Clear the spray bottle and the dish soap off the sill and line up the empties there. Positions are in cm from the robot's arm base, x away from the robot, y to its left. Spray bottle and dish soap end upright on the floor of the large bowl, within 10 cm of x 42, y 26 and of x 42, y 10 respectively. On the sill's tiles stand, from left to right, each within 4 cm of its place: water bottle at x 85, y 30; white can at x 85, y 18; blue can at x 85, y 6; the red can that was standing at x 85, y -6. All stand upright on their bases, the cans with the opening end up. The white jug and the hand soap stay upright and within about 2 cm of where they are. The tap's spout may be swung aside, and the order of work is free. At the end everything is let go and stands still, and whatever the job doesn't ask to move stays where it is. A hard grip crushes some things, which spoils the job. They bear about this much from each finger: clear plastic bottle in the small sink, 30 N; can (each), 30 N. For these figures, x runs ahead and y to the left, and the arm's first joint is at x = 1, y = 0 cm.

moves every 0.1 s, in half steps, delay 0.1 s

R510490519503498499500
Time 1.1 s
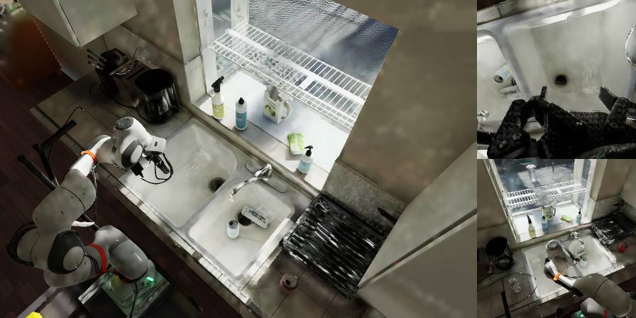C557 R415808439520598508441505580088e359733321

R523480537506494497500
R534472555507492495500
R538472556507492495500
R535470557507492495500
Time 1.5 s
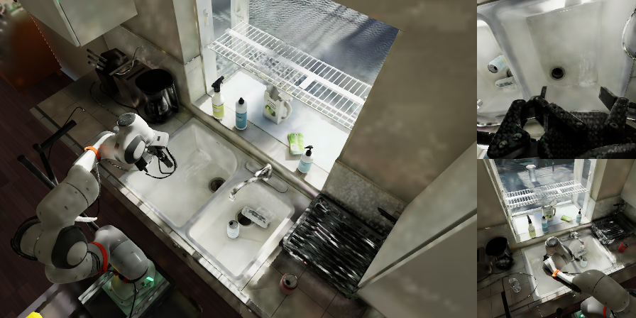C557 R419804447522597513437503578088e362731326

R536470556507492495500
R535470557508492493500
R537470558508492493500
R535472557506494494500
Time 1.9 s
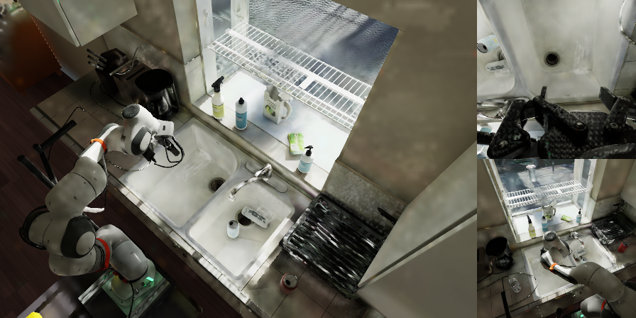C557 R425798457525595520434502575088e366729332

R535472557506494494500
R534470559507492495500
R534470559508492493500
R535470557508492493500
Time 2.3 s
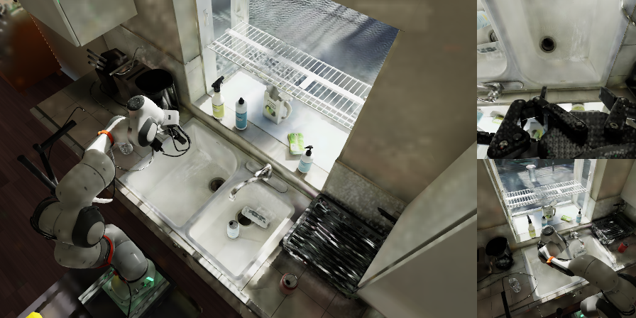C557 R433791470528592527429501571088e373727340

R534472559507494495500
R534472559507494495500
R534470559506494494500
R533472561506494492500
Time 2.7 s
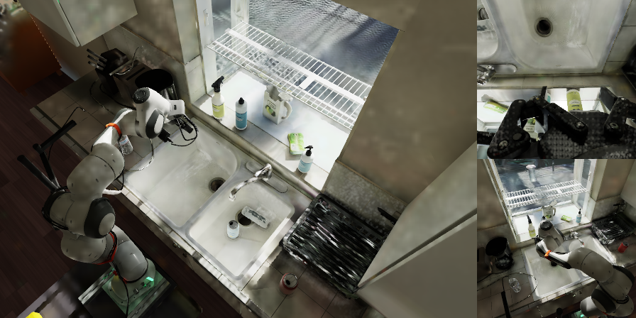C557 R440785482530589533426500567088e379727347

R534472559508494493500
R534472559507494495500
R532472558506494494500
R532470563506496494500
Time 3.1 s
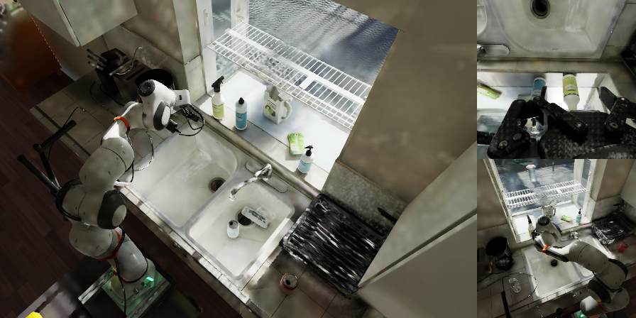C557 R446780494532586539423500564088e386727355

R532472560507496495500
R533470561508496493500
R533470561508496493500
R531474562507498495500
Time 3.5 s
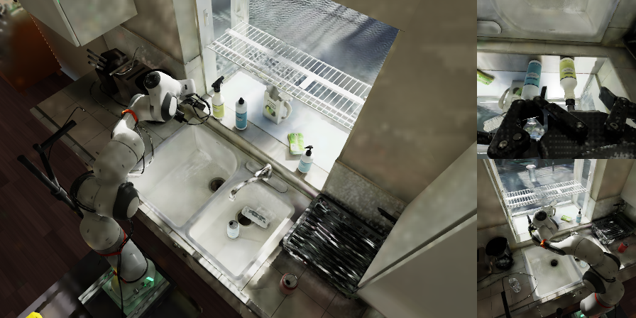C557 R452774504534583544421500562088e393729362

R532476563507498495500
R535480562505498496500
R534484564505498496500
R522492539
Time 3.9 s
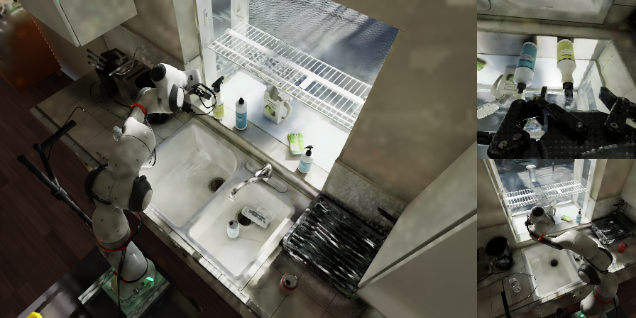C557 R459769518537579550420499560088e401734372

R521496534
R521496529501500498500
R527498539
R518504526
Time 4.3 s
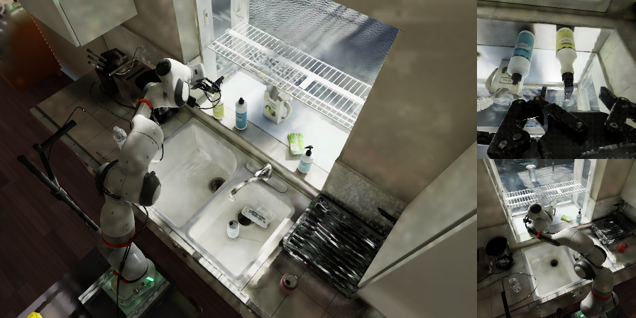C557 R464768526537578551420499559088e406738379

R511500517
R509498514
R513504518
R514506516
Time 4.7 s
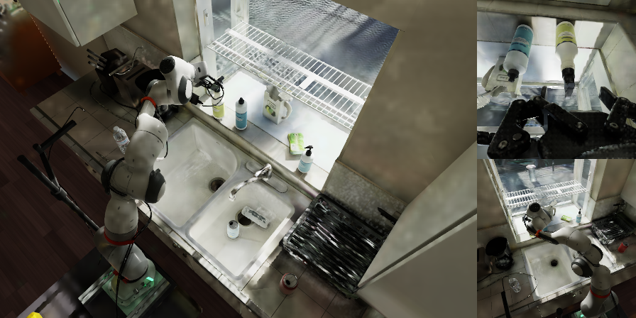C557 R466769529537578551420499559088e409742383

R511500513
R510500512
R509502514
R510504512
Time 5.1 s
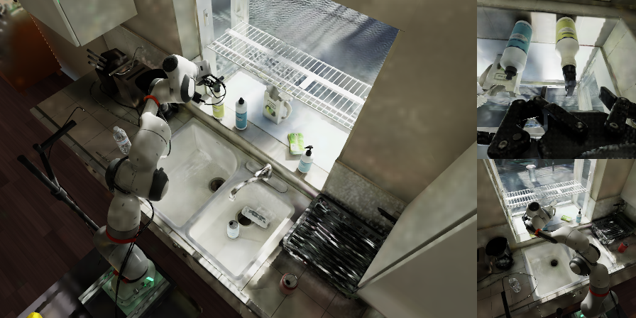C557 R468770532537578551420499559088e411745386

R506500506
hold
hold
hold
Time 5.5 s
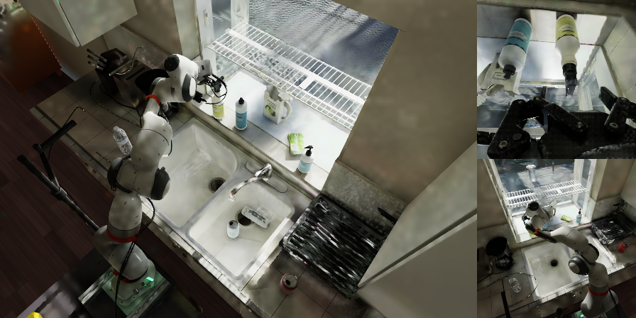C557 R469770533537578551420500559088e411746388

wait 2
R502514508
R505530516
R510540524
R513538523
R512532520
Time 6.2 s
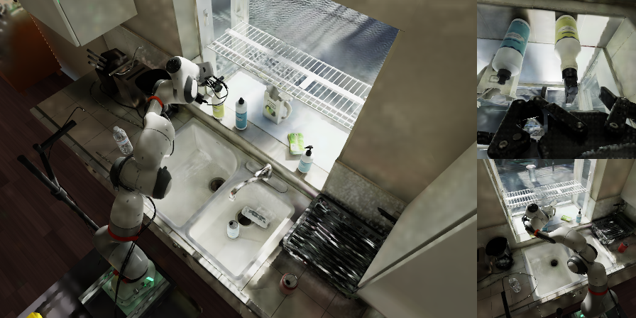C557 R471776536537578551419500559088e413748390

R512532520
R512532520
R513530518
R508514511
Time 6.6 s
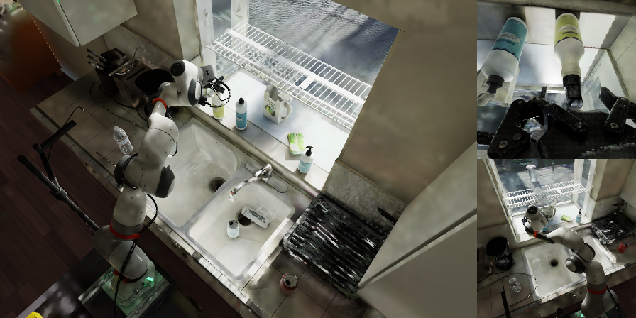C557 R473783540537578551419500559088e414752393

R503502504
R500496500503500499460
R500500500501500498460
R500502500501500498460
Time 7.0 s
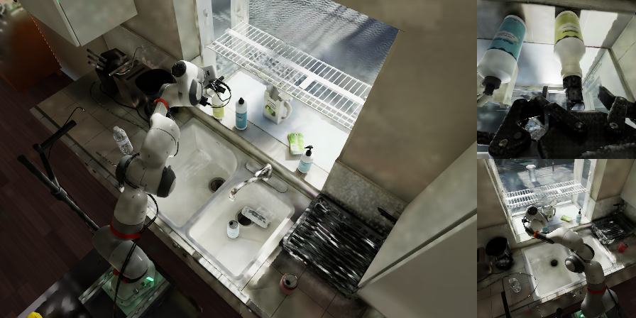C557 R474784541538577551419500559080e415753394

R501502498502502501460
R500500500502500501460
R500500500500500500460
R500500500500500500460
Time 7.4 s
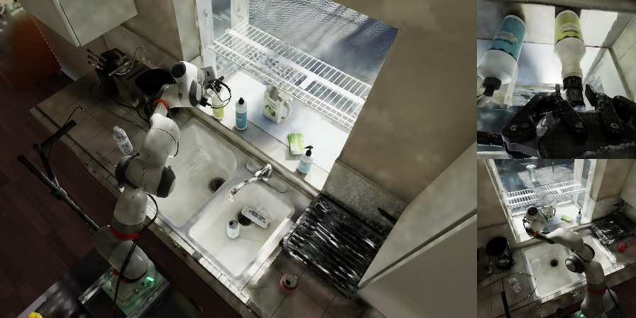C557 R474784540538577551420500560047e415753394

R497500501500500500462
R496484495500500500466
R493468492500500500467
R486454479500500500467
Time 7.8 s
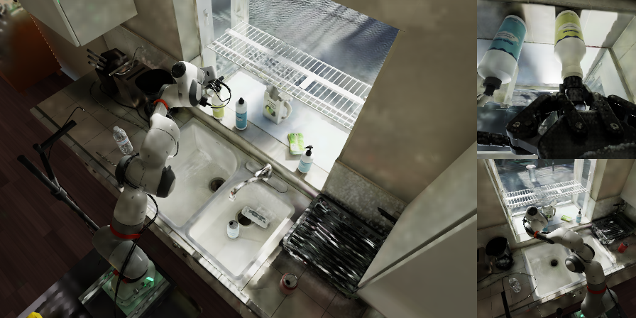C557 R473783540538577551420500560034e414752393

R480454469
R484476478
R496492491
R504500505
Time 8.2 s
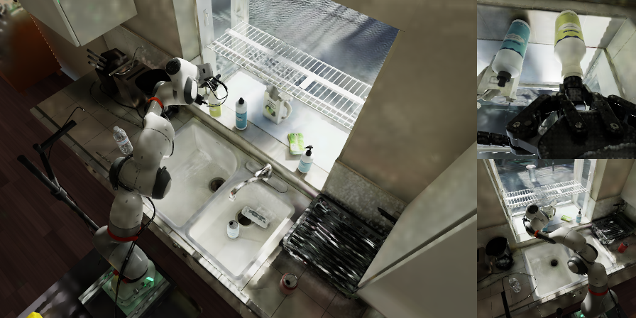C557 R470777535538578550420501560034e412747389

R504496505
R501490503
R501490503
R502496501
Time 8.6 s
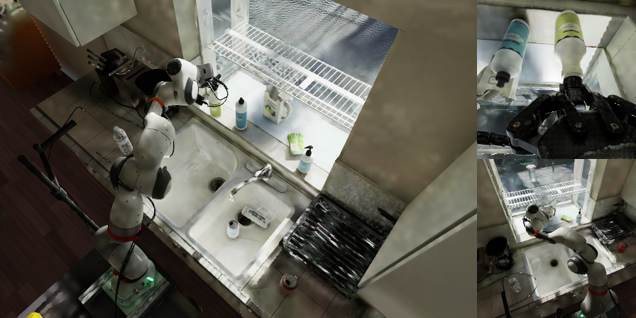C557 R471777536538577551420500560034e412748390

hold
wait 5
R486502479500498500490
R474502459500496500490
R460508438499494502490
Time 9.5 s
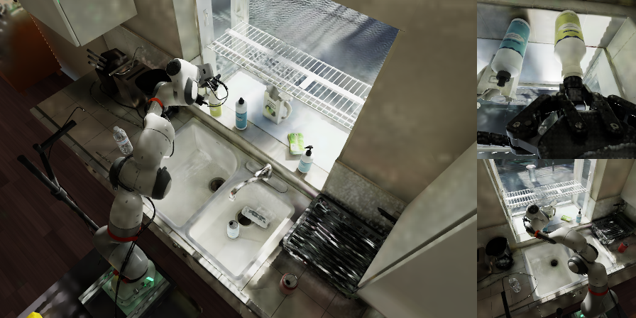C557 R470777534538577551419500559034e411746388

R458512434499494502490
R458520439501492503490
R460522440502492501490
R460526440502494501490
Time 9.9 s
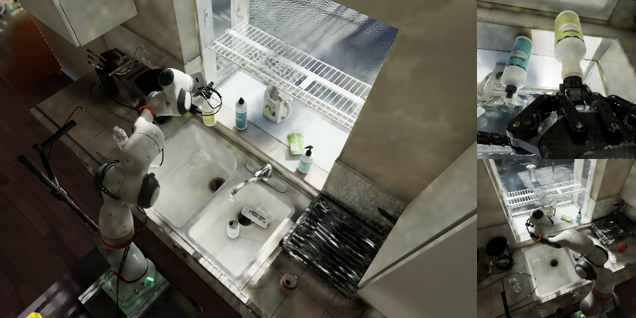C557 R461779522535578553416500555034e404736375

R459528442502494501490
R458534446502494501490
R463536446502494501490
R462540448502494501490
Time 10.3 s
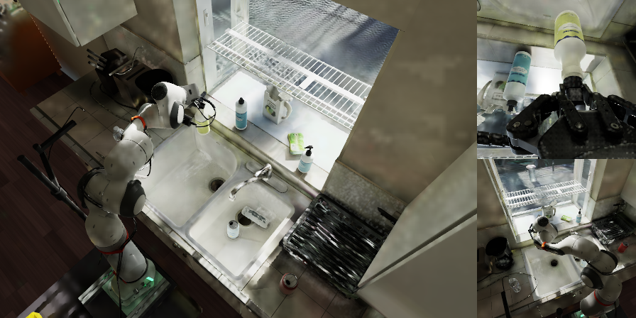C557 R454784513533577554414500551034e397731365

R460540452502492501490
R462542452503492499490
R465544454503494499490
R464548456502494501490
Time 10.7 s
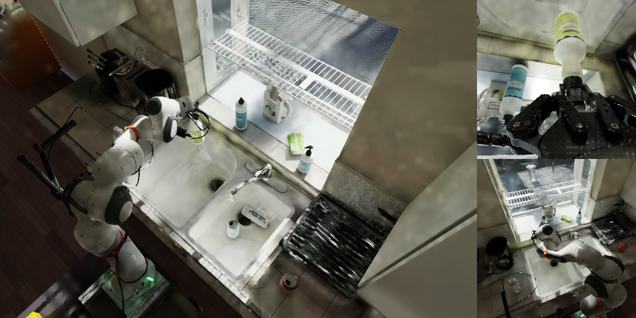C557 R445793503529577557411500546034e388728357

R465548459502494501490
R466548462504492500490
R466552462504492500490
R468556462503494499490
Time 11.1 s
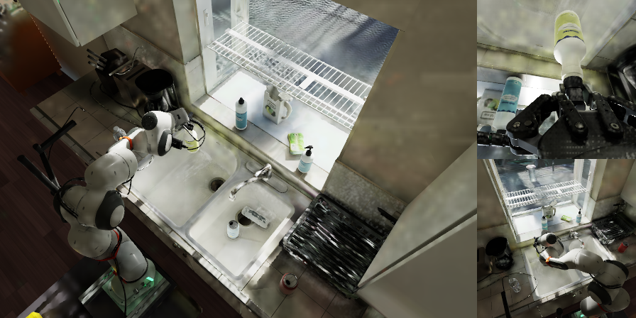C557 R437803495526576559409500540034e383727352

R469552465503494499490
R470552468503494499490
R468554467502494501490
R470556471502494501490
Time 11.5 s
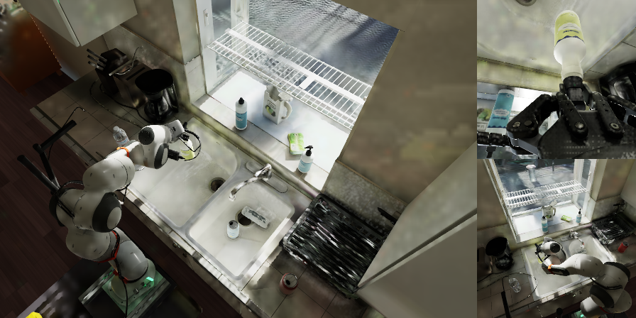C557 R431814490524576561407500536034e382727350

R470556471502494501490
R473560474503494499490
R475562475502492501490
R476560481502492501490
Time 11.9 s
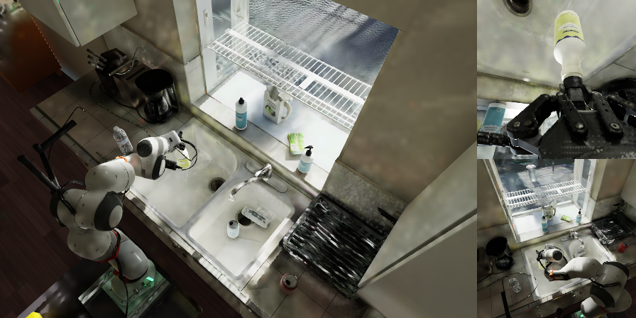C557 R423827484520576562405500530034e383727351

R478562482502494501490
R479562484502496501490
R479566484500494500490
R482566491
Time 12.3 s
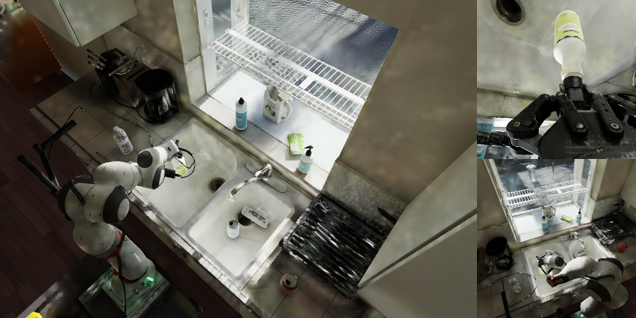C557 R418841481516576563403500525034e387728358

R484566496500496500490
R487568500497496501490
R495558502
R503538504498500499490
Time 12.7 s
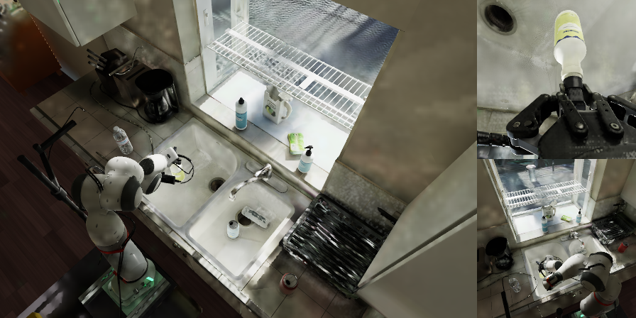C557 R414854480513577563402499521034e394731368

R496530503
R502528501498500499490
R504530500
R504524500
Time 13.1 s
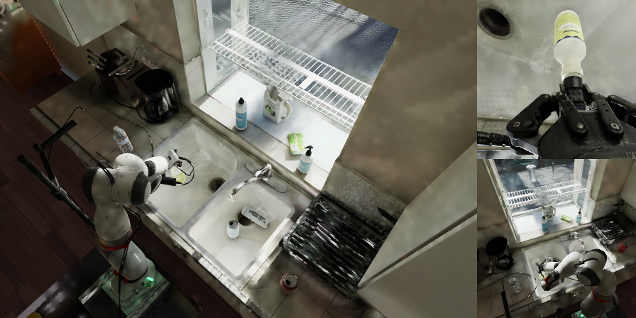C557 R413861481512578562402500519034e398734375

R503514499
R502512496
R504514497
R505514498
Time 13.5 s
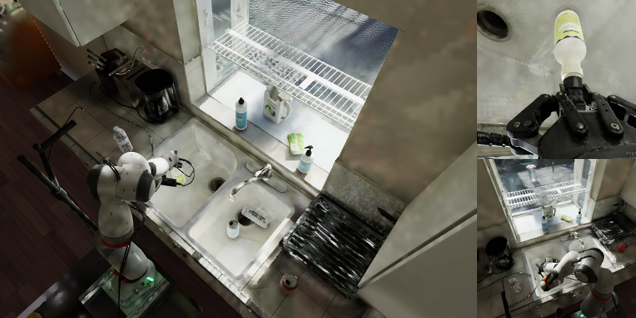C557 R413865481512578562402500519034e401737378

R506516497
R504512497
R502506496
R504500497
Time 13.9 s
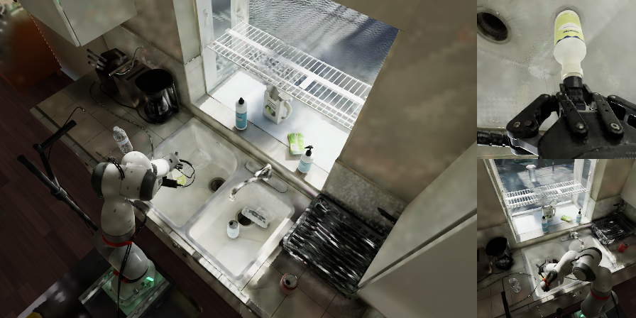C557 R413867481512578562402500520034e403738381

R505498496500500500532
R505500496500500500532
R502500496500500500532
R498504495497500501524
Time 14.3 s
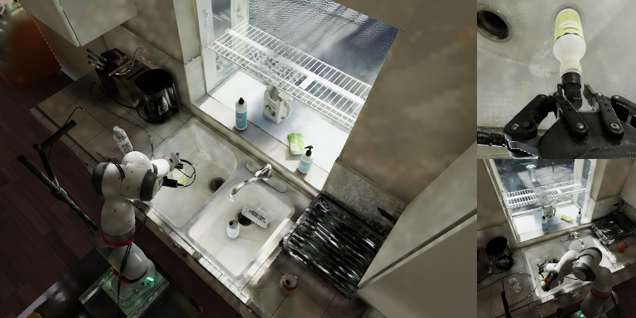C557 R414867482512577562402500519046e403738381

R497504496497500501515
R501502498499500502506
hold
hold
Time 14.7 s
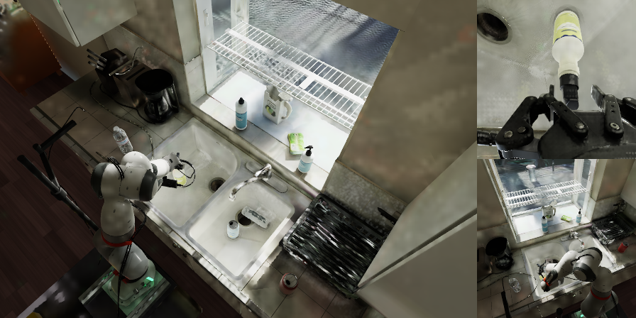C557 R414867481512578562402500520065e403738380

hold
hold
hold
hold
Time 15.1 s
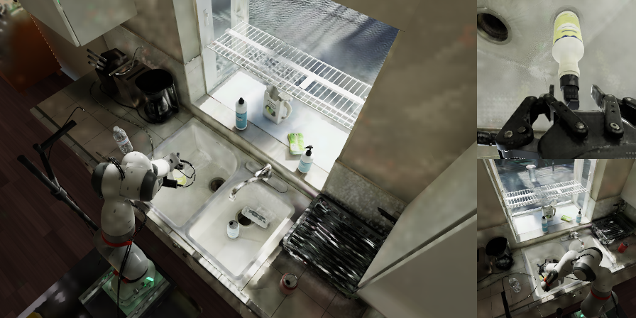C557 R414867481512578562402499519065e402738380

R499476502
R499452502
R496418500498500499523
R493406496498502499523
R479404493500504500520
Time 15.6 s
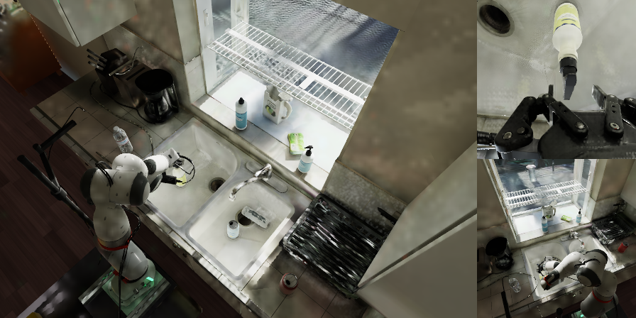C557 R414856482512577562402500520073e396733371

R466408491502504501511
R452426488504500500500
R445438489504498500500
R442454490504492500500
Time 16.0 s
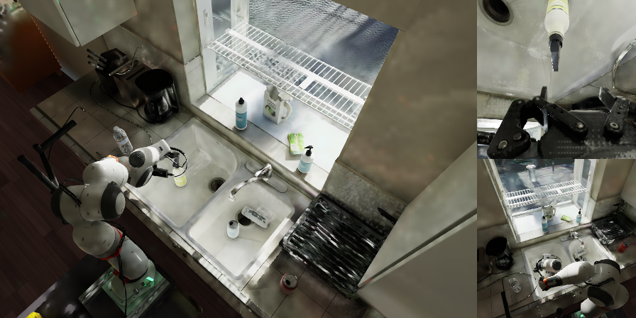C557 R408839481513576563402500520088e382728356

R447454492504488500500
R446458494506484501500
R446462494506482501500
R442464494506480501500
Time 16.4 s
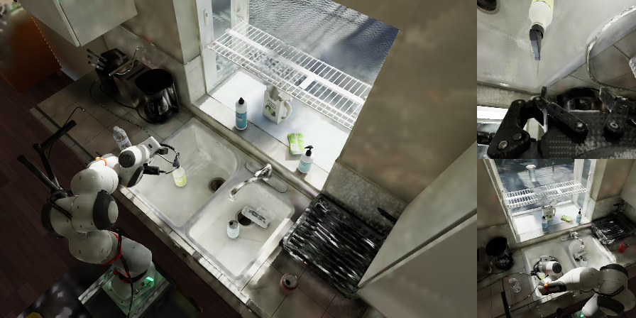C557 R394829480507573568401499511088e379727346

R442462494506480501500
R442464494506478501500
R442464494506476501500
R441466496505474503500
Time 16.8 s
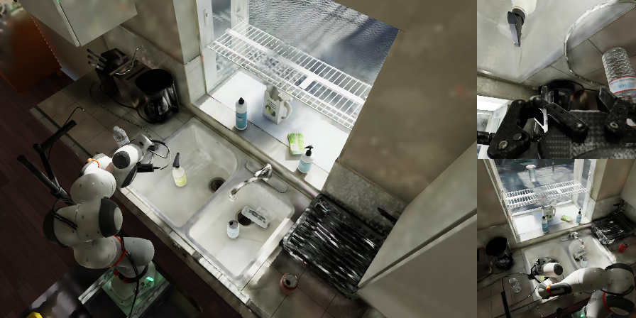C557 R382822480496570572400500495088e384726339

R439468495505472503500
R440468498505472503500
R439470499505472503500
R464480499504484502500
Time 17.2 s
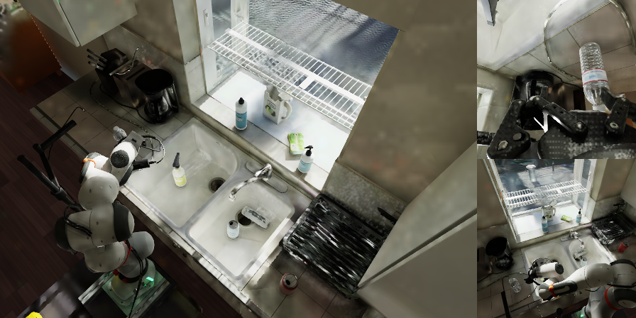C557 R369815480482567572403500475088e393727336

R470486500504486502500
R468488501504484502500
R458484502503482504500
R477490501502490501500
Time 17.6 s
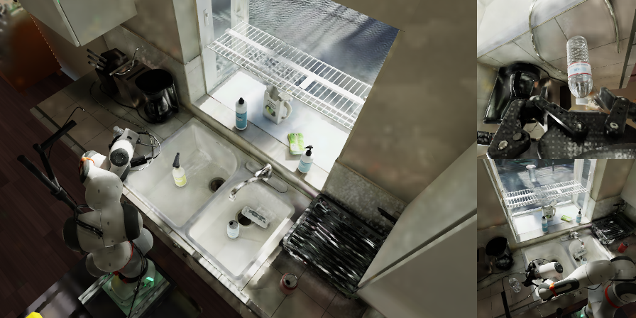C557 R362812480473565571407500464088e399728336

R482496504502492501500
R478500507502494501500
R482502508501494503500
R486502509502496501500
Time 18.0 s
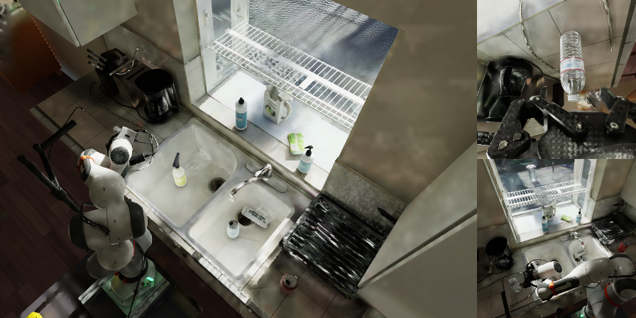C557 R358811481468564570409500459088e402728338

R486502509502496501500
R485500508502496501500
R485502508500494500500
R493500505
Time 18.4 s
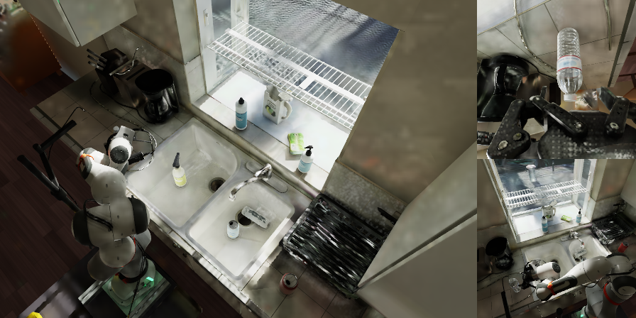C557 R355811482466563570410500456088e403728341

hold
hold
hold
hold
hold
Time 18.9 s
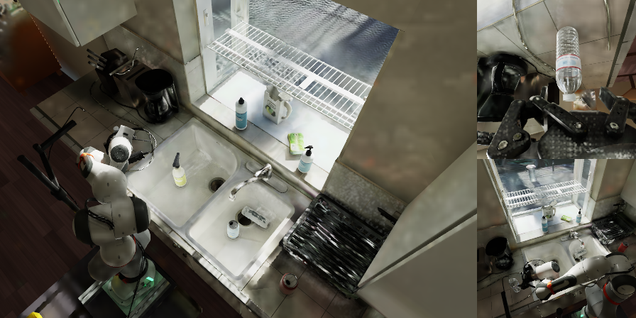C557 R354811483465563569411500455088e404729343

R493514510501500503500
R487526520503502504500
R485534533505502503500
R484532534
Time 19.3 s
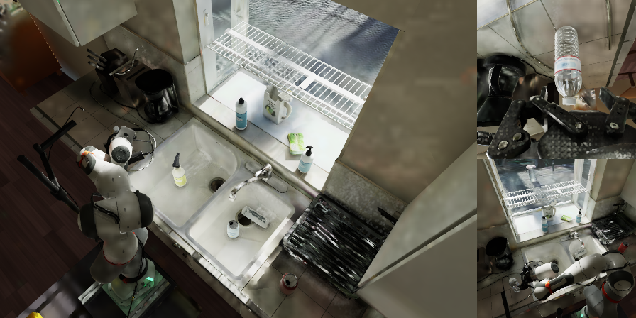C557 R352815485465562570411499455088e406730348

R487530534504500500500
R488528535
R484528534
R484524534
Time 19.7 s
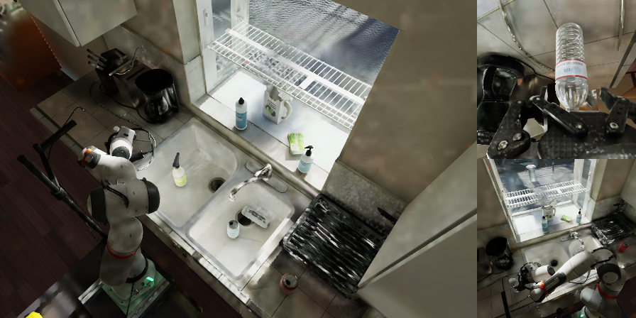C557 R349821491465561571410500455088e408732361

R488522532
R487522529
R492512516
R496502507
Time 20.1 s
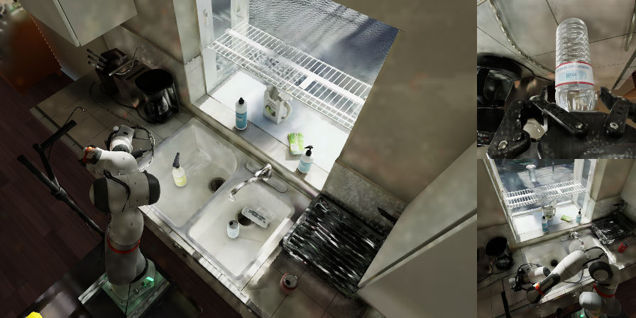C557 R347826497465561571410500456088e407734370

R503498499499502502460
R500498500499500502460
R498498499500500500460
R500498500500500500460
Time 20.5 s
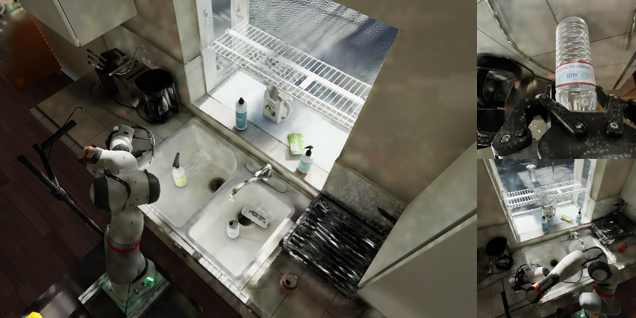C557 R347826498465561571410500456070e407735371

R498500499500500500460
R501500498500500500460
R499482493500500500460
R499464488500500500460
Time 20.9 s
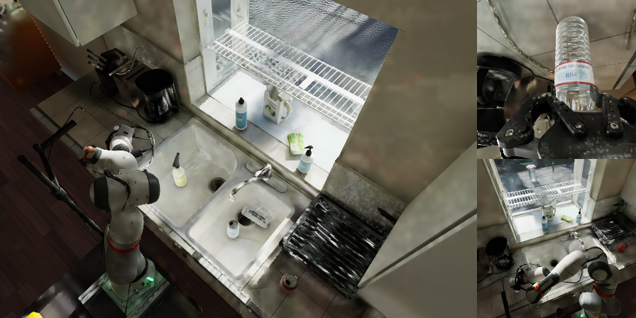C557 R347825498465560571410500456060e406734370

R495456475
R493458462500498500490
R492460455
R496462457500496500490
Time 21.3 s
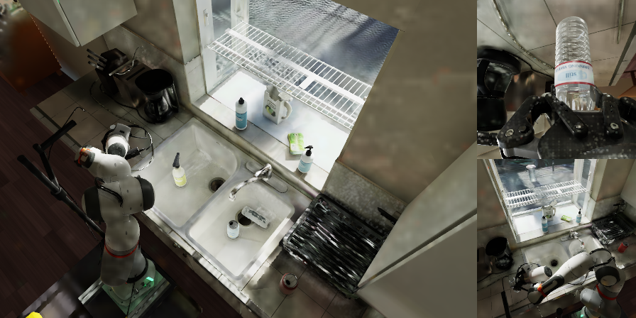C557 R345817492464560571411500455060e404731360

R498476474
R500490491
hold
hold
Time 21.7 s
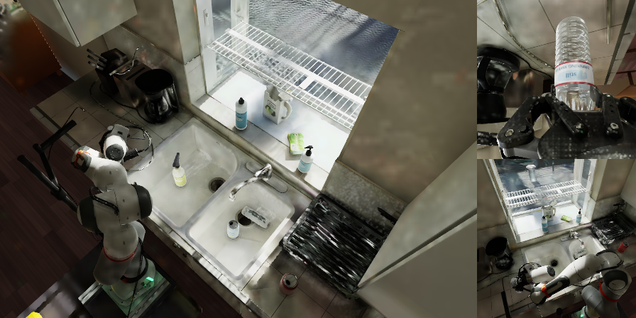C557 R345813488463561571411500454060e404729353

hold
hold
hold
hold
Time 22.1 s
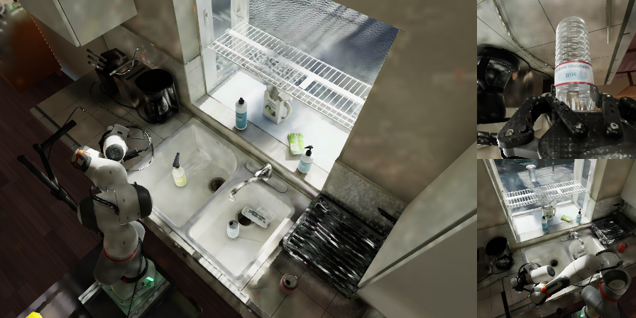C557 R345813488463560571411500454060e404729353

hold
hold
R524494502499506502490
R547490505499512502490
R568486504500514500490
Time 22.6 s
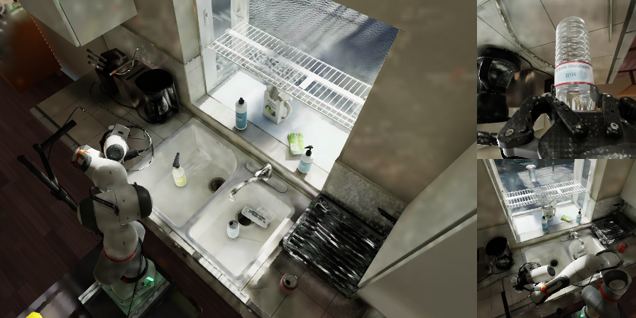C557 R348812489465560572410500457060e404729352

R564488503498514499490
R569488503498516499490
R568488504498516499490
R569490507500516500490
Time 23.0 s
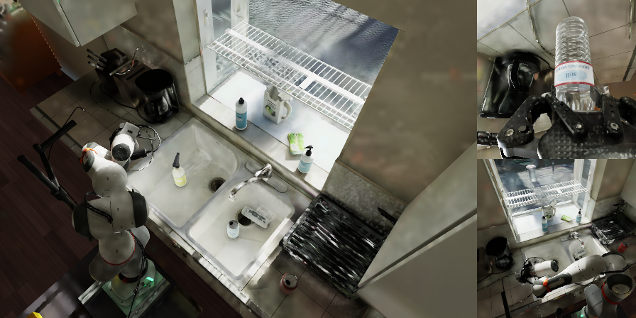C557 R363809490473560575406500467060e402728346

R567490506500516500490
R568488509500516500490
R567488511498516499490
R565490514497516501490
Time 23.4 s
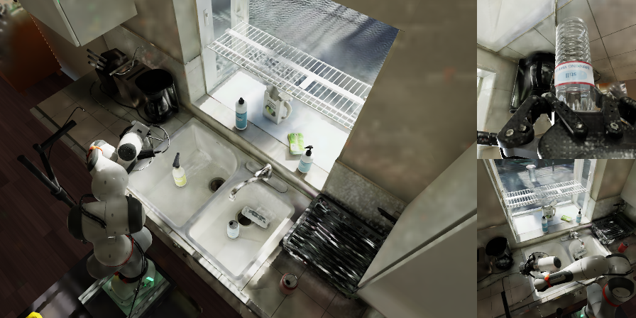C557 R377807492482560578402500478060e399728343

R567490515498516499490
R568488518500514500490
R567490520498514499490
R566490524498514499490
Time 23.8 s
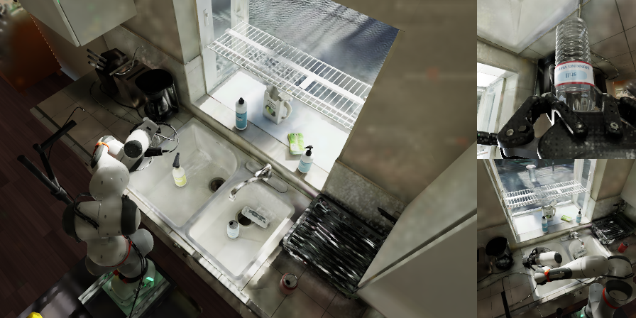C557 R392804495491560580401500489060e396727343

R566492524498514499490
R564492525500514500490
R563490527499514502490
R563490531497512501490
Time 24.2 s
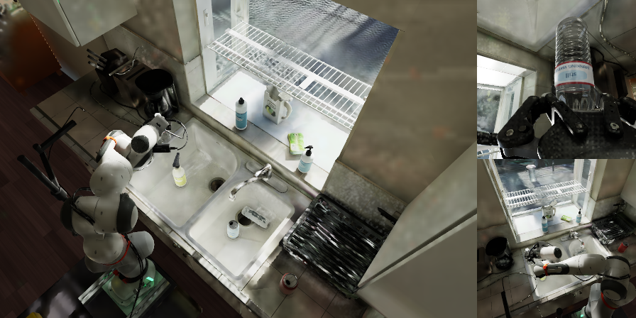C557 R406801500500560580400500500060e393727347

R564490534498512499490
R563492536498512499490
R560494536498512499490
R559492538497510501490
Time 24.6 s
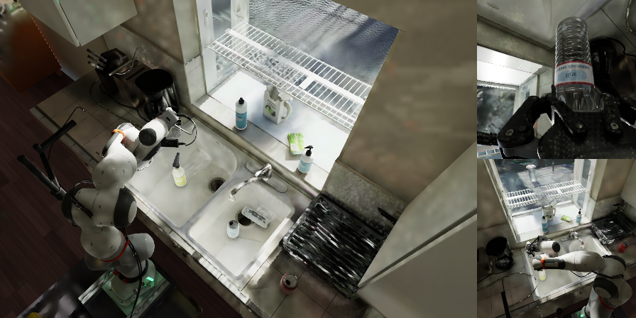C557 R419799506507560580400500509060e392727353

R560490541499510502490
R559492543499508502490
R558494544498508499490
R557494546498508499490
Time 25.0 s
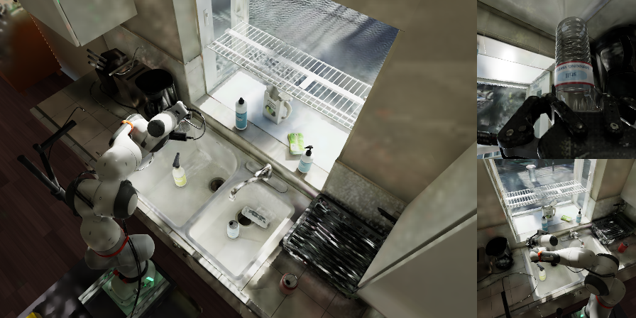C557 R430797513512560579401500515060e391729361

R556492548499508502490
R553494549499508502490
R551494552497506501490
R551496552498506499490
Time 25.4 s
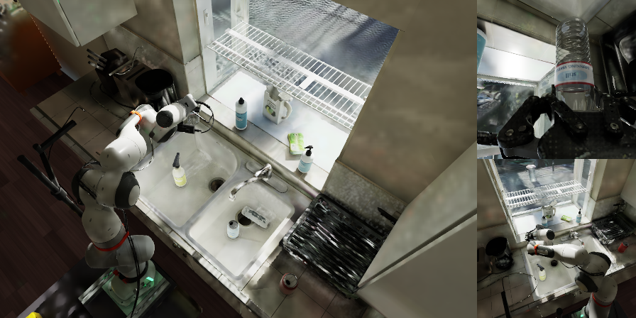C557 R441795522516560578402500520060e391732371

R552494555497506501490
R550496556499506502490
R547500557
R549504558500504500490
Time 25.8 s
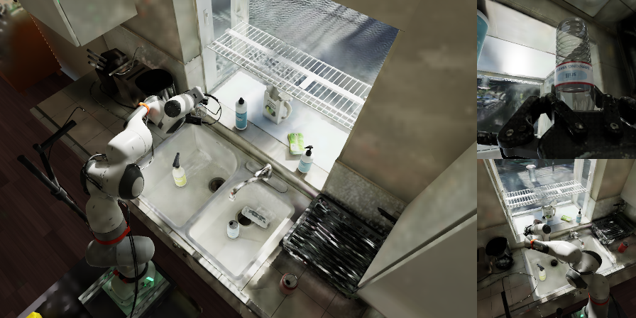C557 R452793534520560577403500525060e392738384

R548508559499504502490
R542514561
R537518554499502502490
R526514536
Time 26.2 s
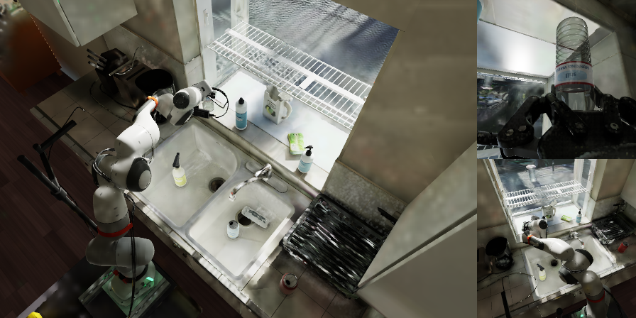C557 R460794545521561577404500527060e394746394

R515518526
R511524522
R515528519
R511524517
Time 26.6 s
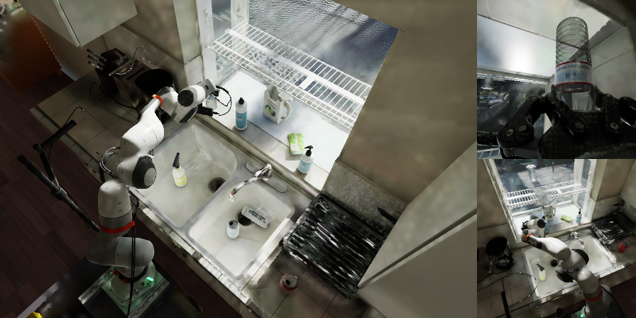C557 R464797551522560577404500527060e397752400

R506512510
R506514506
R505518503
R504520502
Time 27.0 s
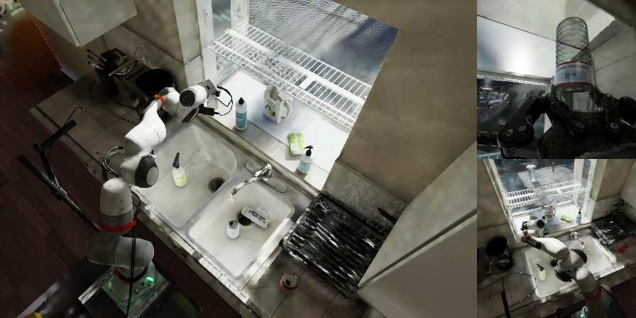C557 R465800553522560577404500527060e398755403

R504518500
R504520500
R504516500
R504508500
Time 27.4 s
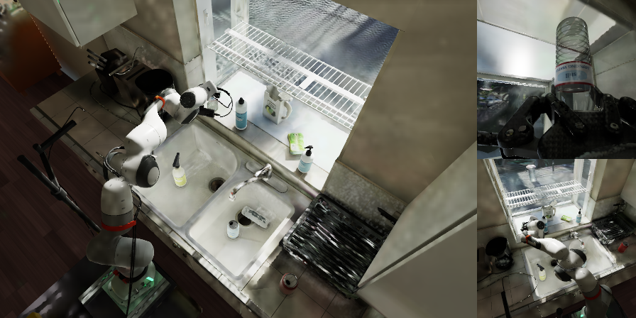C557 R465803554522560577404500527060e398756403

R504506497
R504506497499502502528
R503508499499502502528
R503508499497502501528
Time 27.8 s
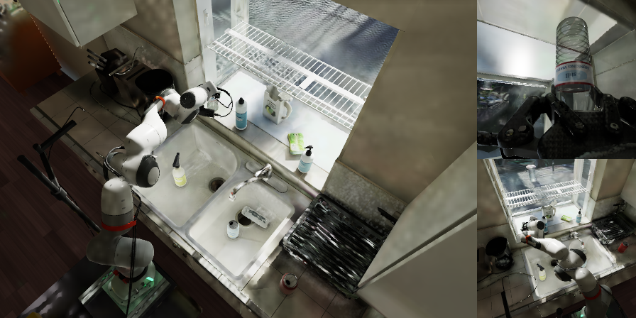C557 R465803554522560577404500527064e398756404

R503506499498500499520
R503500499500500500512
hold
hold
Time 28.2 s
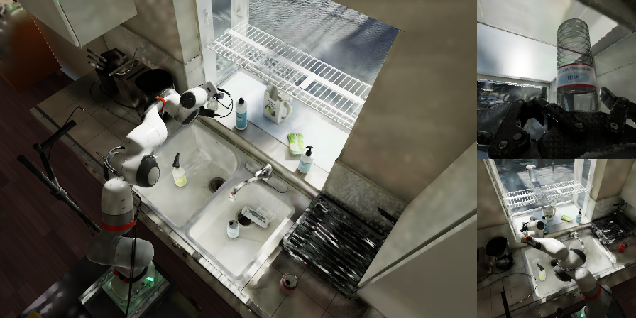C557 R465804554522561576404500528088e398756404

hold
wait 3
R496482486
R491464470
R486438450
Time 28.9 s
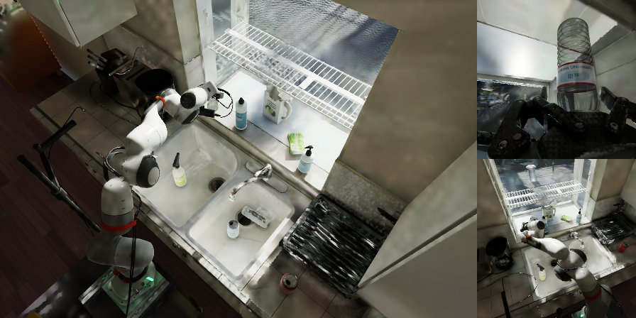C557 R465802553522560577404499528088e398754402

R487430439
R499436438493502501500
R510444442490502502500
R530460452487502502500
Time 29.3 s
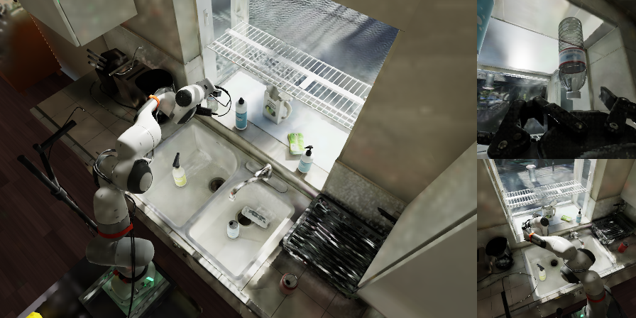C557 R463789543521561576404500527088e396745392

R540468458486502504500
R550476461484504505500
R549476463486506504500
R547478459486508506500
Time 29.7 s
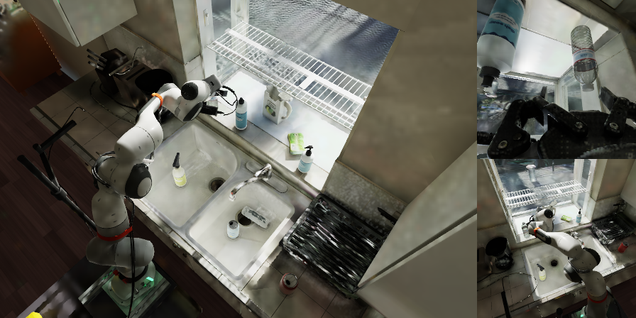C557 R472781532521569570404500529088e398741387

R548482457484510505500
R550482457484512505500
R549482458486514506500
R550490457486514506500
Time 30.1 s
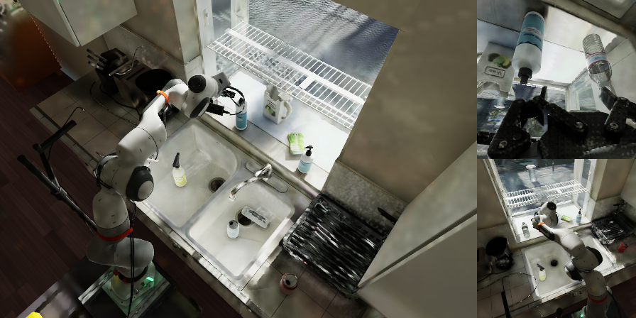C557 R480777525522575562406499534088e400741386

R550490457484516505500
R532494474490510502500
R526498480490510502500
R529502479491512504500
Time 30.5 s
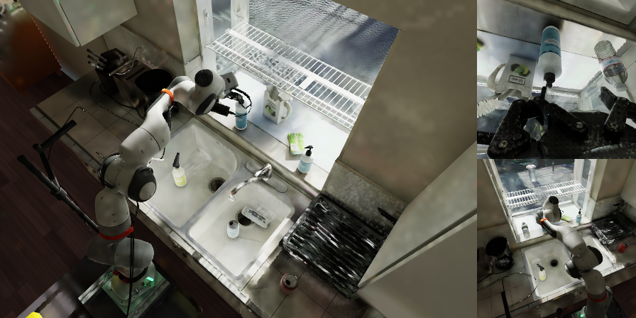C557 R490775516524581553410499543088e403742387

R537498472489514503500
R525496484495508502500
R516506495496506500500
R517512502496506500500
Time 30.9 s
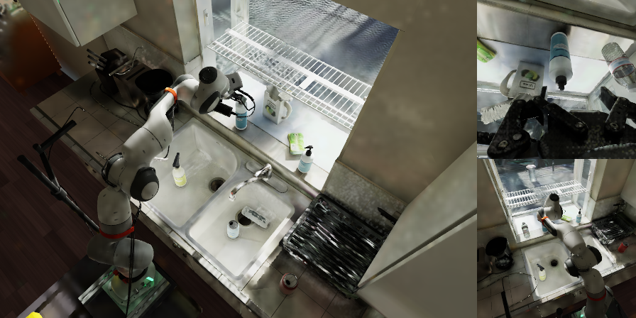C557 R495775513525584548412499548088e405744388

R520512501496506500500
R515508501
R513506500497504501500
R512508502
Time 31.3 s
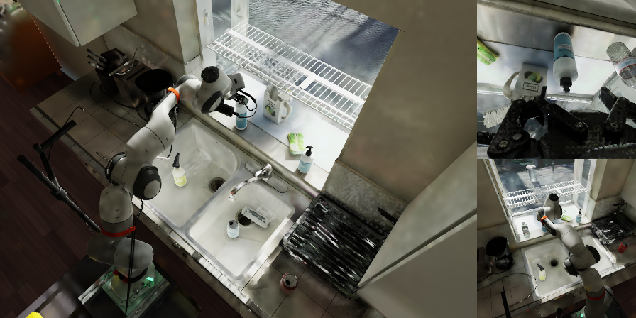C557 R497777513527585545414500551088e407746391

R513508505496504503500
R508504502
R505500498
hold
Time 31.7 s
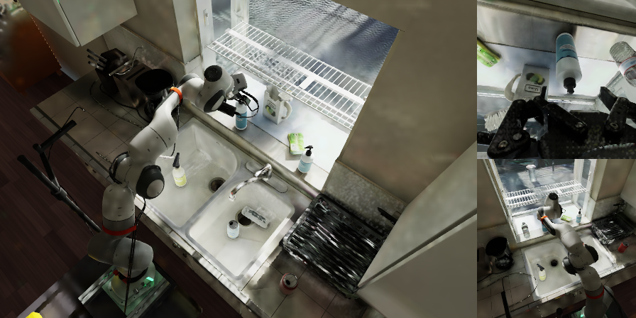C557 R500778513526586544415500552088e409749393

hold
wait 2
R504516505
R506532510
R509542516
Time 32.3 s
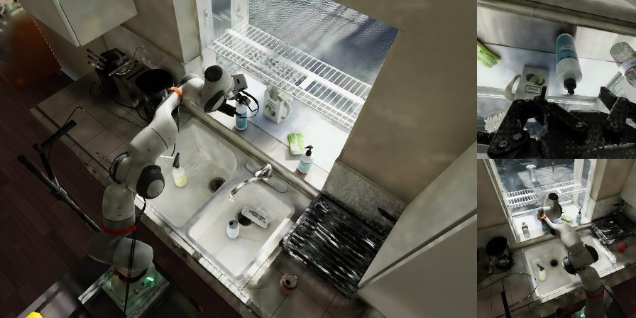C557 R500780514526586543415500552088e409750393

R511540517
R510536515
R510536515
R509538516
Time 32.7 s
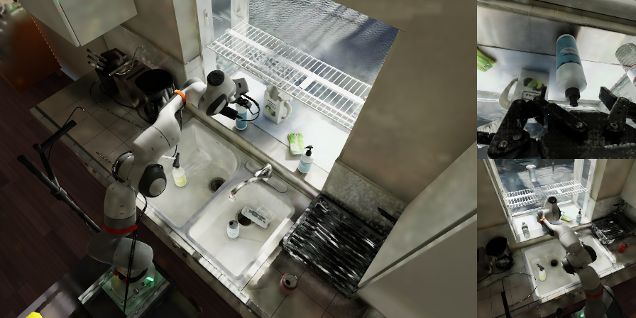C557 R501787516526586543415500553088e410752395

R511536517
R509532516
R510528515
R506516510
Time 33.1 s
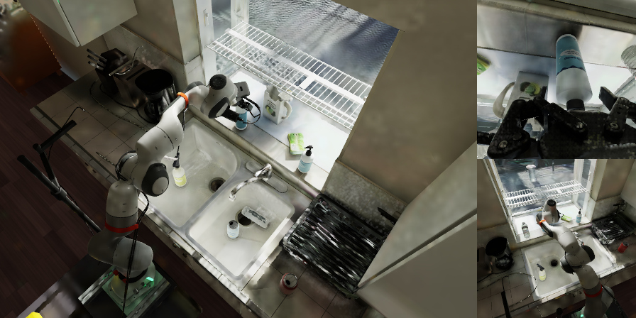C557 R503796519526586543415500553088e411755398

R504504505
R501496503501500498460
R502498501500500500460
R502502501500500500460
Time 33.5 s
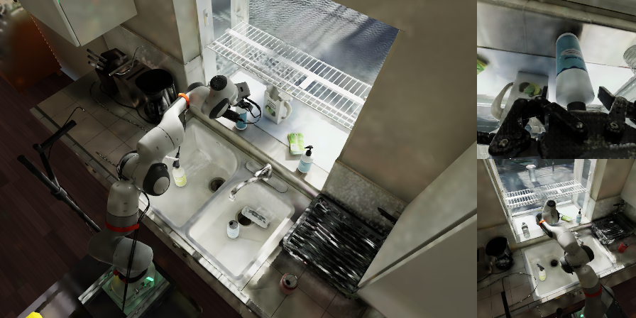C557 R504797520527586543415500553080e412756399

R500502500500500500460
R499500502500500500460
R500502500500500500460
R495482493500500500460
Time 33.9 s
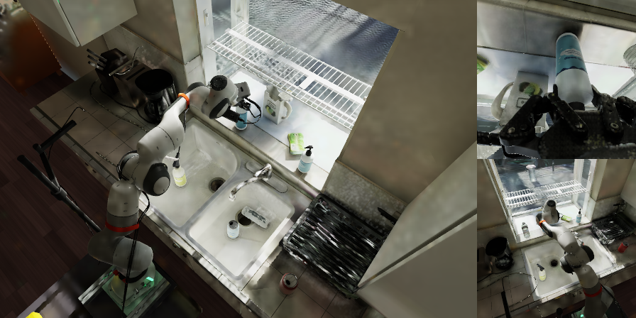C557 R504796520527586543415500552054e412756398

R491462486500500500460
R481446467500500500460
R473444454
R479472466
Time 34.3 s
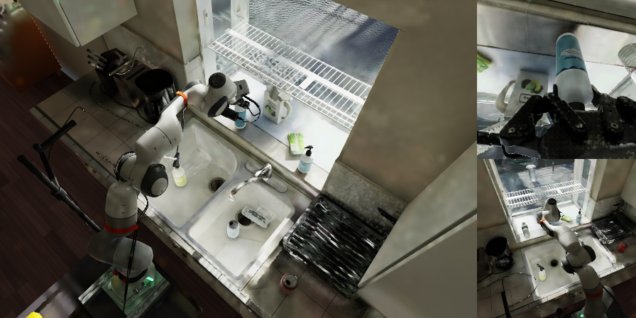C557 R502791518526586544415500552054e411753397

R494490490
R506500506
R505494503
R500486500
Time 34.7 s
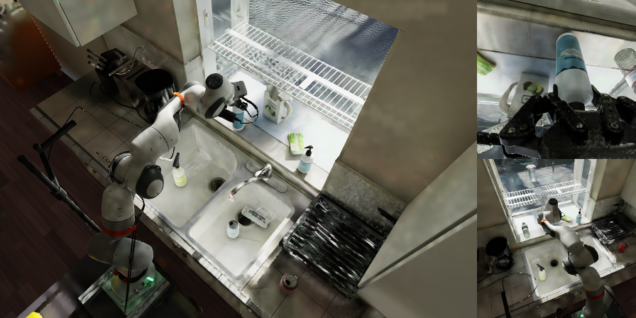C557 R500789514526586543415500552054e408748393

R501488498
hold
hold
hold
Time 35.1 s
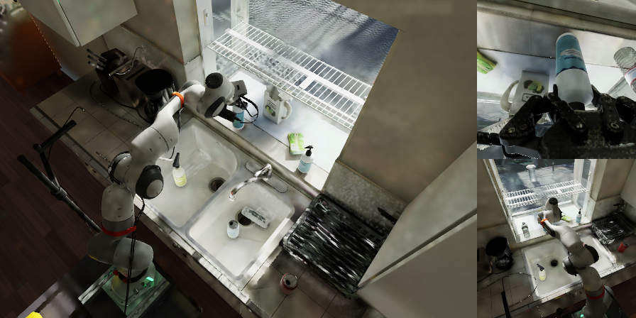C557 R500788514526586543415500552054e408747392

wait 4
R485502481500506500490
R472506463500510500490
R455512444500512500490
R455514440500514500490
R457522441500514500490
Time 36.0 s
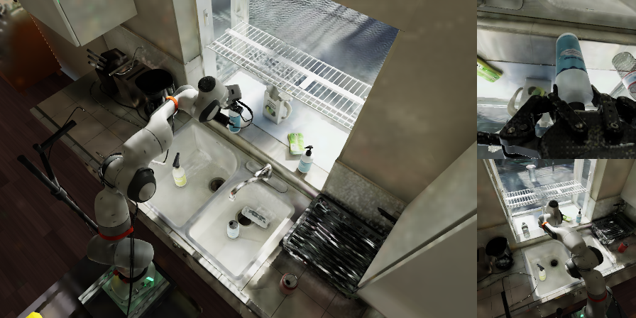C557 R494789506529586541419500559054e403741385

R457524445500512500490
R456530447500512500490
R458532448501512498490
R456536451501510498490
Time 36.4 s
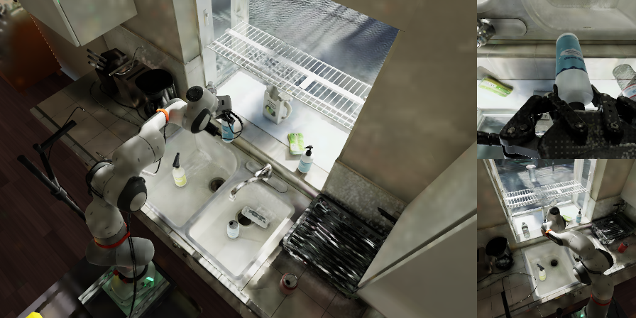C557 R487793497532587538424500566054e398734373

R455536453501508498490
R458540455501508498490
R456542459501508498490
R457546461
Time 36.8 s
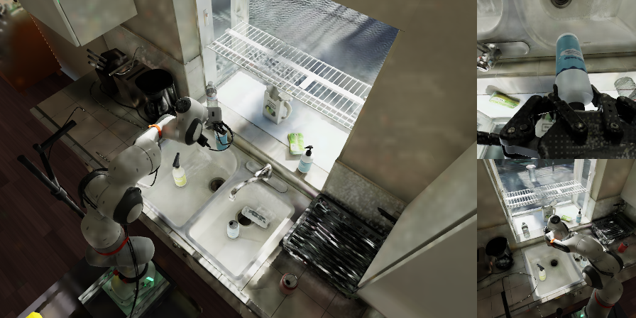C557 R478802486536586535430500571054e397729361

R458546464501504498490
R460546465503504499490
R459550467501504498490
R460552469501504498490
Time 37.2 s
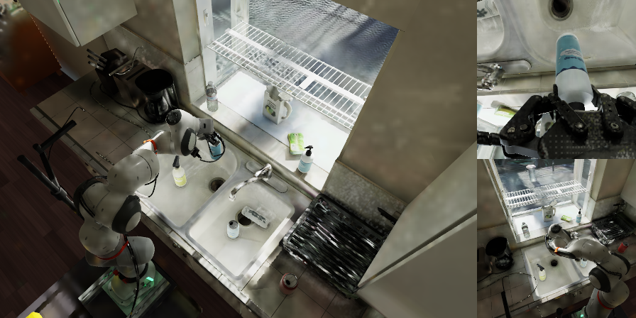C557 R470812479538586534433500574054e397728353

R463552471
R463554471504502497490
R464552470
R463554471
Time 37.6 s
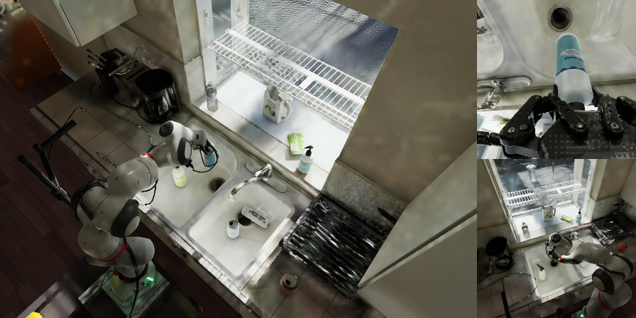C557 R462823473540585534435500576054e397728350

R464554474501502498490
R468556476
R468558476
R471560478503502499490
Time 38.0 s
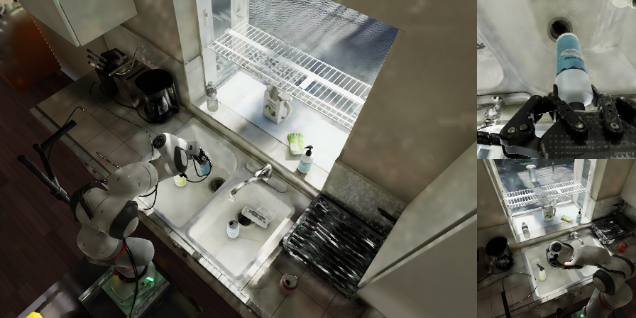C557 R455835468541585534436500577054e396727349

R471558478
R470560480
R473562479500500500490
R476562481
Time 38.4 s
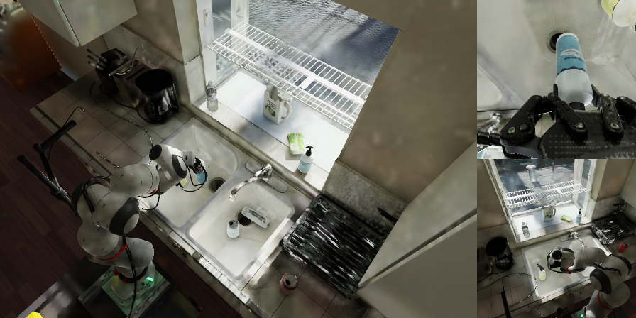C557 R449847463541585534437500577054e396728353

R478564482500502500490
R479564484
R481566485499500502490
R485564490498500504490
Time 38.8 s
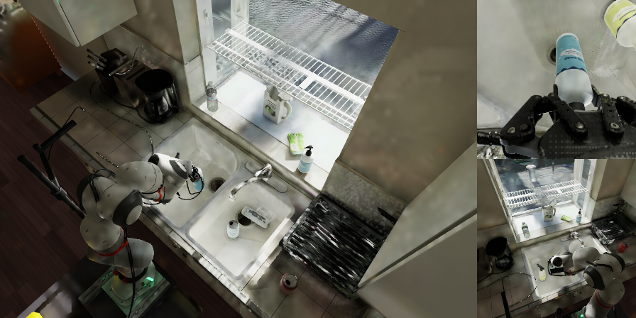C557 R445861459541585533438500578054e397730361

R490558493
R493540496
R495530497
R496526498499500502490
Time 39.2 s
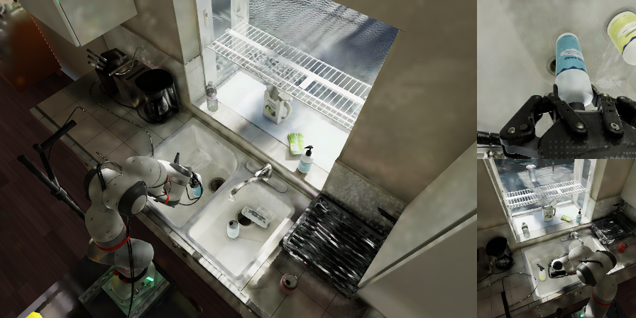C557 R443872457540586532438500579054e398733370

R496530498
R497526501
R497514501
R498510499
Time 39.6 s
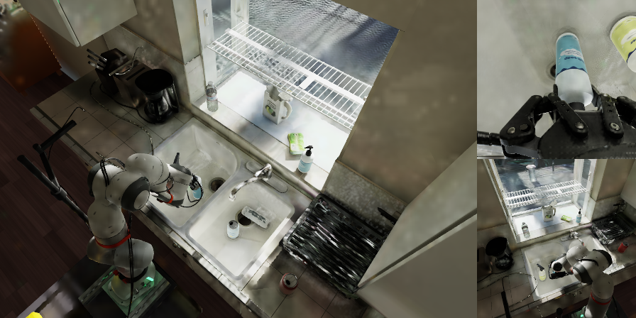C557 R443877457540586531438500579054e399735375

R498512499
R497516501
R496516503
R497512501
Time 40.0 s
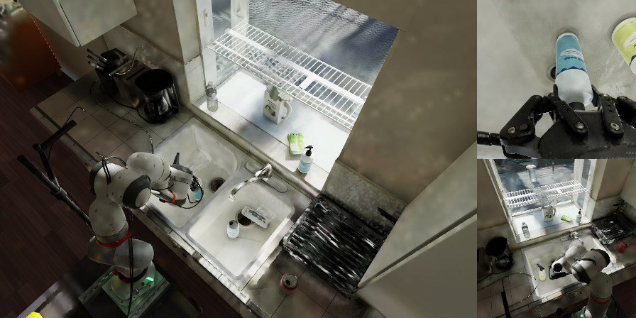C557 R443880456540586531438500579054e400736377

R498506499
hold
R497500501502500501526
R497500501500500500526
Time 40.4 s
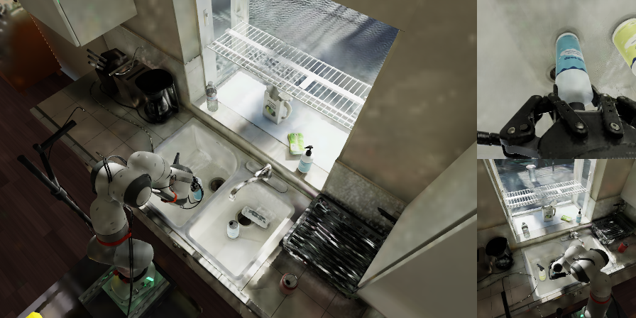C557 R443881456540586531438500579054e400736378

R498500499500500500526
R498500499499500502519
R497504496499500502511
hold
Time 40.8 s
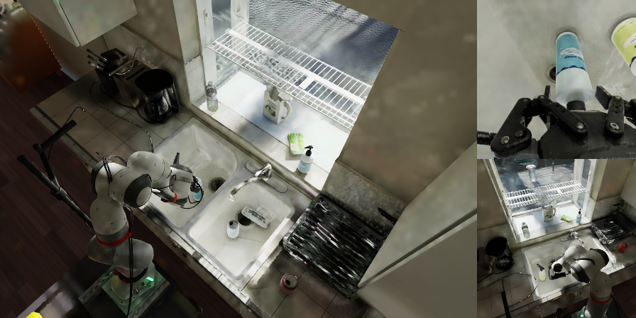C557 R443881457540586531438500579079e400736378

hold
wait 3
R497474496
R495448493
R497412480501500498507
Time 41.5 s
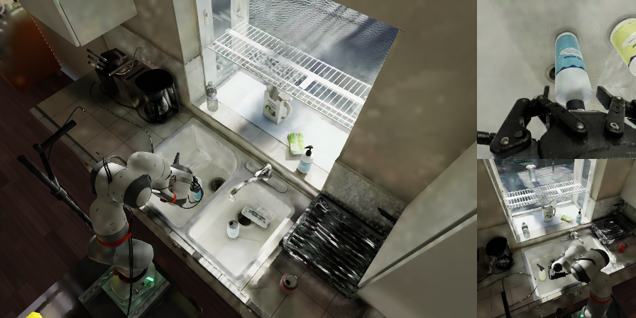C557 R442878457539586531438499579080e400735375

R498402470502502496507
R505398464503502495505
R510402460503504495500
R523406453506504494500
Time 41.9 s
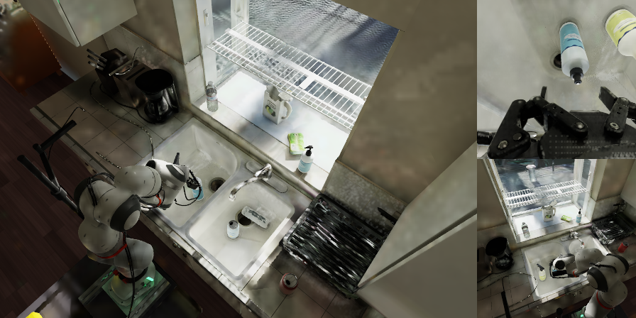C557 R443861453542585533439499579088e396728356

R529410450506504494500
R536416445506506492500
R537420443504506493500
R536428445504506493500
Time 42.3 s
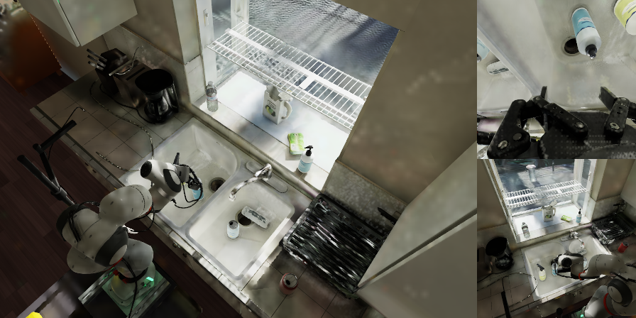C557 R450840442548581534443499582088e391728328

R537434447505506496500
R534446453505506496500
R532452456502506496500
R532458456501506498500
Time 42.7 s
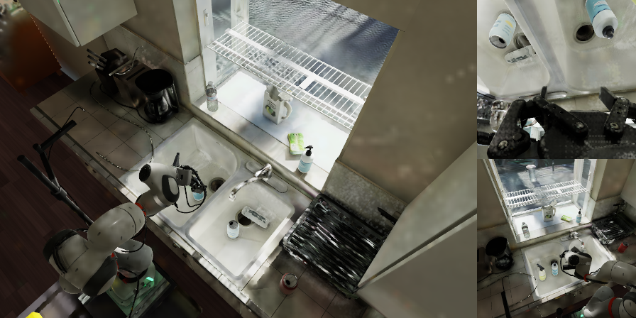C557 R458827431553577534447499585088e385733310

R533458454501506498500
R537462452501504498500
R537466452501506498500
R540468451500506500500
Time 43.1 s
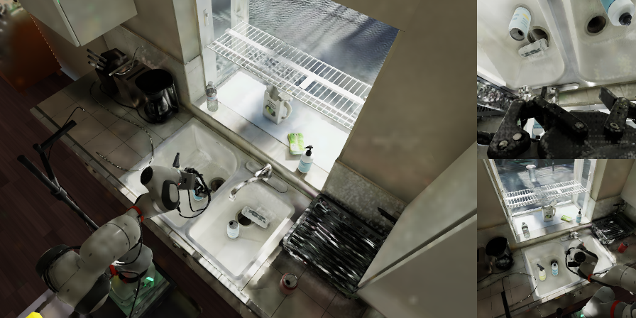C557 R465819423556576532451499587088e381737301

R540468451500506500500e491526461
R542472450500506500500
R542478450500506500500
R545482449499506502500
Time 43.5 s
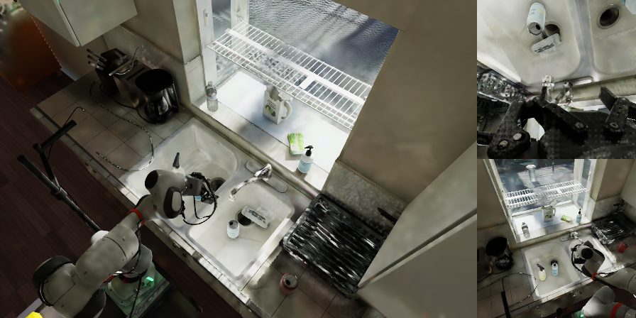C557 R475812411558576529456500590088e378742294

R546484448498506504500
R546488448498506504500
R547492450498506504500
R546494448500506504500
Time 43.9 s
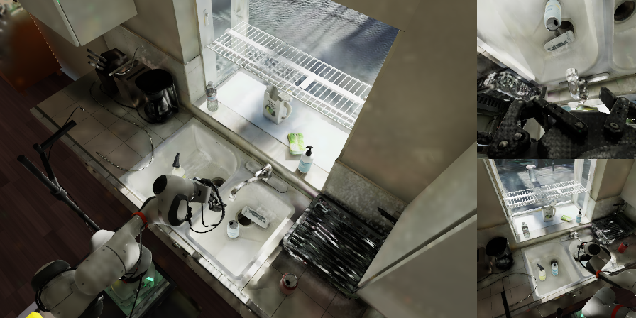C557 R483810402559577525461500592088e377744291

R546494448500506504500
R544496447500504504500
R544498447498504504500
R544498444501506503500
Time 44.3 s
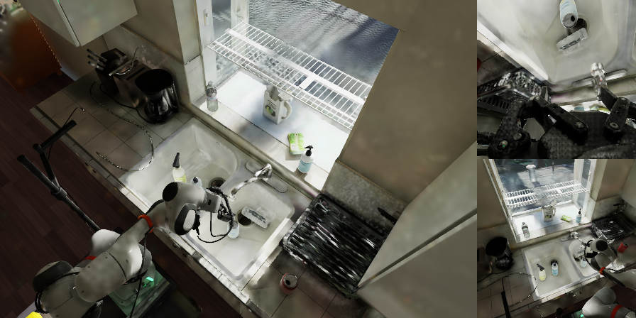C557 R494809389558579521466500594088e376746290

R544498444501506503500
R542500443499504502500
R544500444499504502500
R541502445499506502500
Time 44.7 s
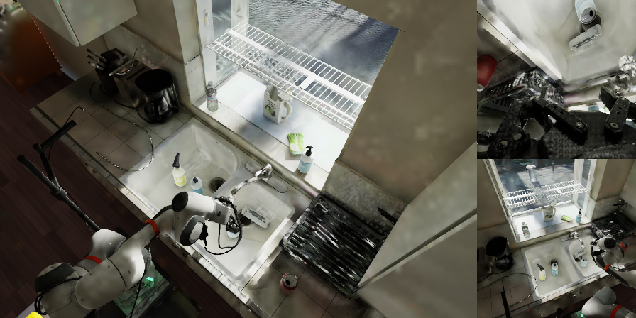C557 R503808377557580518470500595088e376746289

R542504443499506502500e501492507
R541504440500504500500e501494507
R540504442502504501500
R540506442502504501500
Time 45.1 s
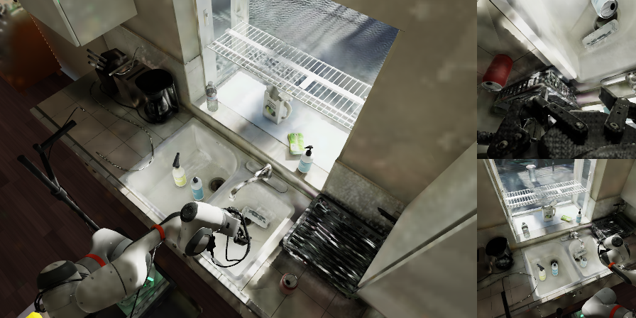C557 R511809364557581515474500597088e376746290

R541504445499504502500
R541506445
R539506444500504500500
R538508441
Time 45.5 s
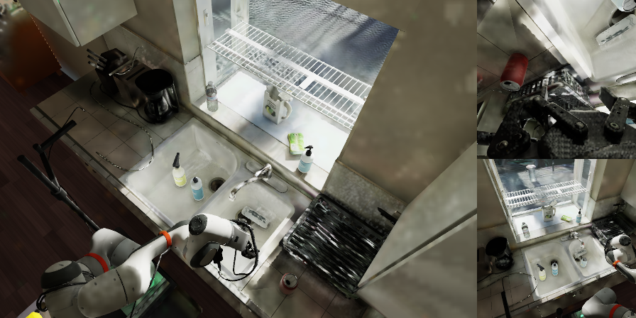C557 R518810352557581513478500598088e378746289

R538508441500502500500
R540508442500502500500
R540508442500504500500
R538510441e519496503
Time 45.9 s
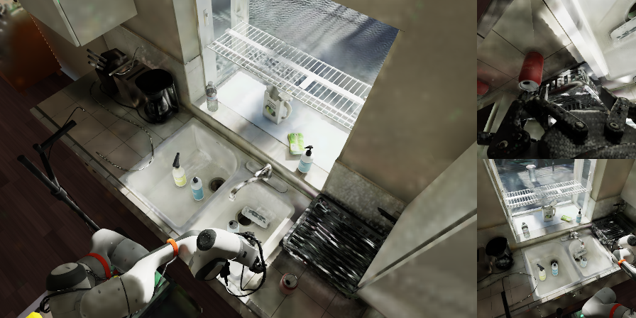C557 R526811339557581511481500598088e380747288

R538512441501502498500
R540514442
R541518445500502500500
R527512471
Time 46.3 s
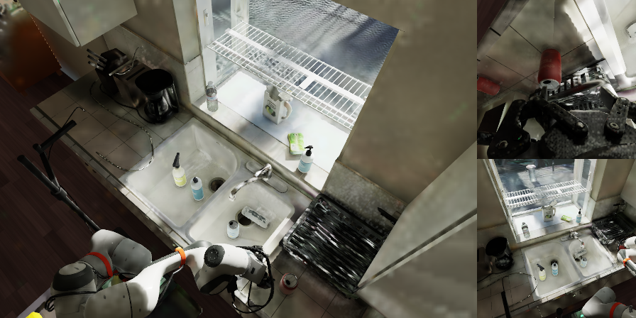C557 R532813328558581510483500598088e383747288

R526512480
R526518480
R534522470
R524514485
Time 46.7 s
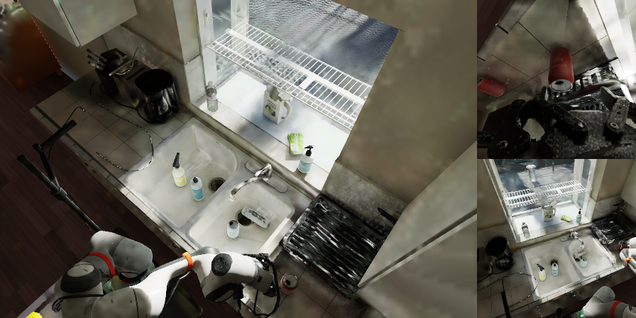C557 R538817320558581509484500599088e388748287

R516512495
R515514497
R518518496
R517514498
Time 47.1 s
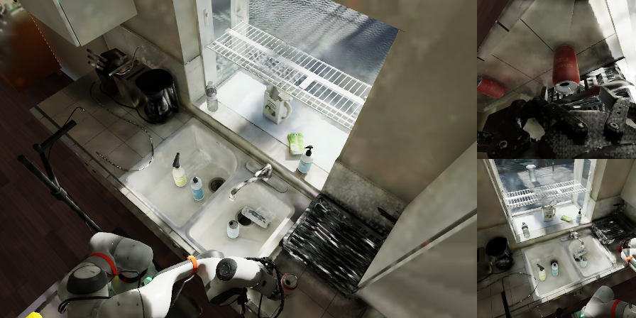C557 R541819319557581510483500599088e392748286

R513512498
R514512496
R514512496
R513510498
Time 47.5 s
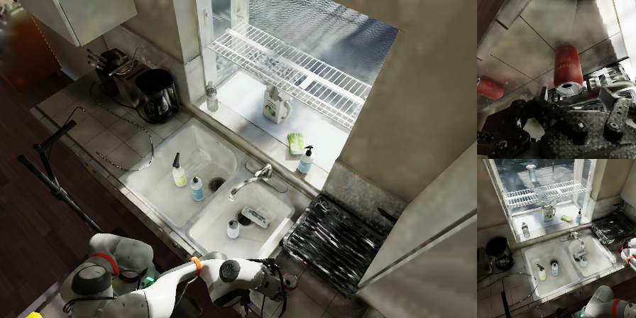C557 R543822318557581510483500599088e394749286

R507506499
R504504500
hold
hold
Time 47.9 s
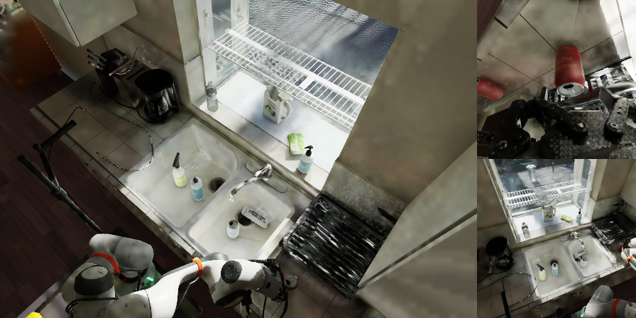C557 R544823318558581510483500599088e396749286

hold
R514514503
R525526504
R533534506
R531532505
R526534502
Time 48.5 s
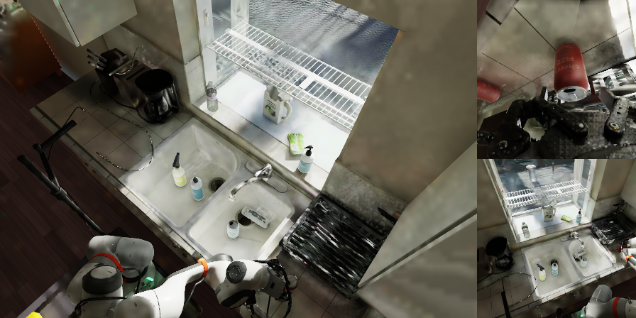C557 R548827319557581510483500599088e401750287

R526536502
R524534502
R523530503
R514516503
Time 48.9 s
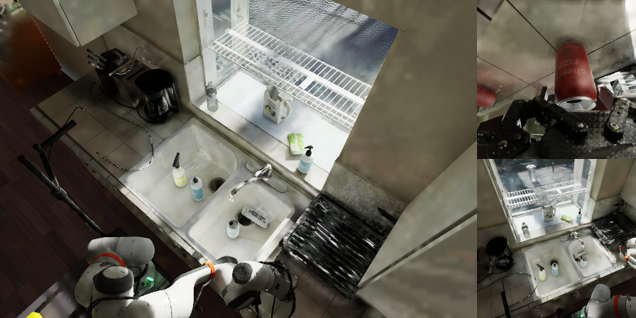C557 R553834319558581510483500599088e408752287

R506506501
R501500498501500498479
R497502501500500500479
R497502501502500501482
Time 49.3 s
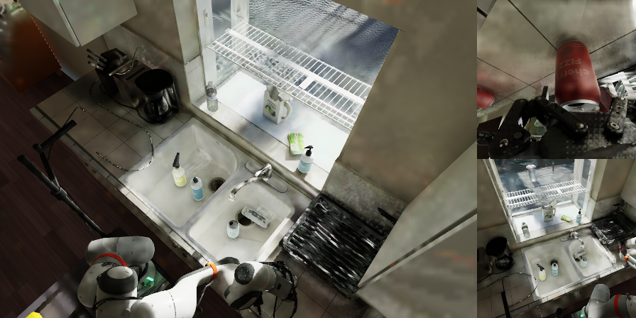C557 R555836319558581510483500599080e410753287

R499500502502500501491
hold
hold
R498474504
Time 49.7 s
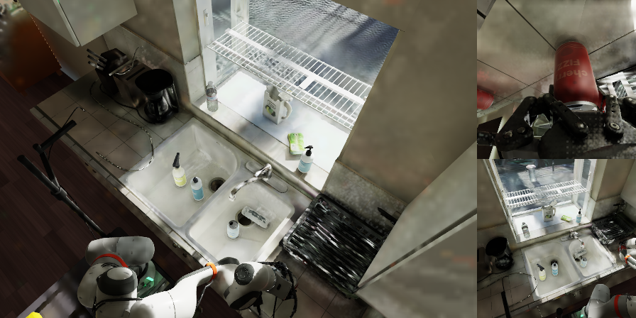C557 R555836319558581510483500599066e409753287

R495450504
R486418513500498500500
R480408521
R477410526499496502500
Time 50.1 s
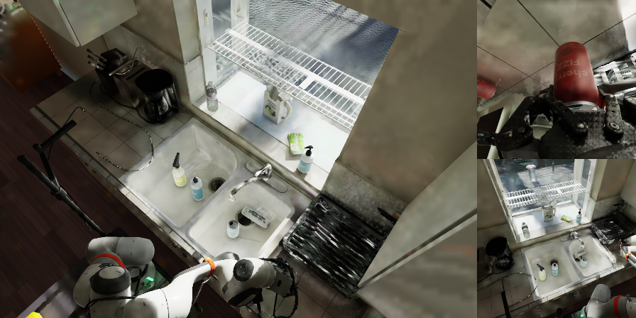C557 R554827321558581511483499598066e406752287

R480420521
R490458510
R496490503
R500508500
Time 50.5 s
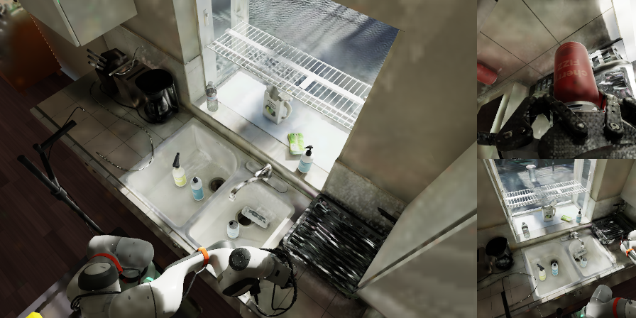C557 R551811325557581511481500598066e400748289

hold
hold
hold
R492484516
R482470534
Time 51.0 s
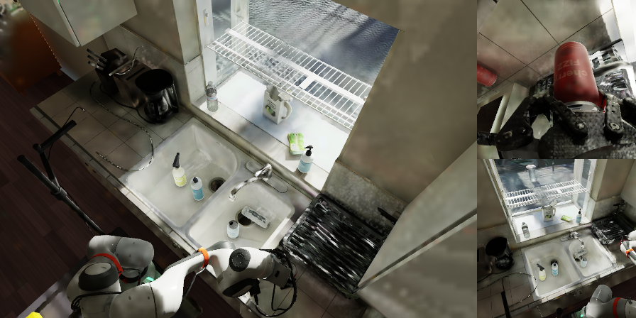C557 R551811325558581511481500598066e400748289

R472460548
R470464552
R473468556
R473470558
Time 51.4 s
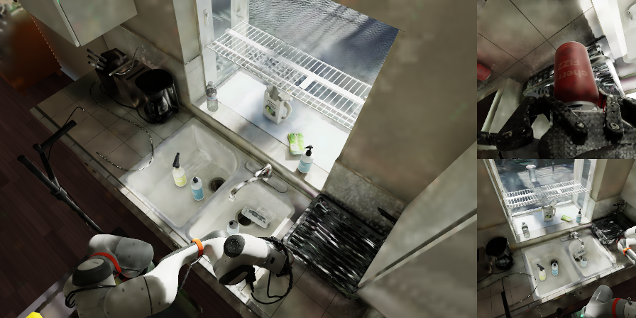C557 R547804334558581512480500598066e397746291

R475474559
R477476560
R480480562
R480482562
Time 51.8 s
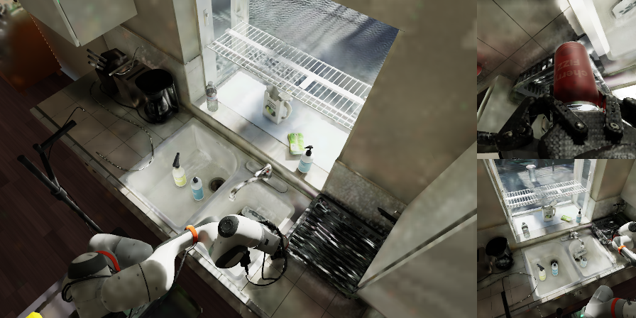C557 R542797349558581512480500598066e396742295

R481484565
R483486566
R485486567
R485486567
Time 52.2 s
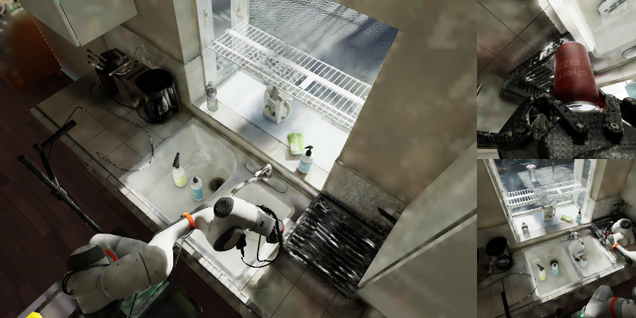C557 R539794361558581512480500598066e396739299

R485486567
R487488568
R487492568
R488492569
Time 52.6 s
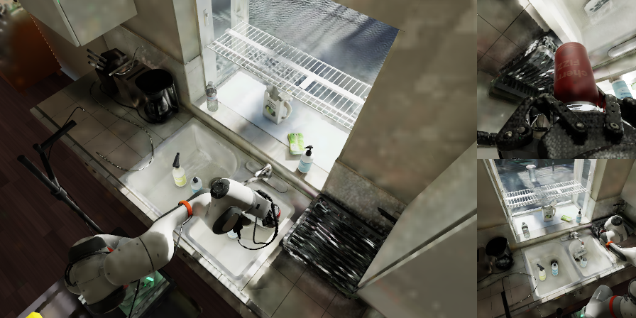C557 R536791377558581512480500598066e398736305

R489492567
R489492567e504480548
R488492569e503482549
R490494570
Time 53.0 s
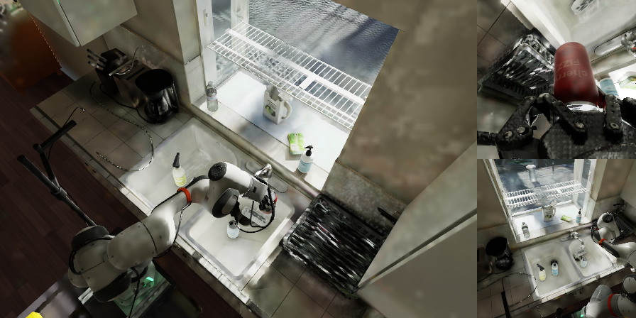C557 R533789391558581512480500598066e400733313

R493496569
R491498568500500500500
R492498570
R492498570
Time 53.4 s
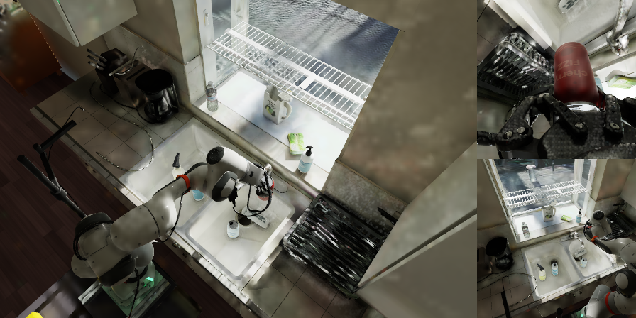C557 R531787406558581512480500598066e402731322

R495500570
R495502570
R496504571
R496506571500500500500
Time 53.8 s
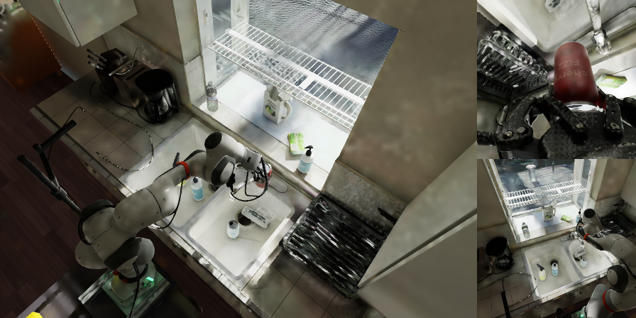C557 R529787419558581512480500598066e403729331

R496508571
R496508571
R501510571500500500500
R501510571
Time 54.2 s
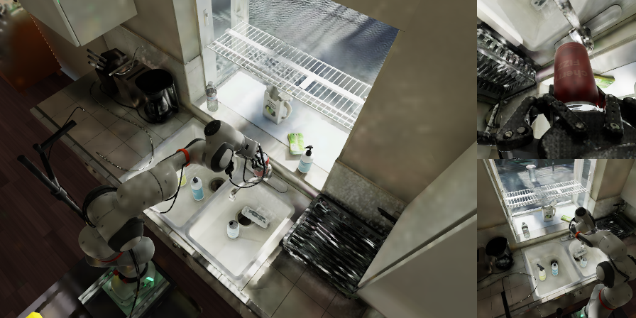C557 R527788435558581512479500598066e403729346

R502514569
R499514570500498500500
R501516571
R502518569
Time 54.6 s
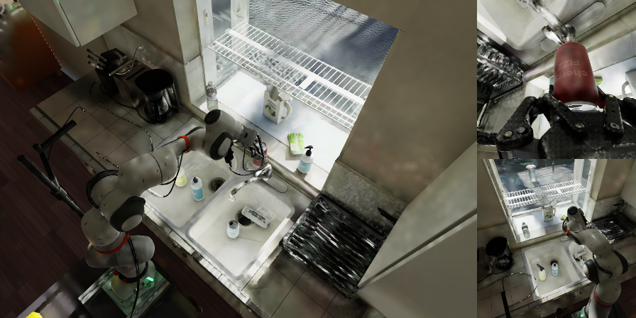C557 R527790450558580513478500598066e402731362

R503520567
R504522568499498502500
R504524568
R505524566e516530554
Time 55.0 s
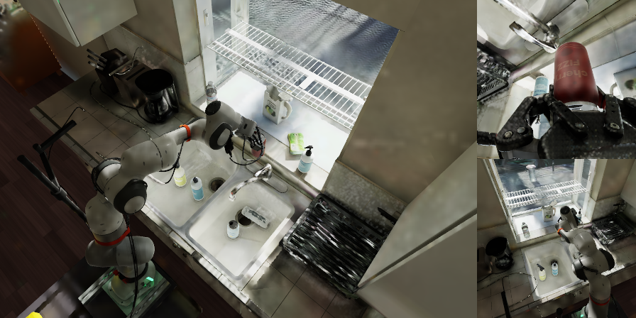C557 R526794463558580513477500597066e401735374

R505526566500498500500e518532551
R509528564
R514530564
R514534567
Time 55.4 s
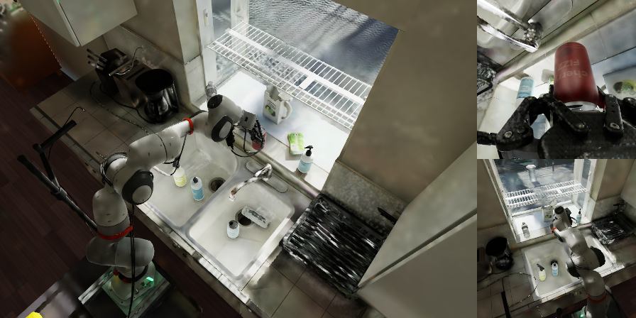C557 R527799478558580515475500597066e404742386

R526534557499498502500
R529530547
R524524531
R519524519
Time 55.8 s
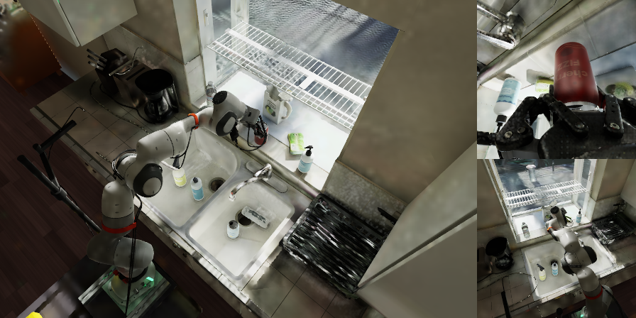C557 R532805489557581515474500597066e409751396

R517526511
R520526509
R518522509
R510514507
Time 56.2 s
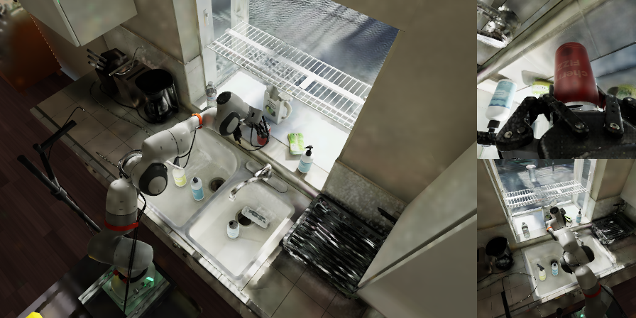C557 R535809492557581515474500597066e412756399

R506516501
R504518500
R504522502
R504522500
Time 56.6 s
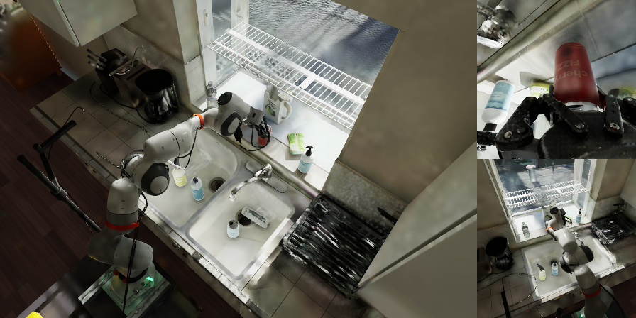C557 R536812492557581515474500597066e413758400

R503520499
R503512499
R503508499
R503506499500502500512
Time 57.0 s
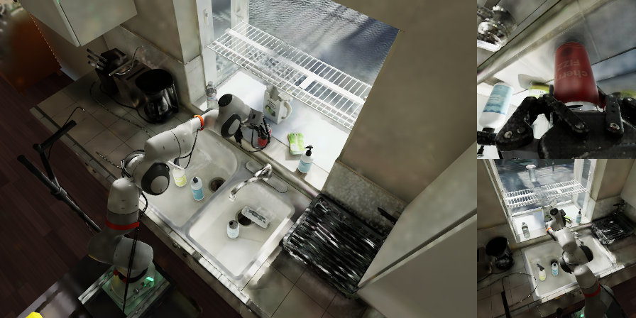C557 R536814493557581515474500597066e413758400

R503506499500502500512
R503506499500500500509
R501506498
R501504498
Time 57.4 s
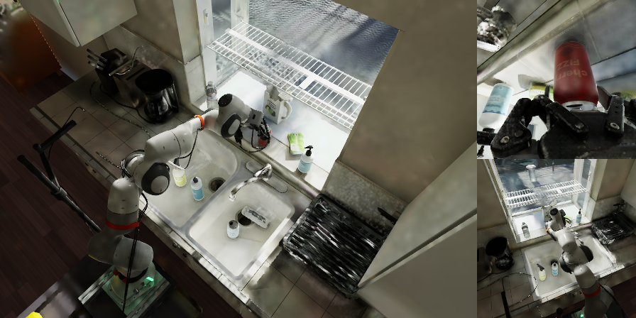C557 R536814493557581515474500597078e413758400

hold
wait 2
R481488492
R463474485
R442462476
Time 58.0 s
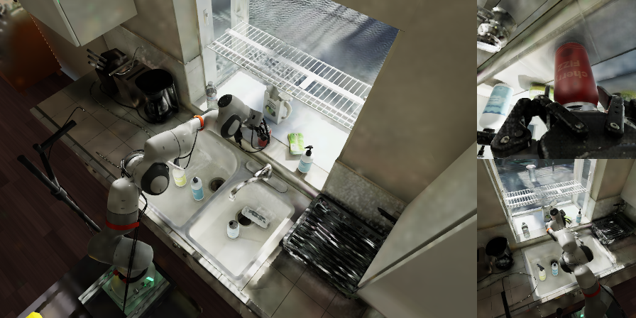C557 R534813492557581515474500597078e412757399

R438462472
R441470466
R445472464
R448474454500502500509
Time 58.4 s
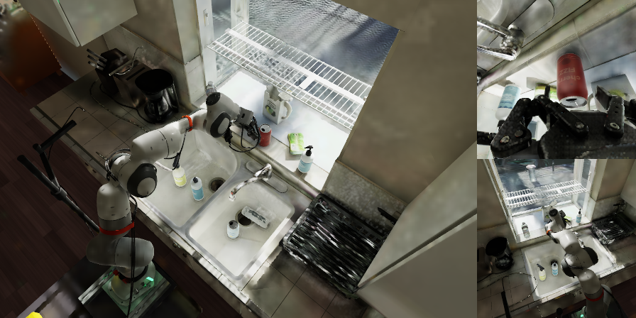C557 R522806487557581515474500597078e403746391

R448478449500502500509
R451486442498500499507
R454490442
R460494438
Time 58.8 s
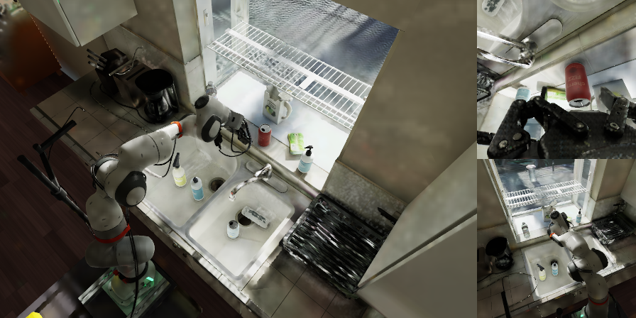C557 R512802477557581515474500597087e398736378

R464496436
R465500434
R464502431
R464502431
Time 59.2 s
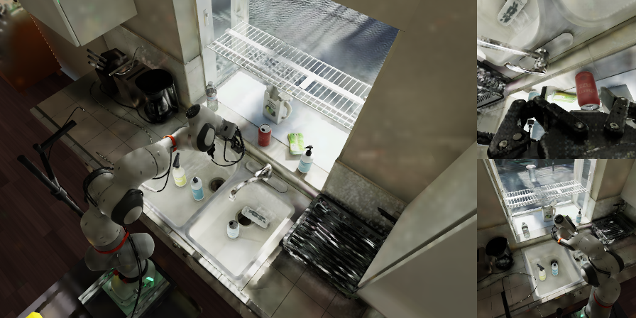C557 R505801464557581515474500597087e399730360

R466502432500500500500
R467502435
R468504433500500500500e499500416
R468506433499500502500e492504421
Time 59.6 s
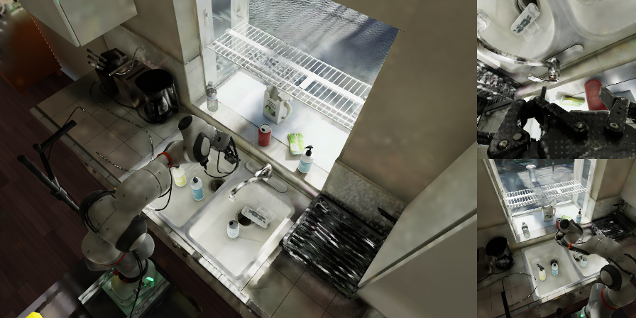C557 R498802451556582515474500596087e404729340

R469508431
R470508434498498499500
R470508432
R473514431499498502500
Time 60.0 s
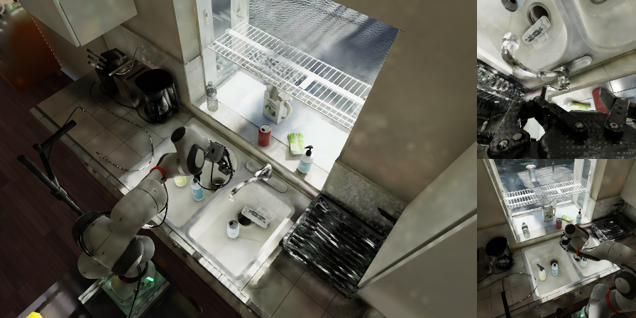C557 R492804438555582515473500596087e403731324

R473516431
R478518431497498501500
R478520431497498501500
R480526435499496502500
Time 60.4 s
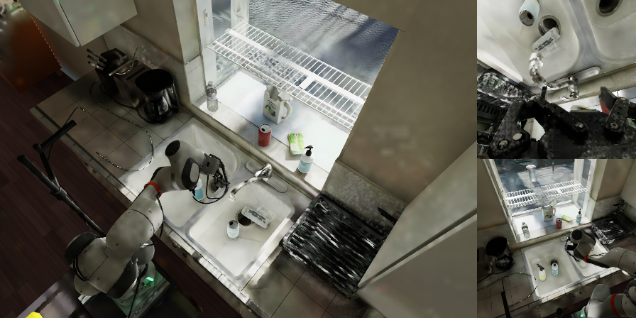C557 R487808424553583515471501596087e400735309

R483528434499496502500e468524445
R488538437498494504500e469522452
R494542443498492504500
R500548450499492506500
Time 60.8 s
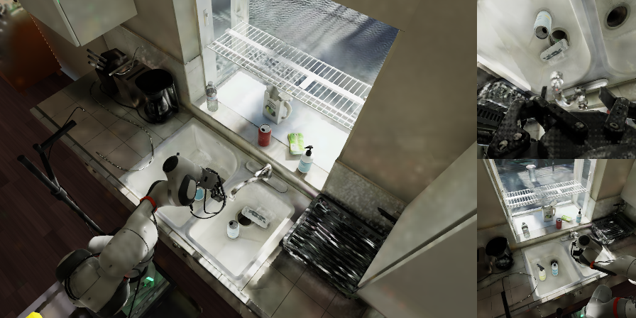C557 R484813413551585516468501595087e395739299

R504550450499492506500
R507554454497490505500
R508556459498490504500
R511560463500492504500
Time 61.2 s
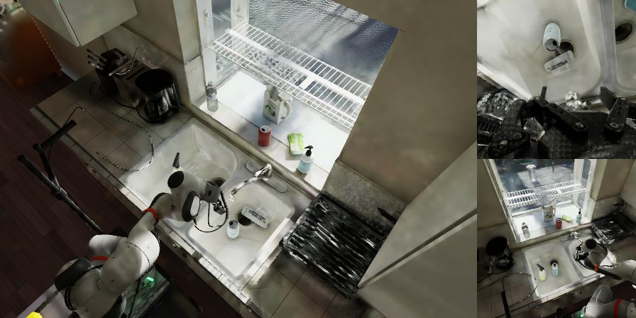C557 R484825402545588518462501592087e393744293

R513562466500494504500
R518564471497494505500
R520566479497494505500
R525566491
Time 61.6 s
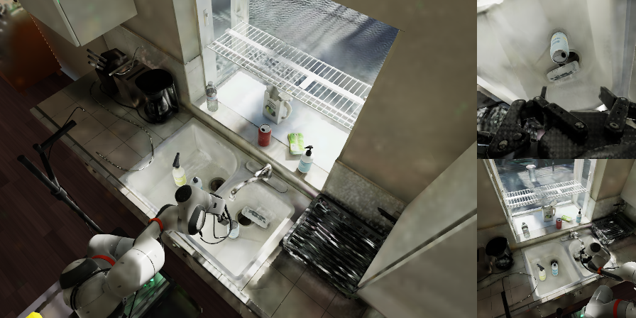C557 R486839395540590519457500590087e395744293

R529566497498498504500e541470558
R527568501
R527566505
R516540504
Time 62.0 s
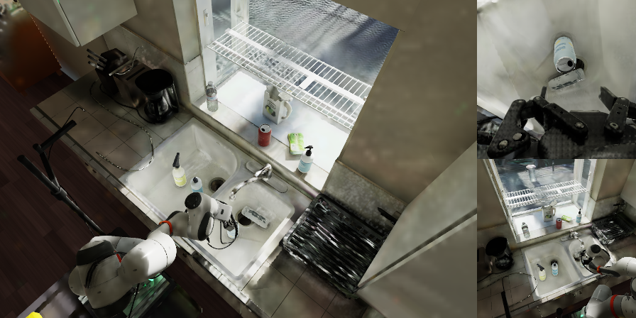C557 R490852394537591518456500590087e403738304

R513534500
R513534498
R513546500
R511526506
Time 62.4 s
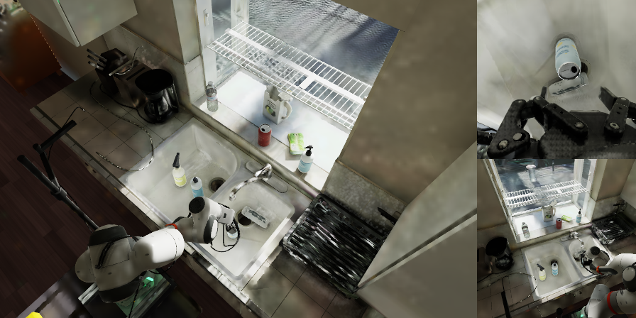C557 R492859394537591519456500590087e408735312

R510518503500500500500
R506520497
R506522497e516496538
R506516501
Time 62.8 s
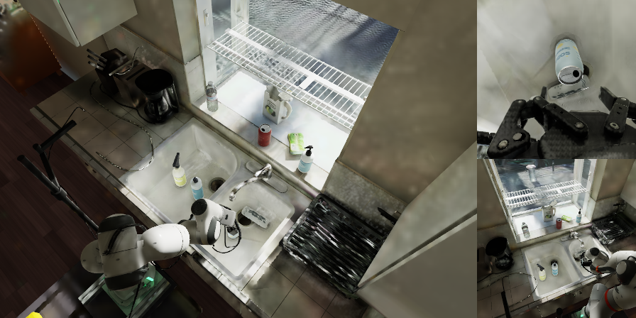C557 R493865395537591519456499590087e412734320

R506514501
R504516500
R505516498
R504512500
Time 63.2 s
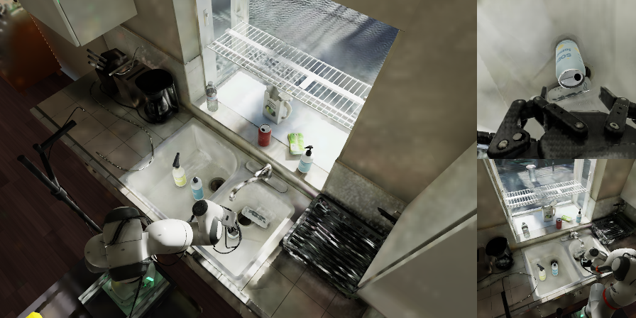C557 R494868395537591519456499590087e414734326

R504506500
hold
hold
hold
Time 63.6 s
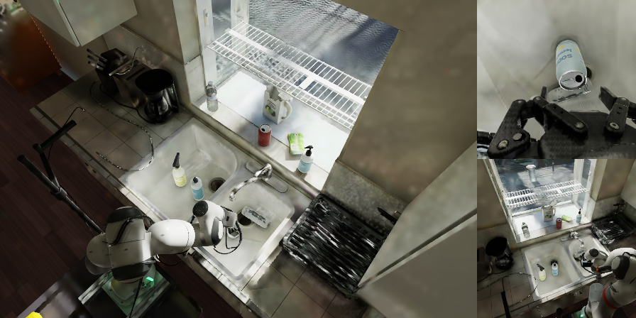C557 R495869395537591519456499590087e416734326

hold
R498516499
R497534496
R496544498
R501542498
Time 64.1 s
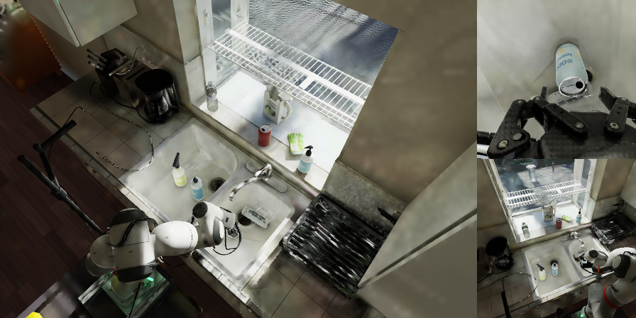C557 R494874394537591518456500590087e420737325

R503538499
R502536501
R504520502
R502506501
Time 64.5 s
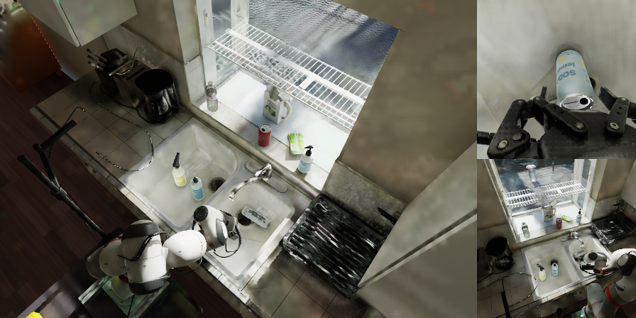C557 R494881394537591519456500590087e428743319

R503496499498500499471
R500496500500500500471
R498498499499500502475
R498498499499500502485
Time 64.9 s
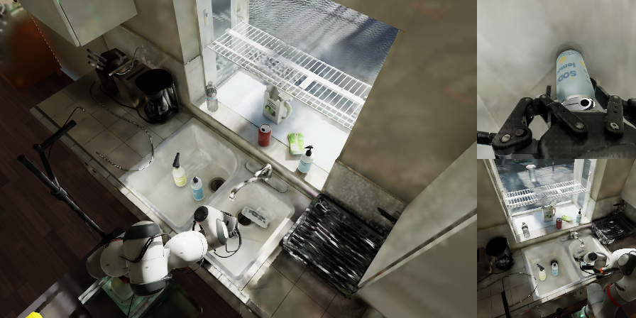C557 R494882394537591519456500590070e429744318

R499500497500500500494
hold
R500480500
R498460499
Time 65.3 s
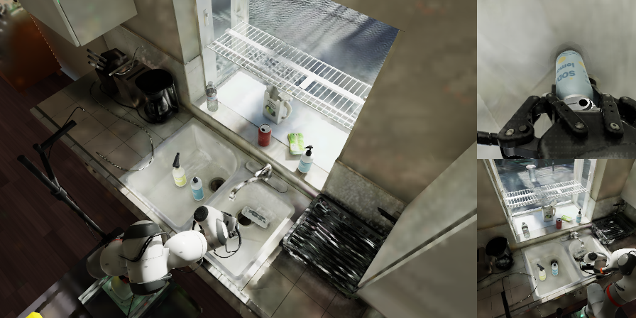C557 R494881394537591518456500590059e428743318

R491430495
R484424496
R487450495e428460537
R485448494e447496433
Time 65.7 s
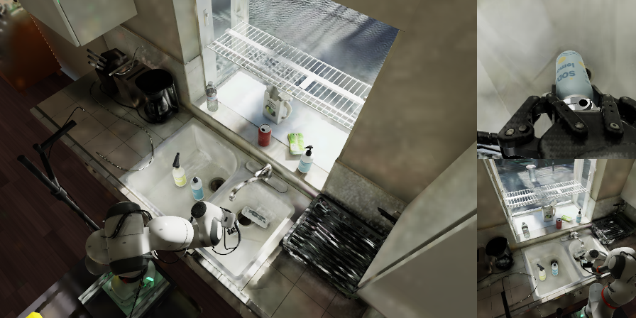C557 R493869394537591518456500590059e414733328

R488424496
R489406487e433530342
R480416491e435532379
R488458498
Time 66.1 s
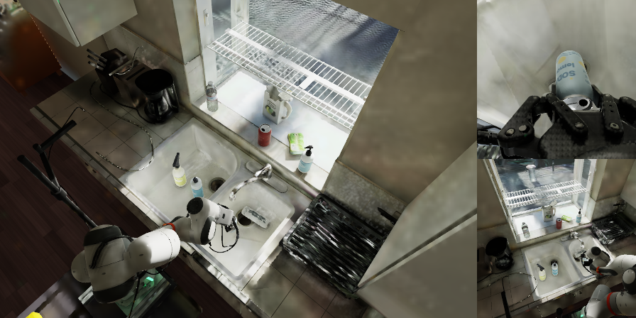C557 R490855393537591519456499590059e404735311

R496492500
R499504502
hold
hold
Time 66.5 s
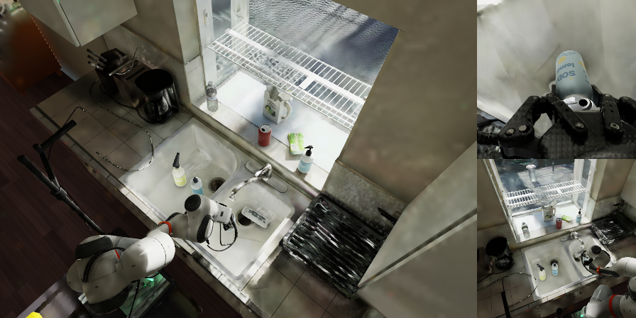C557 R489852393537591519456500590059e400737304

hold
R487478507
R473456513
R456430519497498501500
R449420523
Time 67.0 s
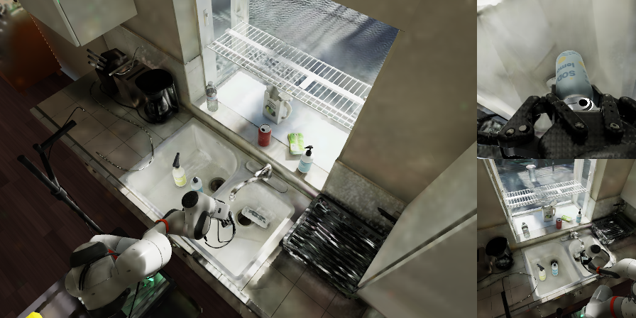C557 R487848395537591519456499590059e398739301

R450416539
R455418546
R464424555
R468426560
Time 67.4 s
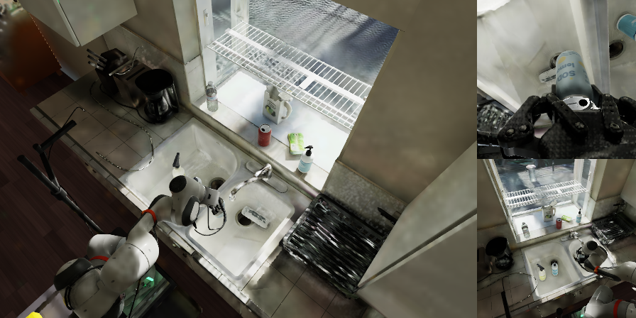C557 R477829404537591519455500589059e393743293

R476440558
R483452552
R493462555
R496462559
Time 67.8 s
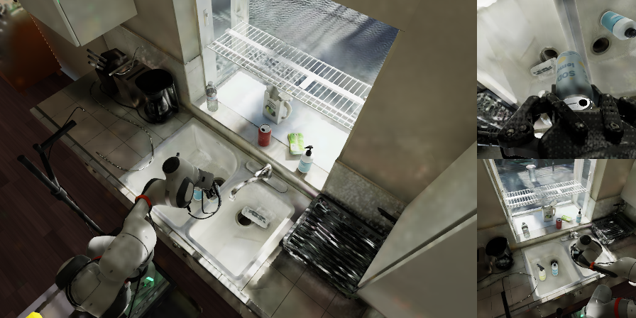C557 R472818414537591519455500589059e396742296

R498464563500500500500
R502468564
R506472565e506470565
R510476566e504468573
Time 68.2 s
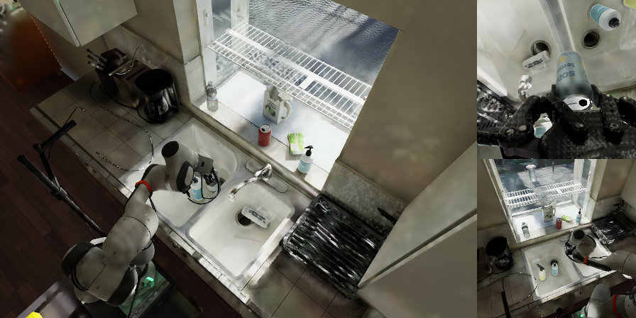C557 R471811427537591520454499589059e400737305

R513478568
R513480568498498499500
R518482568
R520486569
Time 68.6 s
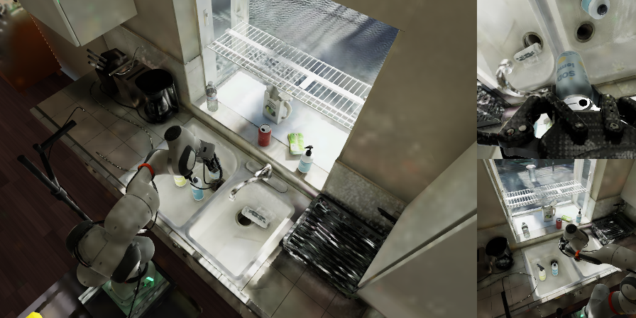C557 R474805442537591519454500589059e401731321

R521490570
R521490570
R524490570
R527490569
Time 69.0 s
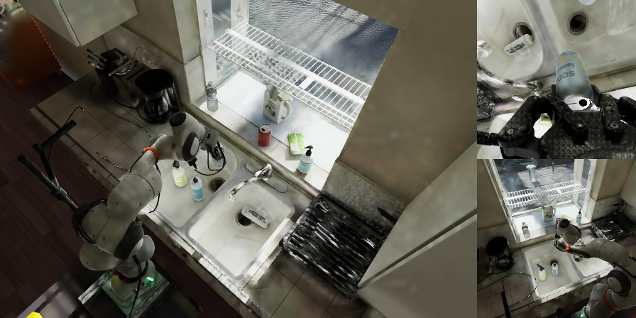C557 R477803454537591519454500589059e402728335

R527492569
R527494569
R529496570
R531496569
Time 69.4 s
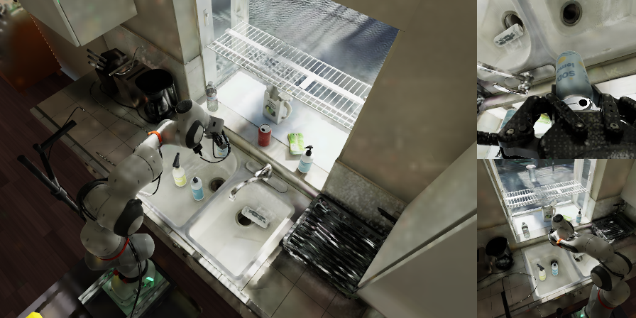C557 R482801470537591519454500589059e399729354

R531498569
R532500567
R536502564
R536502564
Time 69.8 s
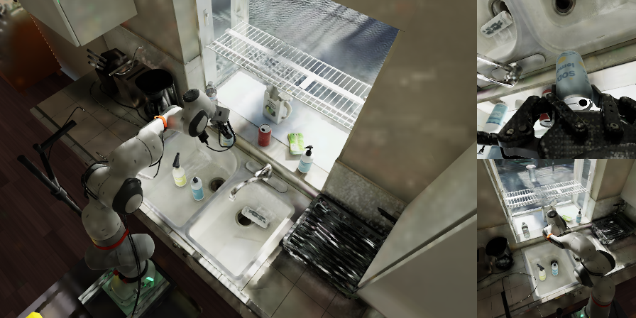C557 R488801484537591519454500589059e396734373

R536504564
R536506564499498502500e527548569
R540508562e536552564
R544510558
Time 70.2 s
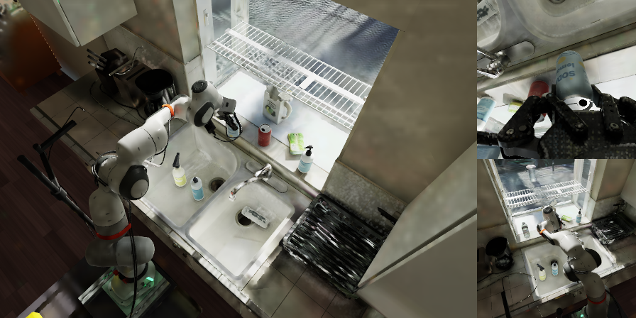C557 R495803497537591519453500588059e398743389

R546514554
R542518549
R531512530
R524512519
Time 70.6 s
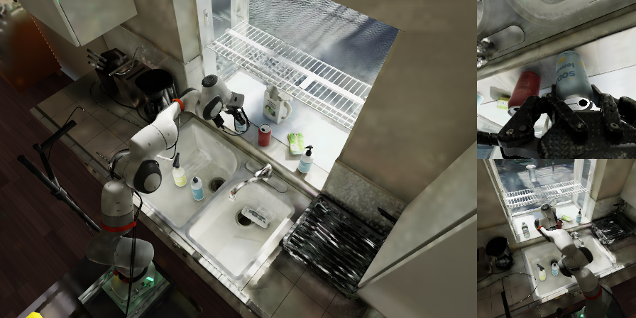C557 R504806507537591519453500588059e406754399

R518514517
R524520515
R520518513
R510508507
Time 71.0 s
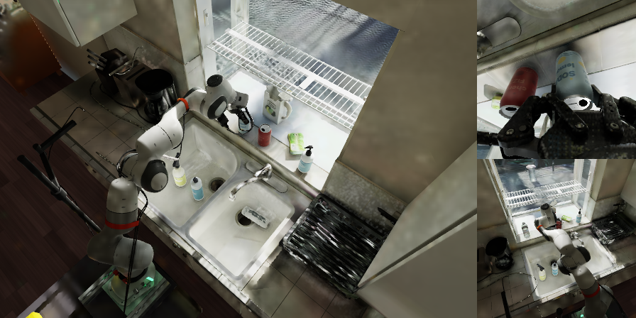C557 R508809510537591519453500588059e410760403

R503508504
R504514500
R504520500
R504518502
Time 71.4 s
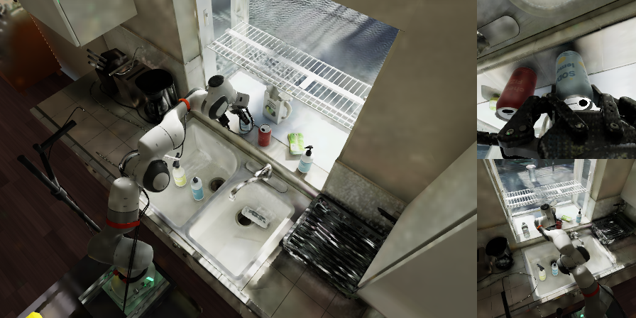C557 R508811511536591519453500588059e411762404

R504516502
R502510501
R503506499
R503506499500498500517
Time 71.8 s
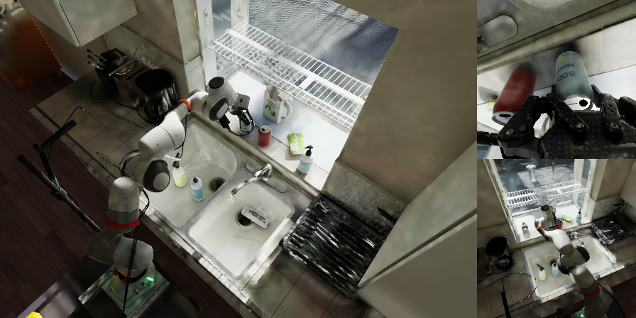C557 R509813511536591519453500588059e411762404

R503506499500498500517
R503506499500500500514
R500502500500500500505
hold
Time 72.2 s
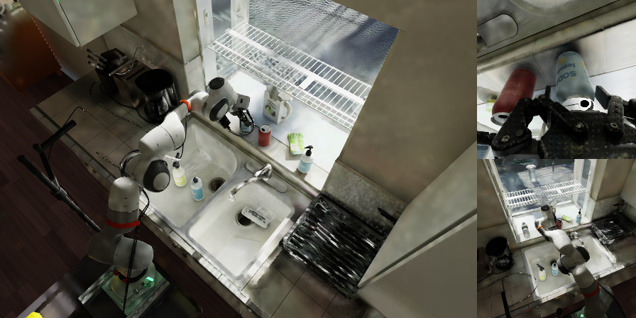C557 R509813511536591519452500588077e411762404

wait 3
R493476492
R485454485
R473428465499502502500
R470422454
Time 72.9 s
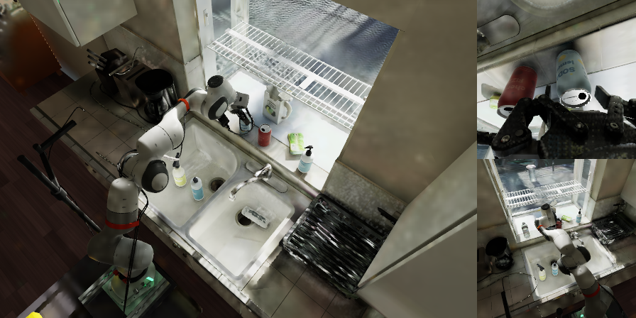C557 R507807510536591520452500588076e410759402

R478440443496504507460
R486458438495506509460
R498480431493508510460
R499486429493508510460
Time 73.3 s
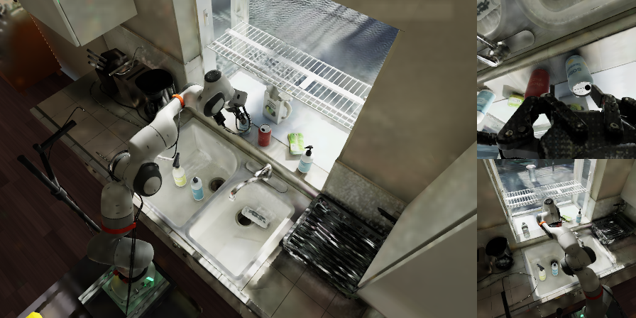C557 R504795498532593517455499589059e407750395

R500496428492508514460
R505500428494508515460
R506502429494508515464
R505502430495508513474
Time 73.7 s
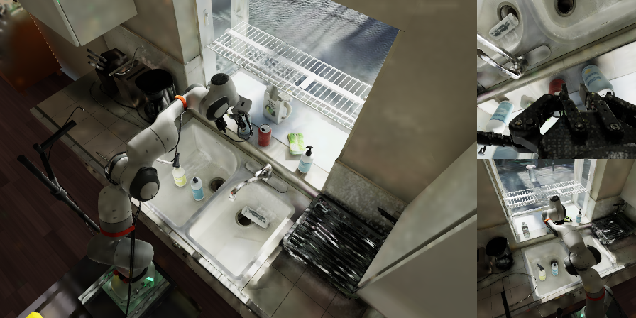C557 R504794485525596511460500592026e407745390

R501500430495508513483
R502502428495510513493
R505502428494510515500
R504502429494510515500
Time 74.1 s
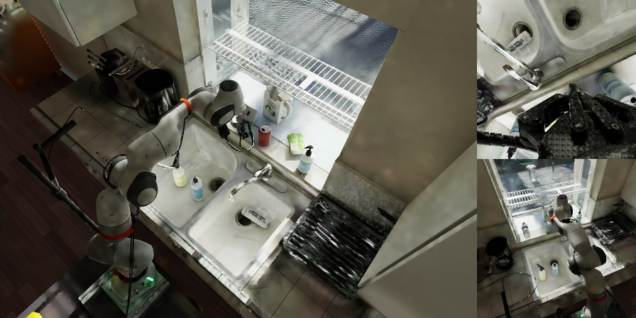C557 R505795468515599506467500594000e408741383

R505502430497508514500
R504502429498508512500
R503504427497508514500
R504504429495510513500
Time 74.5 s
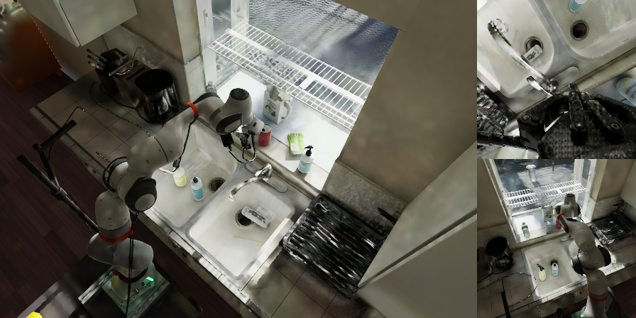C557 R507795454506600502473500596000e409739379

R504504432498510512500
R503506431498508512500e510488469
R502506428498508512500
R505506428496508512500
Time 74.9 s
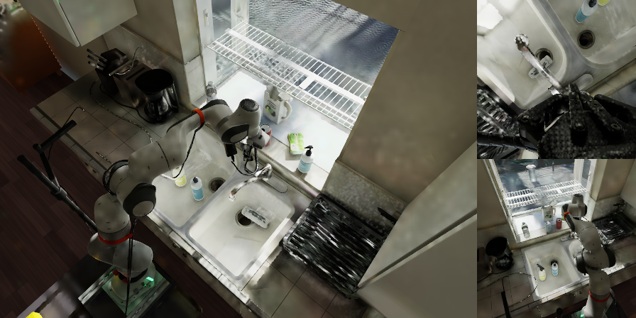C557 R508796441498600500479500598000e410737374

R503510431497508510500
R503510431499508511500
R505512428500506509500
R504512429501506507500
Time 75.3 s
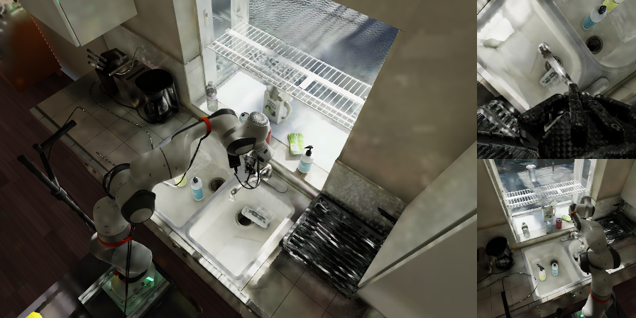C557 R509798426490600498485500599000e411736369

R501520435500504504500
R504522434
R502534440
R500544448
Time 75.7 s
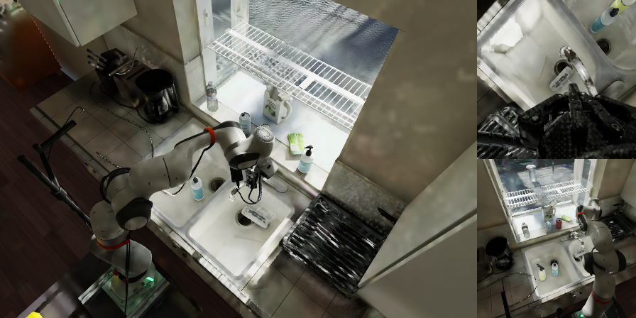C557 R510802411486599499488500599000e410733363

R497562471
R498570487
R487564507
R479552514
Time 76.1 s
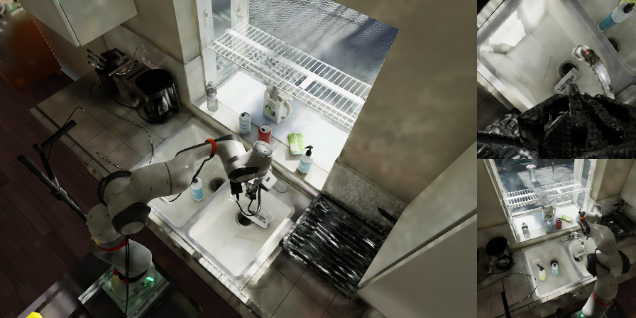C557 R509815405486599499488500599000e409732359

R465526522
R460508524
R457496529
R461498531
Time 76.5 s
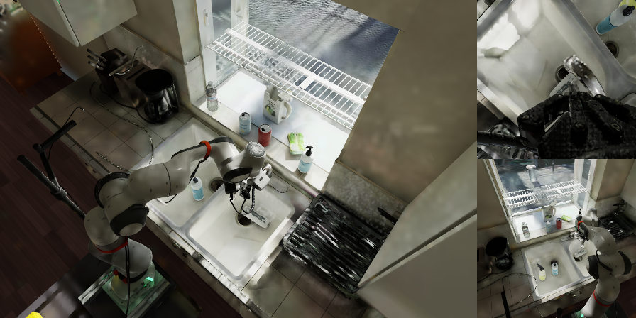C557 R502820410487599499488500599000e406731357

R462502537
R462502537
R464500538
R466500538
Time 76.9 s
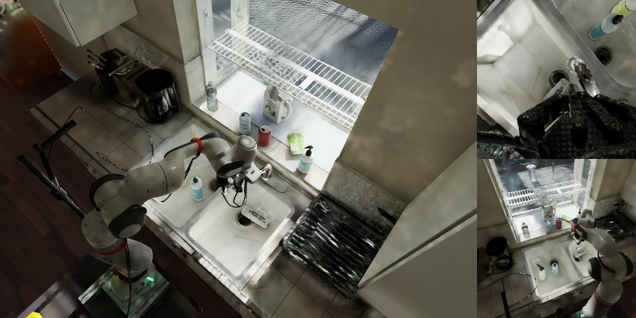C557 R494820418487599499488500599000e404730355

R473500538
R478500533
R484500526
R492500514
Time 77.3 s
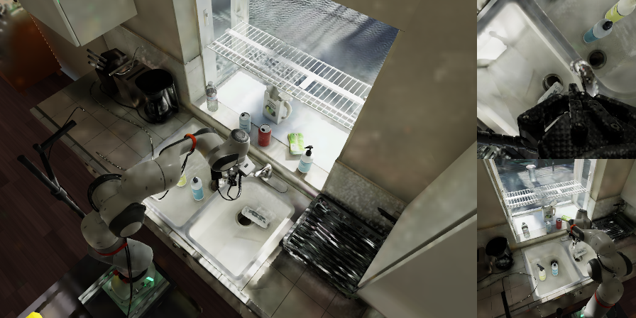C557 R489820425487599498487500599000e403730356

R494500515
R494500515
R492500519
R492500516
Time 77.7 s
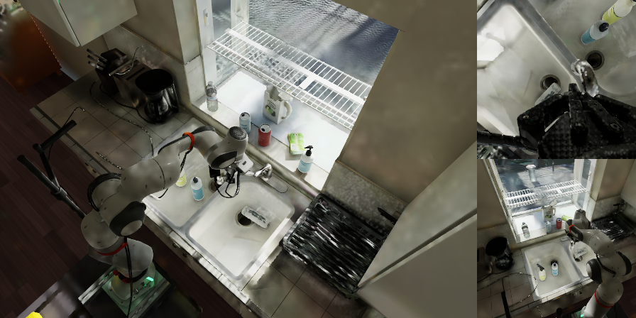C557 R487820428487599498487500599000e403730356

R492500514
R492500514
R495500513
R498500508
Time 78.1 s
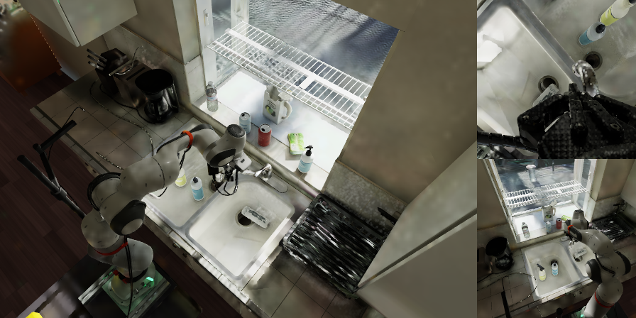C557 R486820430487599498487500599000e403730357

R500500504
hold
hold
R509500480
R517502455
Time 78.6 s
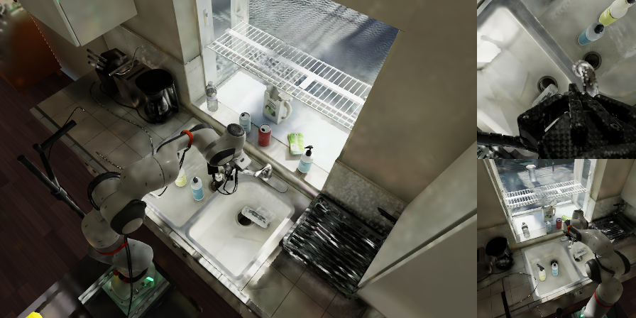C557 R485820431487599499488500599000e403730358

R529504436504508500540
R534506436507516499540
R545512449513526498540
R550520461514532499540
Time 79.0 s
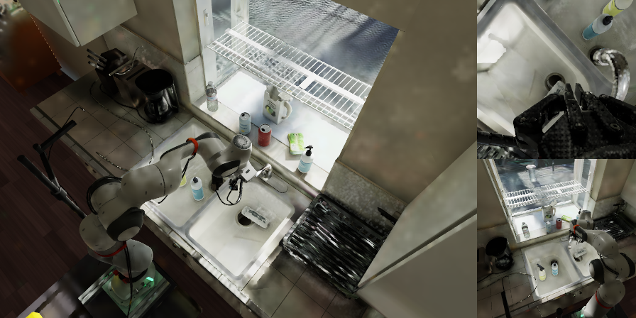C557 R492821420487599503497496600017e403729352

R555526466517534498540
R555528466517534498540
R553534469517534498540
R552538471516532500535
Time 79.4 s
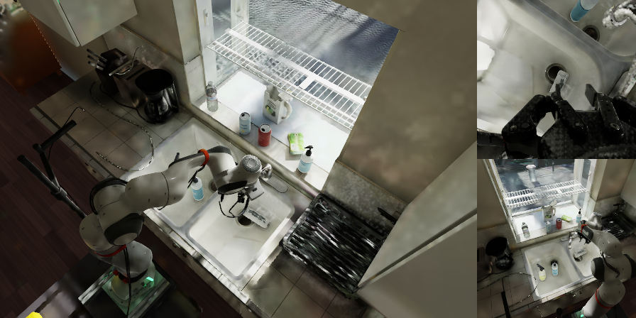C557 R504825412491598518522484596052e405729351

R550546479514530499526
R548550482514528496518
R542558489513524498509
R537560490513520498500
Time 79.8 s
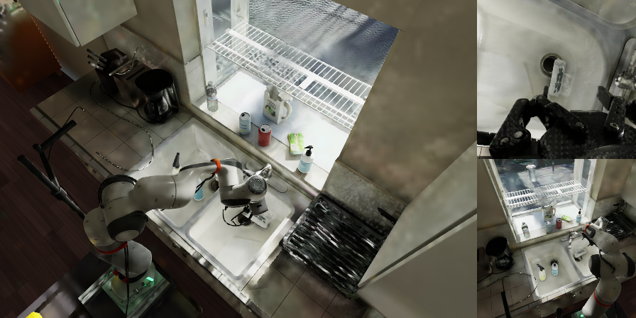C557 R513833408497596528540476588082e407730354

R533564497510516498500
R528568503508512498500
R519570510505508498500
R518570514503506499500
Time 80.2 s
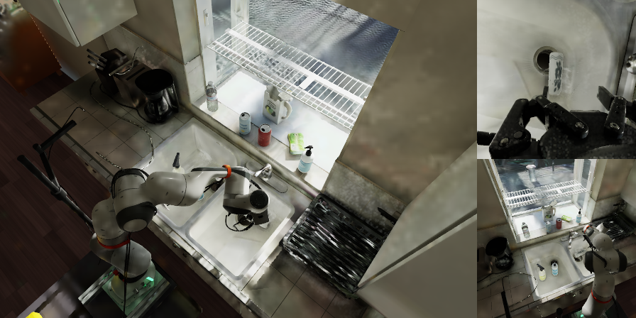C557 R520848407502594535552469580083e413735364

R510568519
R509566521
R507568517e533528527
R506568519503500499500e533530522
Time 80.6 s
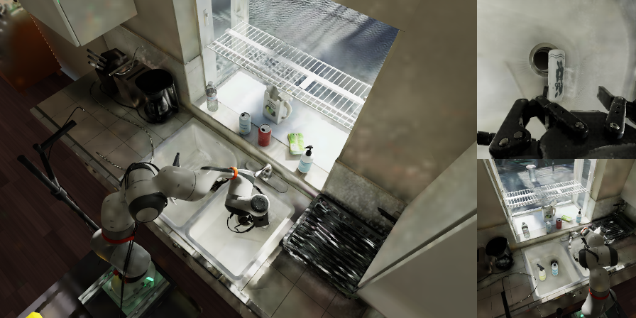C557 R522861410503594535553469579083e418740372

R503540511
R502534508
R502532510
R502546508
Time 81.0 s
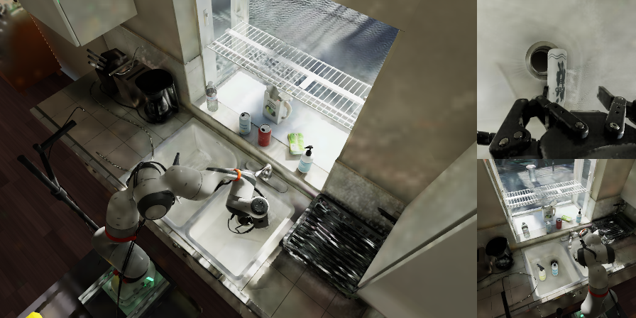C557 R522871413503593536553468578083e423745376

R504532505
R503516506
R501514503
R499522502
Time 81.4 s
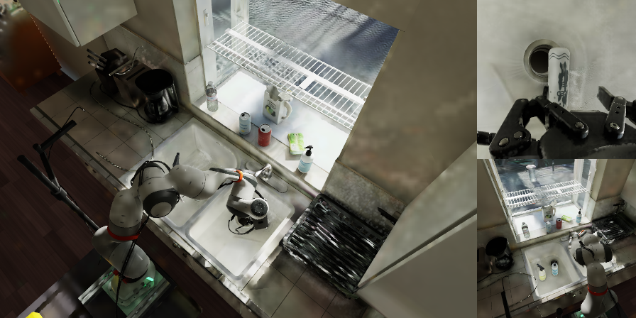C557 R523877414503593536553468578083e426748379

R502520501
R503514504
R502512501
R502516501
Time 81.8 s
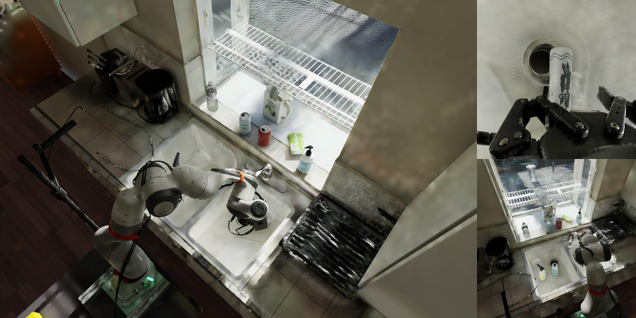C557 R522881414503593536553468578083e427750380

R501514503
R501508503
hold
hold
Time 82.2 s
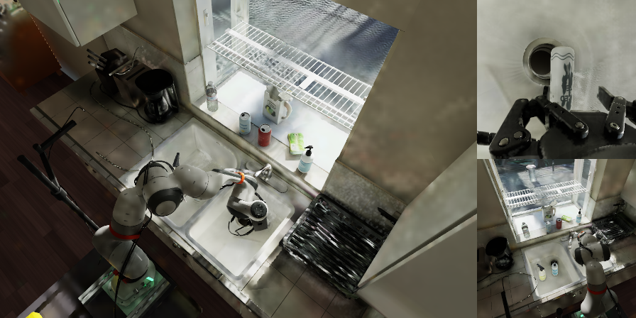C557 R522883414503593536553468578083e428751381

hold
hold
hold
R503516499
R504530497
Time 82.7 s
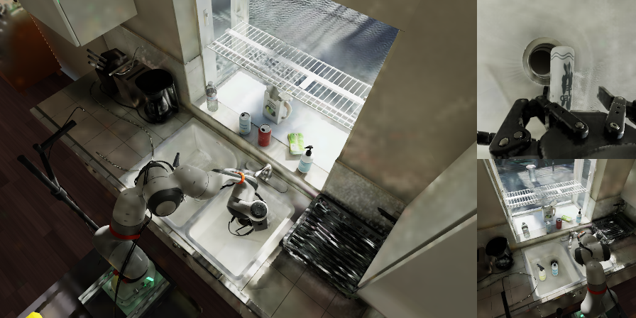C557 R523883414503593536553468578083e428751381

R505544498499502502500
R506544501
R505540503
R503540499
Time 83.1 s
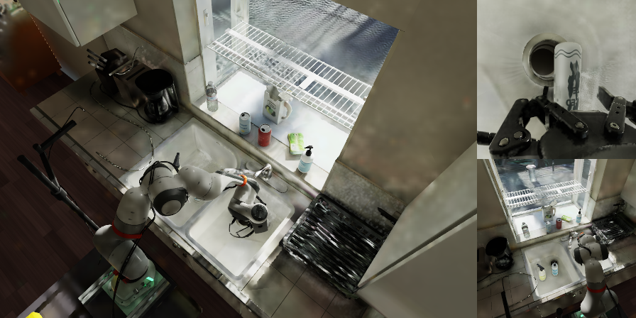C557 R523892414502593536554468578083e432756383

R503538499
R502534501
R502518501
R502506501
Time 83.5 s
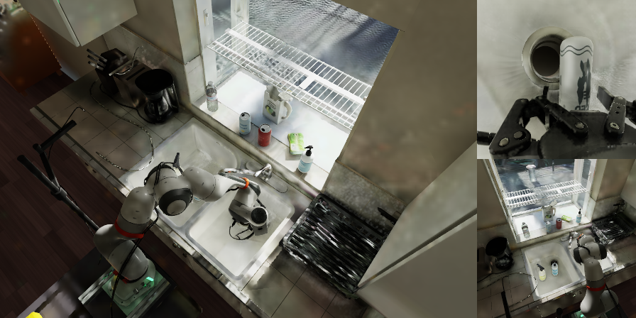C557 R523899414502593536554468578083e434760385

R502498501501500498468
R500500500500500500468
R498500499500500500471
R500500500500500500481
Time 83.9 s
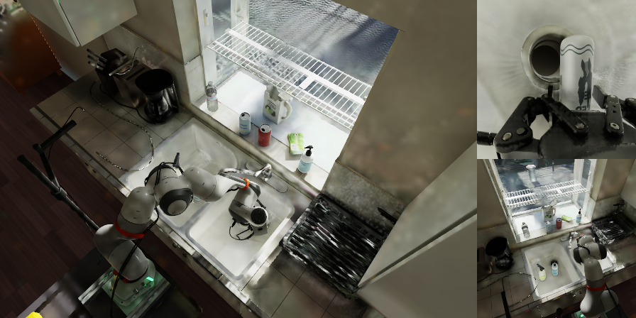C557 R523899414503593536554468578065e435760385

R500500500500500500490
hold
R496474498
R495448497
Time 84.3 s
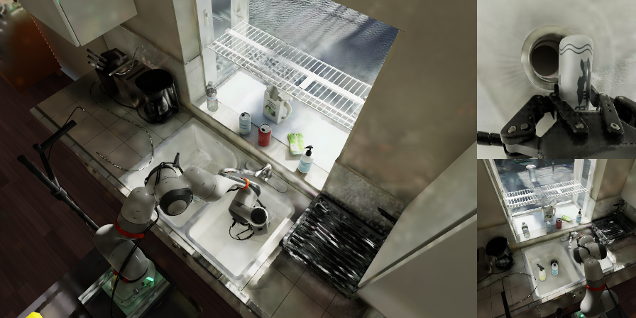C557 R523899414503593536554468578051e434759384

R487414495
R480402491
R478408490
R480416491
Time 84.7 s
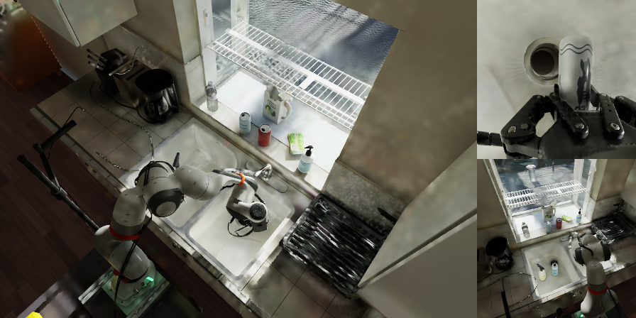C557 R522884414504593537554467578051e428751380

R489456494
R495488497
R499510497
R500506500
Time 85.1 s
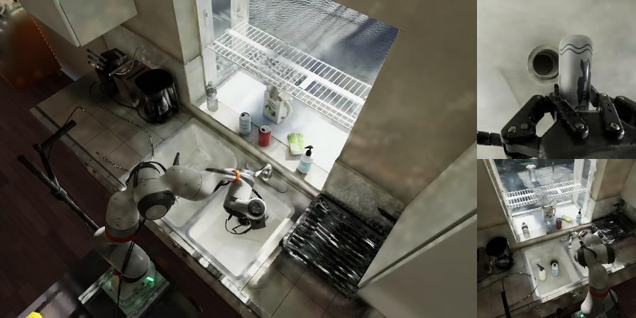C557 R519874412503593536554468578051e423744376

R503498504
hold
Re504498493
Re504498493
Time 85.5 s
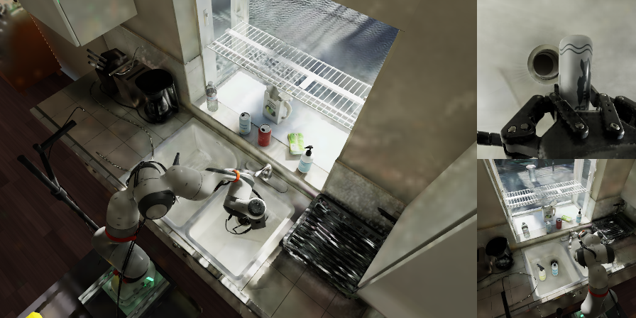C557 R520874413503593536554468578051e423744376

hold
hold
hold
hold
hold
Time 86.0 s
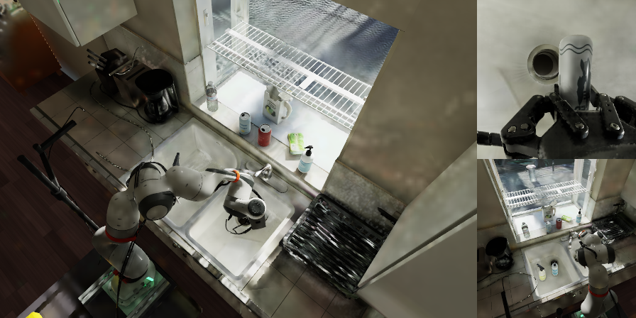C557 R520874413503593536554468578051e423744375

hold
R499474497
R499448497
R497412496500498500500
R496400495498496499500
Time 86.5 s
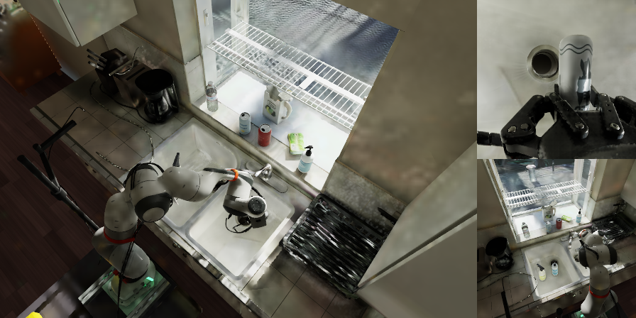C557 R520867413504593537554467578051e420741372

R495396497496498498500
R493396501497498496500
R493398505496496495500
R494398506495496493500
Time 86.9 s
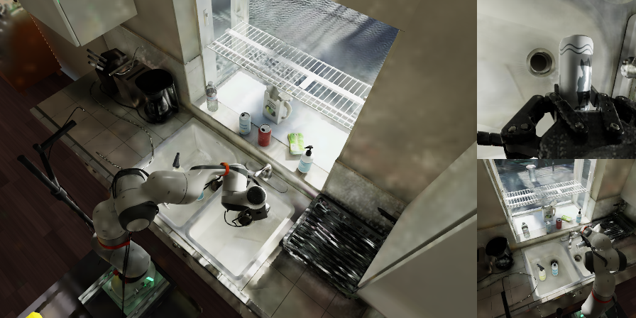C557 R519845413505593536551467579051e412734361

R494396511493494492500
R494398515492494489500
R493398521491494486500
R492400528491492484500
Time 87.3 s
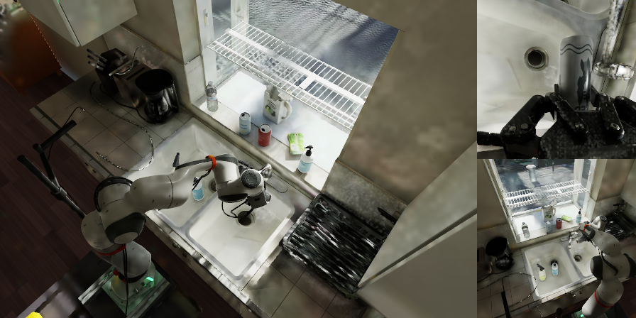C557 R519826415510594533546467582051e406730352

R488406539486490479500
R490408544485488474500
R487424554486488472500
R487436554487488473500
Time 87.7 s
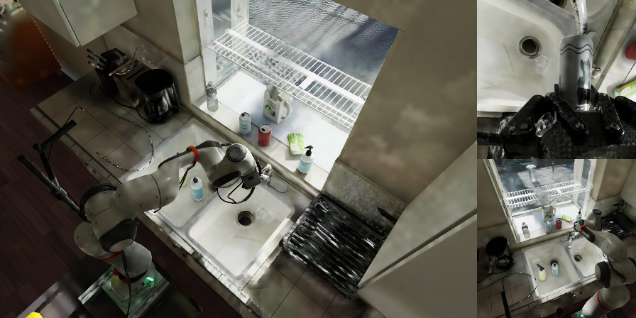C557 R516803424524594525532468589051e400728345

R485452553487488473500
R483458557489490474500
R479468557491490475500
R477472556490490476500
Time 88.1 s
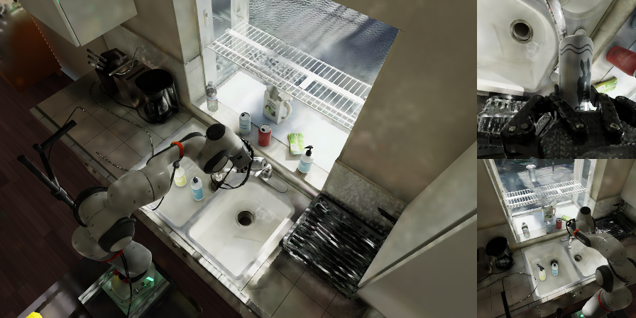C557 R513793435540589520518471594051e397727344

R472478560490490476500
R472482562491490475500
R473488563493490476500
R473494563493490476500
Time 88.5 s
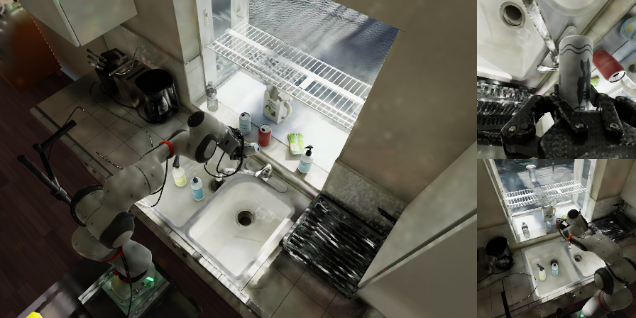C557 R507788448554582518505475597051e396727346

R472496565493490478500
R470498565494490477500
R471504564493490478500
R472504562494492477500
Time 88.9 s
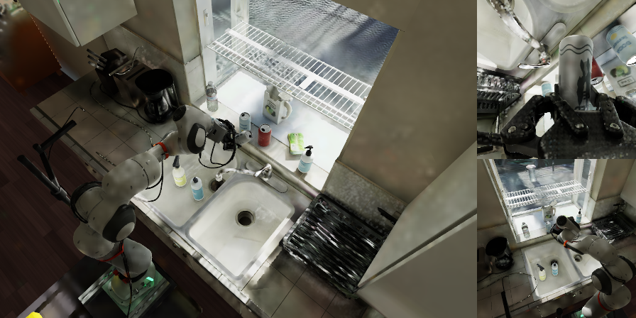C557 R501787461565573519493480598051e395727349

R472506565496492478500
R473506567498490478500
R478510567498490478500
R479510568498492478500
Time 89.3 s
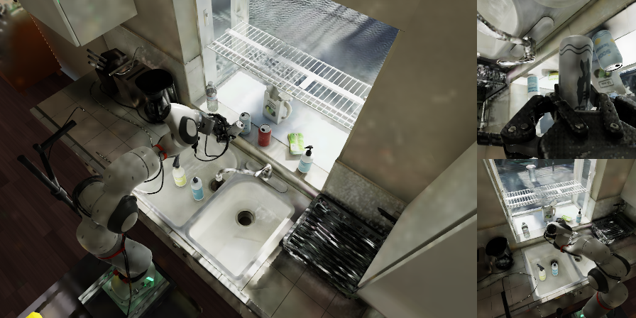C557 R494788474574563522484485598051e395728355

R478510570498492478500
R479512568498492478500
R484514568500492479500
R486516569500492479500
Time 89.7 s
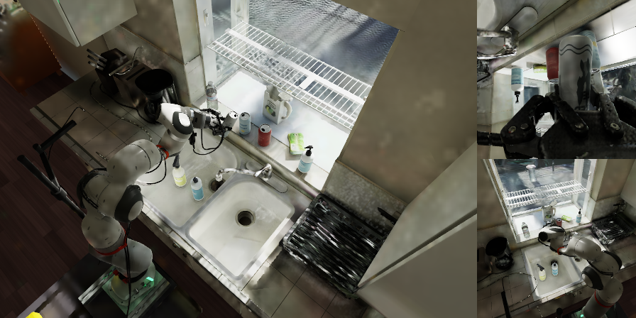C557 R489790488582551527475490596051e397730364

R487518570500490479500
R489518571501492480500
R493520569501492480500
R494520571501492480500
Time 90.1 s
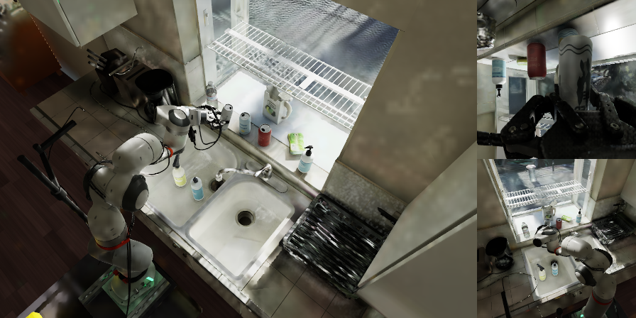C557 R486793500585541532468493594051e398733372

R494522571503492481500
R496524571503492481500
R502526569502492483500e521538554
R504530568502492483500e522542552
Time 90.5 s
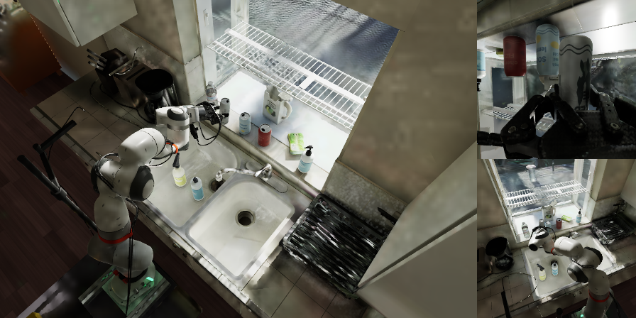C557 R485799516588527539461498592051e400740385

R516530563502494488500
R518530555503496490500
R515520540
R515520526
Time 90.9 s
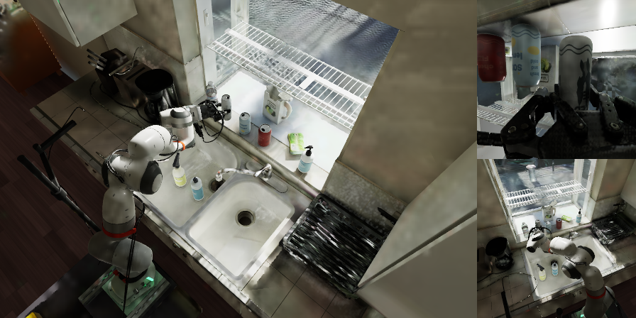C557 R487805527588520542457500590051e404748394

R514520516498498499500
R515526515
R513522514
R510512512
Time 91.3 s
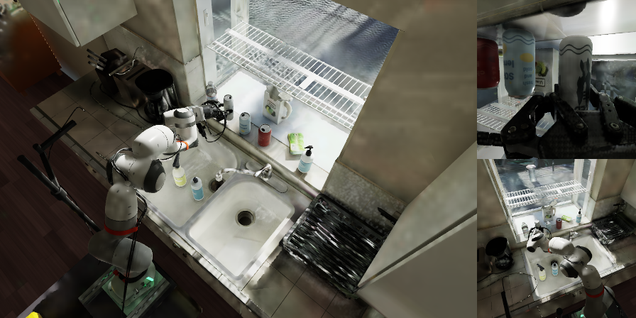C557 R490809530588519543456501590051e405752398

R503514506
R503514504
R502518501
R504518502
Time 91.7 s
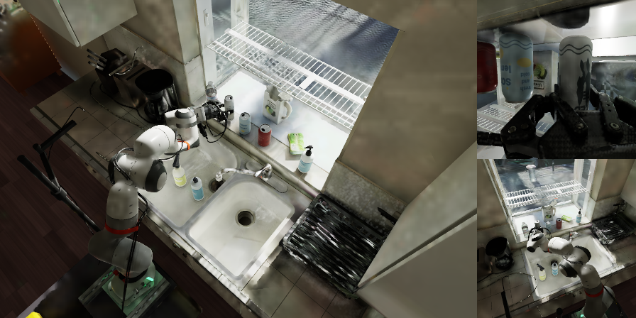C557 R490811532588519543456500590051e406754399

R502516501
R501510503
R501504503
R501502503501500498520
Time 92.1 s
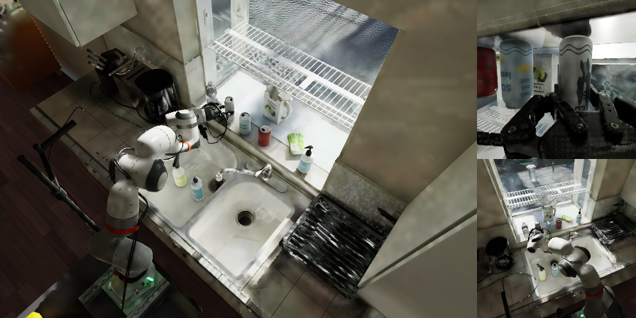C557 R491813532588519543456500590051e406754400

R501504503501500498520
R502504501500502500517
R500502500500502500508
hold
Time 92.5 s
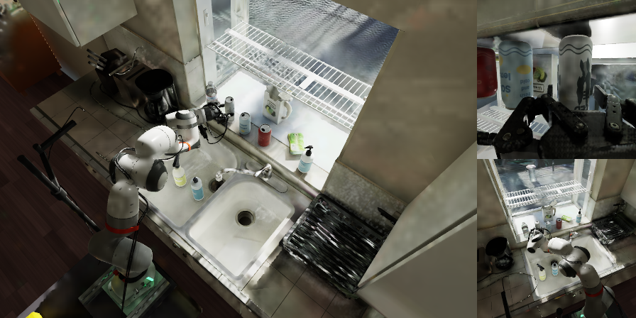C557 R491813532588519543456500590071e406755400

hold
hold
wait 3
R484492492
R467484485
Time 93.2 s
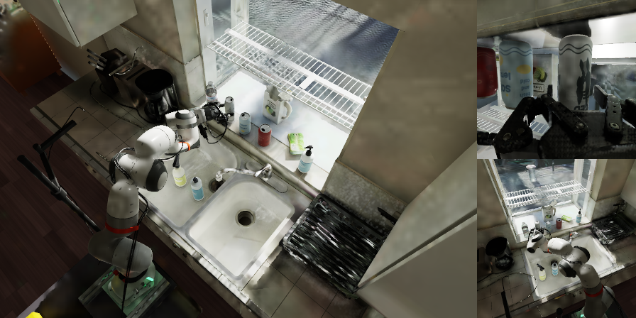C557 R490813532588518543456500590071e405754400

R451474476
R450472471
R450476471
R452476472
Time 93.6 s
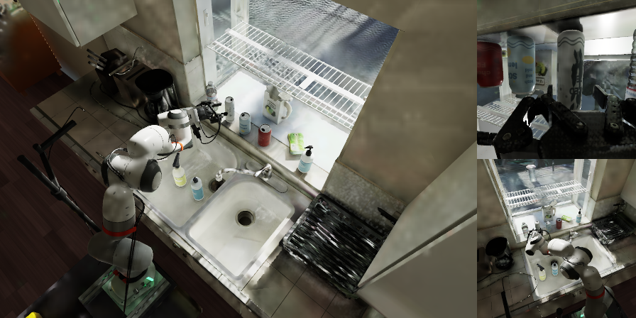C557 R481808528588518543456500590071e402749395

R471486482
R474488484
R476490485
R466484482
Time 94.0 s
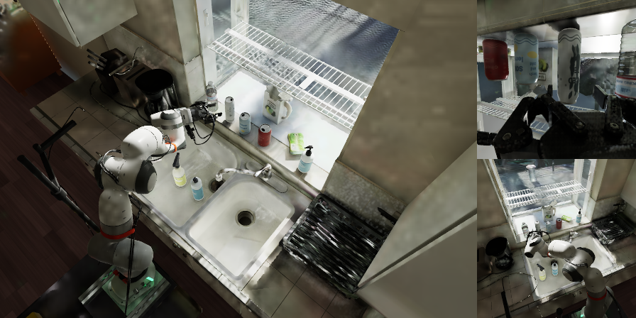C557 R475805524588518543456500590071e399744391

R478488486
R487494491
R488494493
R484492492
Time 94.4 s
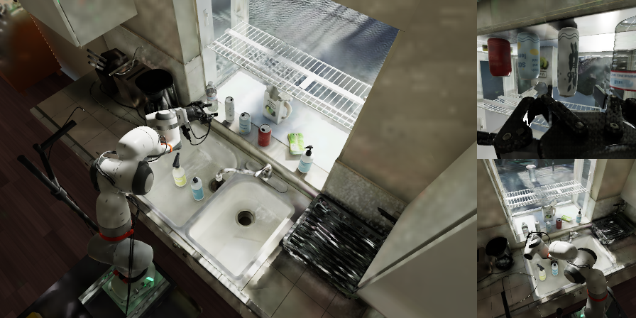C557 R471803522588518543456500590071e397742389

R484492492
R489494492
R488494493
R486492492
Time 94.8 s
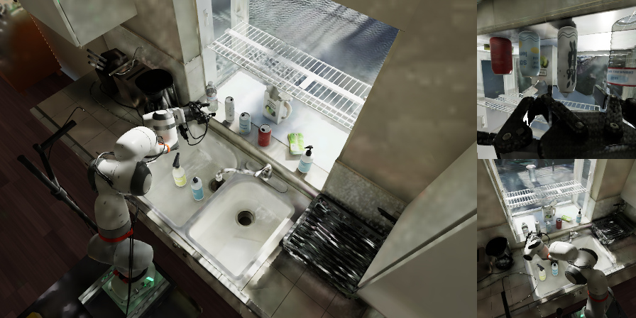C557 R468801521588518543456500590071e396741387

R489496494
R496498495
hold
hold
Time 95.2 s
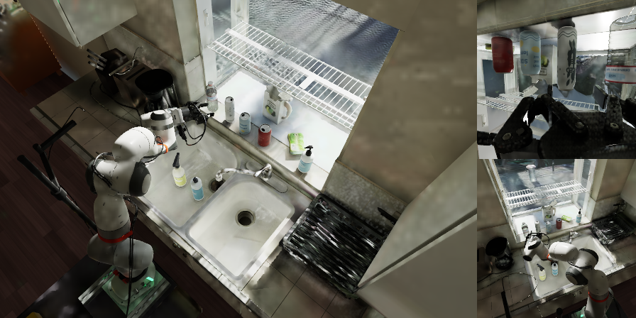C557 R466801520589518543456500590071e395740386

hold
hold
hold
hold
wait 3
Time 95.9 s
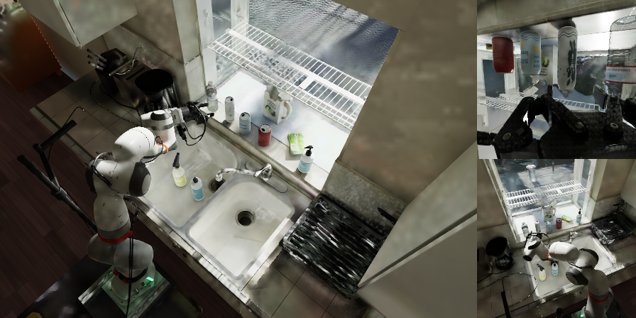C557 R466801520589518543457500590071e395740386

hold
hold
hold
hold
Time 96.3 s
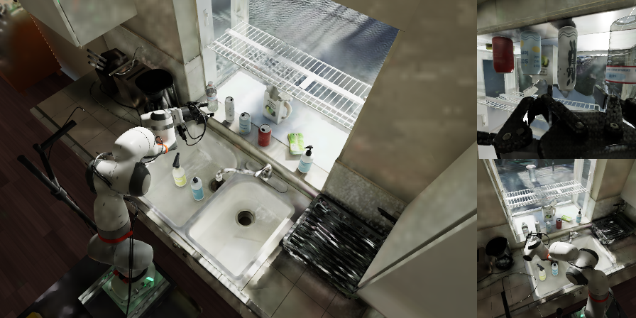C557 R466800520589518543457500590071e395740386

done
